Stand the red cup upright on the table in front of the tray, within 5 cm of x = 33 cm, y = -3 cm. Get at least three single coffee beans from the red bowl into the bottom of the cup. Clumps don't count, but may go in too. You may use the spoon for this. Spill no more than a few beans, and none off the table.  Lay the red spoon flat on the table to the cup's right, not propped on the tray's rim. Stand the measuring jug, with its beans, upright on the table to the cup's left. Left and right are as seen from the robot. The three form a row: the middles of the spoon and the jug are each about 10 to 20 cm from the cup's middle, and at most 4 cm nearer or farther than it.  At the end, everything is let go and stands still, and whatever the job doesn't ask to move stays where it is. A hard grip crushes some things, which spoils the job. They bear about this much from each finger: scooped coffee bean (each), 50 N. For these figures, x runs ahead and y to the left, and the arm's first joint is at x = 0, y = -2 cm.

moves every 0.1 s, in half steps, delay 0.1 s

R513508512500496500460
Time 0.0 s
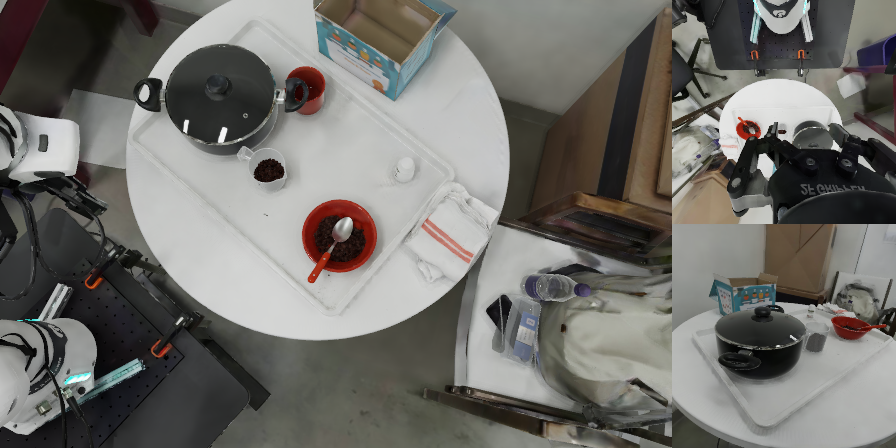C576 R401698313506600505427501568084e329628211

R523516524500492500460
R552534552501482502460
R577550575501474502460
R601568596499468504460
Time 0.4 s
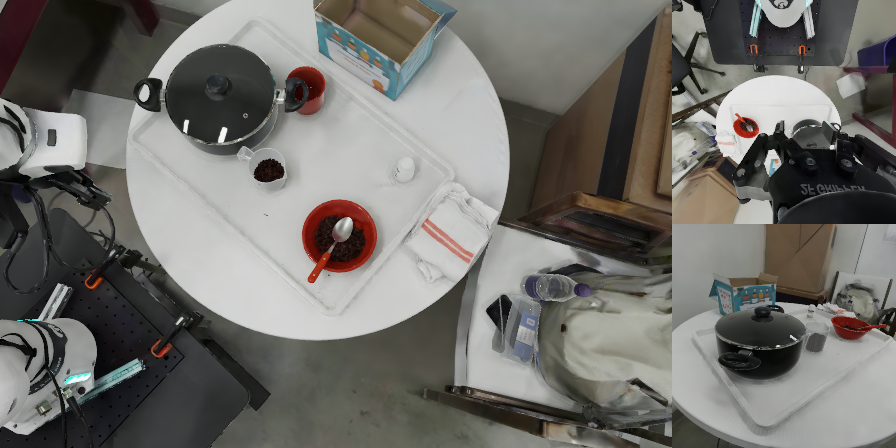C576 R405702318507600507423500564055e334623216

R618578611496464506460
R628582623496460506468
R634584629494458506477
R636584633496458506485
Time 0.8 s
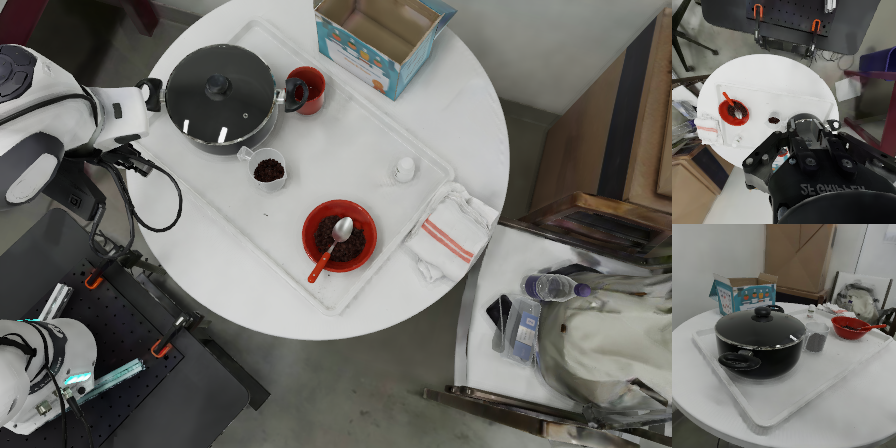C576 R420713332503600509412499548021e350612234

R637584636496458506494
R635584637498458505500
R634584640498458505500
R632584640499458504500
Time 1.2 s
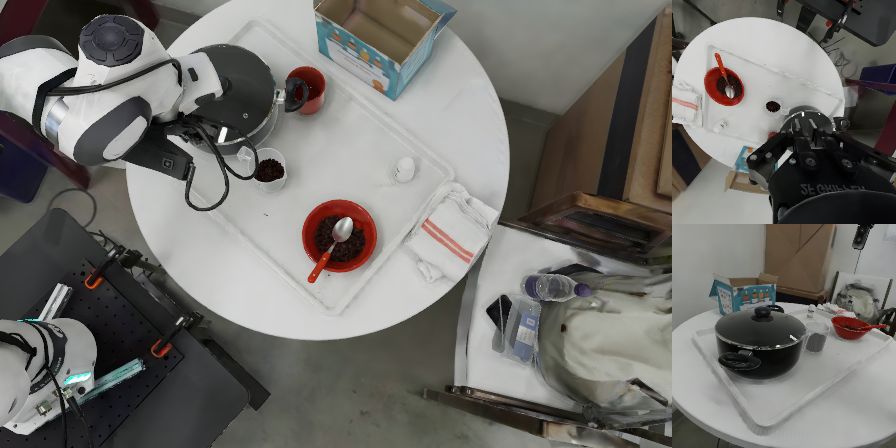C576 R438725349499600507404497529015e371609259

R633584642502460506500
R633584642502460506500
R634584641504460505500
R633588638504458505500
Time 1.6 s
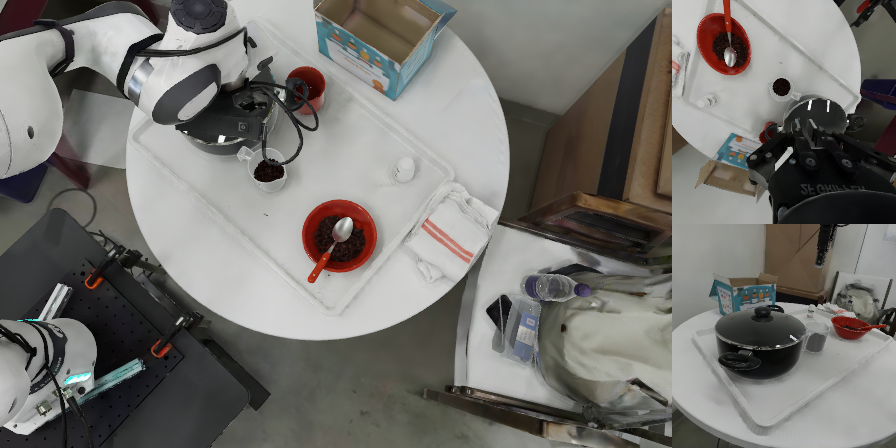C576 R455737367496600507400496508015e389618281

R630590635502458506500
R624596630501458508500
R619600632501460510500
R616608631503460509500
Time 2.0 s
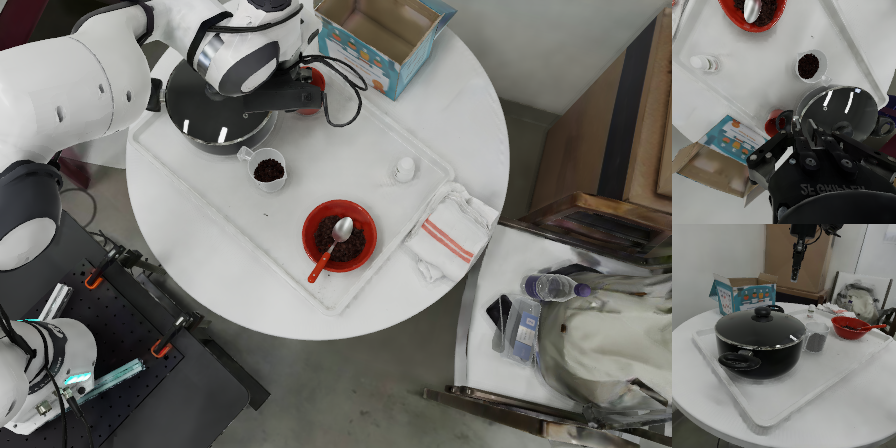C576 R472751383493600506401494487015e404636297

R612606626503462508500
R589580596504470505500
R570540573504482501500
R551500548506490498500
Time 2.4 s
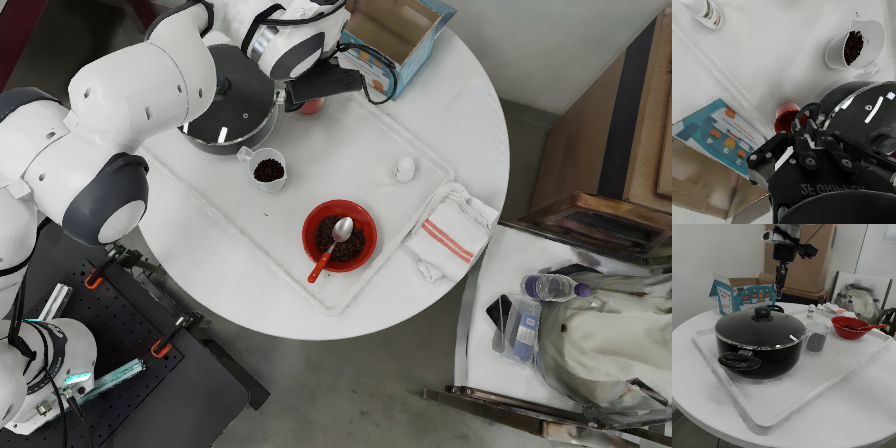C576 R482768396489599504404490472015e414657307

R531482527502494499500
R520478514
R513482506
R510488503
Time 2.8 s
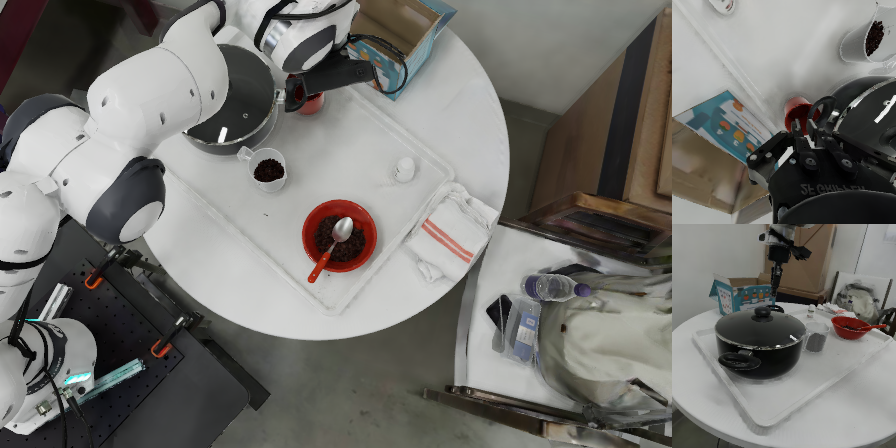C576 R485766399489599505405491471015e417664309

R507494502
R504500501
hold
hold
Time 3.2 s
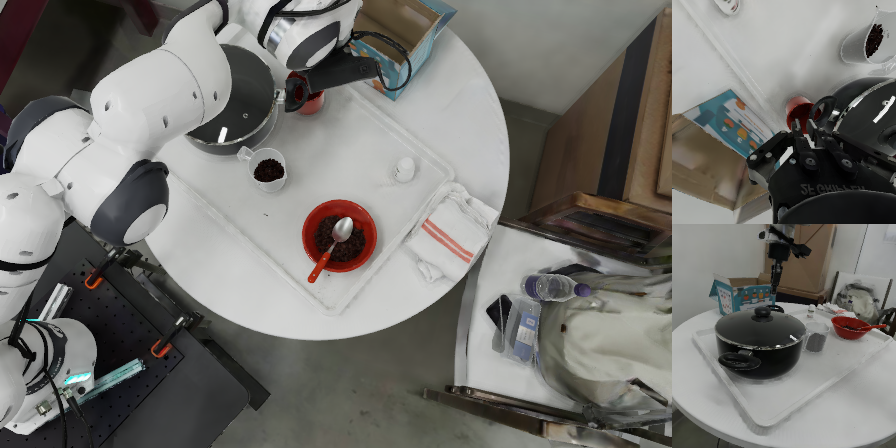C576 R486765399489599505405491470015e417665309

hold
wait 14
R505512515512500504500
R509526533524500507500
R513550544531502510500
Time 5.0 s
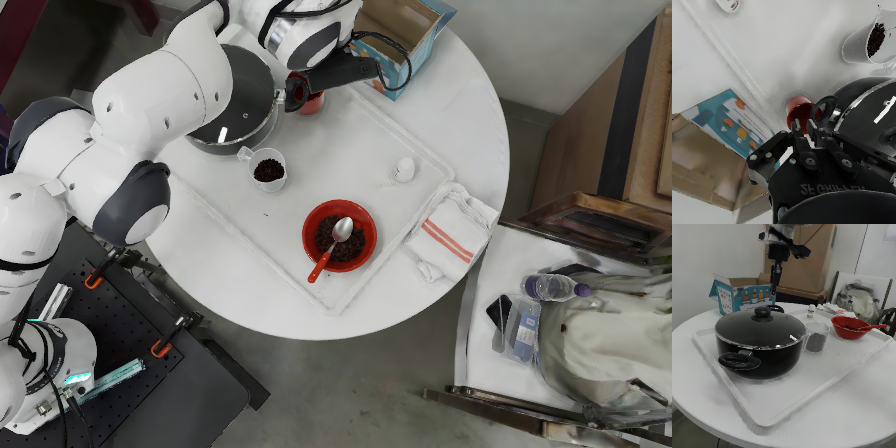C576 R486766401488599507405491469015e418667309

R520574550536502511500
R520586540528504507500
R518588532520504503500
R514572529513504502500
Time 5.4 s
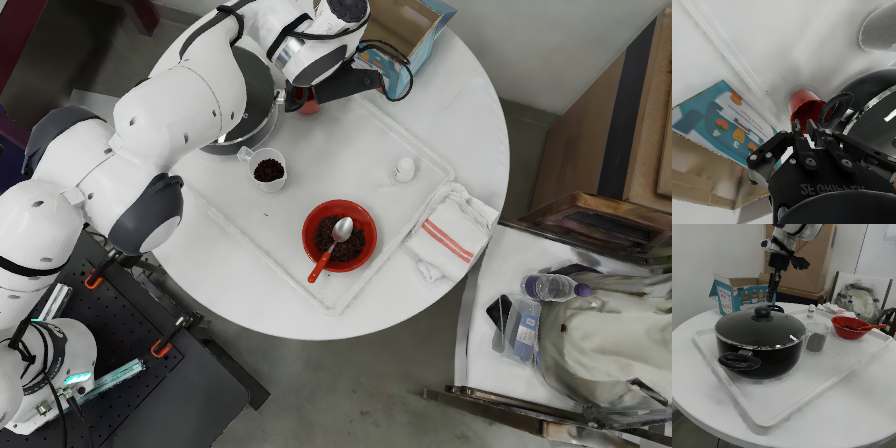C576 R487775403484597517406490468015e421672308

R512556530513502502500
R512534530513502500500
R511524526511502500500
R510520522511504500500
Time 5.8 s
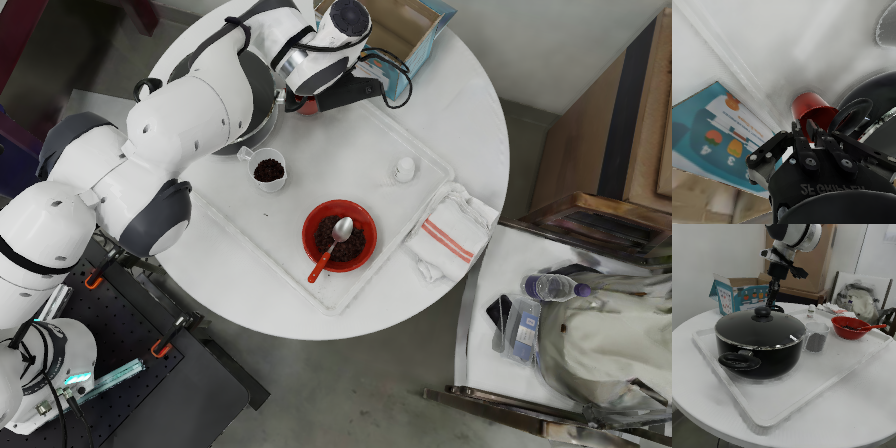C576 R487780404484597518406490468015e422677308

R509520518509504501500
R509520518509504501500
R506520517509504501500
R507520514509502501500
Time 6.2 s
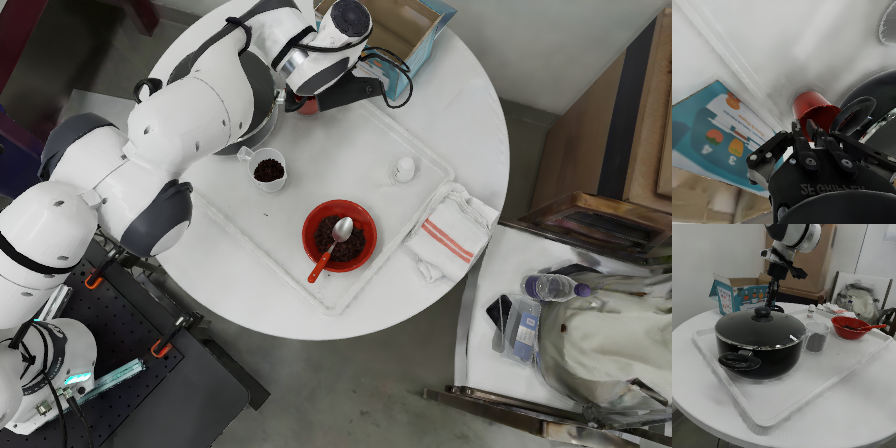C576 R488781405483597519406490468015e422678308

R506512511
R506500506
R506492504
R503488501
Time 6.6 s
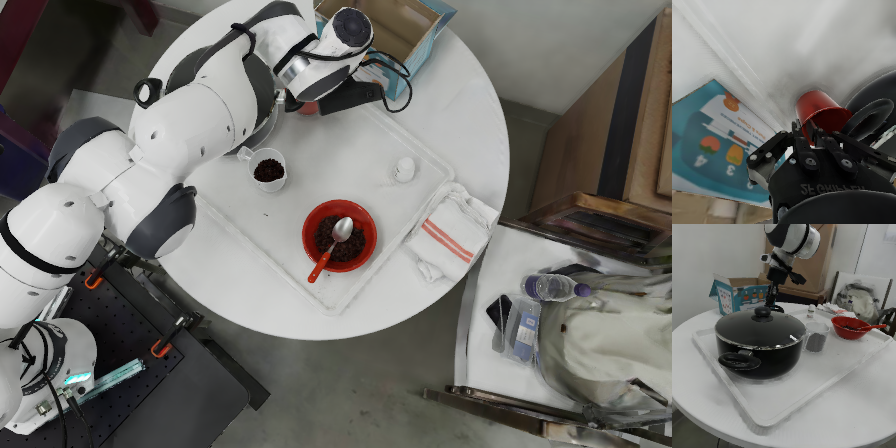C576 R489784407483596523405491469015e422681309

R498492501
R495496498
R494498496
R495498493
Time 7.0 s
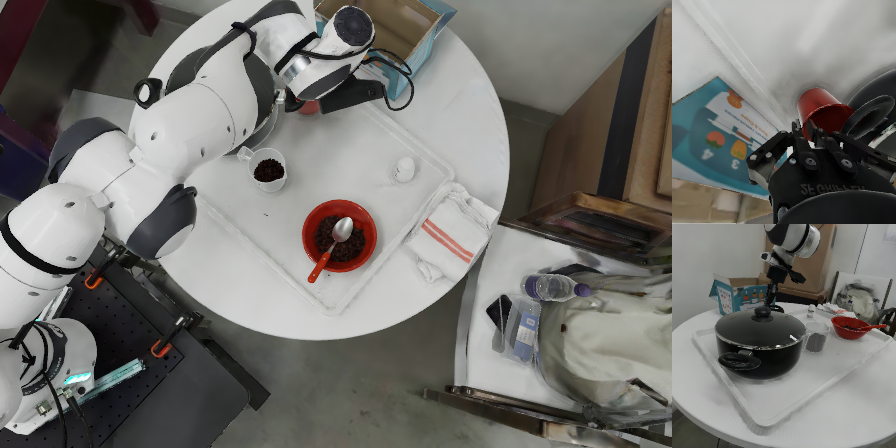C576 R489783407484596523405491468015e422681308

R495498493
R495498493
R495498493
R495498493
R495498493
R496498495
R496498495
R496496495
R499498496
hold
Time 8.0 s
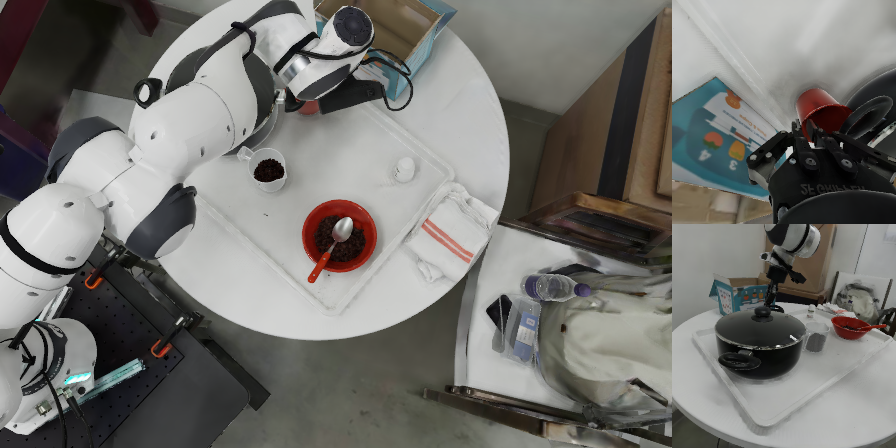C576 R488783407483596523406491468015e422681308

hold
R501500497497500499485
R501502497497500499485
R502502499497500499488
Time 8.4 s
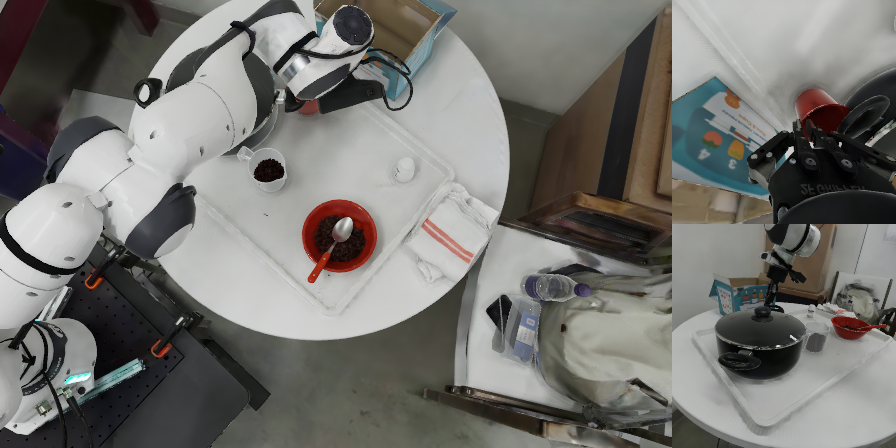C576 R488782407483596522406491468005e422680308

R504502499499500498495
R502502499499500498495
R502502499499500498495
hold
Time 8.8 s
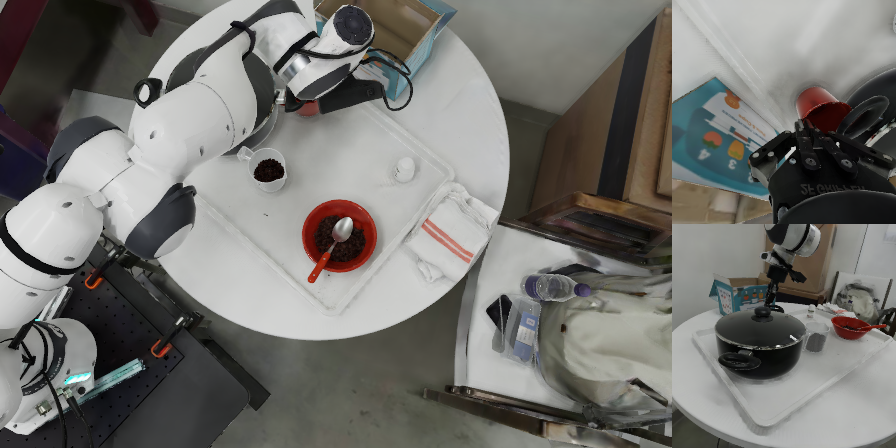C576 R488782407483596522406491468005e422680308

hold
R516498484
R530494470
R552494443
R570494422
R582492408
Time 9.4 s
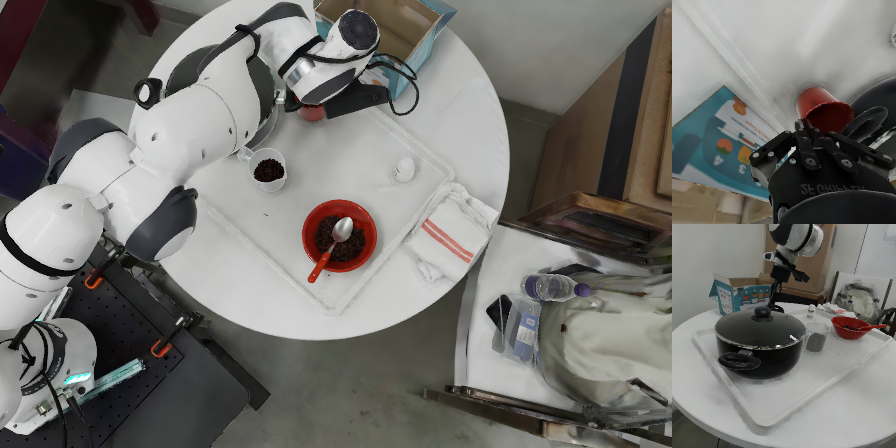C576 R495782401485596521405492469005e424680306

R584492402
R578486403
R574480408
R541434428501502504495
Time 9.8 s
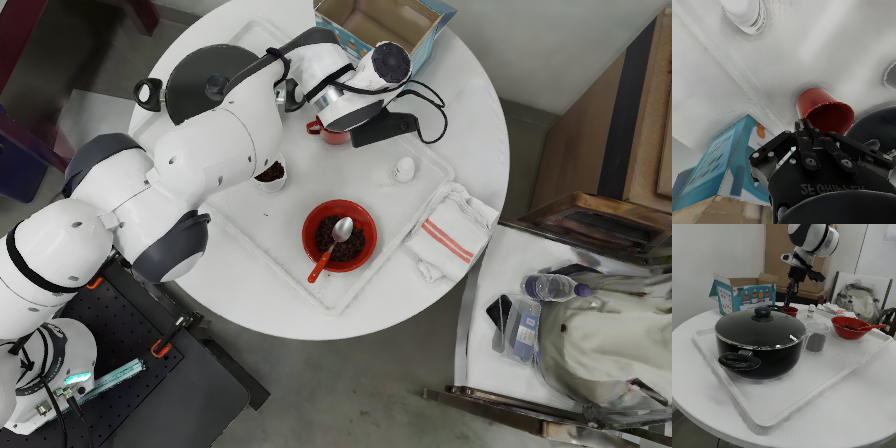C576 R508782384485597521405492469005e429677300

R511390445501506504495
R477352459503508503495
R451328462501510504495
R411346440502514506495
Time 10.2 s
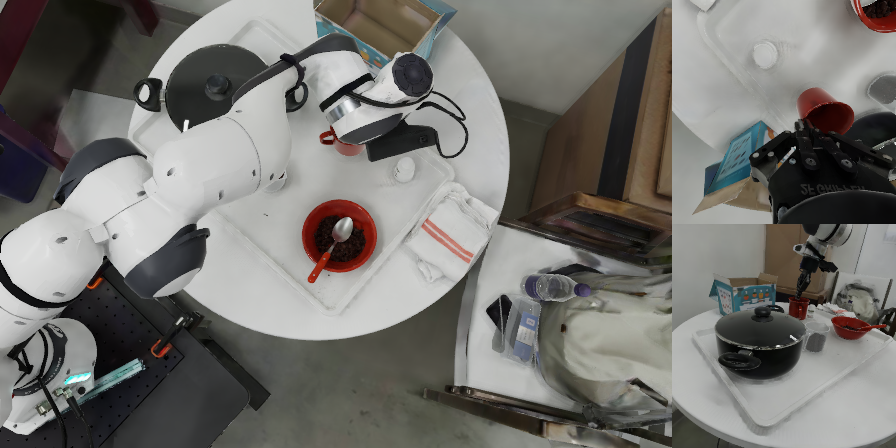C576 R513766376487597522404493472005e429664293

R380374417502516506495
R351426391502518506495
R323476371502518506495
R291524353497516510495
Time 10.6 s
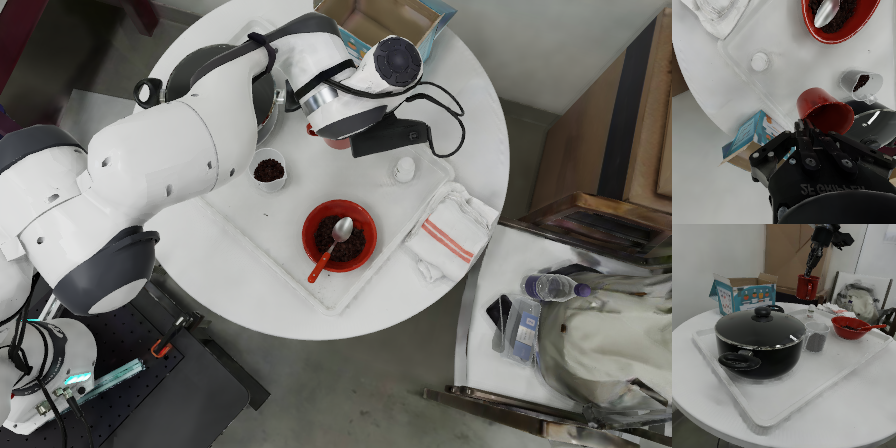C576 R506743368492596526402497479005e419640285

R263564339495514515495
R246584333493512515495
R248582332493512515495
R265564337495512510495
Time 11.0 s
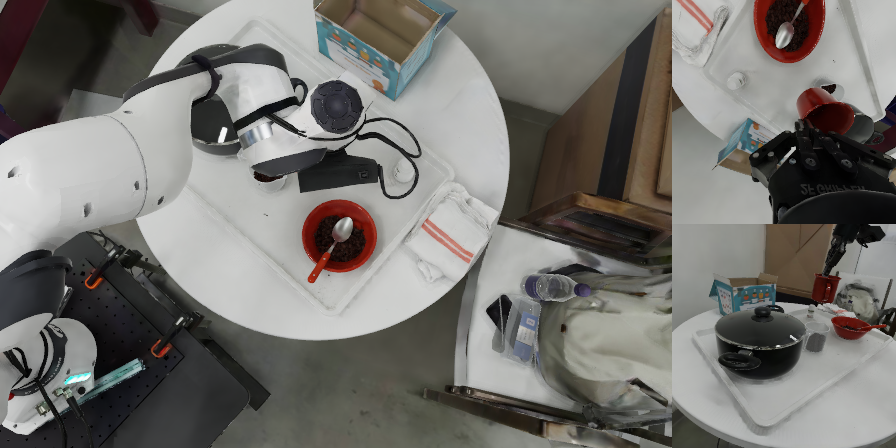C576 R480747348489596526401492487005e404622275

R293532350499512503495
R329506369502512495495
R351494383503512490495
R376514401502512489495
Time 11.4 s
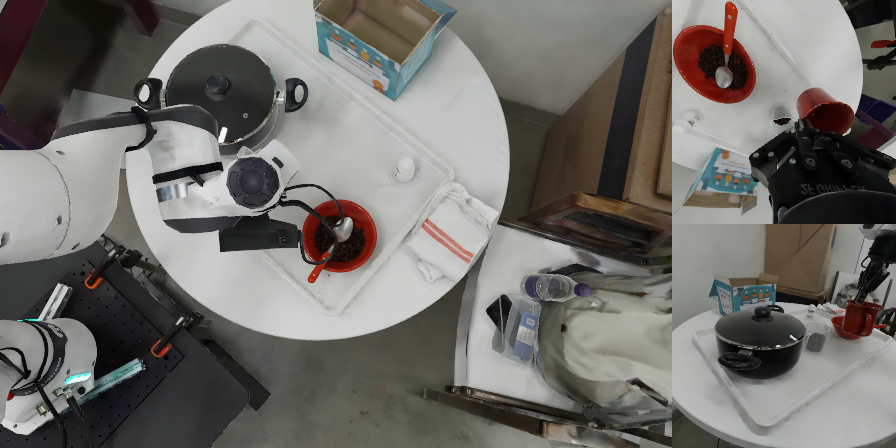C576 R449756325485596524401486494005e389613267

R397536418502512489495
R424568440502510489495
R445592458502508489495
R468598482501506491495
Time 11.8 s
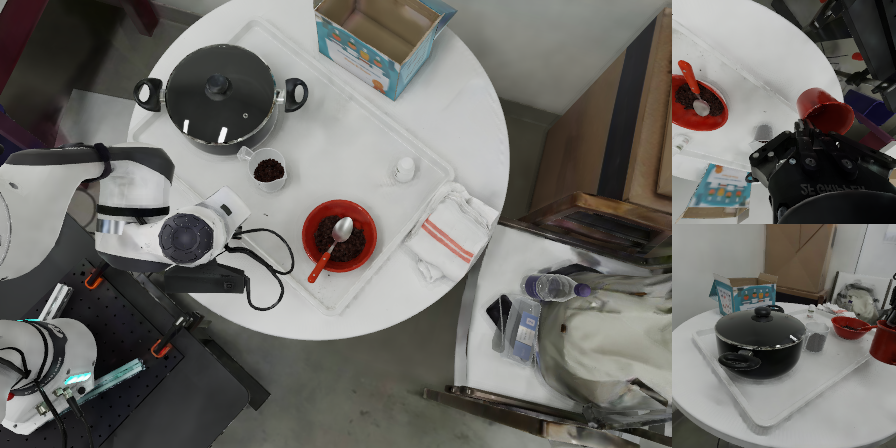C576 R432764311489596527401488501005e382610264

R483600495500502494495
R502590512
R517580524
R526564533
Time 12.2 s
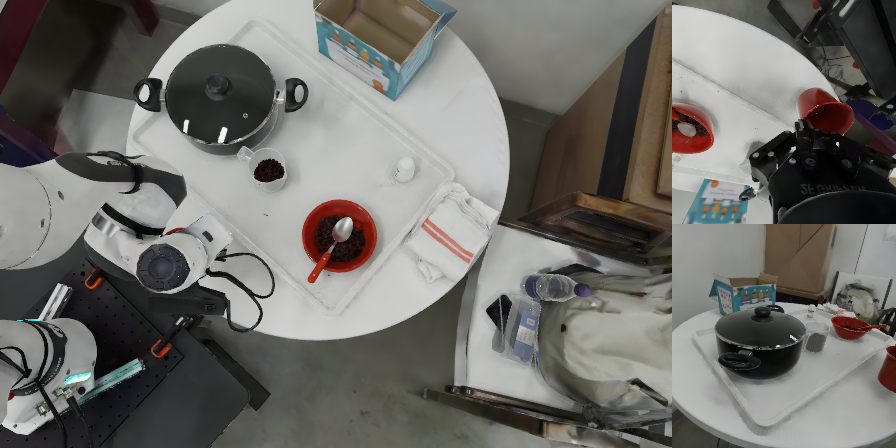C576 R426777306490596526401489503005e391614270

R532554536
R532536536
R531522534
R528512532
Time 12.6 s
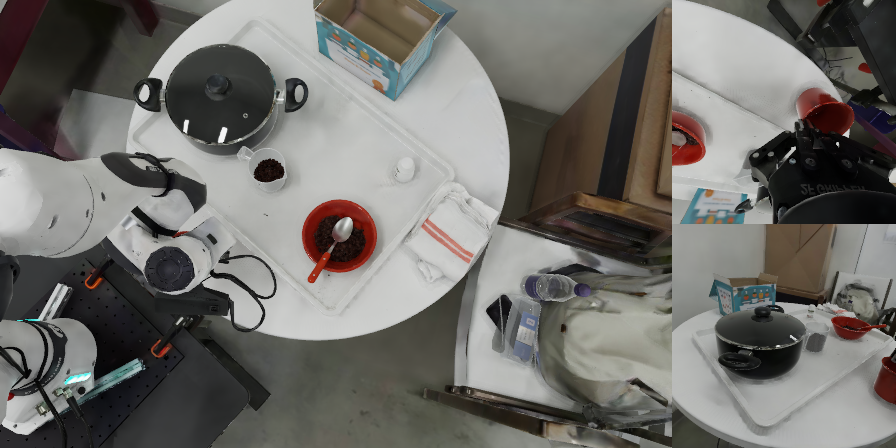C576 R427783306490596526401489502005e398618274

R526506531
R526504531
R525502529
R522504526
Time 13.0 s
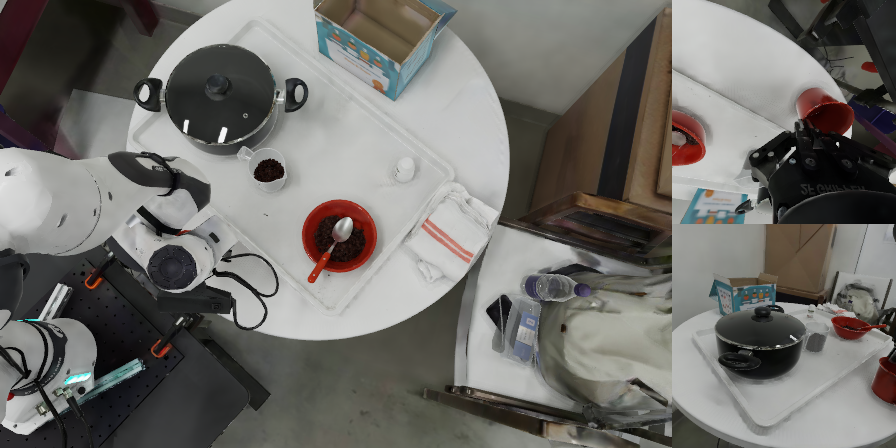C576 R429783308491596526401490502005e400619274

R514506516
R506506506
hold
hold
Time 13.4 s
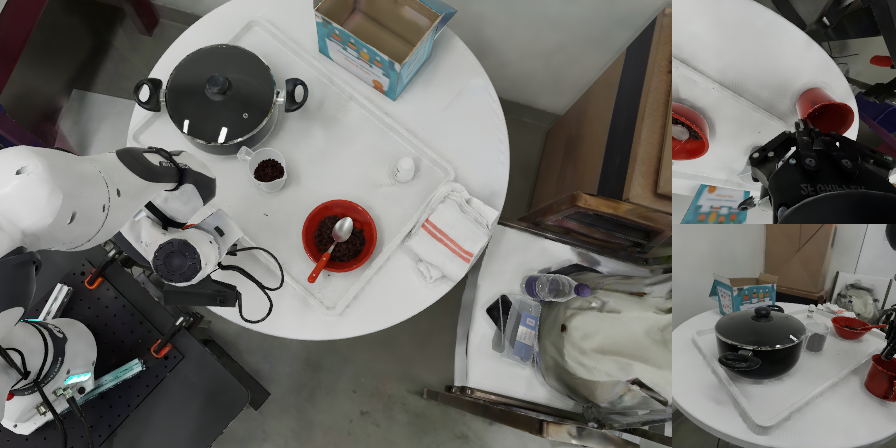C576 R431783311492596527400491502005e402620275

R497502497
R497500497498500501521
R497500497498500501521
R497492497498500501520
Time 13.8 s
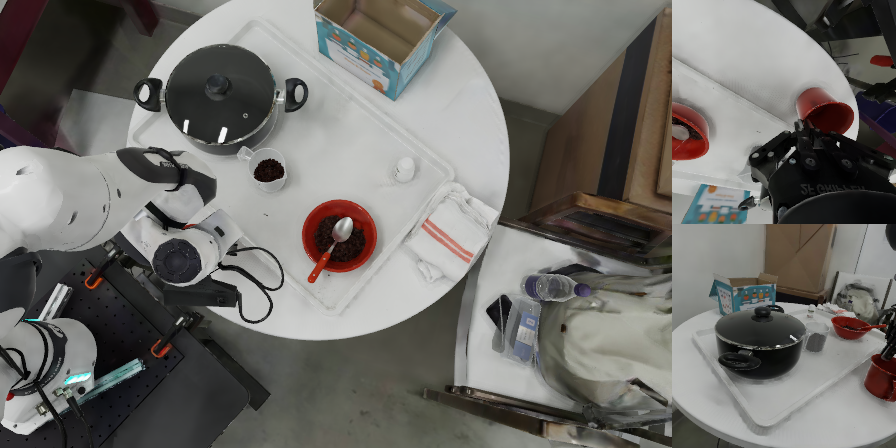C576 R431784311492596527400491502014e402620275

R497484499498500501511
R497462499
R497442499
R502412506498514501500
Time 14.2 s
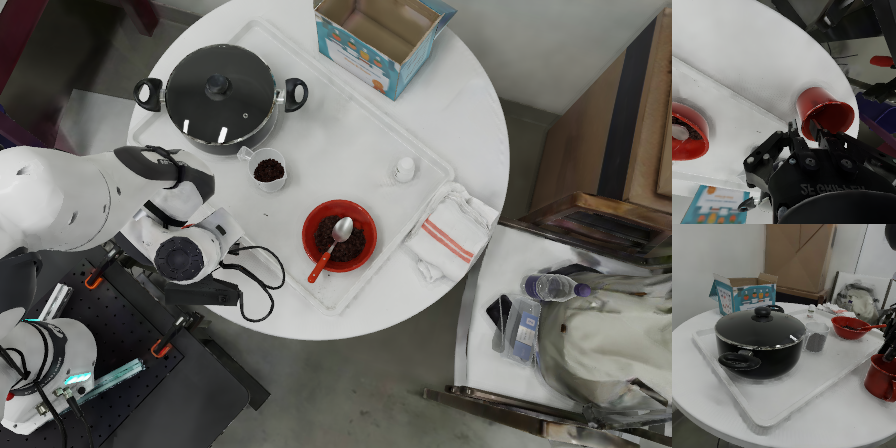C576 R432783311492596526400491502026e400619274

R502390516497528503500
R503398533496546506500
R503416544494558508500
R502442548493566509500
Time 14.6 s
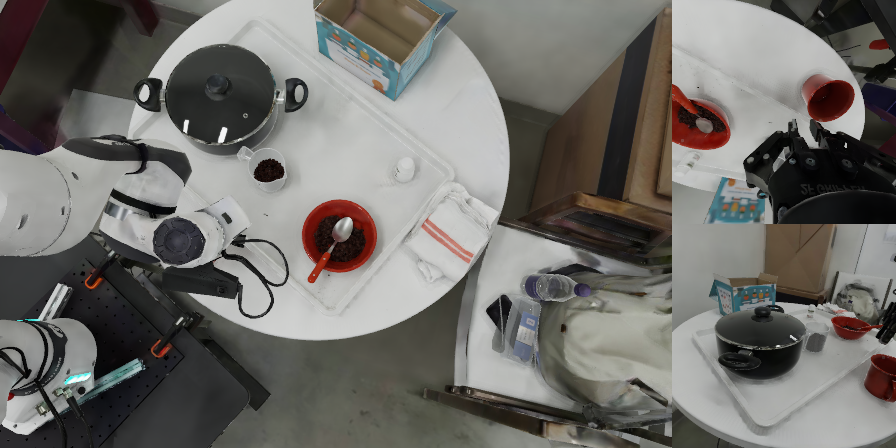C576 R437771316497597524403492521026e391614271

R505462549491570512500
R512474547489572512500
R522478550489574510500
R529480553488576508500
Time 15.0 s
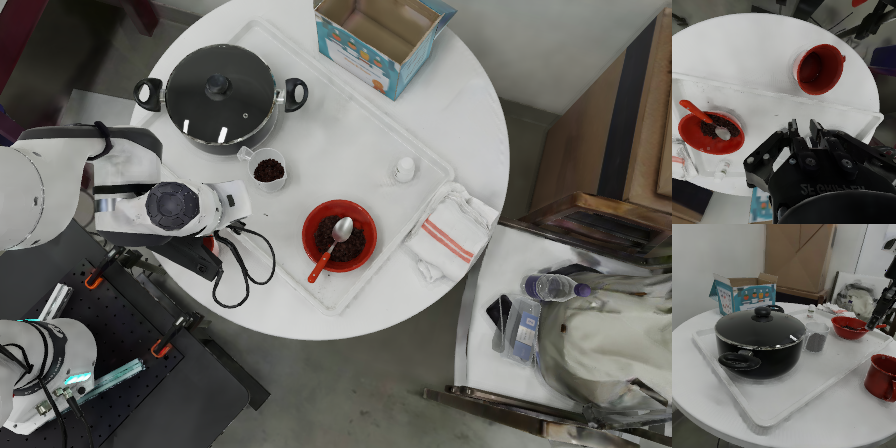C576 R440766324500598521416489553026e387613271

R531484557488576508500
R529492558489578510500
R527498558487578511500
R528502556486576514500
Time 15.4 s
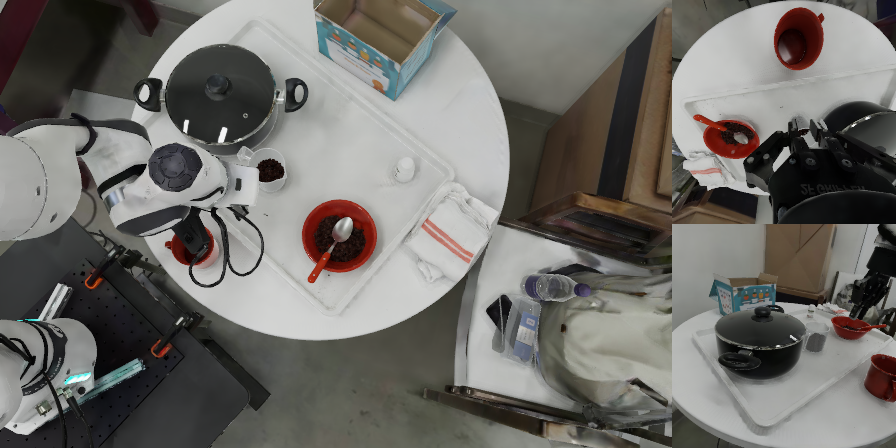C576 R446763334505598517442489581026e388614274

R530504555486576514500
R531508553483576512500
R533510552483574512500
R535512551481574511500
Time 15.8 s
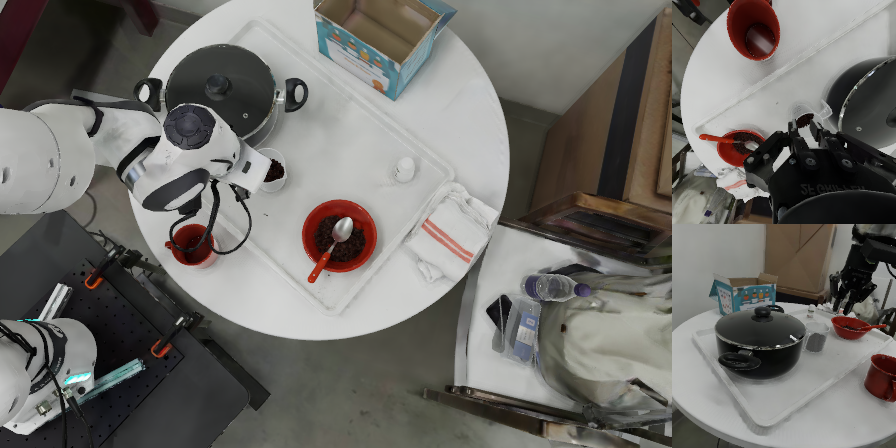C576 R451763343505599511477490597026e390617281

R537514551481574511500
R537516551481574511500
R539516550480574509500
R539516550480576509500
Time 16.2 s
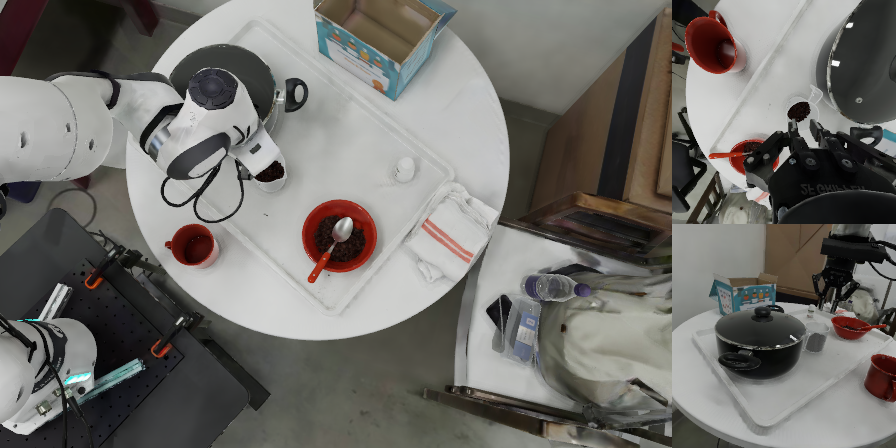C576 R456765352502600505514495599026e392622290

R538516553481576511500
R536516555481576511500
R537514557482576510500
R524510538484554508500
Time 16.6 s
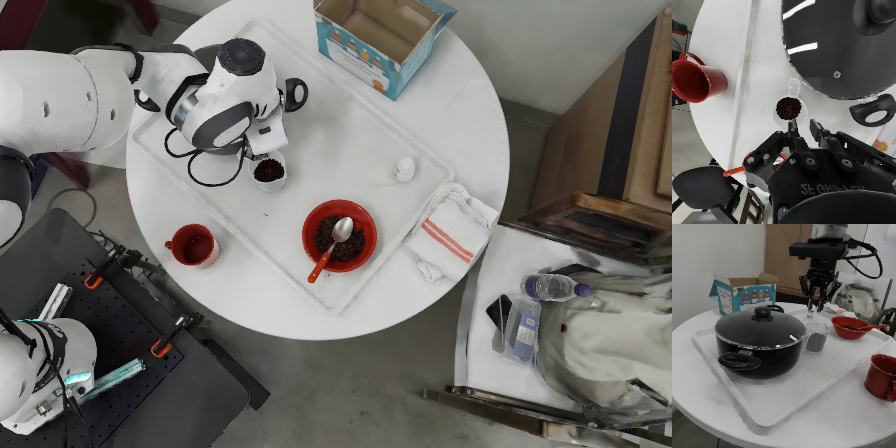C576 R462767361498600499549502587026e395629298

R514506521487534505500
R501500504489518504500
R495494493491512503500
R492488490492508503500
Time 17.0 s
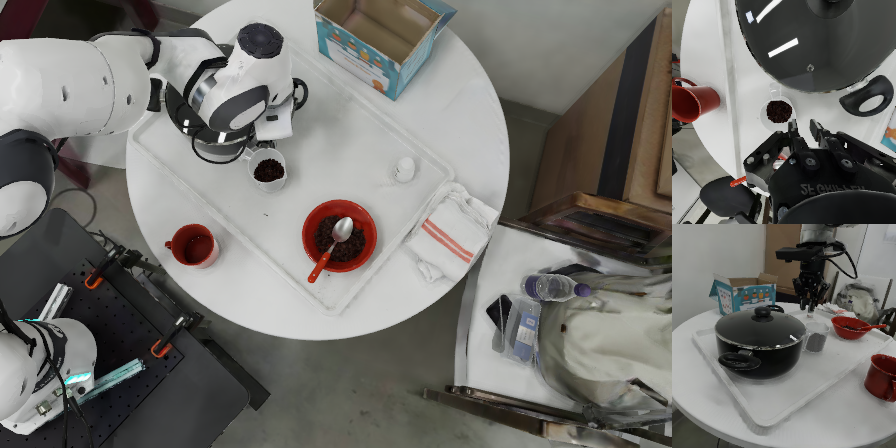C576 R465770365497600497559504581026e396634303

R490486489492506503500
R488488491494504502500
R490490495
R492494494
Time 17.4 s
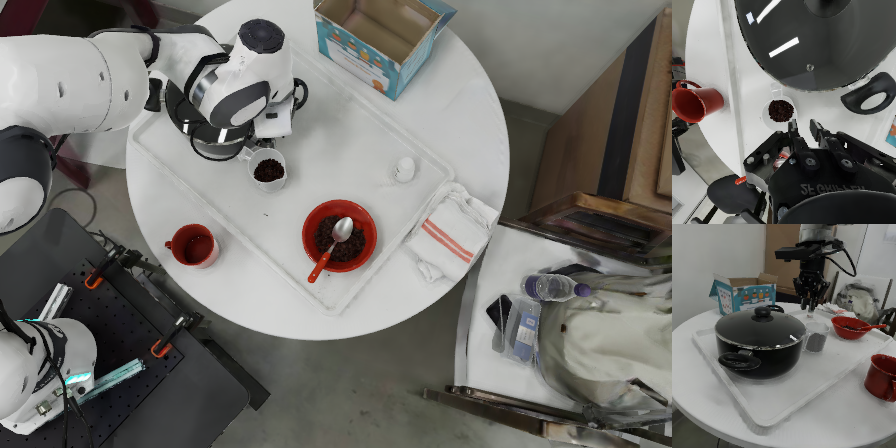C576 R464769364496600494561507579026e395634304

R496494495
R498496494
R499496496
R497496497
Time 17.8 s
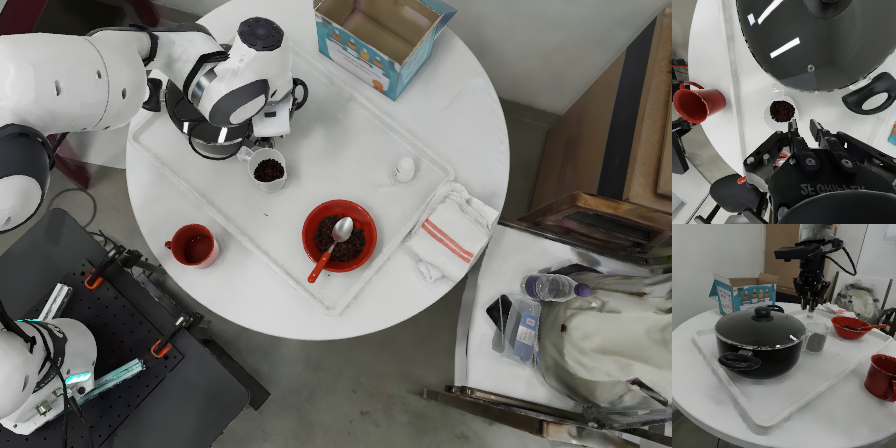C576 R464768364496600494561508579026e395634304

R497498497
R497500497
R497500497
R497502497
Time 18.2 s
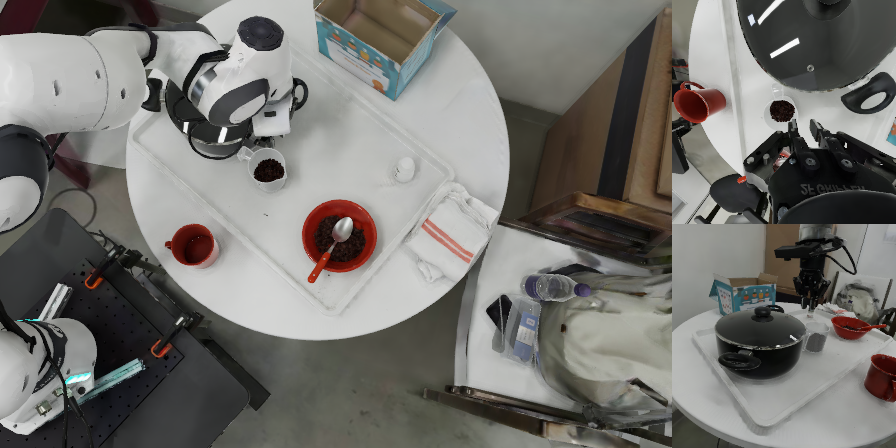C576 R464768364496600494561508579026e395634303

hold
hold
hold
hold
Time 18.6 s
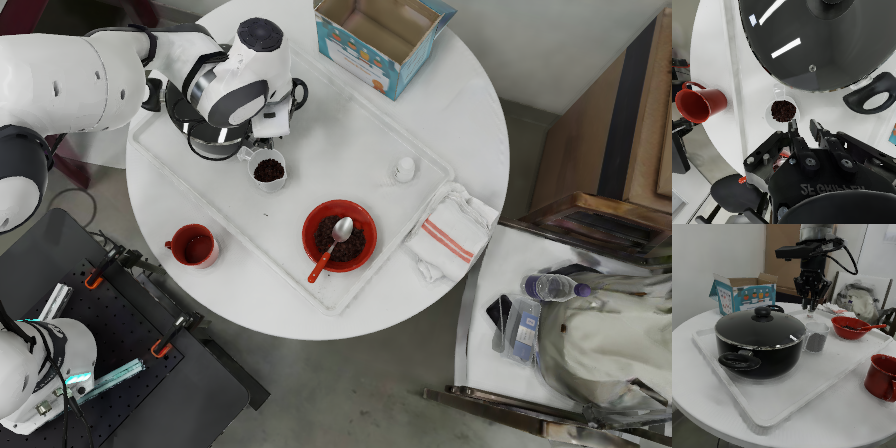C576 R464768363496600493561508579026e395633303

hold
R499524498
R499546492
R500568494
R506584498
R510582503
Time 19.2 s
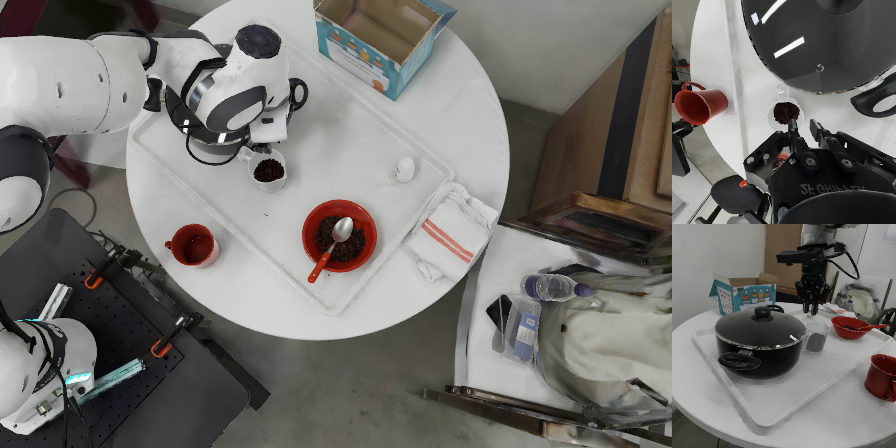C576 R462773361495600493561509579026e396635304

R513574506
R514552510
R515532514
R516518516
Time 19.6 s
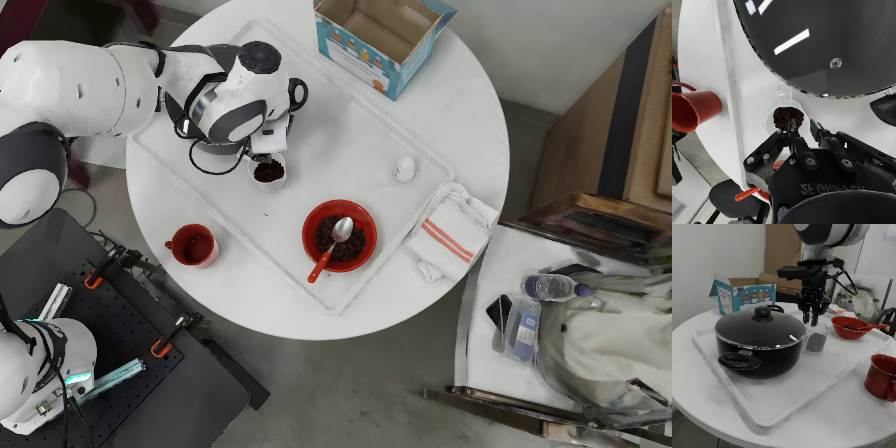C576 R461781360495600492561509579026e397638307

R516512516
R515512514
R512512509
R506510504
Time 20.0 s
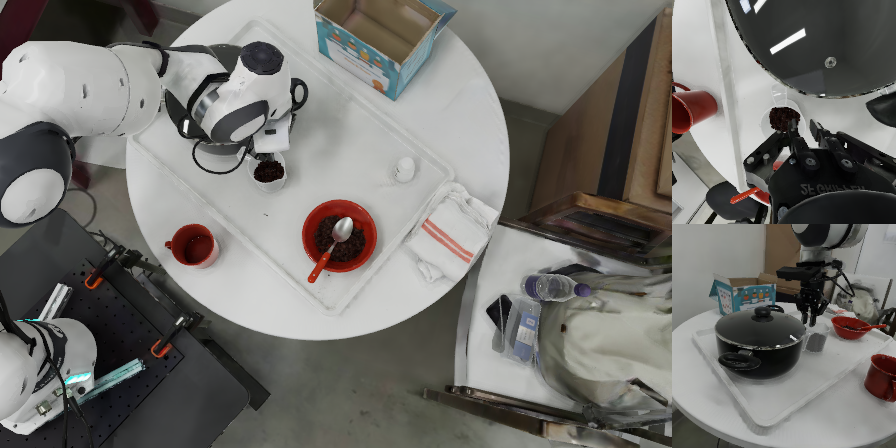C576 R463781362496600494561507579026e398639307

R503506501
hold
hold
R497496499
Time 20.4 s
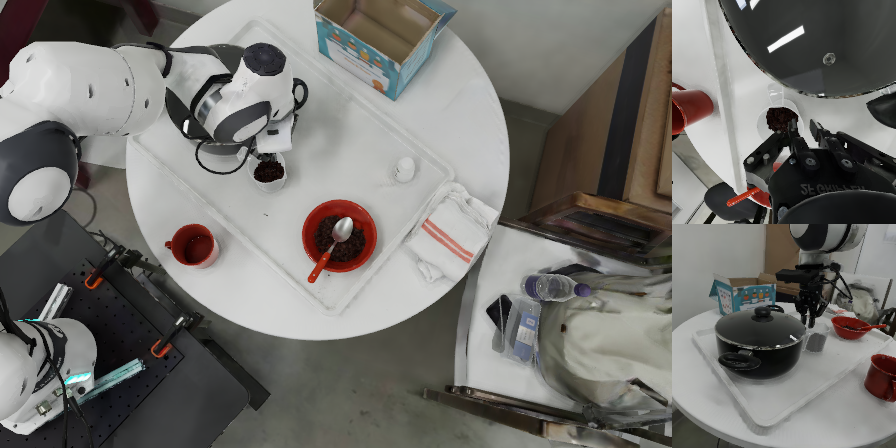C576 R464782363496600494561507579026e399641308

R497496499
R497496499
R497496499
R497496499
R497496499
R497496499
R497498499
R497498499
R497498499
R497498499
R497498499
R497498499
R497498499
R497498497
R497498497
R497498497499500503474
R497500497499500503474
R497500497499500503477
R497500497499500503486
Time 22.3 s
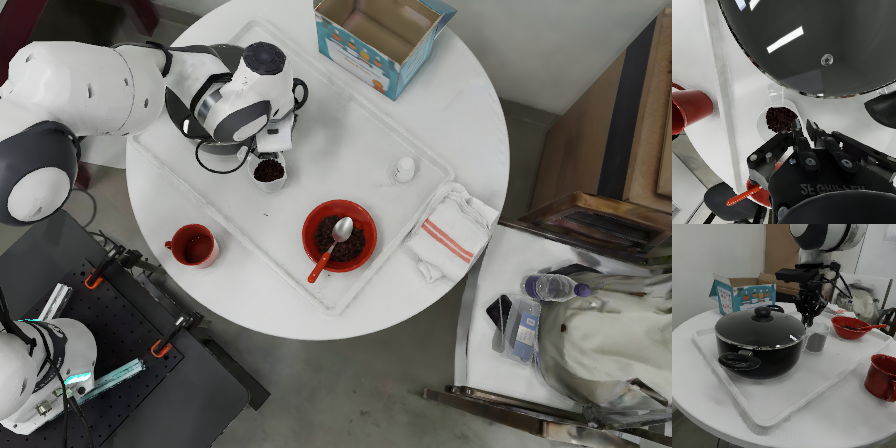C576 R464782363496600494561507579006e399640308

R497500497499500503494
R497500499500502500495
R498500501500502500495
hold
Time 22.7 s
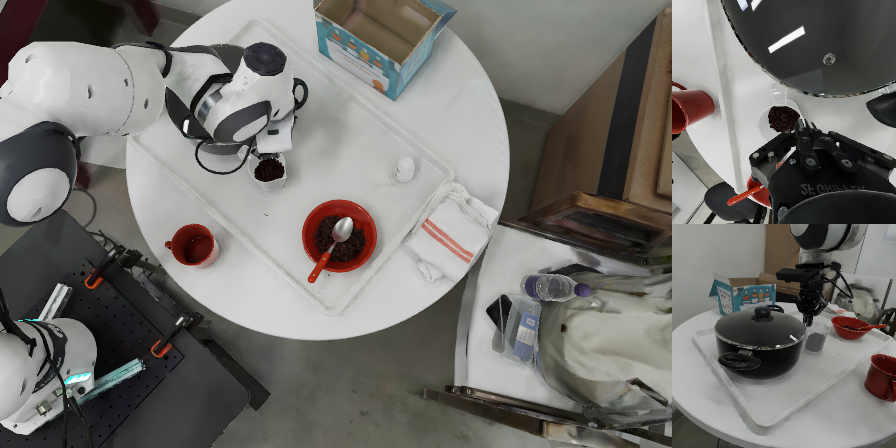C576 R463782362495600494561508579005e399640307

R498482494
R497464486
R475438477500512500495
R453416470500520500496
R413424463499528498496
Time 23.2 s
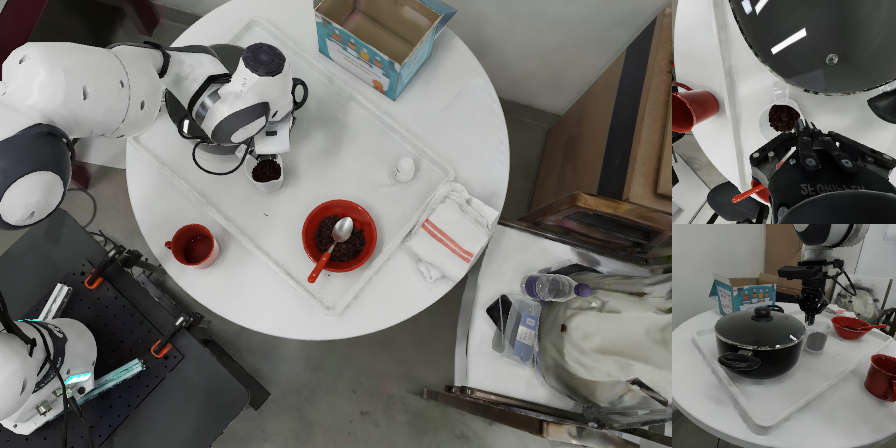C576 R461778360494600494564508577004e396636305

R378440456499534498496
R354462452499536498496
R347478452501536496496
R352486448502536493496
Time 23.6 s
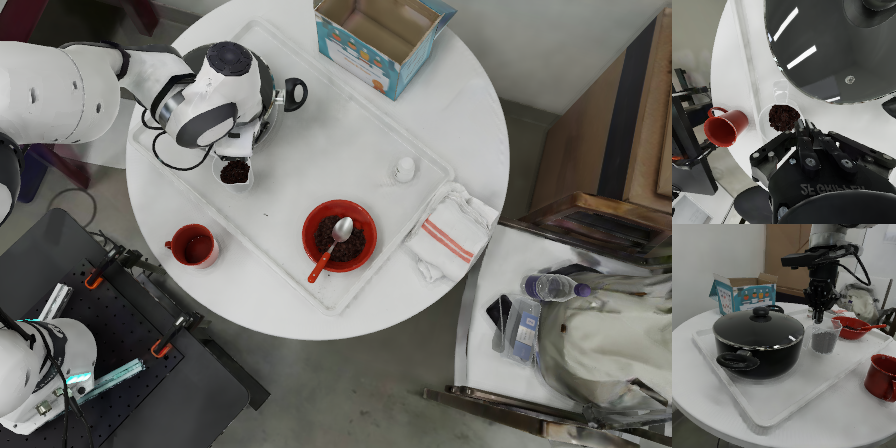C576 R442772355491599494575511565004e388626298

R359488443502536493496
R367488441502536493496
R369486442504538492496
R381490446506536494496
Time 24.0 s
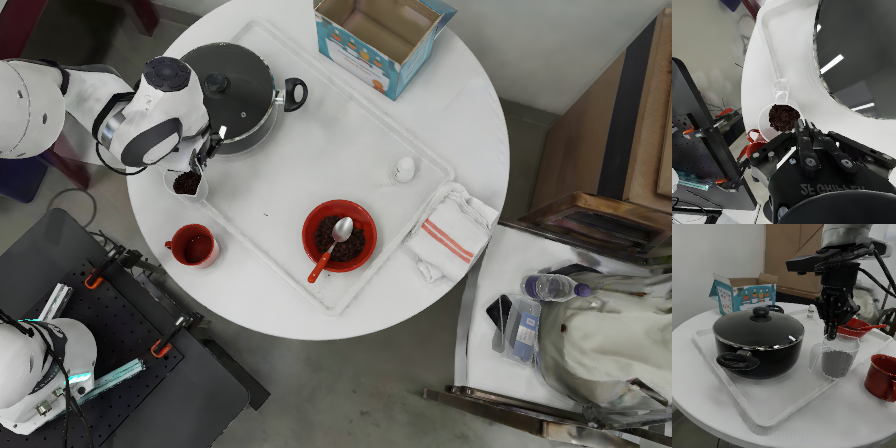C576 R419772347491599493585511551004e379619291

R390494452506532494496
R425514467506524494496
R454534482506518494496
R484546497504512494496
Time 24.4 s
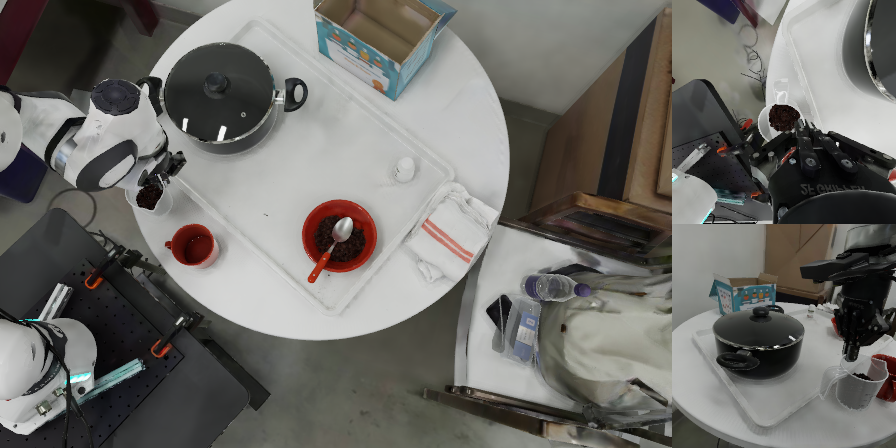C576 R403774340491599495591511540004e375616287

R504556505504508494496
R517554511502504495496
R523550511502500495496
R526536514502500495496
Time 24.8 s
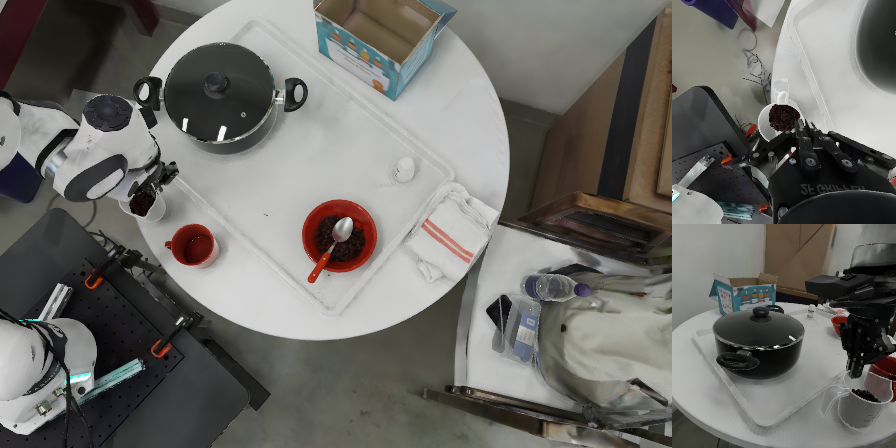C576 R400780338490599495592511537004e375618291

R526522520504498494496
R525514523504498494496
R523508524504498494496
R521506522504500494496
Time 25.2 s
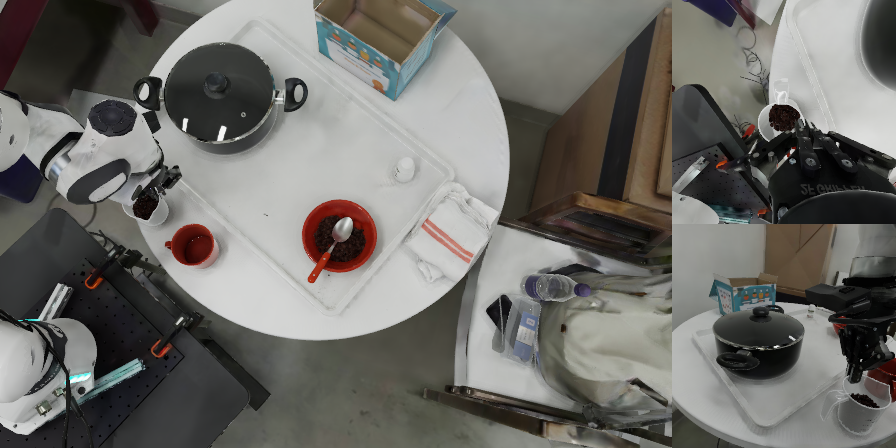C576 R400782338491599495592510537004e375620294

R520506521504500494496
R518508515
R512508511
R508506504
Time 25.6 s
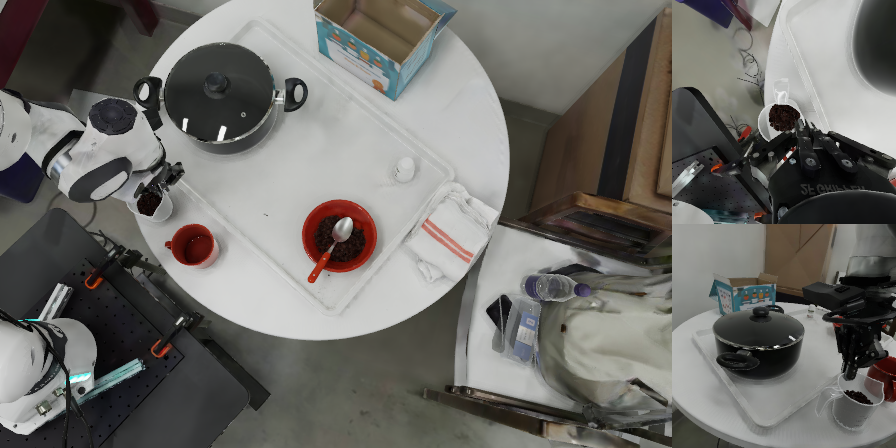C576 R403783340493600497592508537004e376620295

R503502501
hold
hold
R497500499500500500536
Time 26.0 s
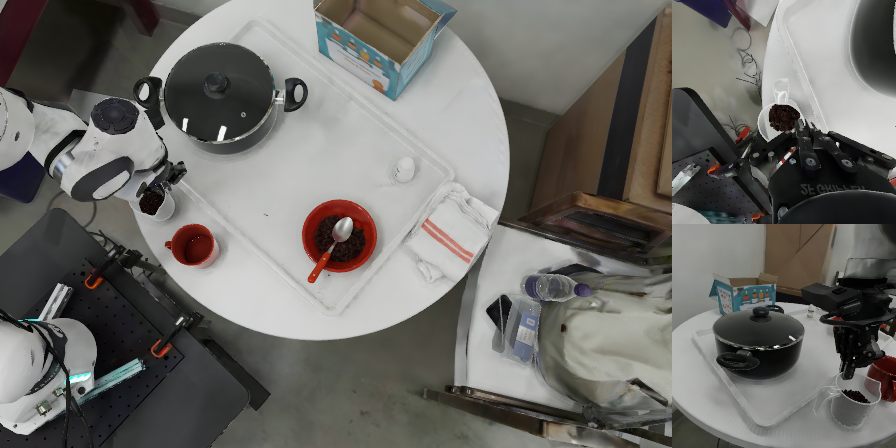C576 R403783340493600497592507537004e376621295

R499500498500500500536
R499492498500500500534
R499486498498500501526
R499468498498500501518
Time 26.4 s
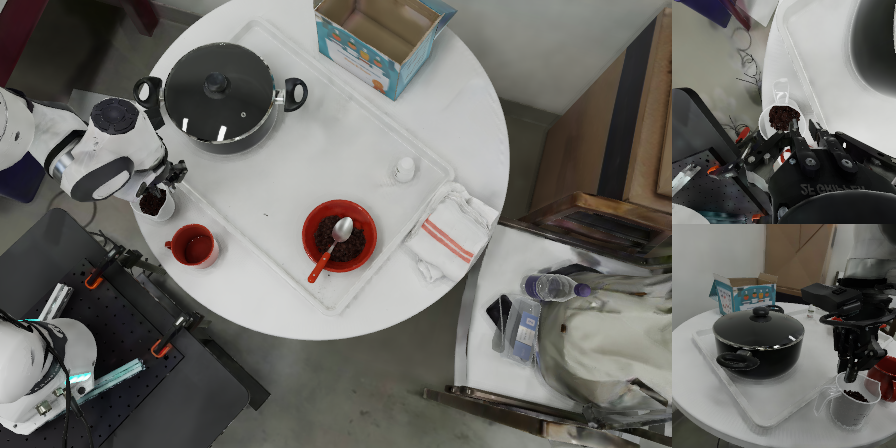C576 R403783340493600497592507537030e376620295

R499450498498500501509
R507420491500504500500
R513394483501508502500
R548400456505520502500
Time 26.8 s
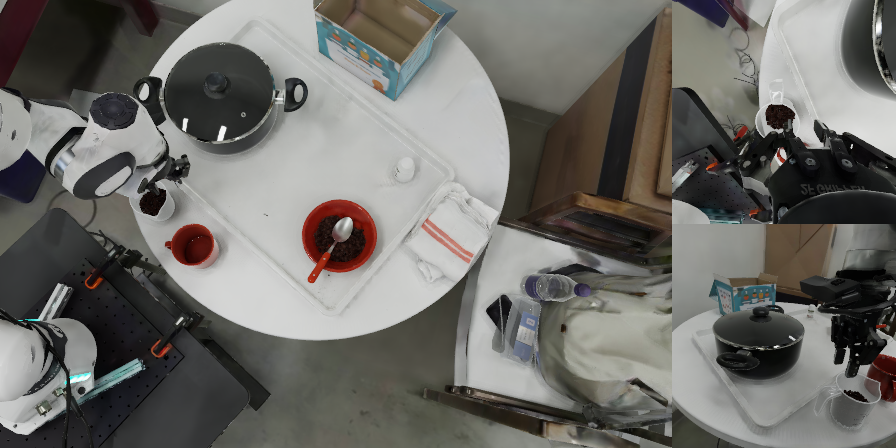C576 R407777342495600498593505537040e376618290

R579416428507532502500
R607438405510542503500
R620456396510546503500
R628466400511546500500
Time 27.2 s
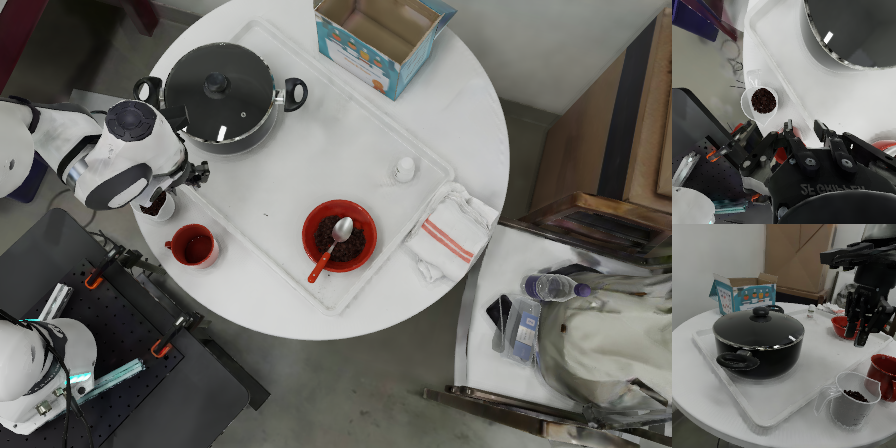C576 R424768333497600504598502519040e378613279

R629472408513546500500
R629482414516544498500
R632488422516544498500
R639500424516544497500
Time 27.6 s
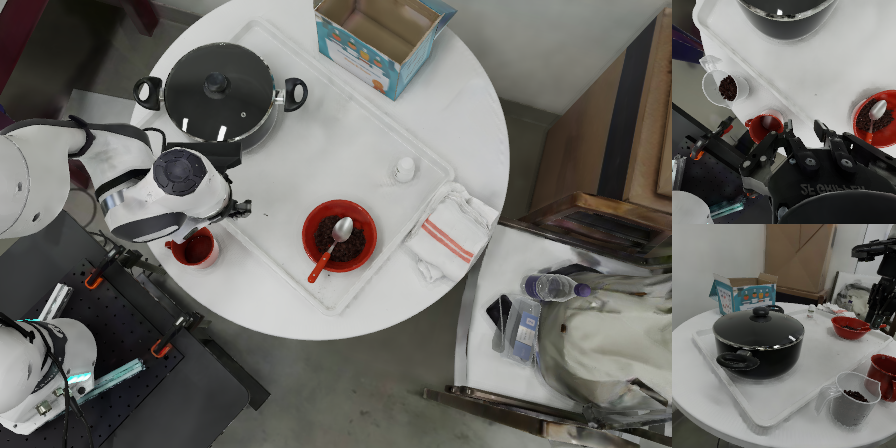C576 R445765319500599512600500495040e384613275

R646510426513544495500
R650524426511544496500
R651532430509544497500
R651538434510544499500
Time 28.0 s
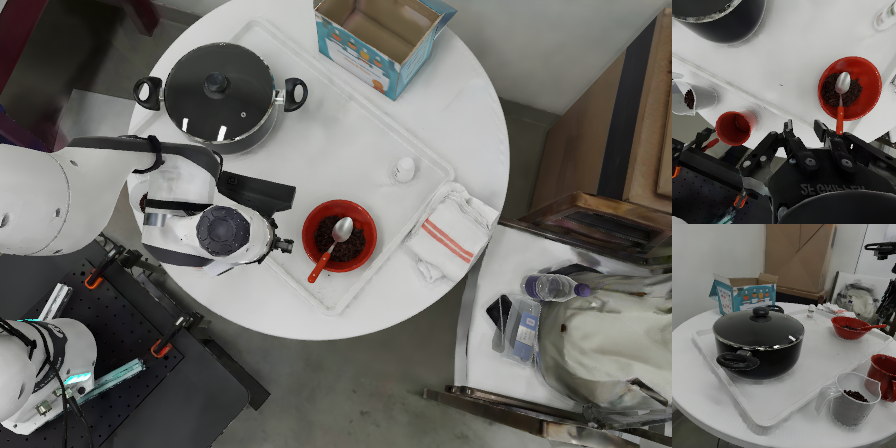C576 R468766305508598519595498470040e392616276

R650540437513544500500
R604532464511530500500
R561520487508514504500
R523510511506504504500
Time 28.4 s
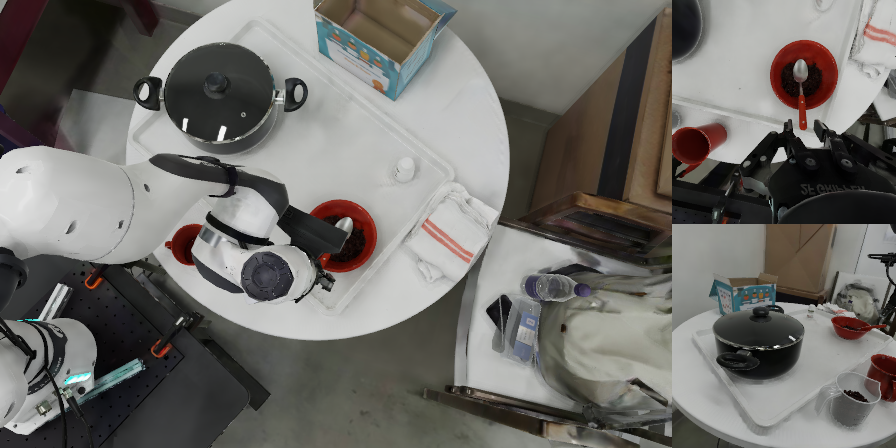C576 R486771295514597520588497452040e402622280

R504500524506500504500
R498496524505500502500
R498494518
R497494510
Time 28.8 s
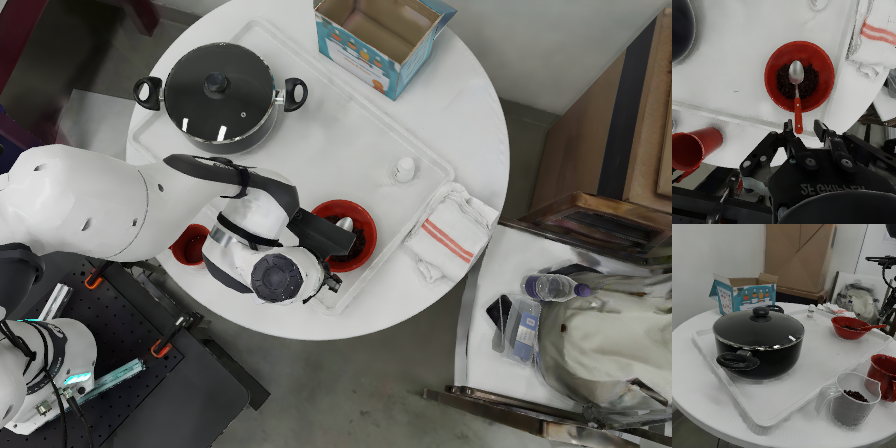C576 R487772297513597521588498453040e404624281

R498494505
R498496501
R498496501
R499496498
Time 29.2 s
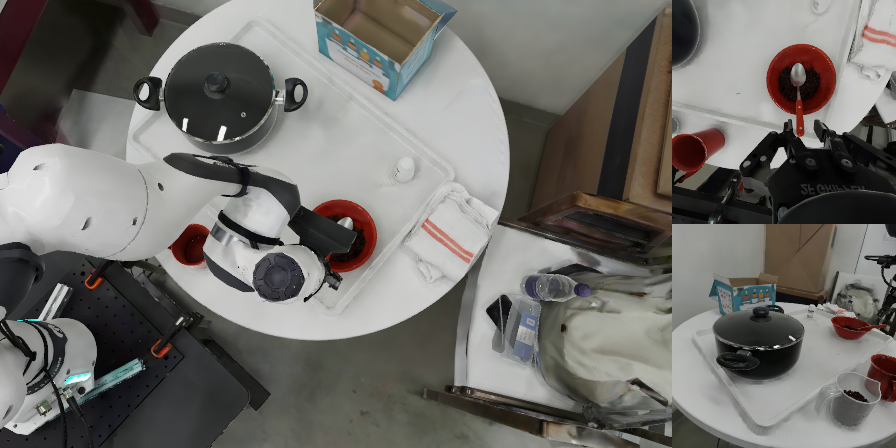C576 R486772298513597522588499453040e404624281

R499496498
R499496498
R499496498
R498496501
R498496501
hold
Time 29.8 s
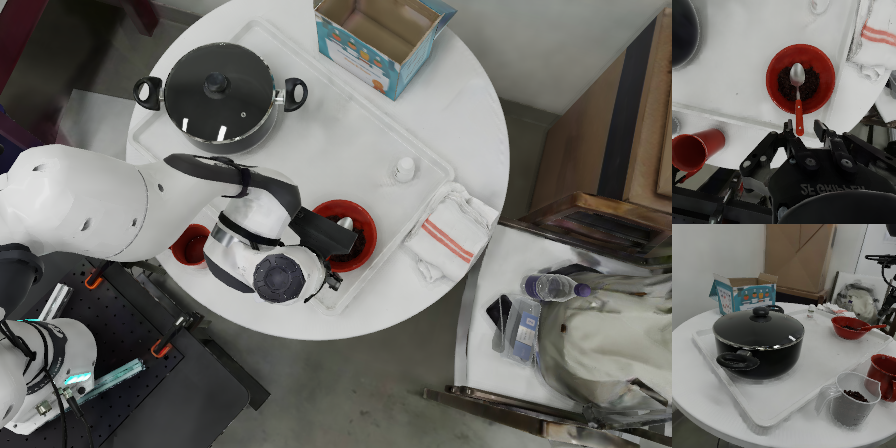C576 R487771298513597523588500452040e404624281

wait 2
R496502499
R496502499
R495502498
R497502497
R497502497
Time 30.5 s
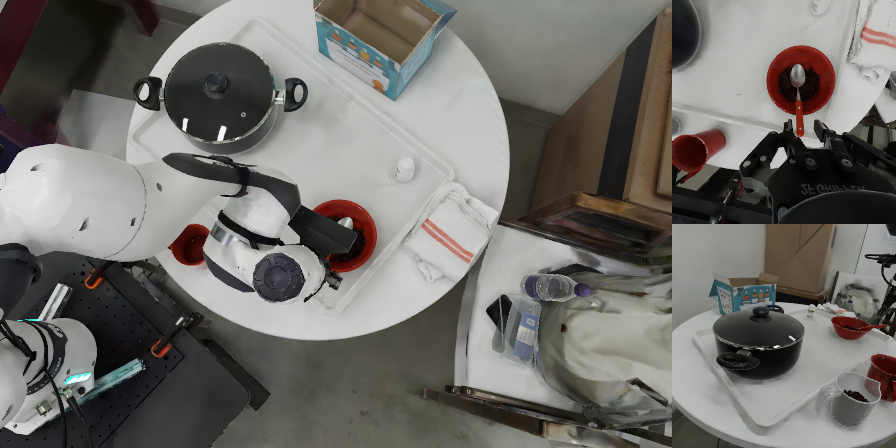C576 R486771298513597523588500452040e403623281

hold
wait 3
R501518496
R499538492
R501556491
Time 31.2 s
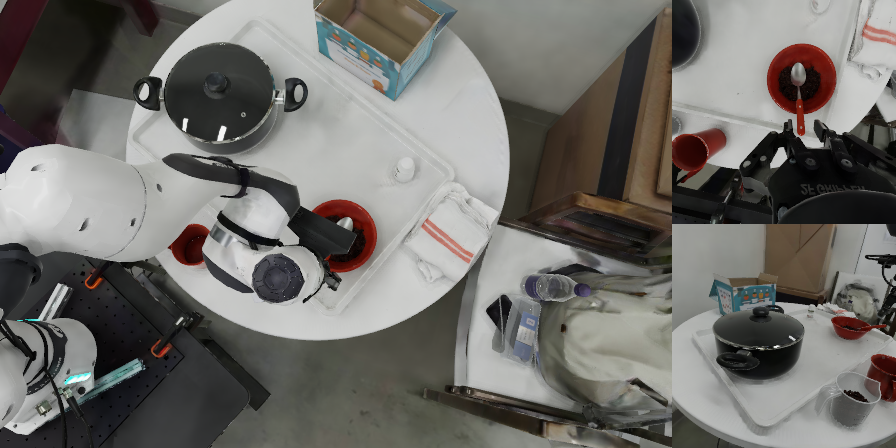C576 R486772298512597523587500452040e404624281

R503570490
R509570490
R519564493
R524548496
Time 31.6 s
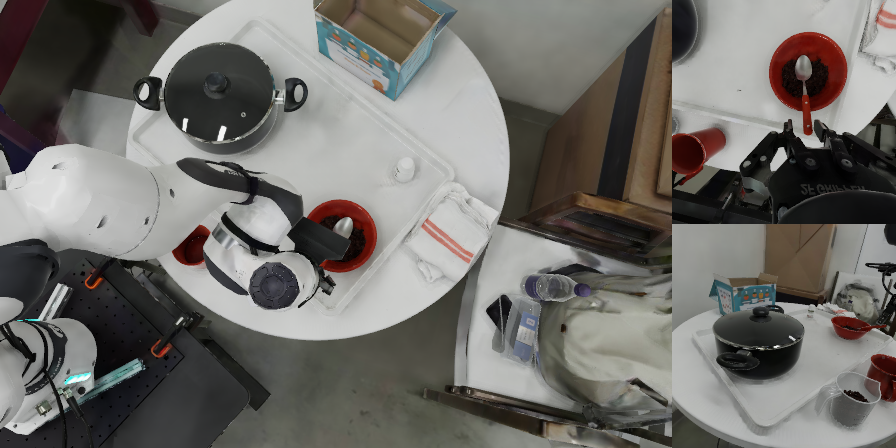C576 R483779297511597524587502452040e407627283

R525534498
R523524500
R523518498
R521516499
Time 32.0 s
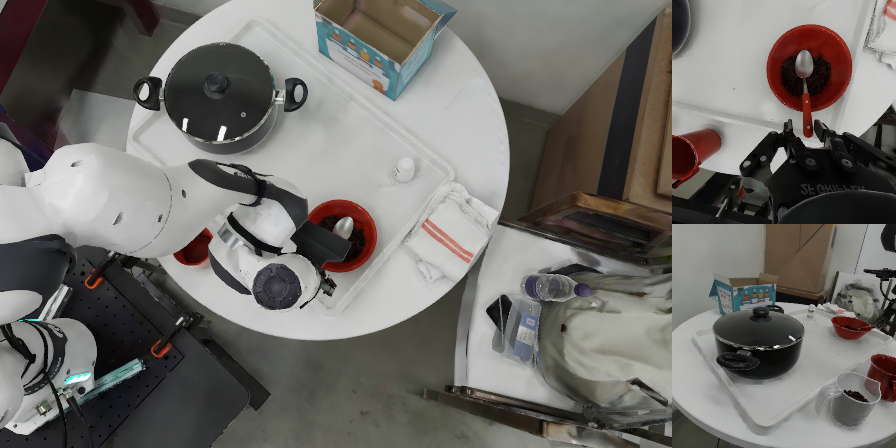C576 R484781297511597523588501452040e409629284

R516514497
R511512496
R506508498
hold
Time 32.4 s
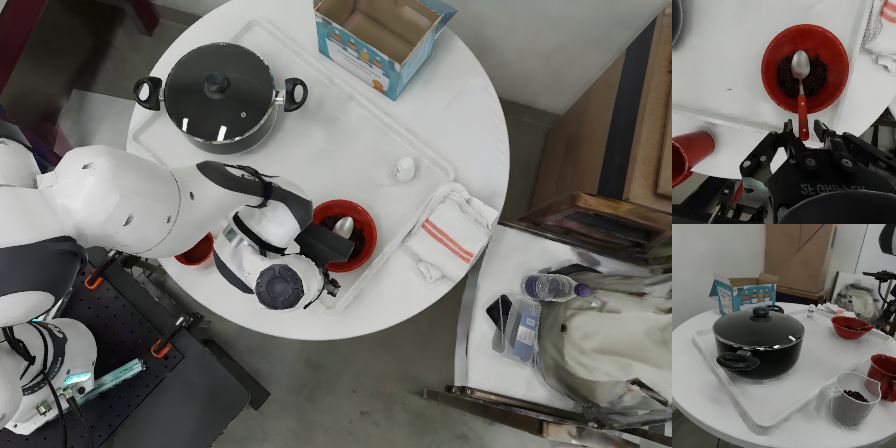C576 R486783296513597522588500452040e411630284

hold
R499496503
R498496501
R498496501
R498496501
R498496501
R498496501
R498496501
R498496501
R498496501
R498496501
R498496501
R496496501
R496498499
R496498499
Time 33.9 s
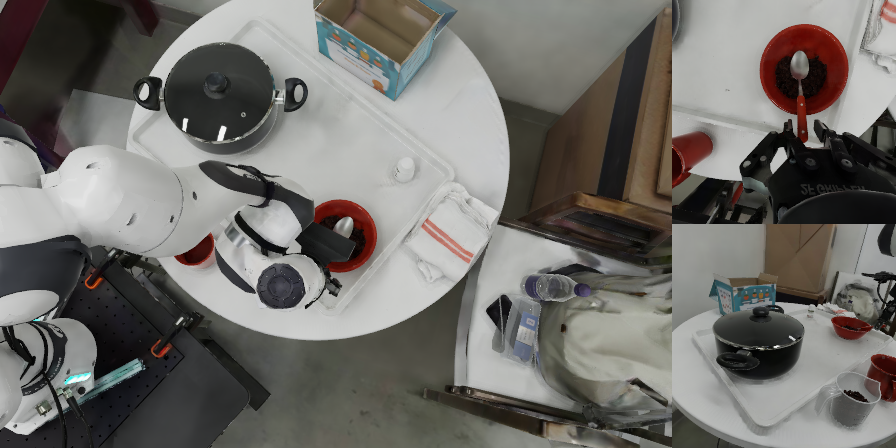C576 R487783296513597523588499452040e411631284

R496500499
R496500499
R496500499499500503460
R496500499499500503460
R496500499501500502463
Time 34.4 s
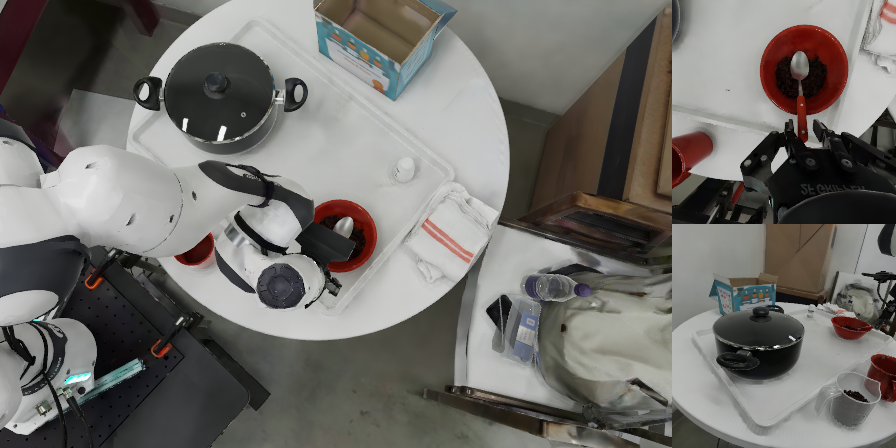C576 R486783297513597522588499452028e411631284

R497500497501500502472
R499498496501500502481
R499498498501500502483
R499498498501500502483
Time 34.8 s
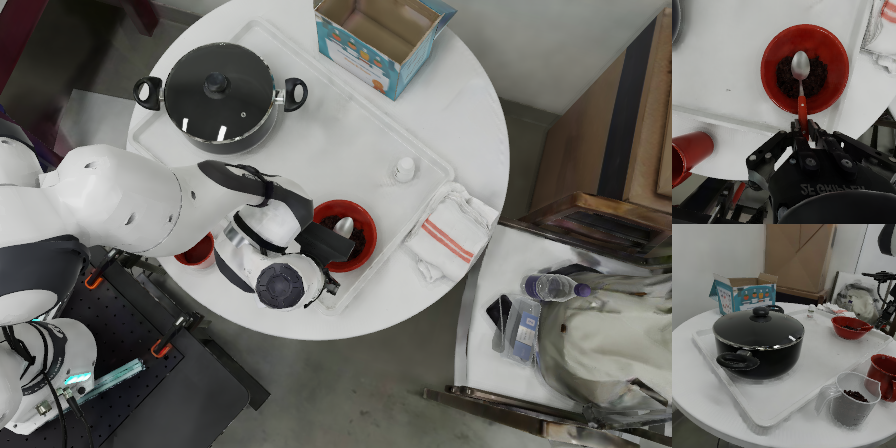C576 R486783296513597522588499452017e411631284

R498500501501500502483
hold
hold
hold
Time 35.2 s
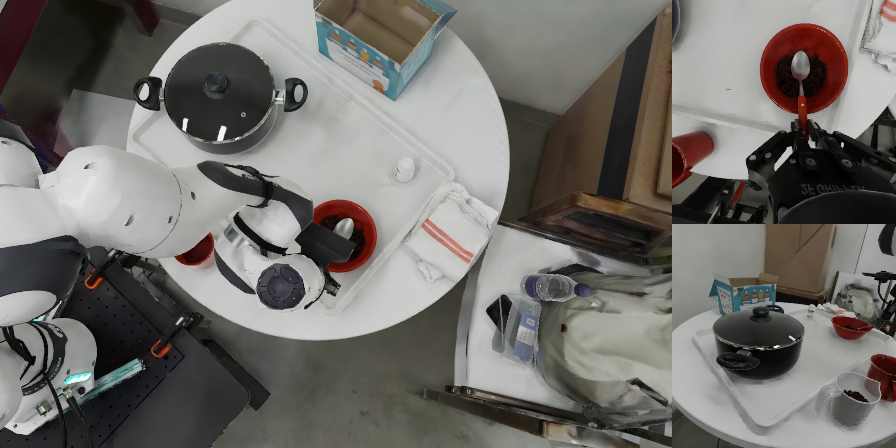C576 R486783296512597522588500452017e411630284

hold
hold
hold
R500480500
R500460500
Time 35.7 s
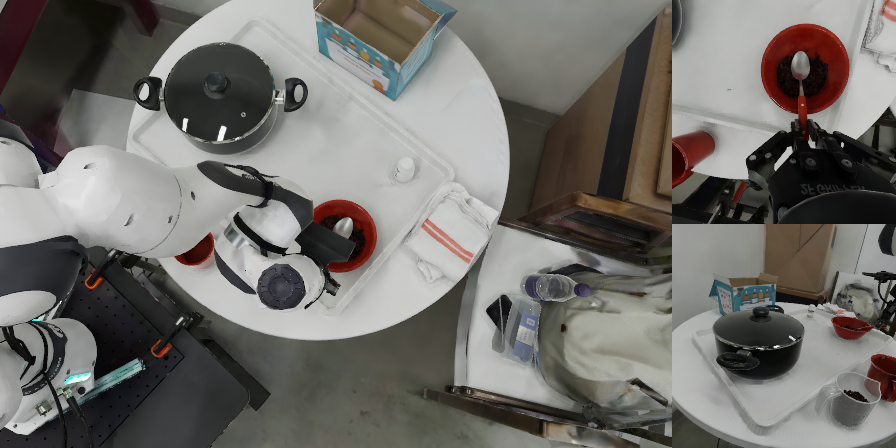C576 R486783296512597522588500452017e410630284

R501428502
R499402504
R479396488508486499490
R457400473513472500490
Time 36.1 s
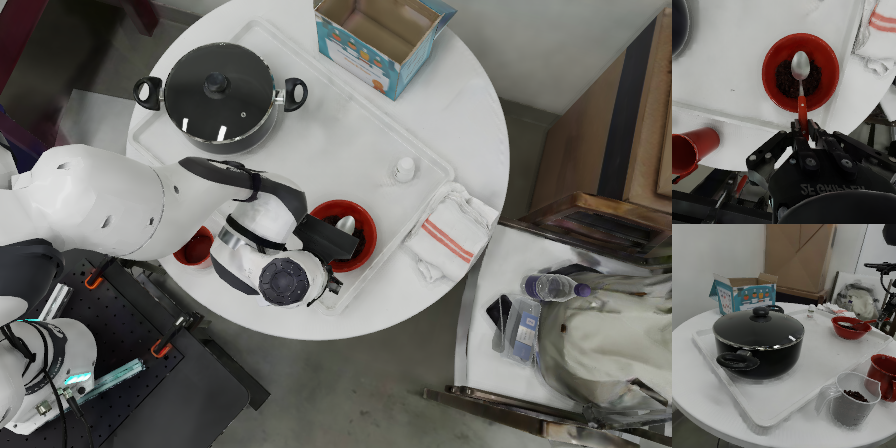C576 R487773296511597522589500454017e405625280

R437434452520458502490
R428464440522448501490
R428488434523442500490
R432502433523442498490
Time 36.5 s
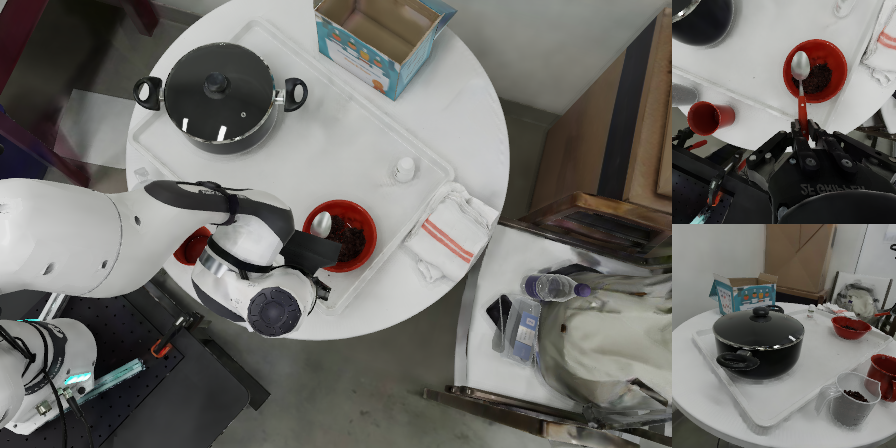C576 R476766289502595532597506475017e399618270

R441512440525440498490
R449518446524440496490
R460526453524440496490
R470536456522440496490
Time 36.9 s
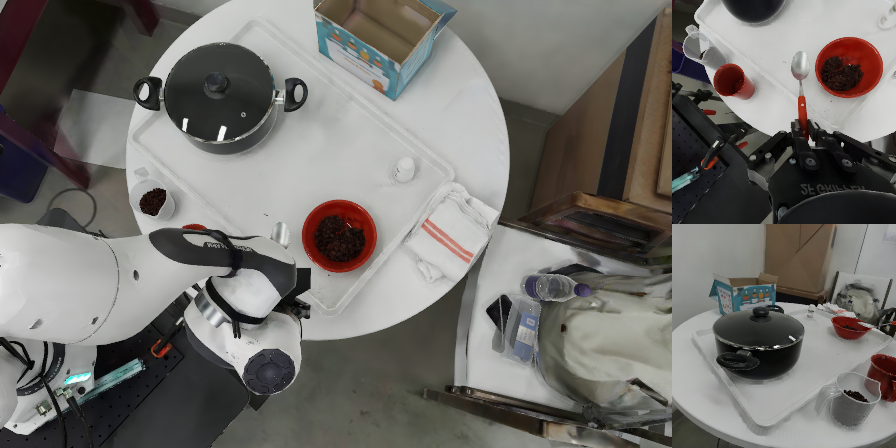C576 R465768280490590543599509505017e401617264

R480556462520440497490
R493572467518440498490
R507592476518438498490
R516606486518438498490
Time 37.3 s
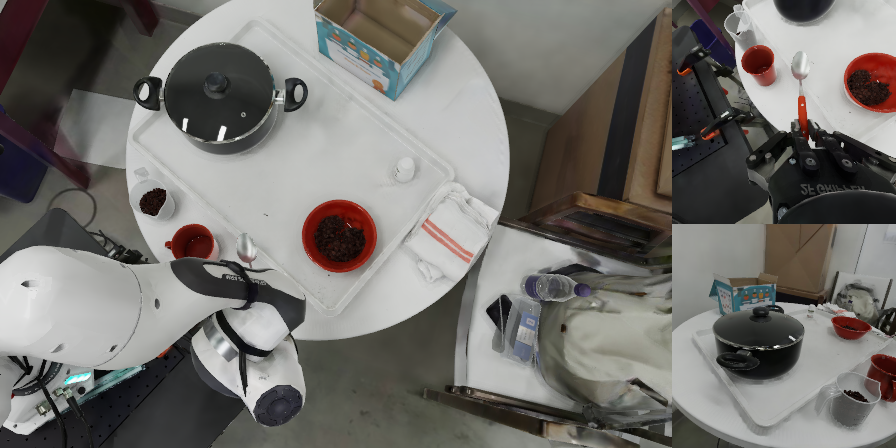C576 R458773275476585548594506535017e408622264

R523618492519438500490
R526624495519440500490
R527614497517454500490
R527600499513468500490
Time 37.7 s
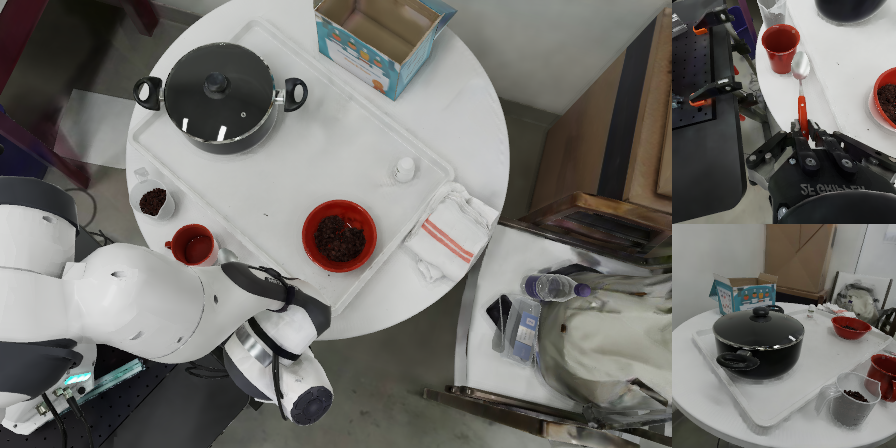C576 R457786274462580546580503560017e420632268

R527586499510480499490
R526574501508488497490
R525554504507494495490
R525538504505496496490
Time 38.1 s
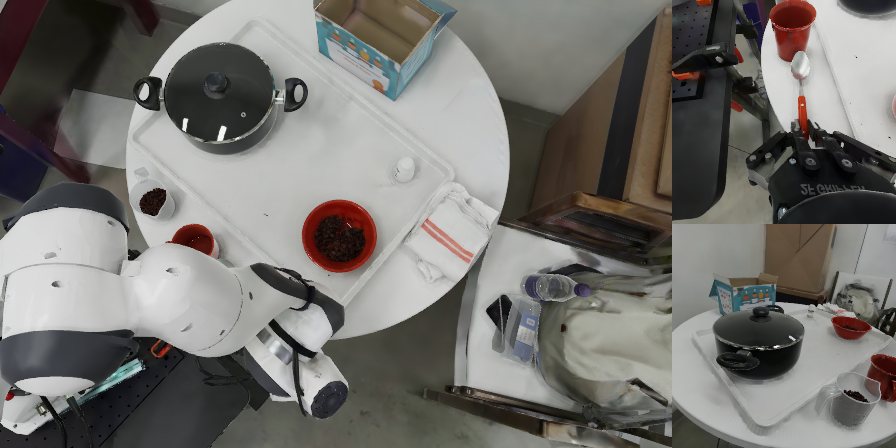C576 R458796274458579544575504566017e427641269

R525526506507498495490
R524520507507500495490
R522518507507500495490
R520518508507500495490
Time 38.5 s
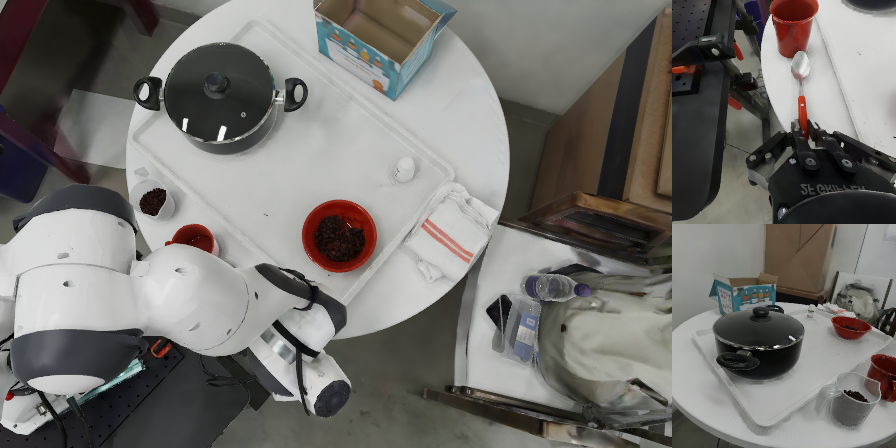C576 R459797274458579544575503567017e429643269

R517518507505500496490
R514516504
R508512504
R505506502
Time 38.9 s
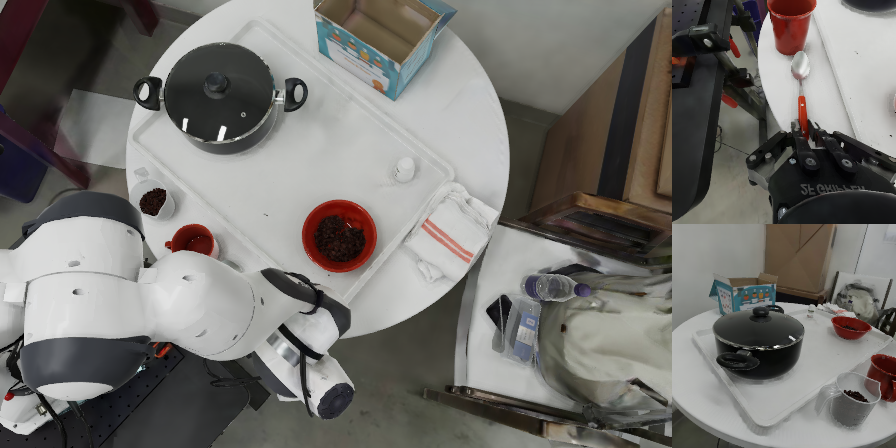C576 R461799274458579546574501567017e430644268

hold
hold
hold
hold
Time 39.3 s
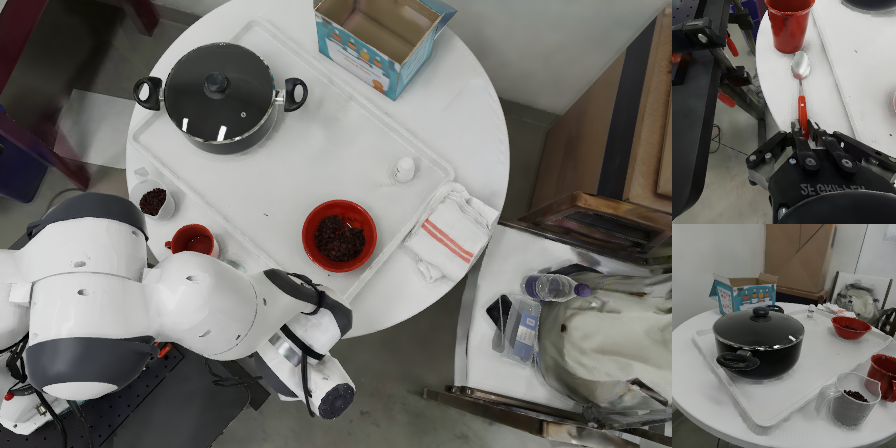C576 R461799275459579546575500567017e431645268

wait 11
R497496499498500501514
R496496499498500501513
R496498499498500501513
R497500499498500501506
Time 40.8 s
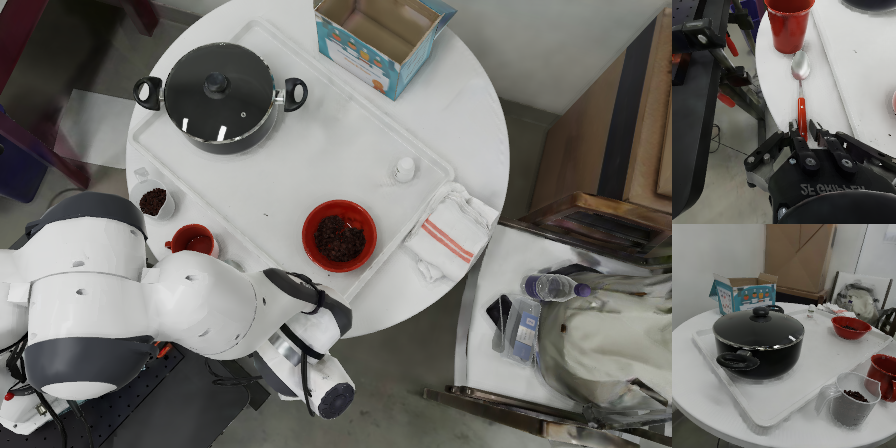C576 R461799275459579546574500567030e430644268

R502482495
R506462492
R509440497497498499500
R510422503497494497500
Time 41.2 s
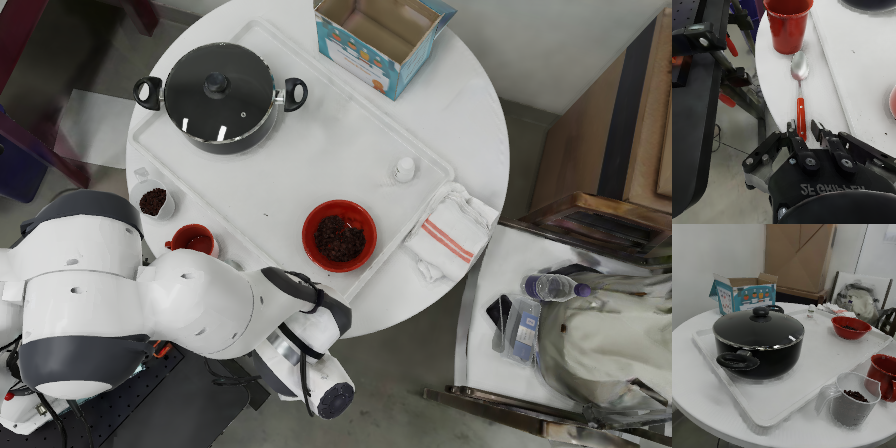C576 R462796274460580545575500566030e428642268

R519400525492486490500
R529384545486480486500
R558398569483474481500
R582420583479472476500
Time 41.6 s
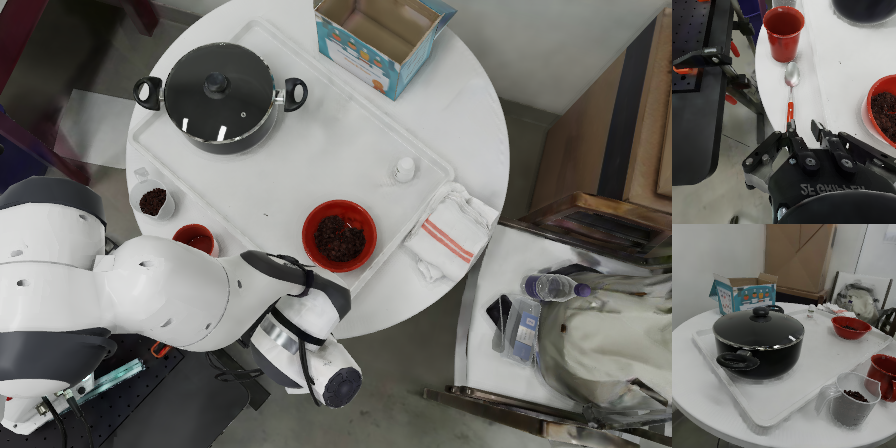C576 R468782280463584539570498572030e421634270

R603456589477472476500
R620488587477472476500
R626516581477472476500
R629538578476474479500
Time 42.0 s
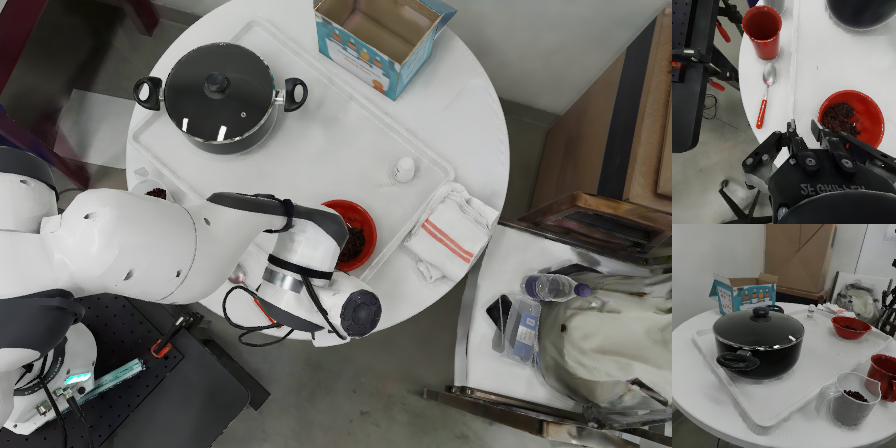C576 R483773295472592526559495580030e415631277

R619568575476474481500
R611590573477476483500
R580584548481482490500
R553566524487488494500
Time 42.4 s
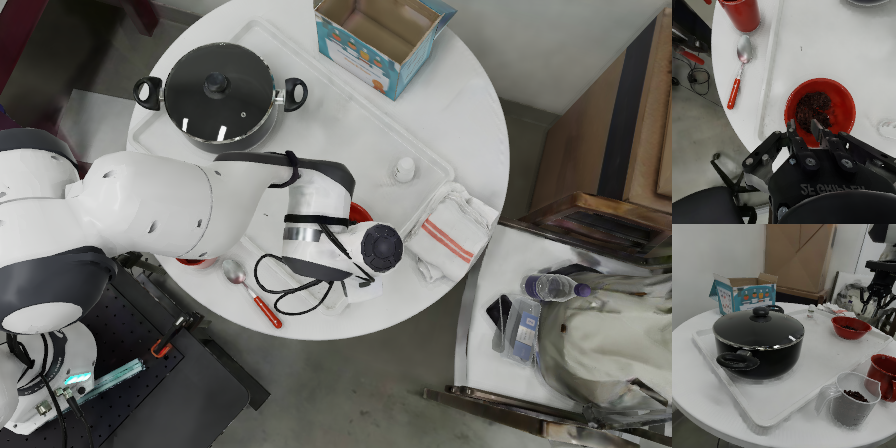C576 R497778307480597515550497586030e418637284

R533546503491492499500
R523526494494496500500
R518518491
R516516492
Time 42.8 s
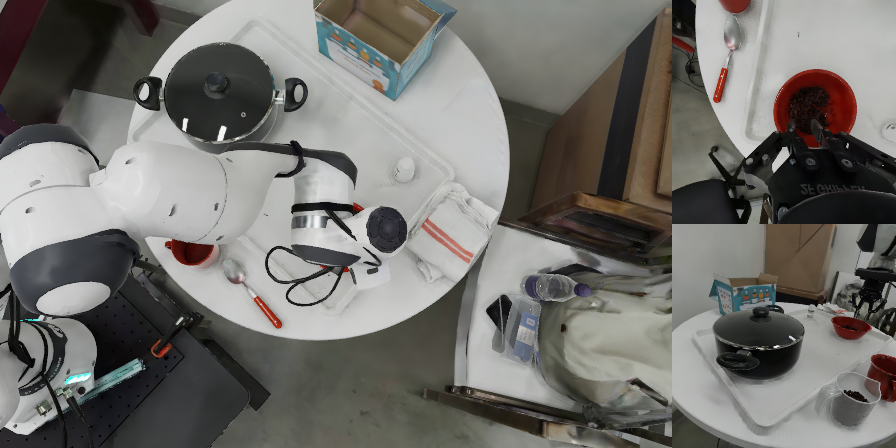C576 R500782309481598512548499588030e421643288

R512516492
R507516495
R502510499
R497504503
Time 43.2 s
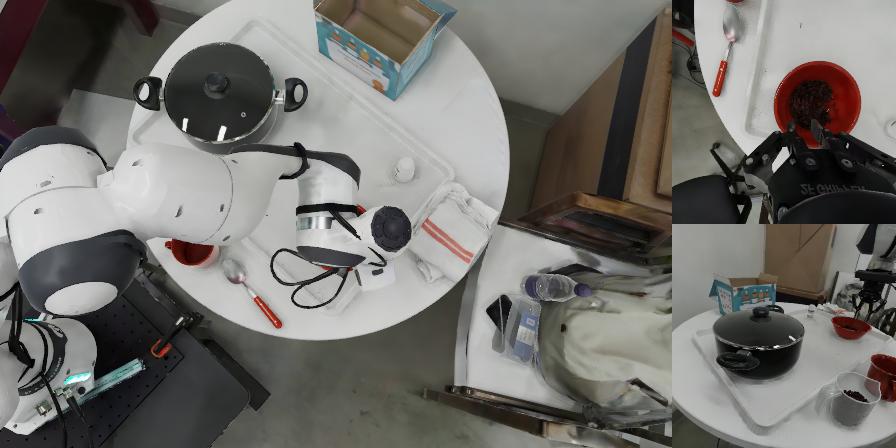C576 R502784307482598510548500588030e422644288

R494498506
R493494505
R494494502
R496494499
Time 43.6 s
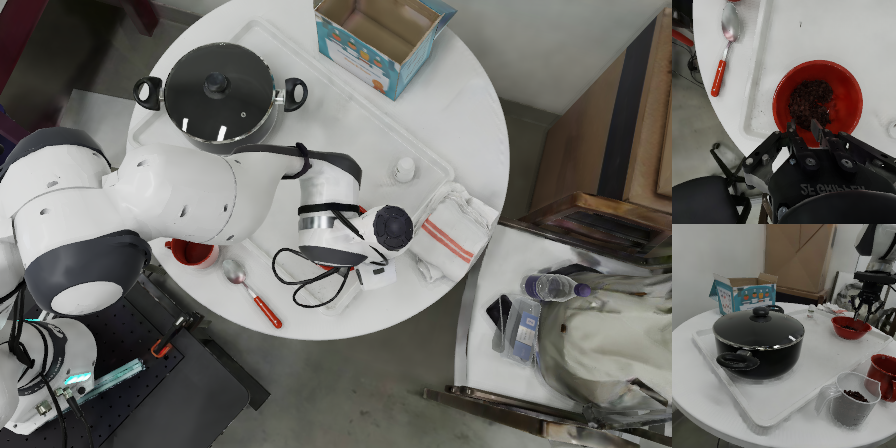C576 R502785308481598510547501588030e423645288

R496494499
R496494499
R496494501
R496494501
R498494501
R497496499
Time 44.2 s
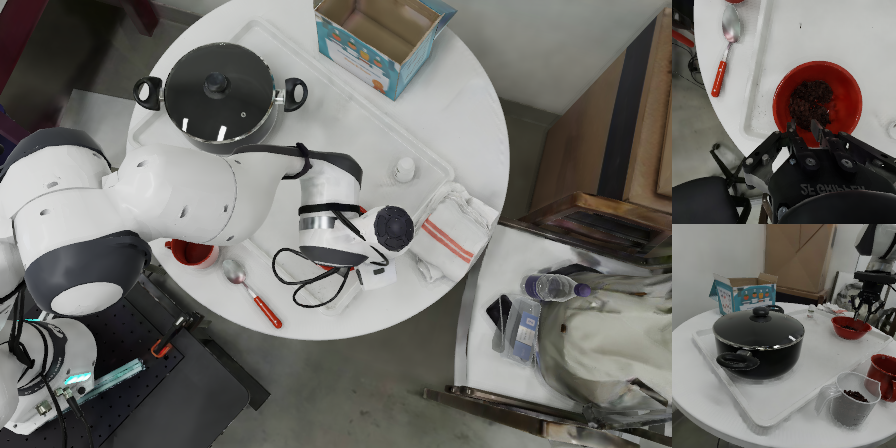C576 R501784308480598510548500588030e423645288

R497498499
R497500499
R495500498
R495500498
R496500499
hold
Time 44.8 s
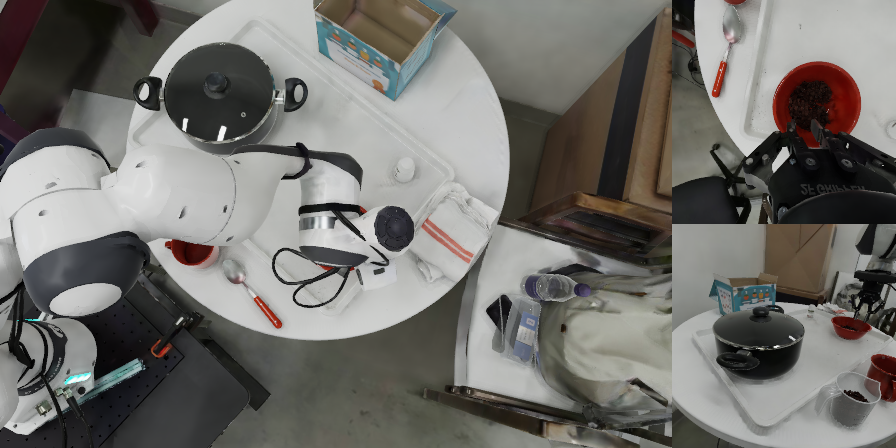C576 R501784308480597510548500588030e423645288

hold
hold
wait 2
R498504501500498500487
R493508505500498500487
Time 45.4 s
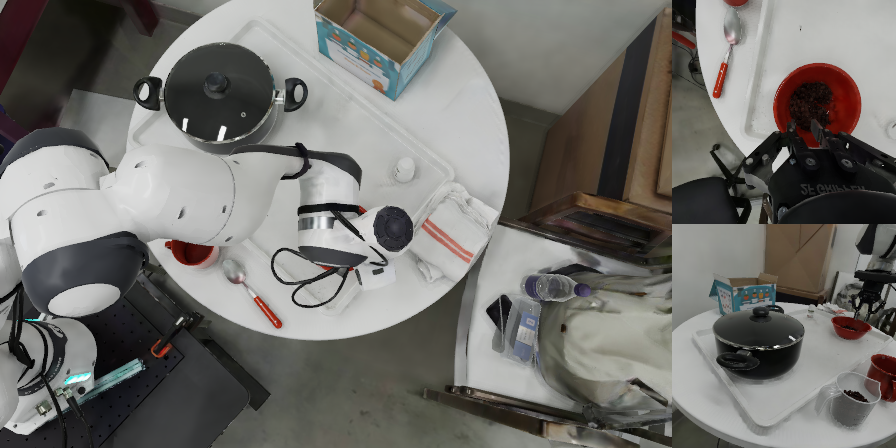C576 R501784308480597510548500588027e422645288

R490512508500498500490
R490514508
R490516508
R496514506
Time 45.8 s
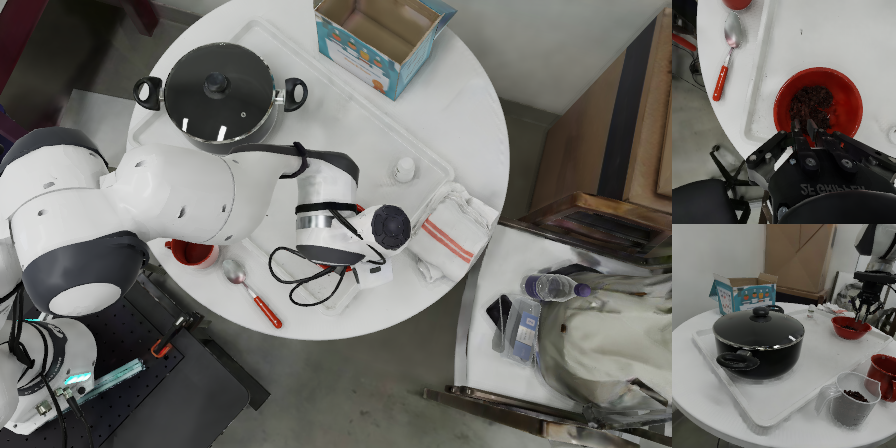C576 R498785309478597510547501588017e422645288

R498514505
R498516507
R496518508
R497520510
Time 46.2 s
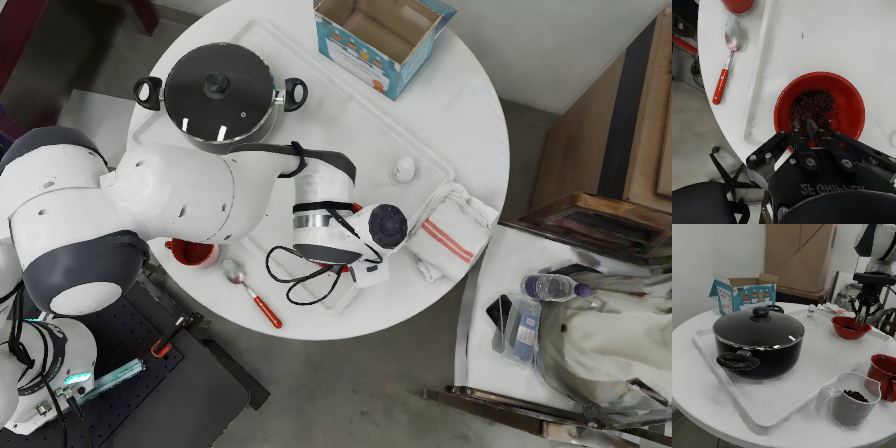C576 R497786309478597510547501589017e422645288

R495522510
R499518509
R503520508500502494500
R505522507500502494500
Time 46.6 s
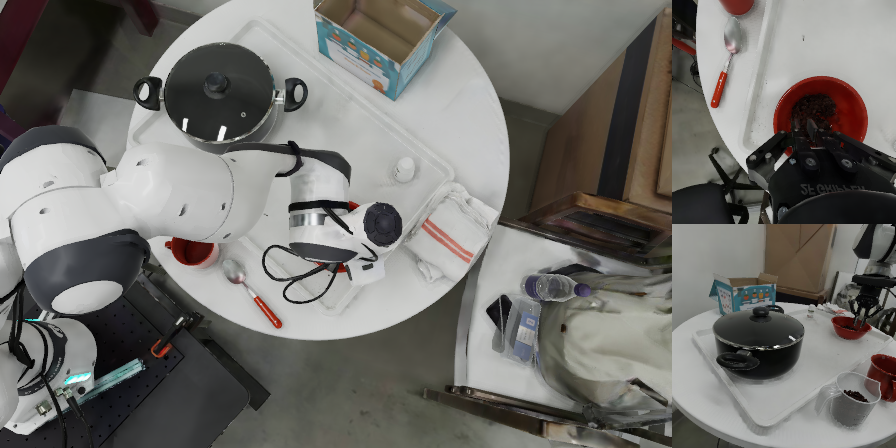C576 R495788310478597510546501589017e422645288

R505526507501502496500
R505526507
R508530506
R510534505500504494500
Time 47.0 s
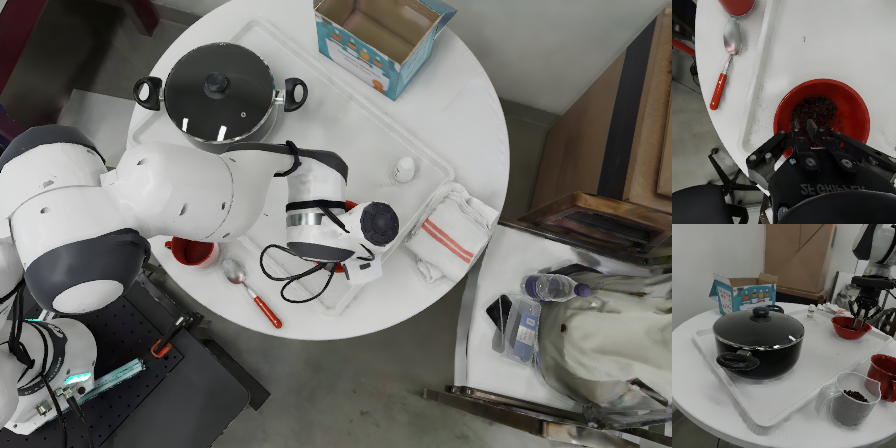C576 R494789311477597510546501589017e422645289

R512538504500504494500
R512538504501504496500
R515536505501504496500
R517532505502504495500
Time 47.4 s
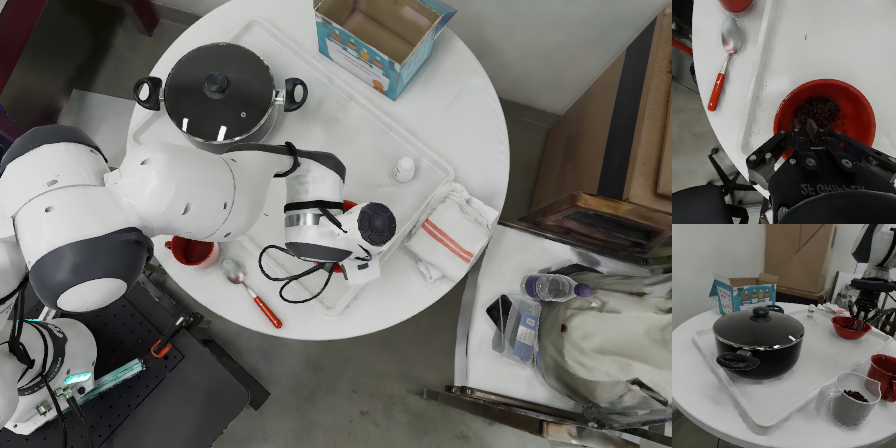C576 R493791311478597509546502589017e422646289

R519528506502504495500
R519526506502502495500
R519524506502502495500
R520526508502502495500
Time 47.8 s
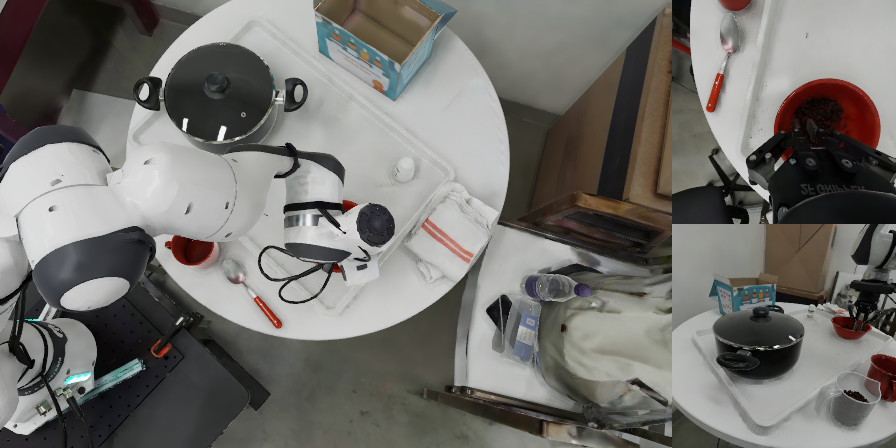C576 R493792311478597509546502589017e423647289

R520526508502502495500
R519526506502502495500
R521528505502502495500
R521528505502502495500
R522528507502502495500
R522528507502502495500
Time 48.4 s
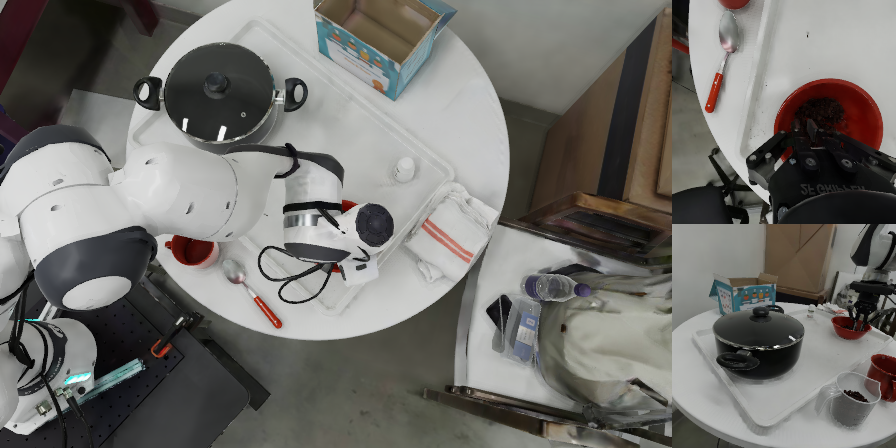C576 R492793310478597509546502589017e423647290

R522526507502502495500
R522526507502504495500
R524526507502504495500
R524528507502502495500
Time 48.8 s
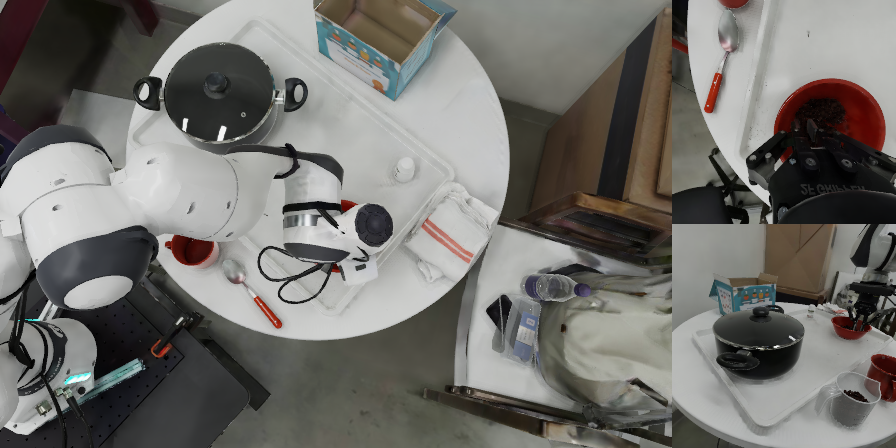C576 R492794310478597509546502589017e423647290

R524528507502502495500
R524528508502502495500
R524528508504502494500
R524528508504502494500
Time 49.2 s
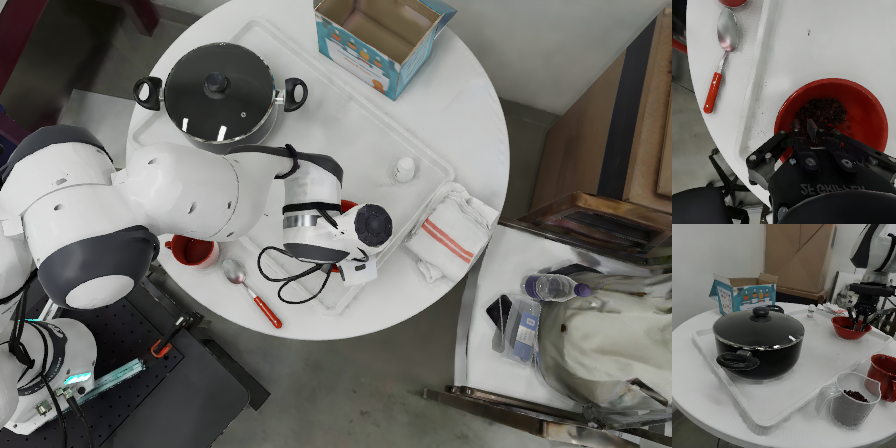C576 R492795310478597509546502589017e423648290

R524528507502502495500
R524528507
R524528507
R524528507502502495500
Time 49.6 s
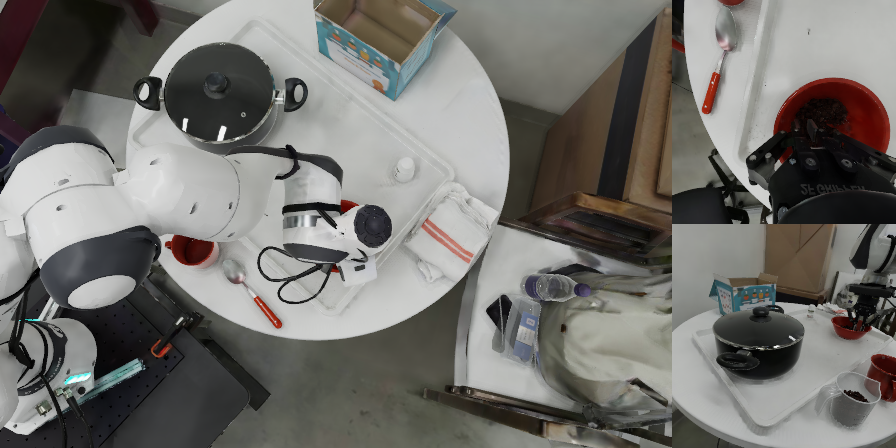C576 R492795310478597509546502589017e424648290

R524528508502502495500
R524526508504502494500
R524526507504502494500
R524526507
R523526505
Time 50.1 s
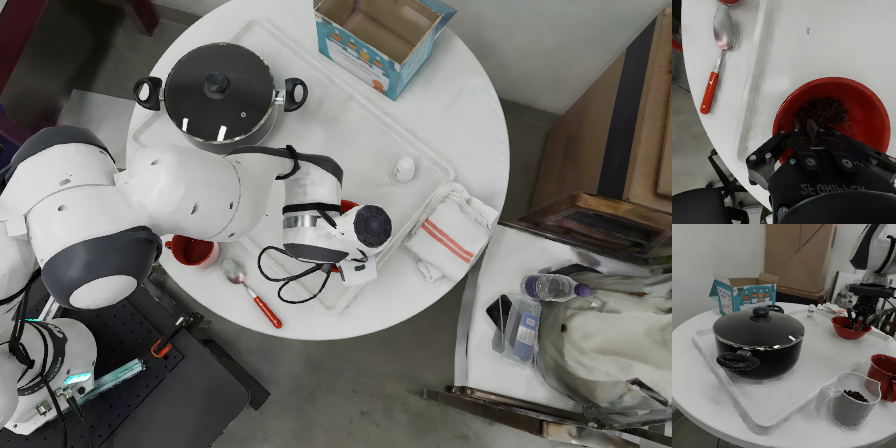C576 R493796311479597510547501588017e424649290

R518524504
R500500500500500500500
R500500500
hold
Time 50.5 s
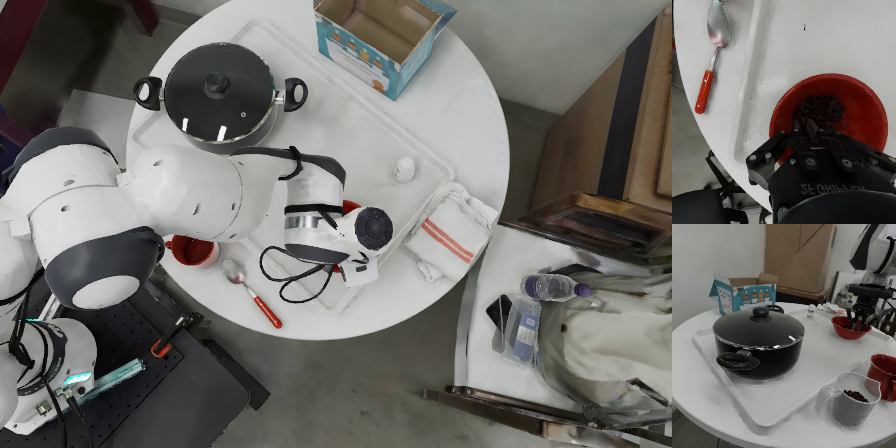C576 R494796311479597511547500588017e424649290

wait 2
R500498500
R500496500499500498500
R512498498
R526498495
R527500493
R525502491
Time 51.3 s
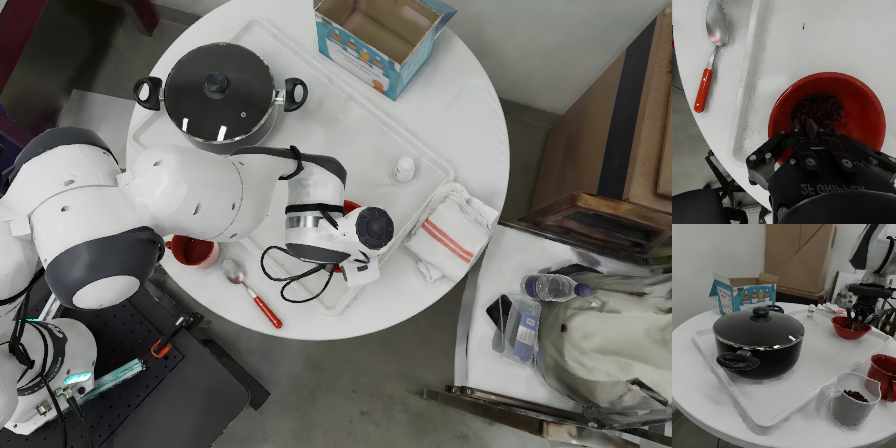C576 R496796311481597511548500588017e424649290

R516504490
R512504492
R508502493
R506502494
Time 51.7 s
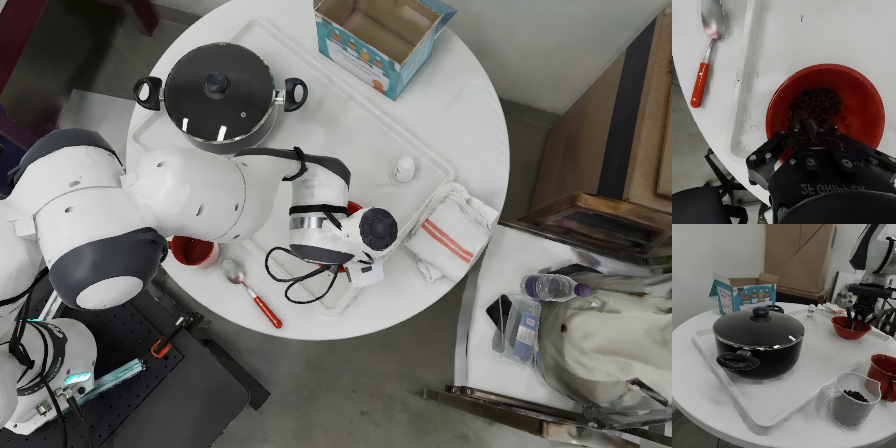C576 R497796311481598511548499588017e425650290

R506502494
R504502492
R504502492
R502502495
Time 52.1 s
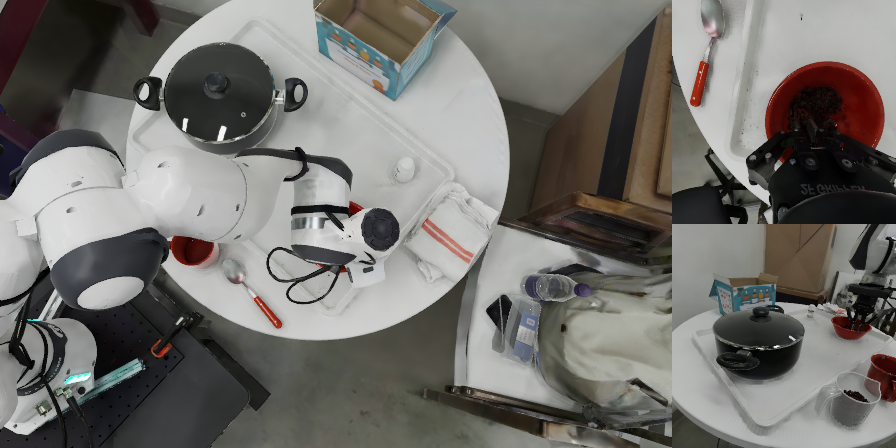C576 R498796311481598511548500588017e425651290

hold
hold
hold
hold
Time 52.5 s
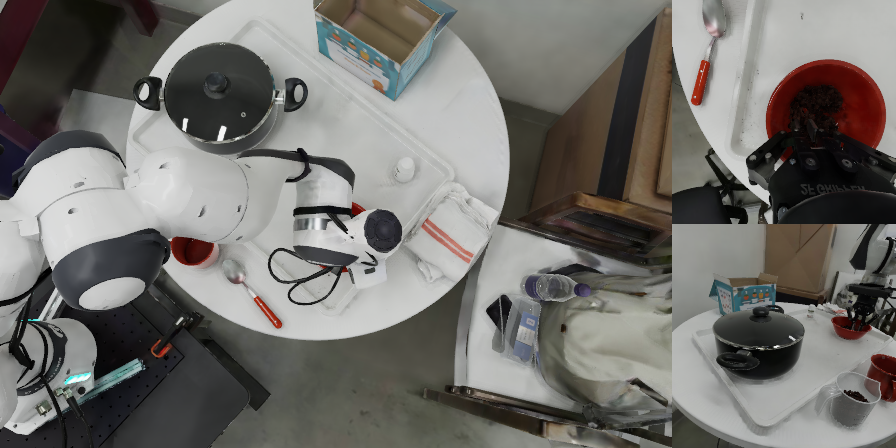C576 R498796310480597511548500588017e426651290

R499502498500498500483
R499500498500498500483
R497502499500500500486
R497502497498500501491
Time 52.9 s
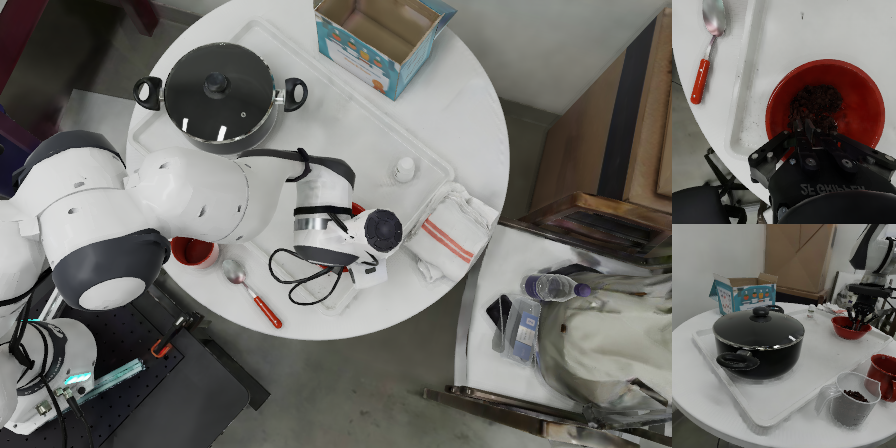C576 R498796310480597511547500588009e426651290

R497502499498500501491
R497502499498500501491
R497502499
R497502499
R497502499
R497502499
R497502499
R497502499
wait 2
R497486499
R497472499
R498436501
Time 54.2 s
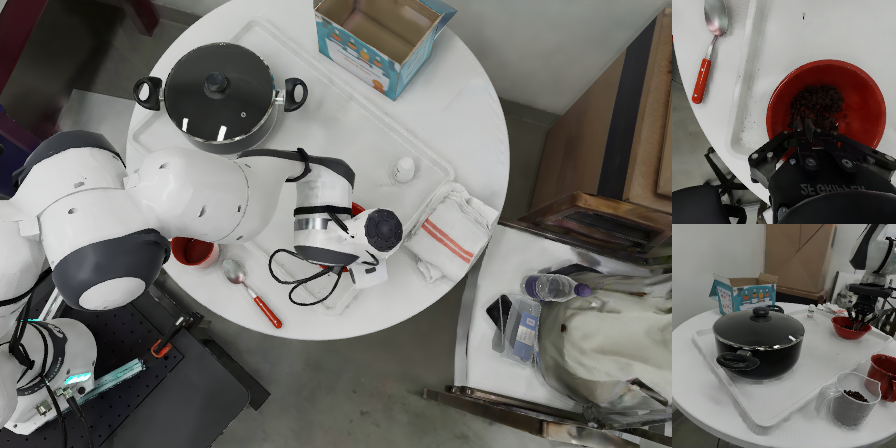C576 R498796310480597510546501589009e425650290

R499398503
R475366509501502497491
R447346512502502495491
R389366511501502491491
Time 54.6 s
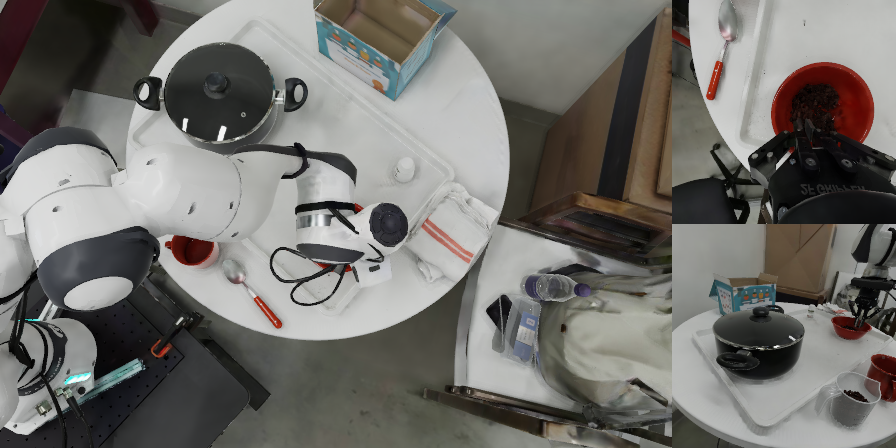C576 R499785309480598508546502589009e421644289

R339394508500502489491
R307424504499502485491
R294440500498502482491
R291450497498502482491
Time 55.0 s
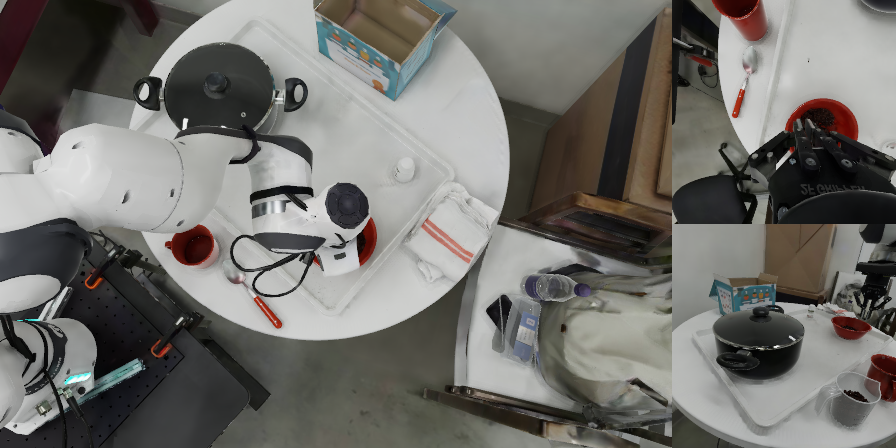C576 R478776310483599504546504589009e407629286

R295454496500502481491
R299462494502502480491
R303468495502502480491
R306474496503502480491
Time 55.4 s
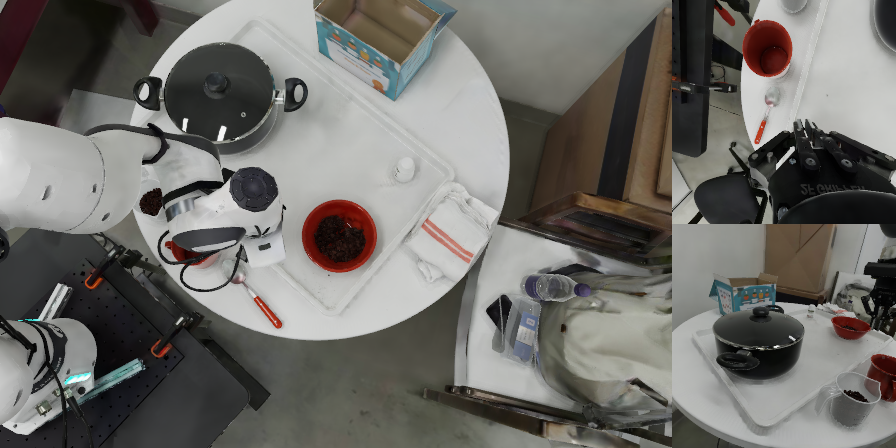C576 R450774310491600498546506589009e392618281

R309478499504502482491
R341500501507502485491
R374522504511502488491
R425546505512502492491
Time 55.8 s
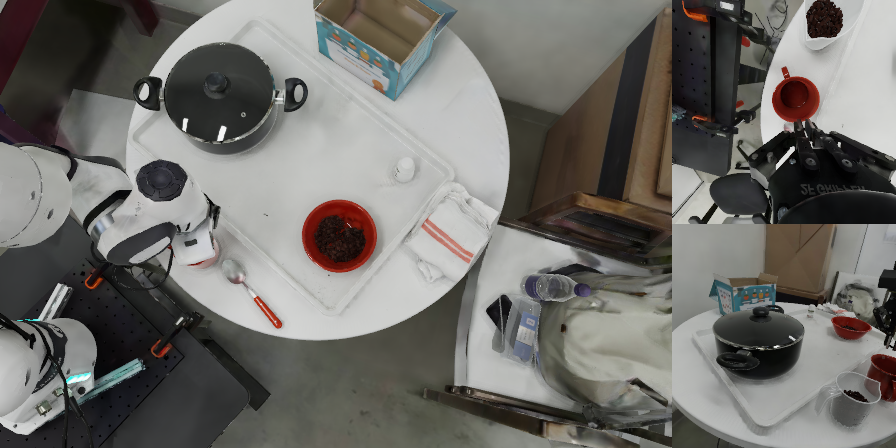C576 R425776309497600496546505589009e385615278

R465566504508504493491
R494574500506502494491
R511576496502500495491
R517552500
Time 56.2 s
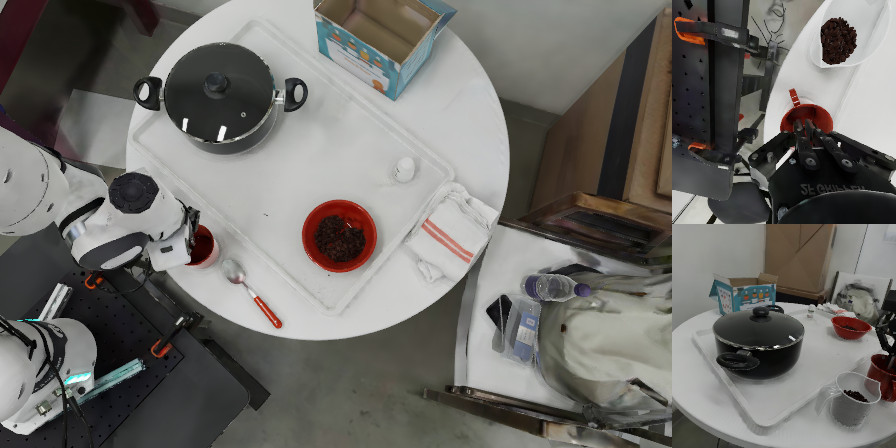C576 R418786309498600498547503588009e389619285

R517528507505500496491
R515506512507500495491
R513492512506500494491
R514486510506500494491
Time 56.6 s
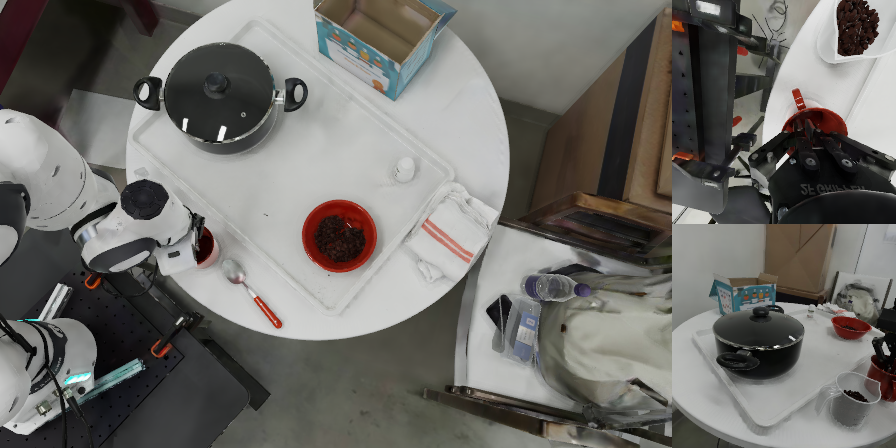C576 R419792308497600497547504588009e395623290

R512484509506500494491
R509486507504500494491
R505488502
R502490499
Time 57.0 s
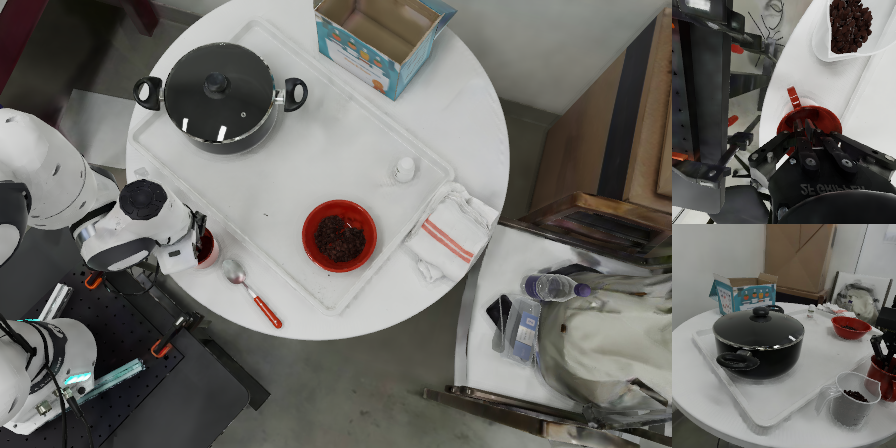C576 R421791310500600499548501588009e395623290

R499490498
R497492497
R494494496
R494498496
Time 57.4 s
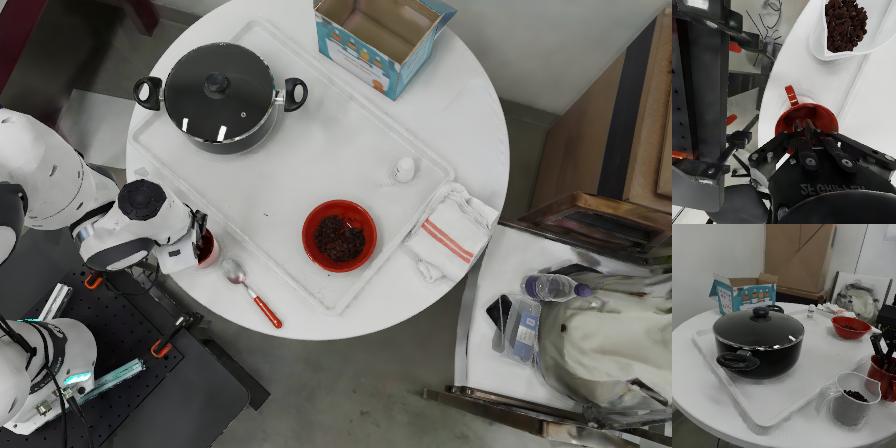C576 R421790310501600500548500588009e394623289

R497500497
hold
hold
hold
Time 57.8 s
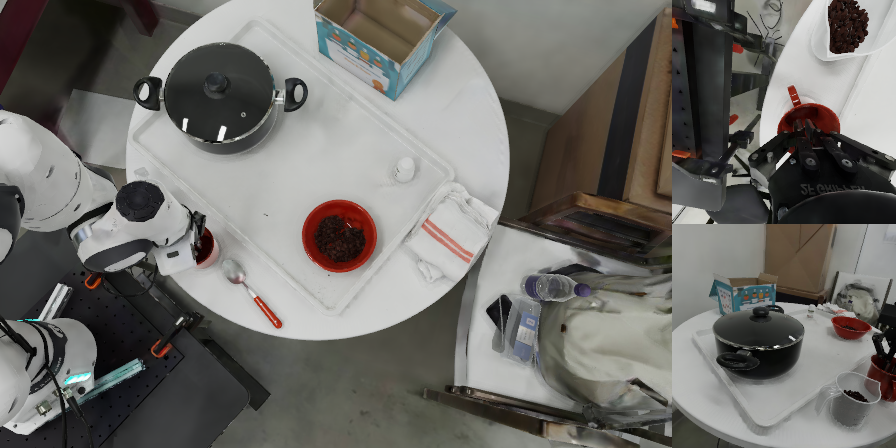C576 R421789309500600500548500588009e394622289

hold
R501502502500500500514
R501500502500500500508
R501476502500500500508
R501454502
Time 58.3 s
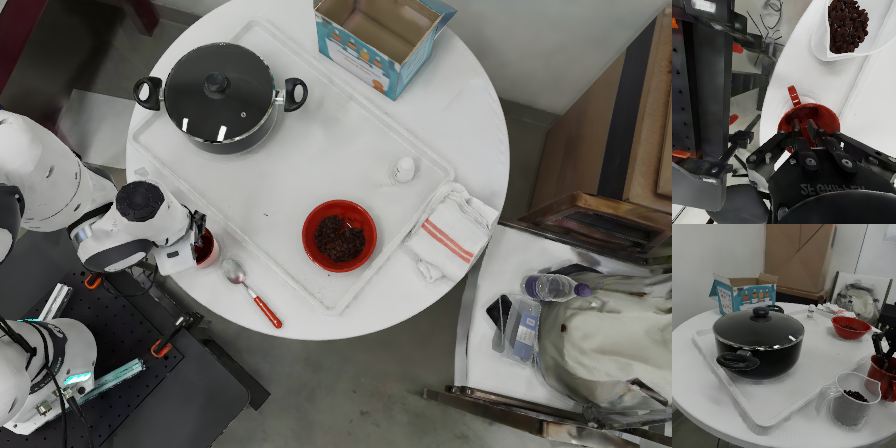C576 R421789310501600500547500588016e392621288

R500412500
R498378501
R533382503505502507500e430430366
R566396502507504513500e466450380
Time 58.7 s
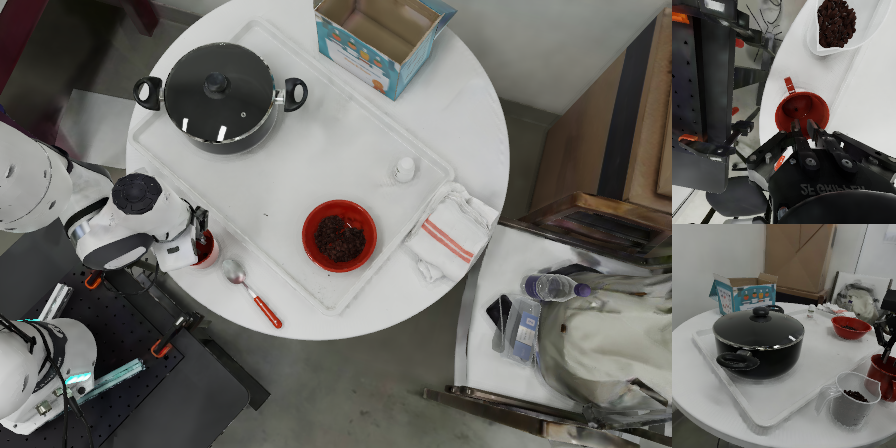C576 R425779310503600499546500589016e385616282

R609432496508506516500
R646468493508504516500
R671498493505502515500
R686516492501502515500
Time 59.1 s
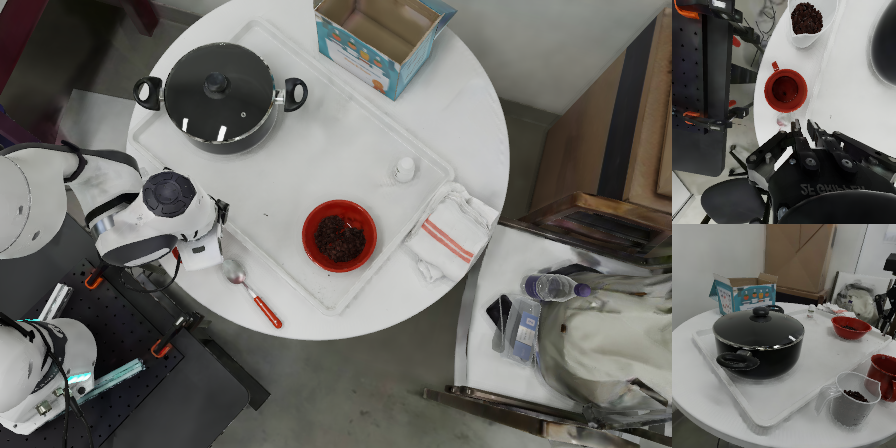C576 R441768310496600507549496587016e385613274

R691532494498500513500
R690544497496500514500
R682554500499500515500
R674562500499500515500
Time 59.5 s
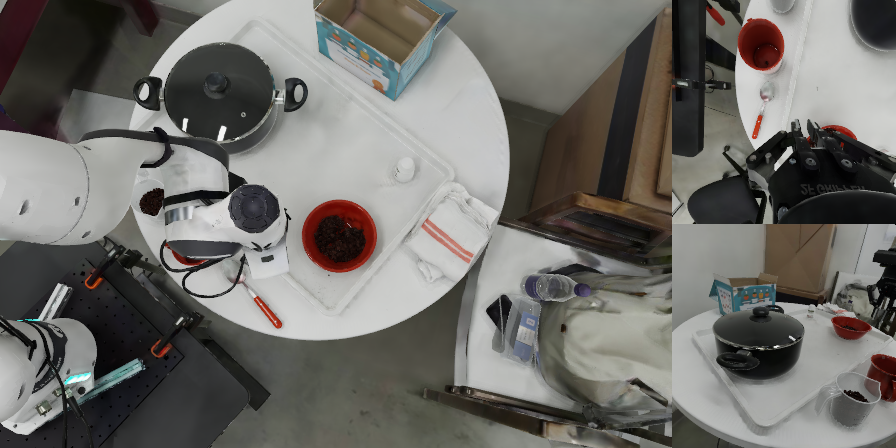C576 R467769309491599509551496586016e396620281

R666572501499500515500
R658580502501500515500
R653586501501500515500
R651590500501500515500
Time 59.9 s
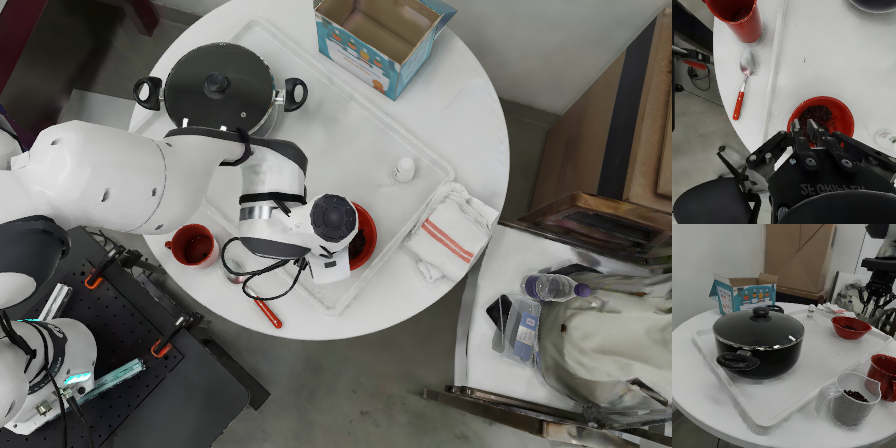C576 R489776309486598511552497586016e410633288

R610574499500500513500
R570556501499500509500
R537538502500498506500
R517522505
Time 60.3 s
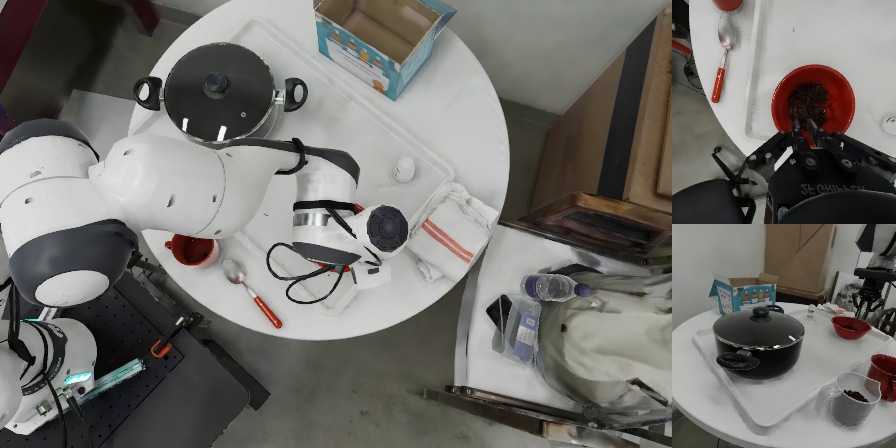C576 R502783309483598512552499585016e420644290

R510514503
R508510497
R508512493
R506512492
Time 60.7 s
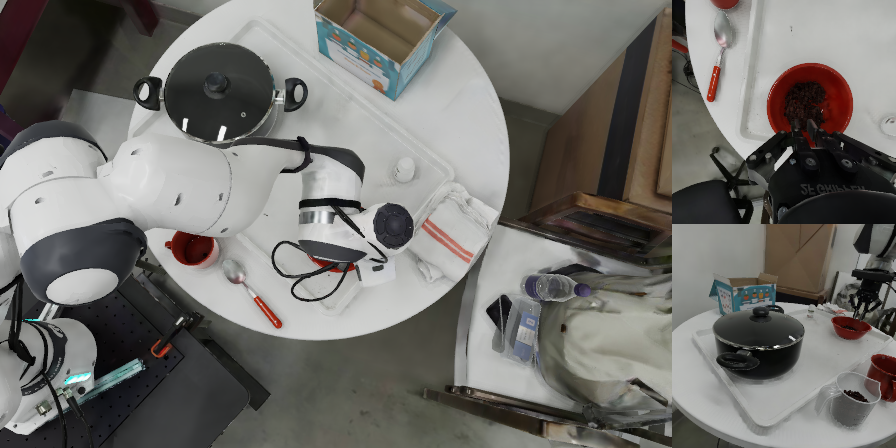C576 R503784310481597512551499586016e422646291

R502510495
R499504498
hold
R499496503
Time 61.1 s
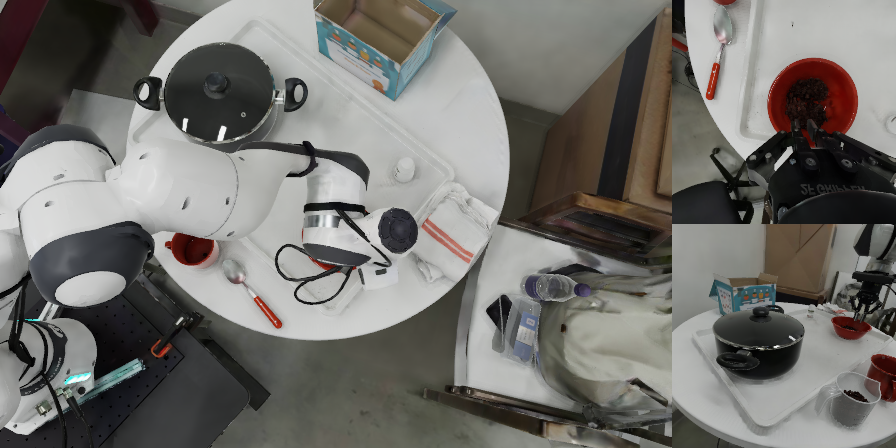C576 R503785309480597512551500586016e423647290

R498496501
R497496499
R497498499
R497498499
R497498499
R497498499
R497498499
R497498499
R497498499
R497498499
R497498499
R497498499
R497498499
R498514505
R497530510
R498542511
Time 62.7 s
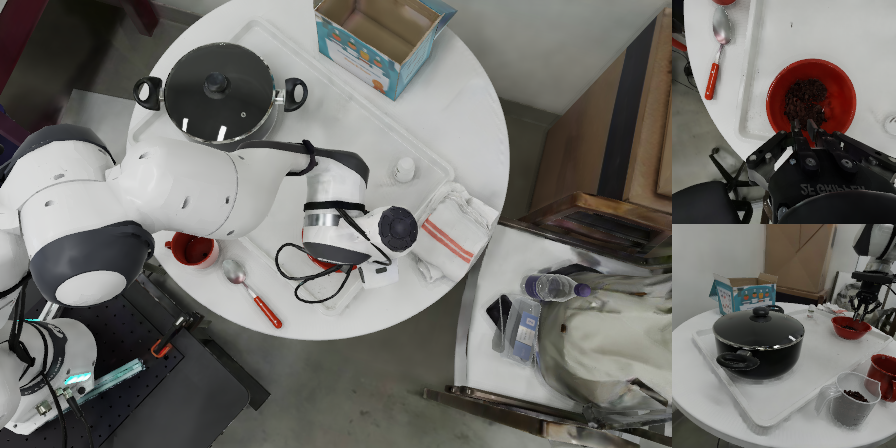C576 R503785310480597512551499586016e423648291

R501552510
R508552506
R517550505
R521542505498504494500
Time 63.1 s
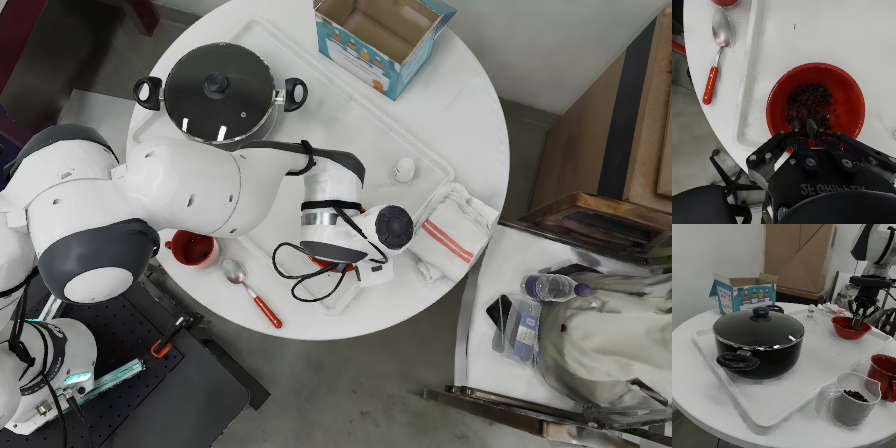C576 R500790310478597511550502587016e424650292

R524536507500504494500
R524528507500504494500
R524522507502506495500
R524520507502506495500
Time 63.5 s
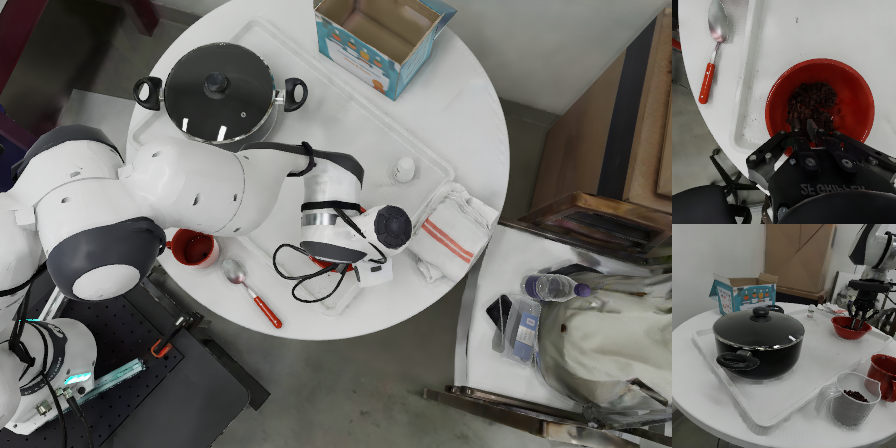C576 R500793310478597510550502587016e424652292

R525518506502506495500
R527518505502506495500
R529520503502506495500
R527520503502506495500
R524520502502506495500
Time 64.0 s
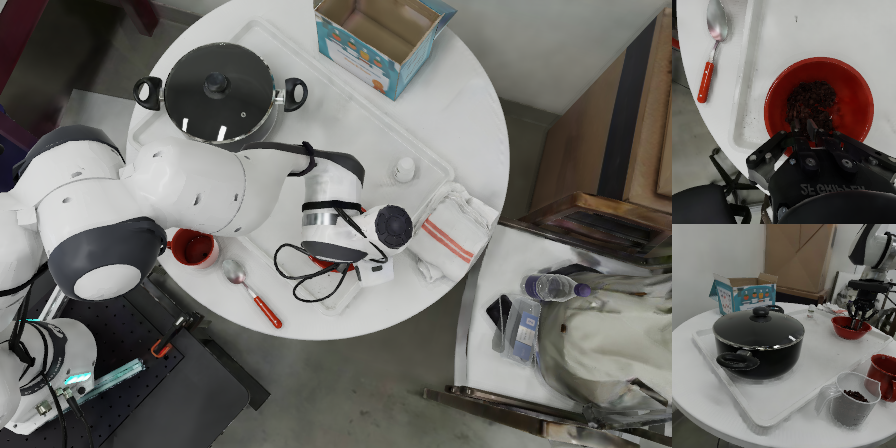C576 R501793310479597510550502587016e424652292

R522518503502506495500
R523518505502506495500
R523518505502506495500
R520516503
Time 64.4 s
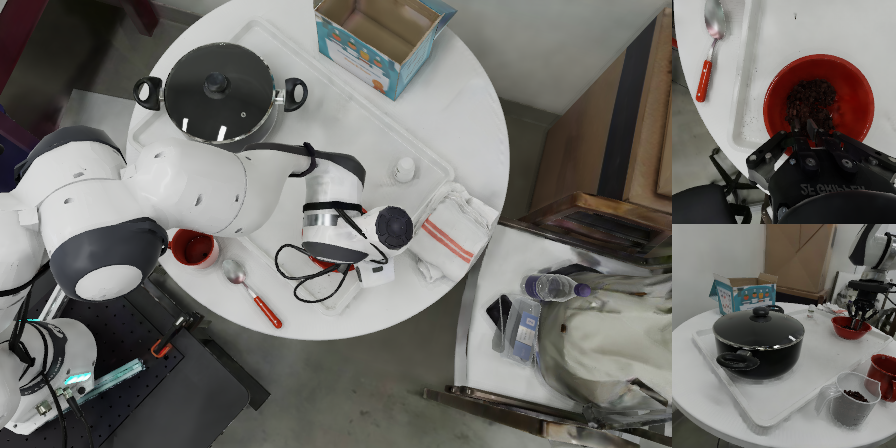C576 R502793310480597511551501586016e425653292

R514514504
R508508504
R503502503
hold
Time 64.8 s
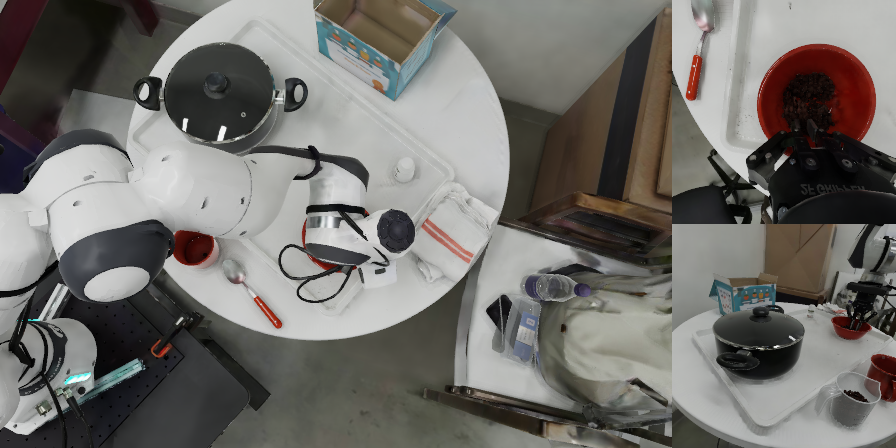C576 R504795311481598511552500585016e426654292

hold
hold
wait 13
R497498499500498500484
R497498499500498500483
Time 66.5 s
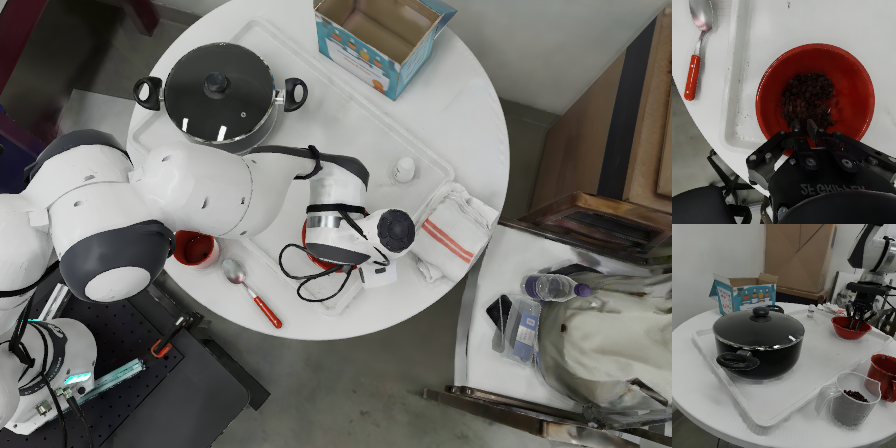C576 R504795311481598512552500585014e426655292

R497498499500498500486
R497498499500498500492
R497498499500498500492
R497498499500498500491
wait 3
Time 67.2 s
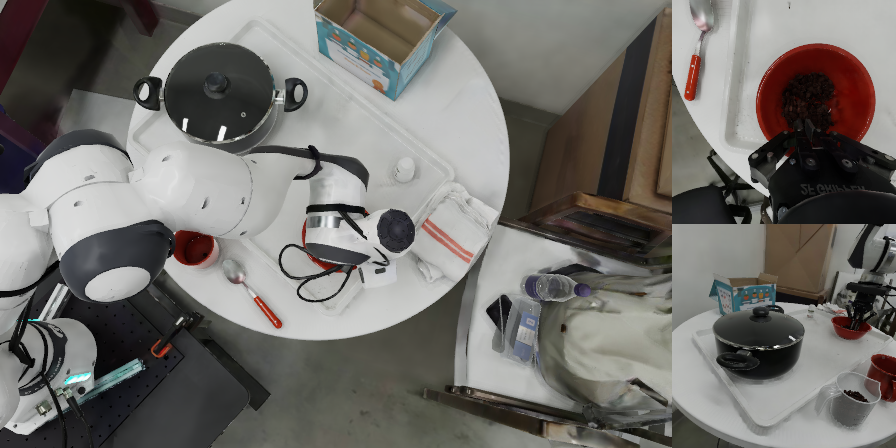C576 R504795311481598512552500585008e426655292

hold
hold
hold
R500482500
R500466500
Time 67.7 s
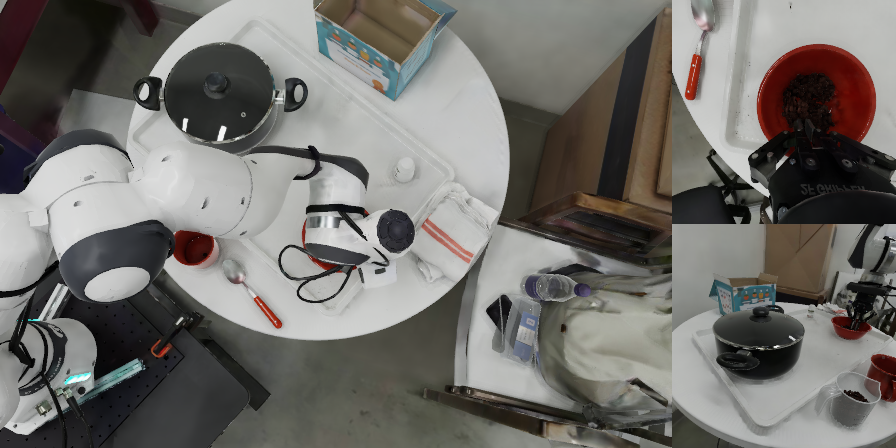C576 R504795311481597512551500586008e426654292

R501428502
R497396499
R459380498496500501492
R420376494494502500491
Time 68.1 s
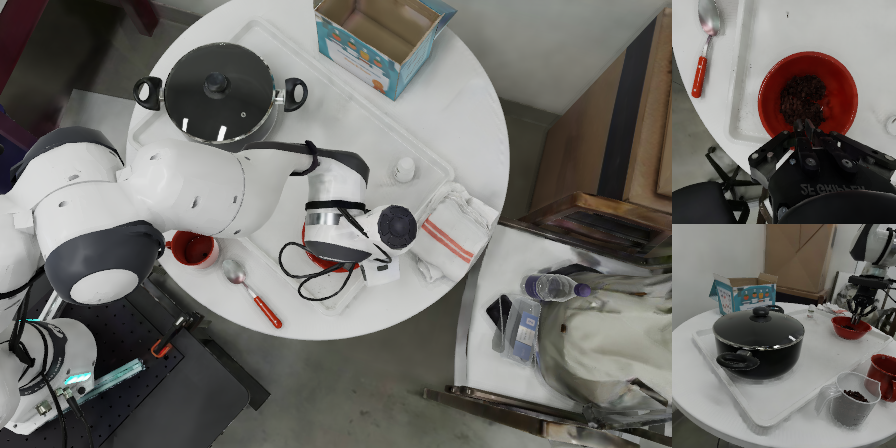C576 R505785311483598512550498586008e421647291

R366402494491504499491
R328428493490504495491
R308452489490504491491
R300464486490504489491
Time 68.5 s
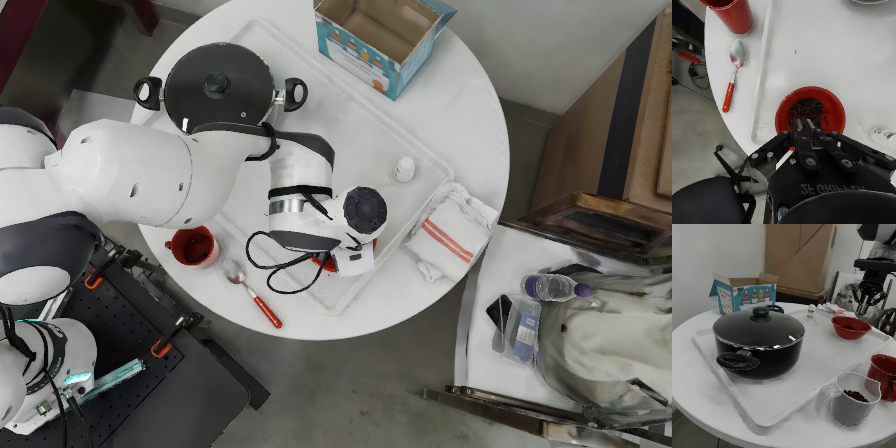C576 R486773313485598509550499587008e408632288

R301470483491504486491
R306472484491506486491
R311476486493506486491
R316482488495506487491
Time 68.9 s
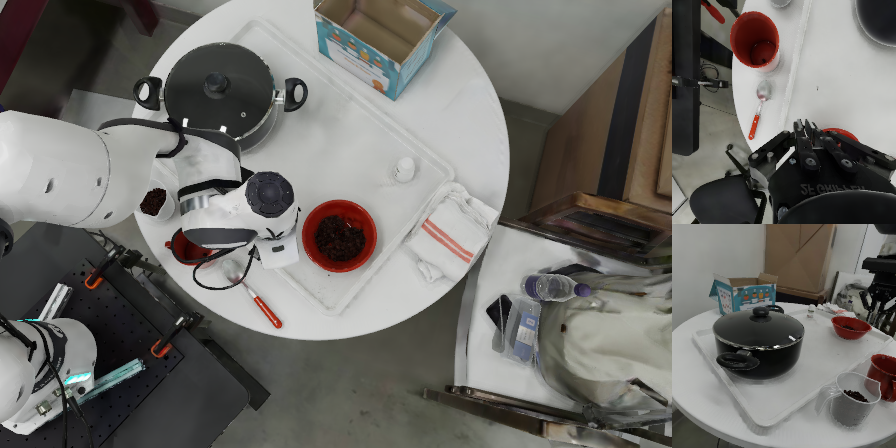C576 R456772311491600503549502587008e393619283

R321488491497506486491
R326492493497506486491
R356512495498506488491
R386530500501508491491
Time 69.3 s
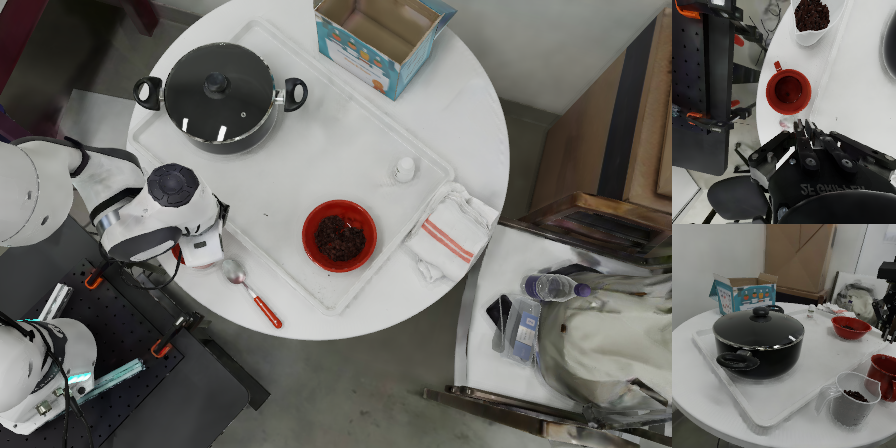C576 R428773310497600499548502587008e383613277

R441556502502508493491
R484578503501510496491
R515588501499506496491
R529596498496506499491
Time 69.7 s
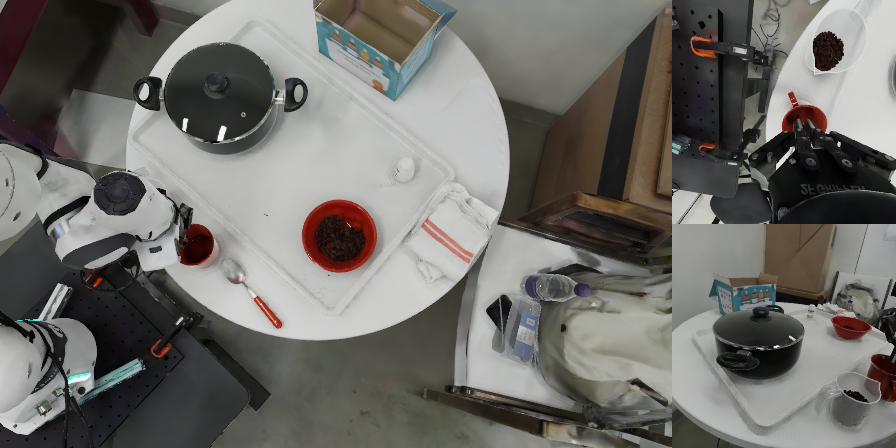C576 R416779310500600501550499587008e382615280

R529578505496506501492
R526556512498506501491
R521534518
R519520519
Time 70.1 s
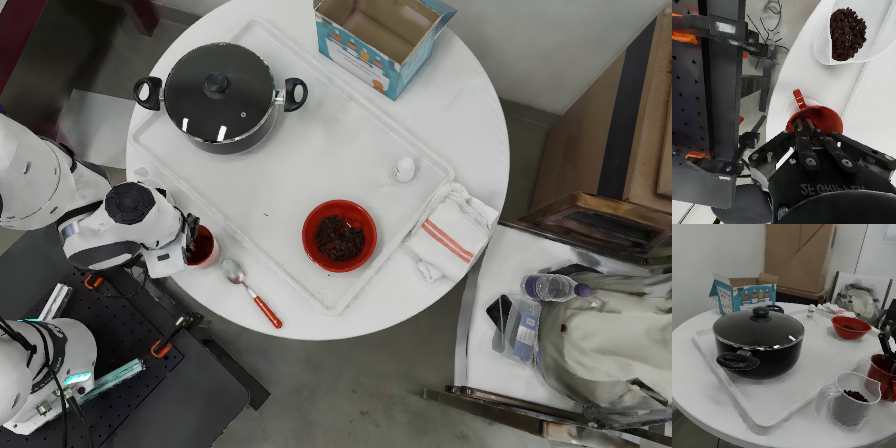C576 R418787308500600499550500587008e390620287

R517514519
R519512517
R517512513
R511512507
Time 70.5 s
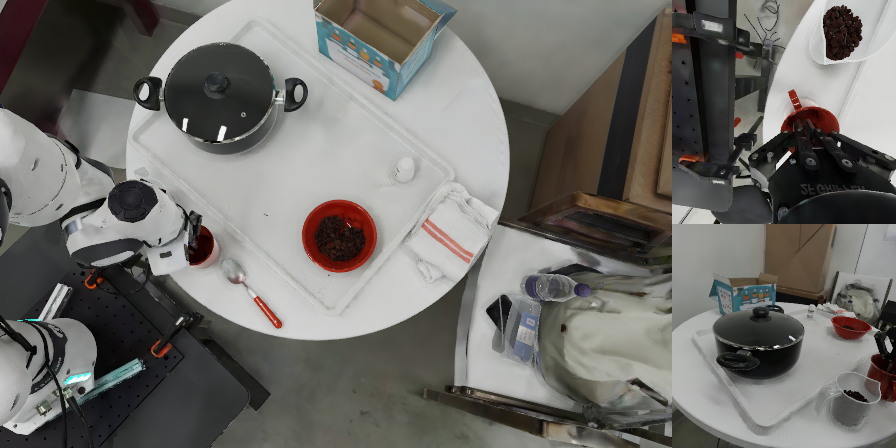C576 R419788310501600500551499586008e392622289

R504508501
R500504500
hold
R498498501
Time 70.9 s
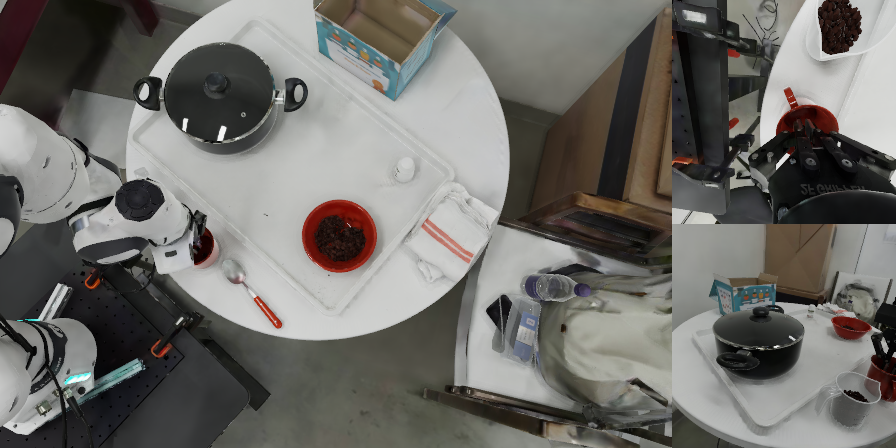C576 R420790310501600500552500585008e393623290

R497496499
R497496499
R497496499
R497496499
R497496499
R497496499
R497496499
R497496499
R497496499
R497496499
R497496499
R497496499
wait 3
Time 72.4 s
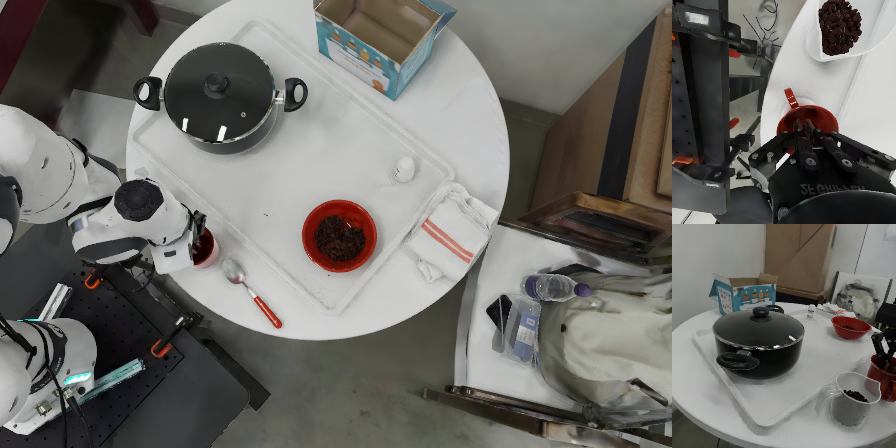C576 R420789310501600500552500585008e393623290

hold
hold
R500500500499500503514
R500500500499500503508
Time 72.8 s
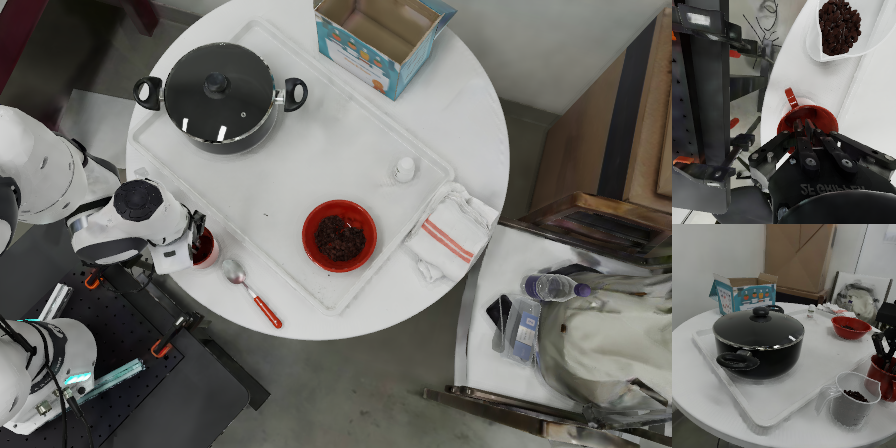C576 R420789310501600500552500585009e392622290

R501476502498500501508
R503452501
R504410505
R500376506
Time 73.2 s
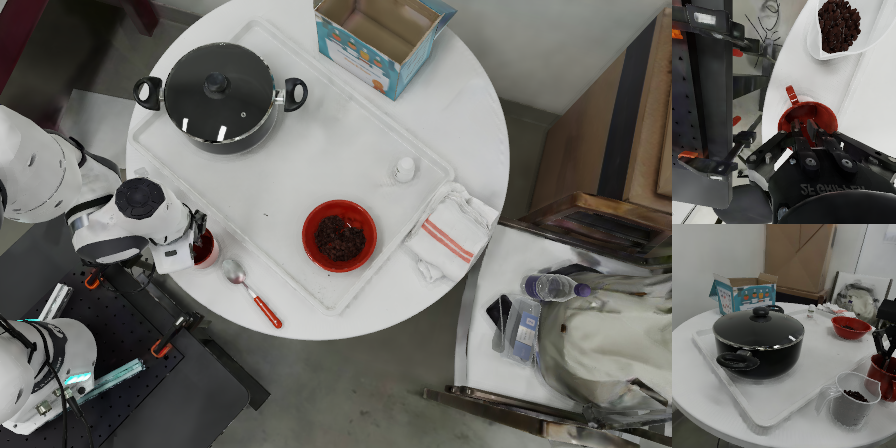C576 R422785309501600498551501586016e387619287

R541386507502502499500e442434366
R578402504501504497500e476454394
R625436500499506496500e503486461
R662470502498506494500
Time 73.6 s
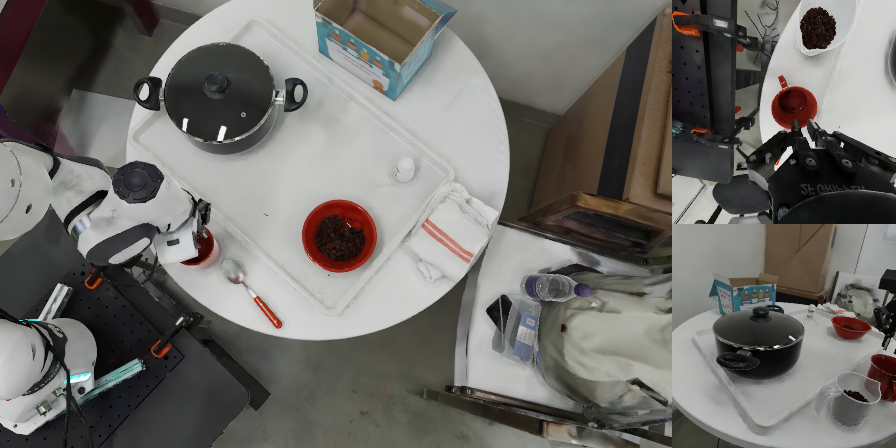C576 R430772311502600499552500586016e381613278

R686500505492504490500
R699520504487502488500
R699542504483500489500
R692556504483500489500
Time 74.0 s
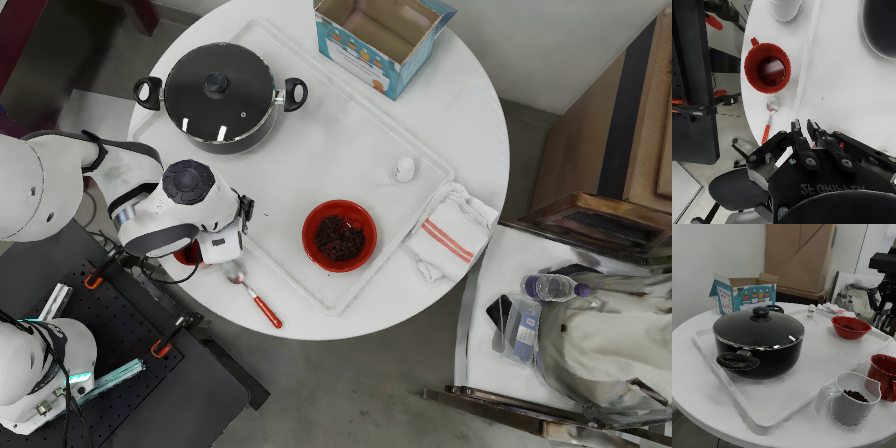C576 R455769312506600500554497584016e386616281

R682572506483500489500
R672582505484500491500
R661592507487500492500
R658598508487498492500
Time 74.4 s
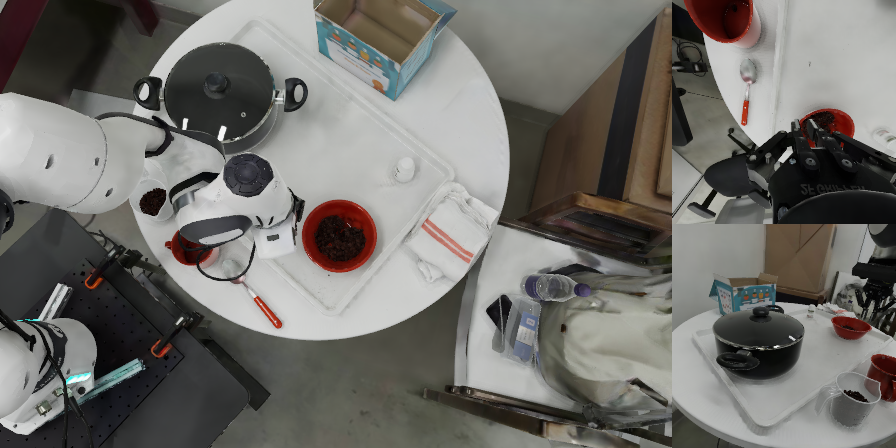C576 R478775312511599496555498583016e396626293

R616580506490498495500
R576560505492498496500
R542542506
R524526507
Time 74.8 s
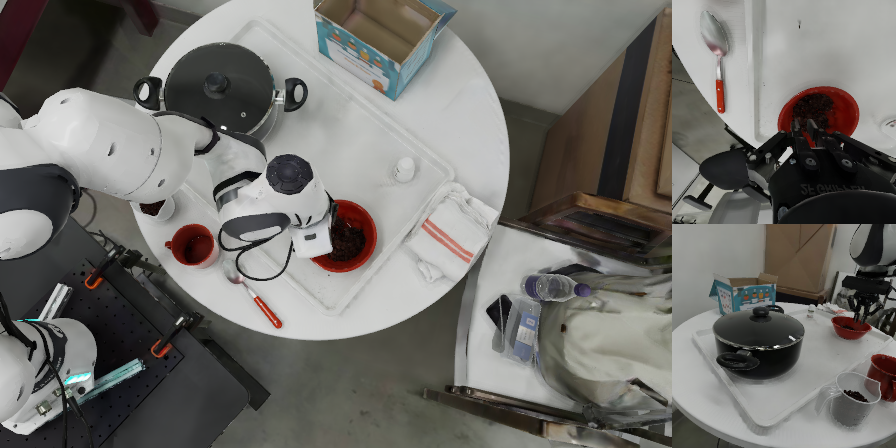C576 R490783312513599492555500583016e404636300

R517518507
R514516504
R513514500
R509514497
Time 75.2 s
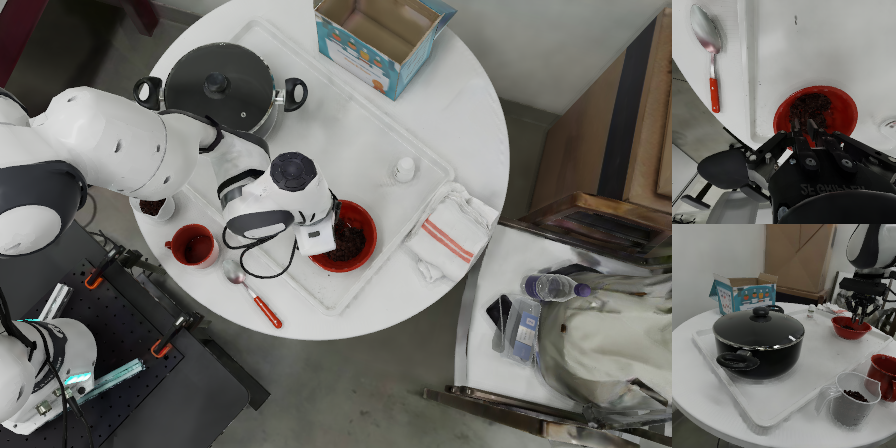C576 R492784314513599492555500584016e405638301

R506510498
R502504499
hold
hold
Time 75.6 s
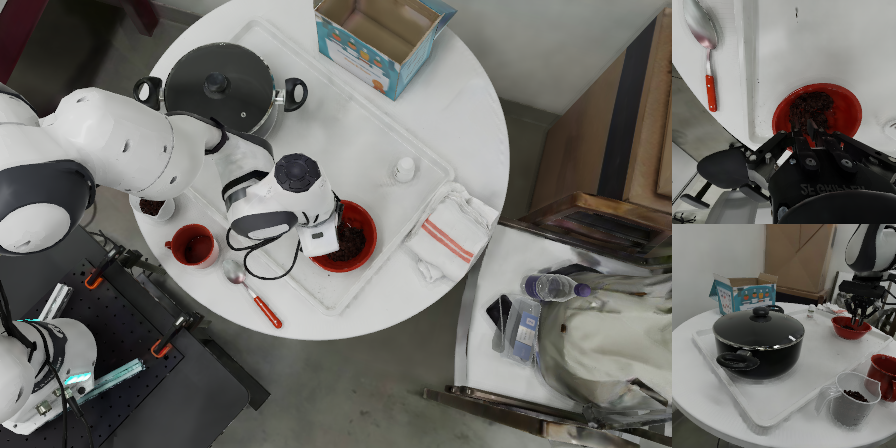C576 R493786313513599491554500584016e406639302

R498496501
R497496499
R497496499
R497496499
R497496499
R497496499
R497496499
R497496499
R497496499
R497496499
R497496499
R497498499
R497498497
R495500498
R497500497
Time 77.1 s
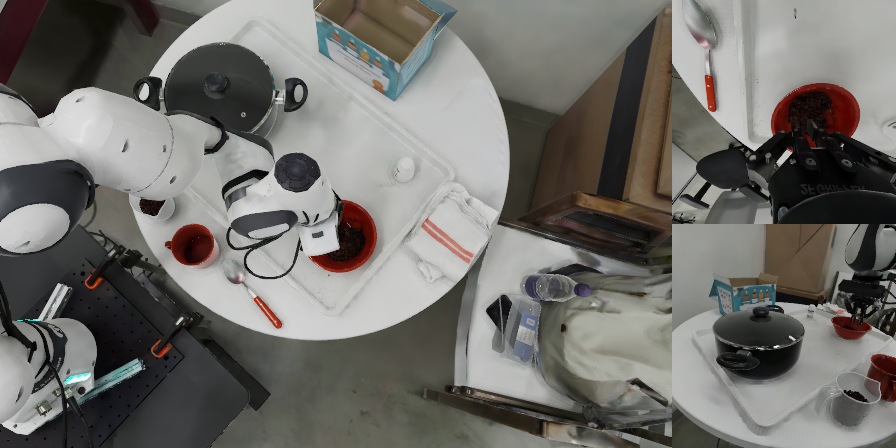C576 R493785313513599491554500584016e406639301

hold
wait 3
R500518500
R497538497
R497550497
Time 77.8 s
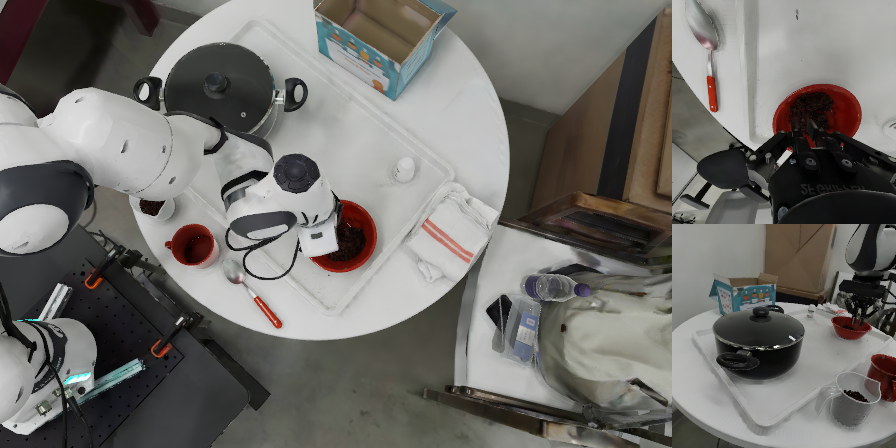C576 R491786313512599492555500584016e406639301

R503560497
R510560499
R515556499
R518546504
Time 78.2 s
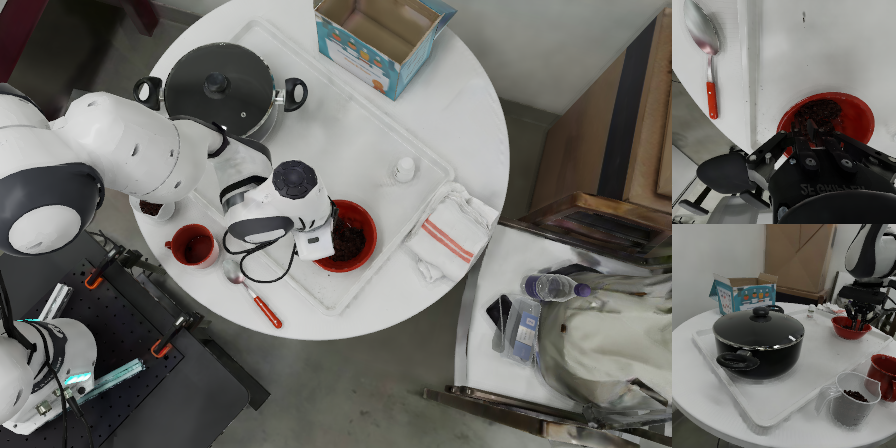C576 R489791312511599491555501584016e408642302

R522538507
R522530507
R522524507
R520522508
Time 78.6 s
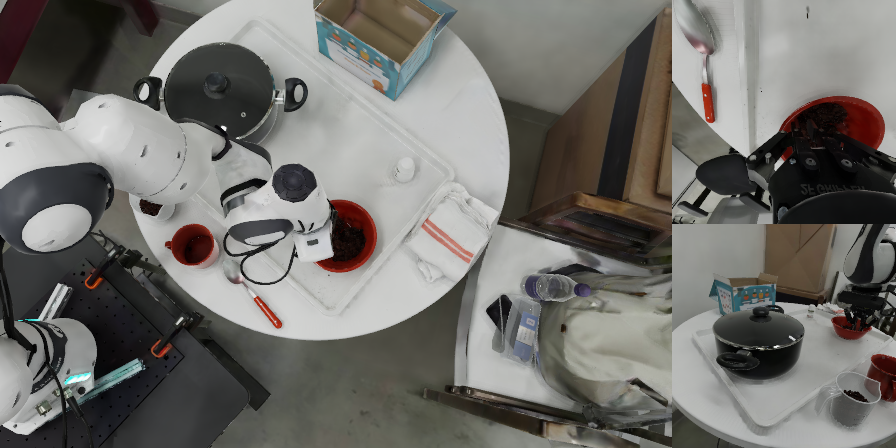C576 R489794312511599491555501584016e409644303

R516520509
R515520512
R510520509
R509516507
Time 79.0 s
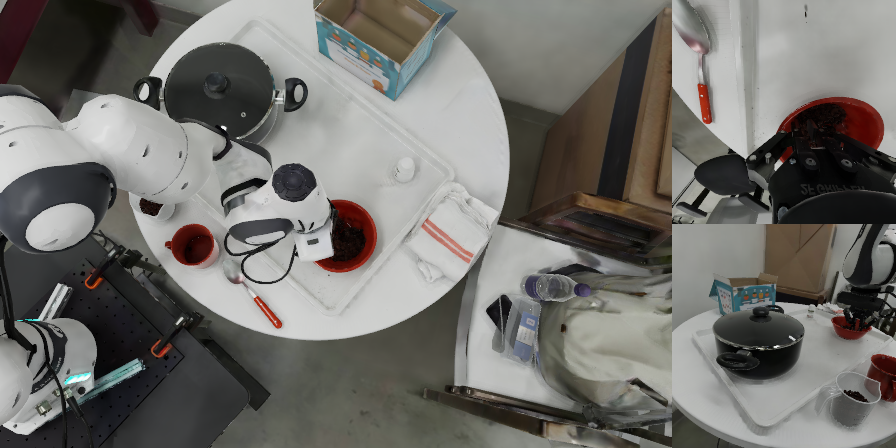C576 R489795313512599491554501584016e409644303

R510514505
R510512505
R510512505
R510512505
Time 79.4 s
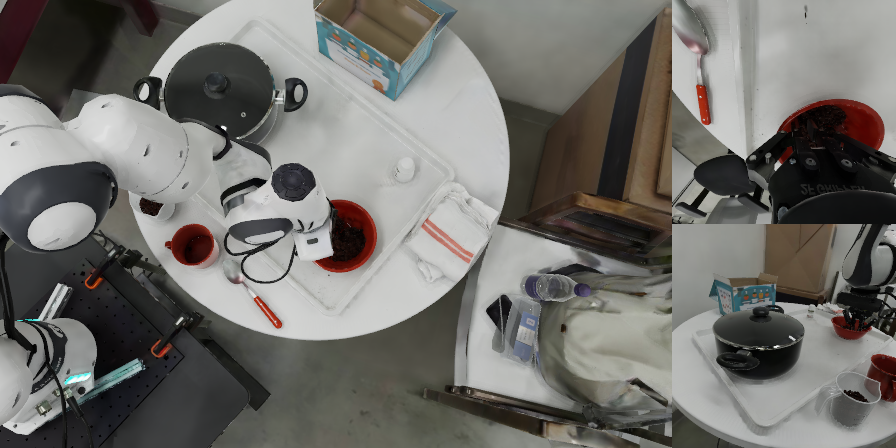C576 R489795313512599492554501584016e410645303

R510512503
R507510502
R504506501
hold
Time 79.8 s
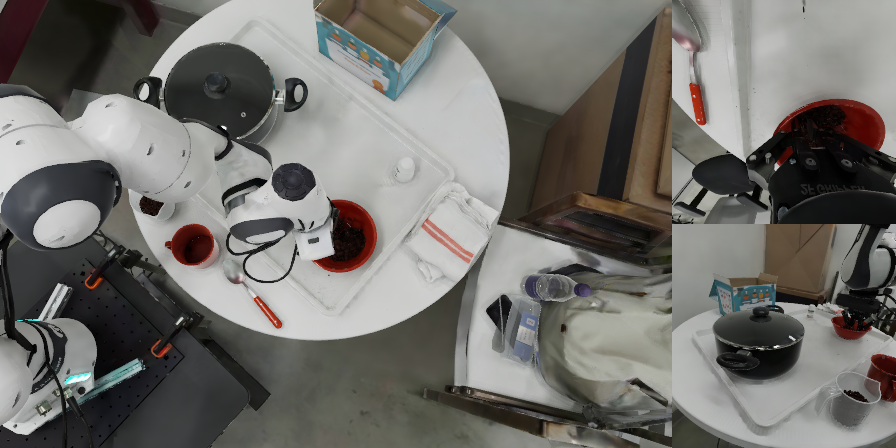C576 R491796313513599491554500584016e410646304

hold
hold
hold
hold
R497500499501502502484
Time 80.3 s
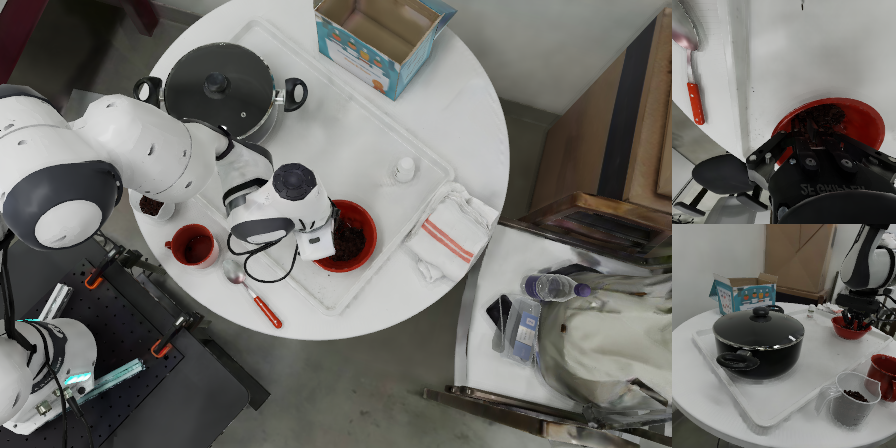C576 R491796313514599491554500584016e410646304

R497500499501500502484
R497502499499500503486
R495502498499500503493
R495502498499500503493
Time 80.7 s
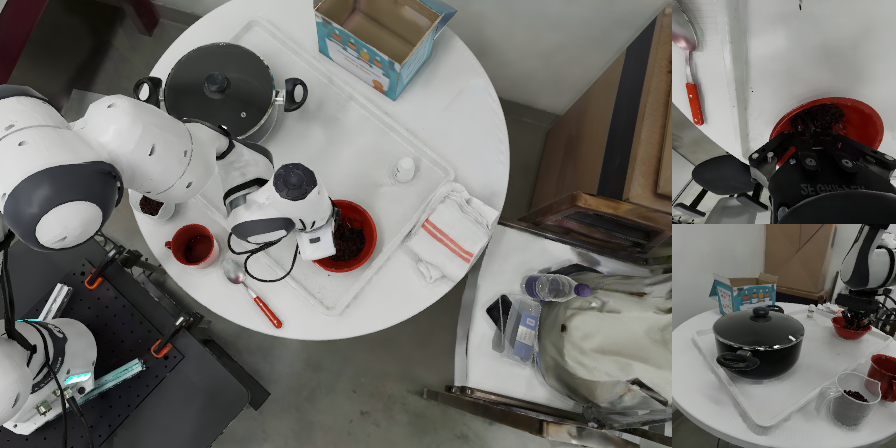C576 R491796314513599492555500584007e410646304

R495502498499500503493
R495502498
R495502498
R495502498
R495502498
R495502498
R495502498
R495502498
R495484498
R495468498
R495428498
R497390499
R466360499
R430346499503500501493
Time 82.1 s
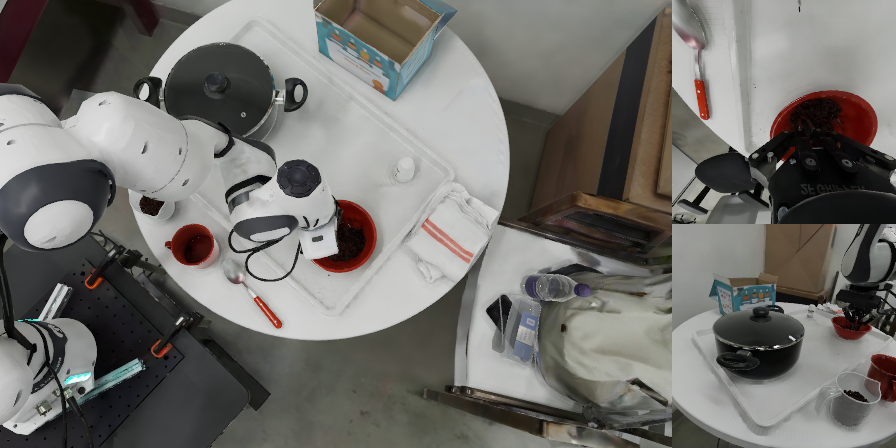C576 R493789313513599490555501584007e406641302

R367370496506500506493
R322400493508500510493
R292430488510498511493
R283446485510498511493
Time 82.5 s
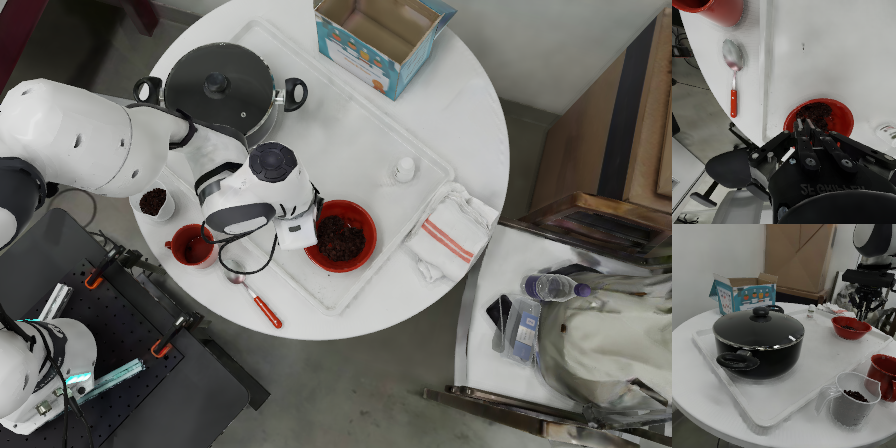C576 R475775314509599491555502583007e394627296

R285458485512498509493
R290466487513498508493
R293478490515498507493
R294488492518500509493
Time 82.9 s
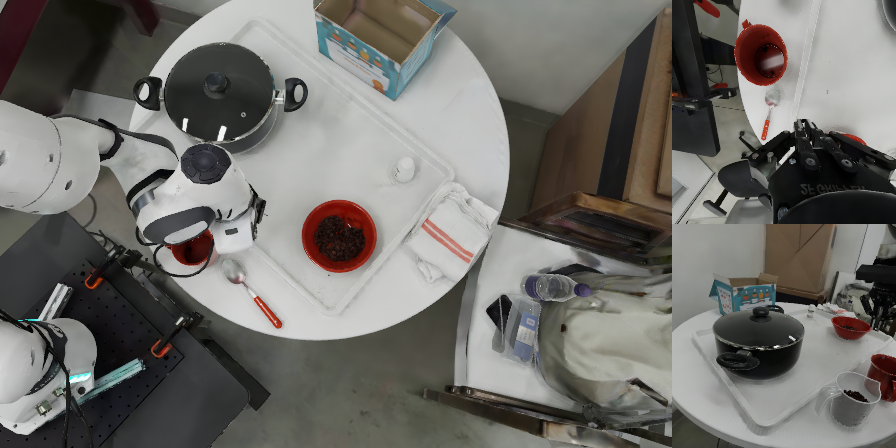C576 R446772311504600492555505584007e383617286

R323510497517500507493
R351528499517500507493
R407552501514500504493
R458572500508498499493
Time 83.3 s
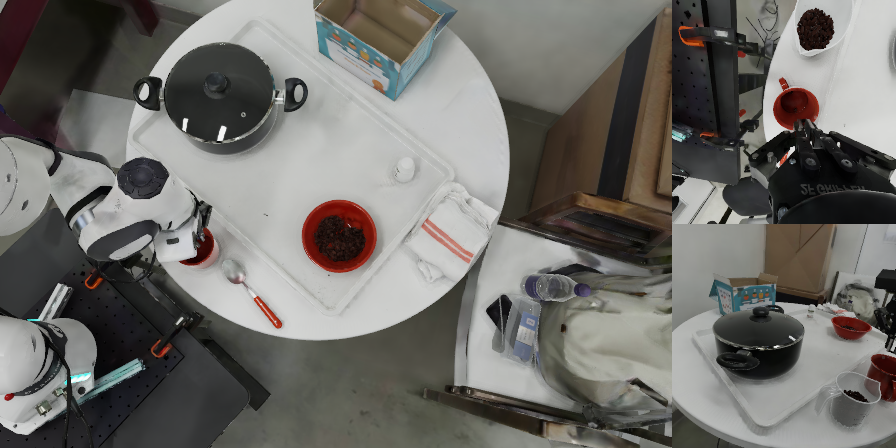C576 R420777311498600498556503583007e380615281

R497580492505498496493e572556579
R516584490501496496493e594566575
R521564493
R521538499
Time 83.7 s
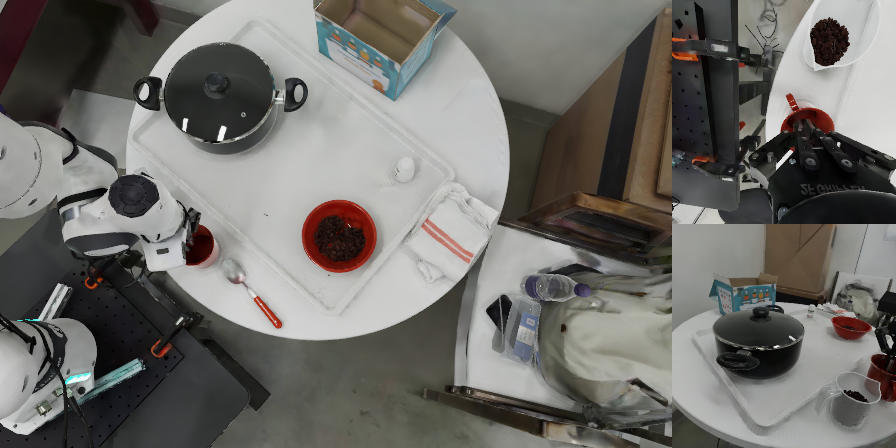C576 R418787310497600499556502583007e386620289

R518516504502498493493
R515500507502498493493
R515492505502496493493
R516490503502496493493
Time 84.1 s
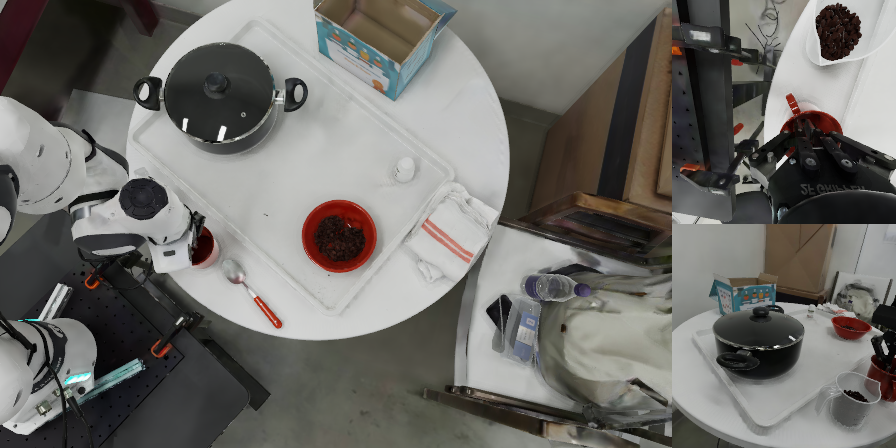C576 R418790310497600499556503583007e391623292

R513492500502498493493
R508492499
R502494499
R497496499
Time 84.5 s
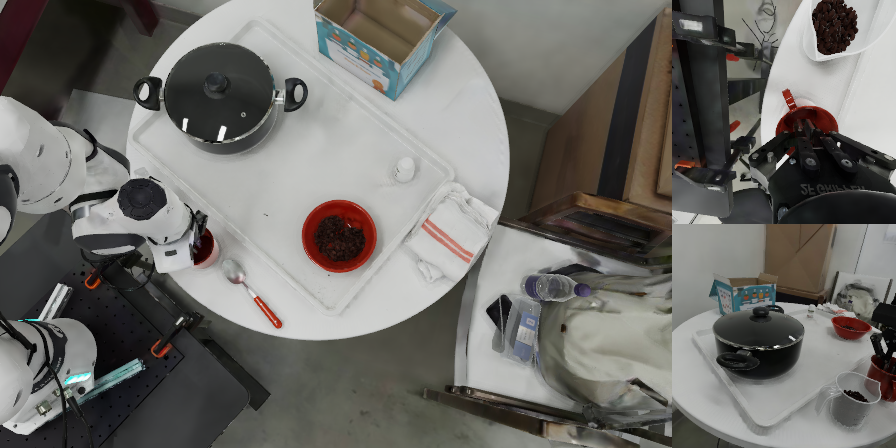C576 R420790310500600500555501583007e391623292

R496496499
R496496499
R496496499
R497496497
R499496496
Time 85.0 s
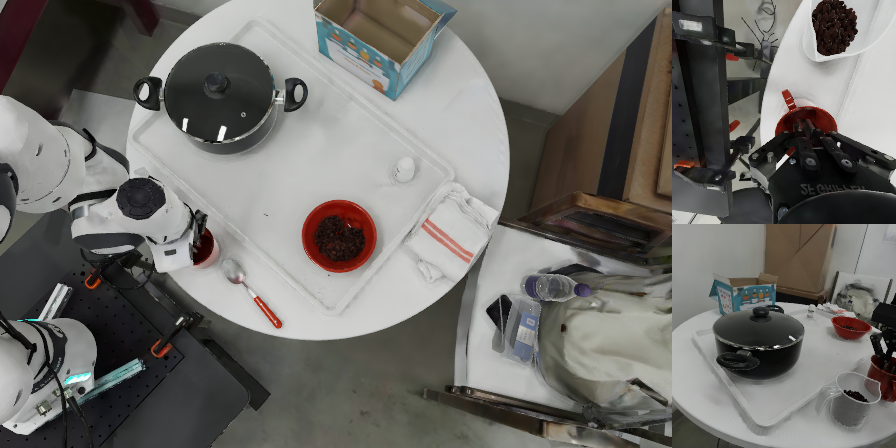C576 R420790311500600500555500584007e391623292

R499498498
hold
hold
hold
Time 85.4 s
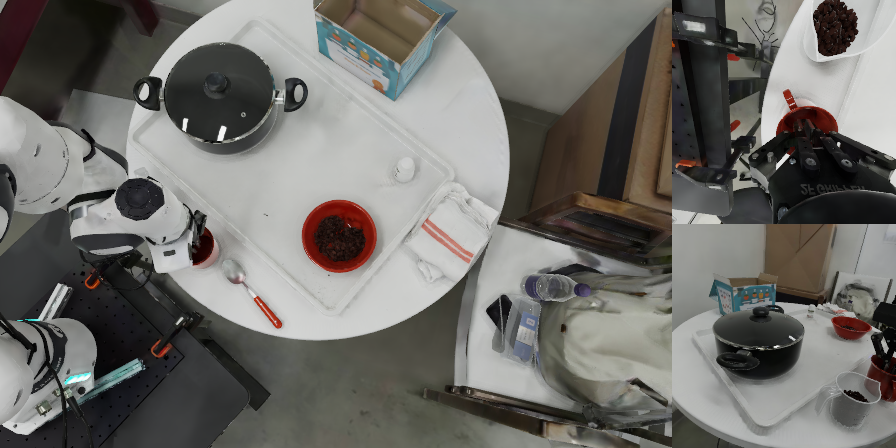C576 R420789310500600500555500584007e391623292

hold
R500500500500500500514
R500500500500500500509
R500474500500500500509
R500448500
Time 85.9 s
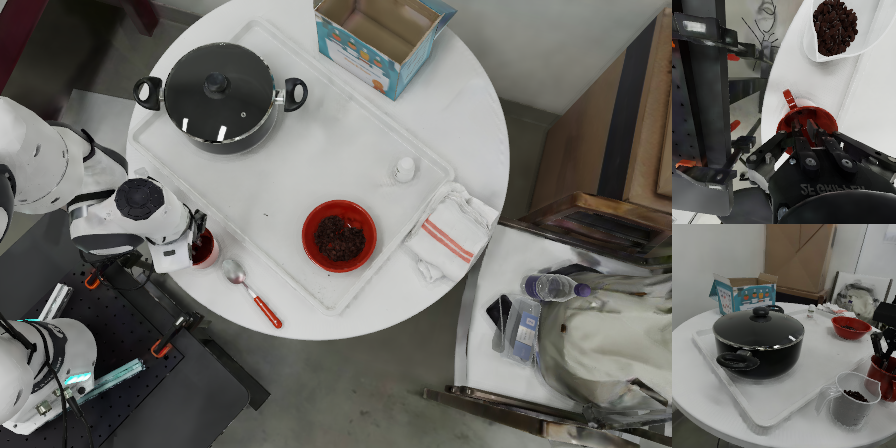C576 R420789310500600500555500584016e389622291

R498402501
R489366504
R494340494503500508500e481416197
R497322480503502509500e502438126
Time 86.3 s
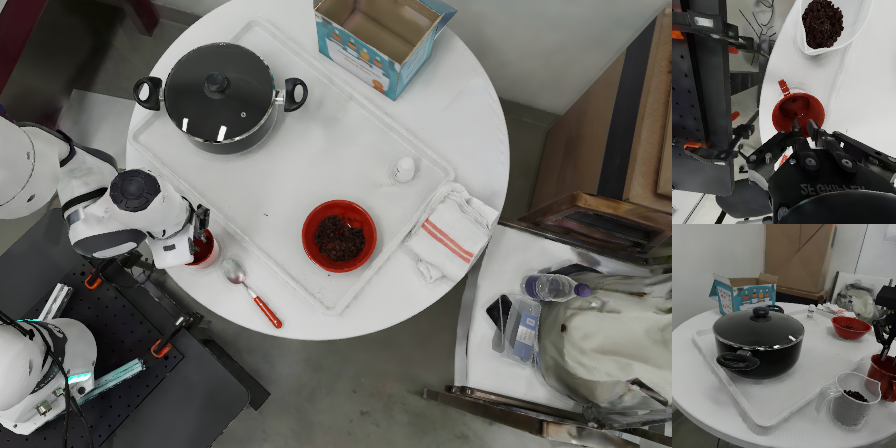C576 R425778312504600499553498585016e381616282

R516308454501504510500e508466088
R542294428501506508500e497496075
R547322424499506503500e494512127
R552356425499508498500e489524192
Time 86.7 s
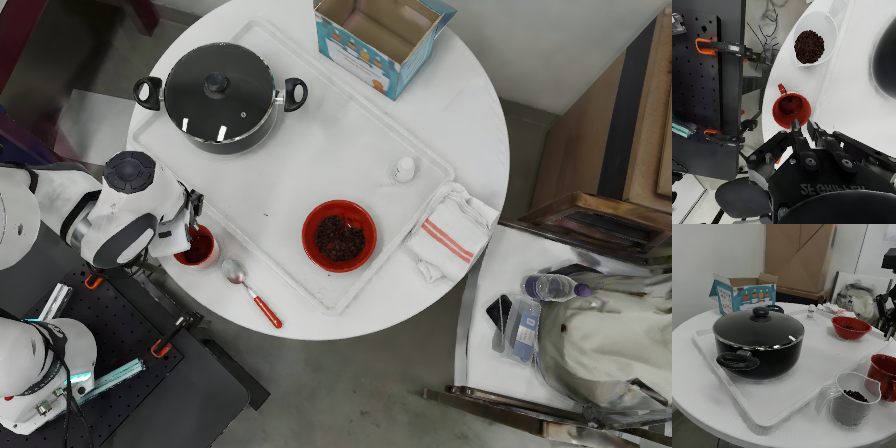C576 R424762312498600499551502586016e379610255

R548396438502510495500e487532276
R530440460503508497500
R515474476499506498500
R510496480493504498500
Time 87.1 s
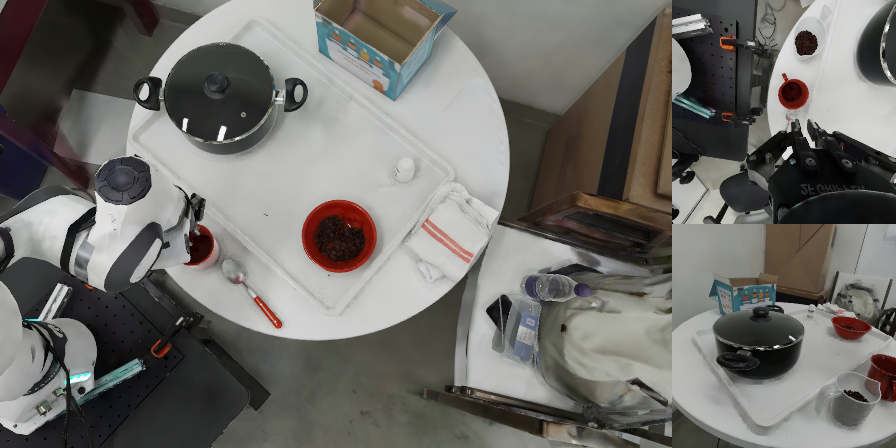C576 R428749307498600504553497585016e378612227

R514506478490504497500
R517506477490504497500
R517504481490502497500
R516504486493502498500
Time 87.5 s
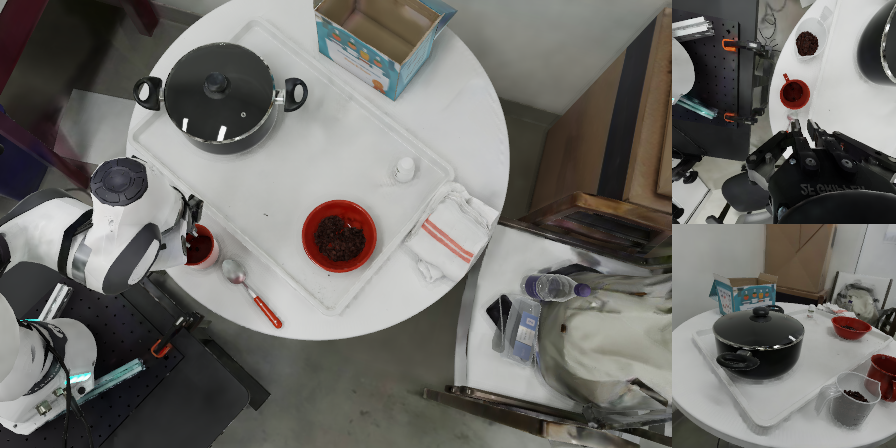C576 R428749305499600502554499584016e378613225

R514500493
R512500498
R506500500
hold
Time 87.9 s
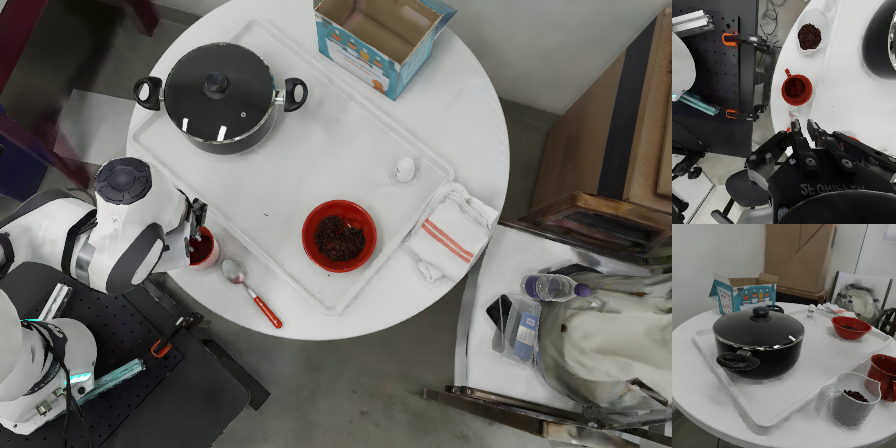C576 R430749304500600500555501584016e378613226

hold
R497500503
R497498503
R499498503
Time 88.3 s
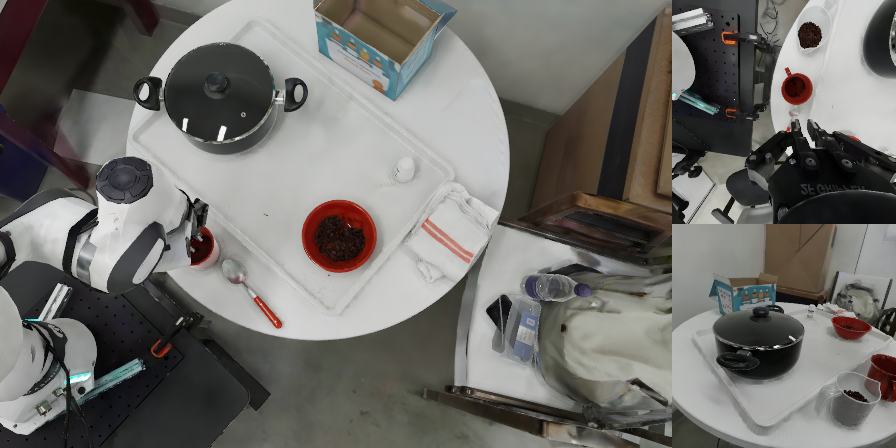C576 R430749304500600499555501584016e378613227

hold
hold
hold
hold
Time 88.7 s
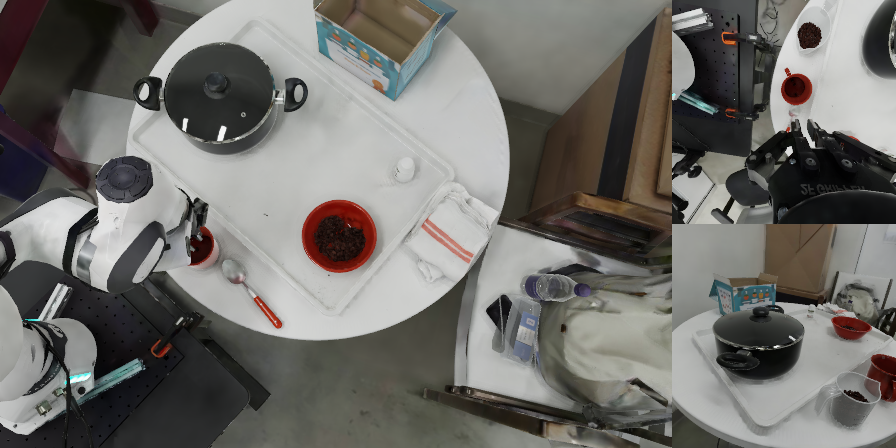C576 R430749304500600499555501584016e379613227

hold
hold
hold
hold
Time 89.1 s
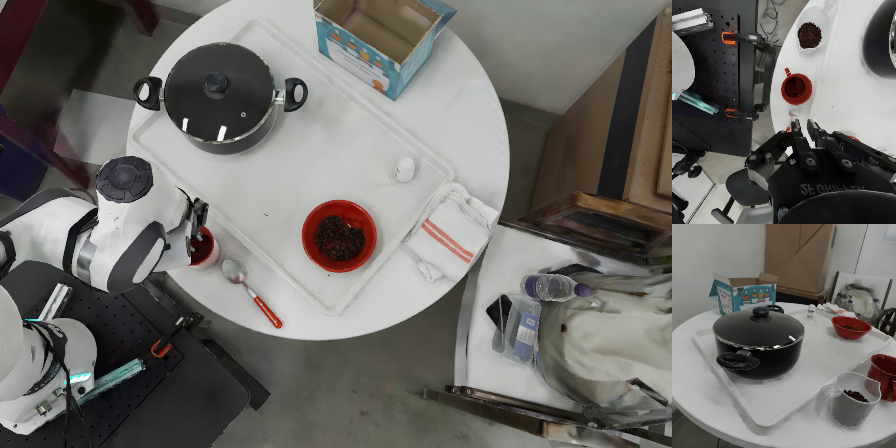C576 R430749304500600499555501584016e379613227

hold
hold
hold
hold
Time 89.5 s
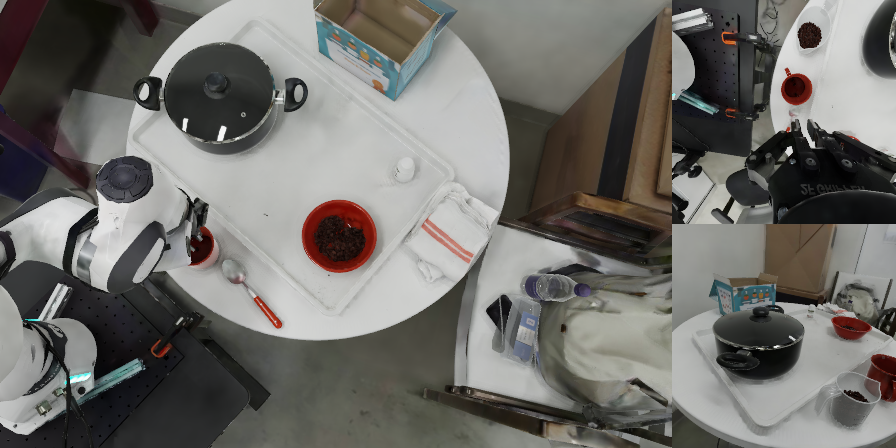C576 R430749304500600499555501584016e379613227

done
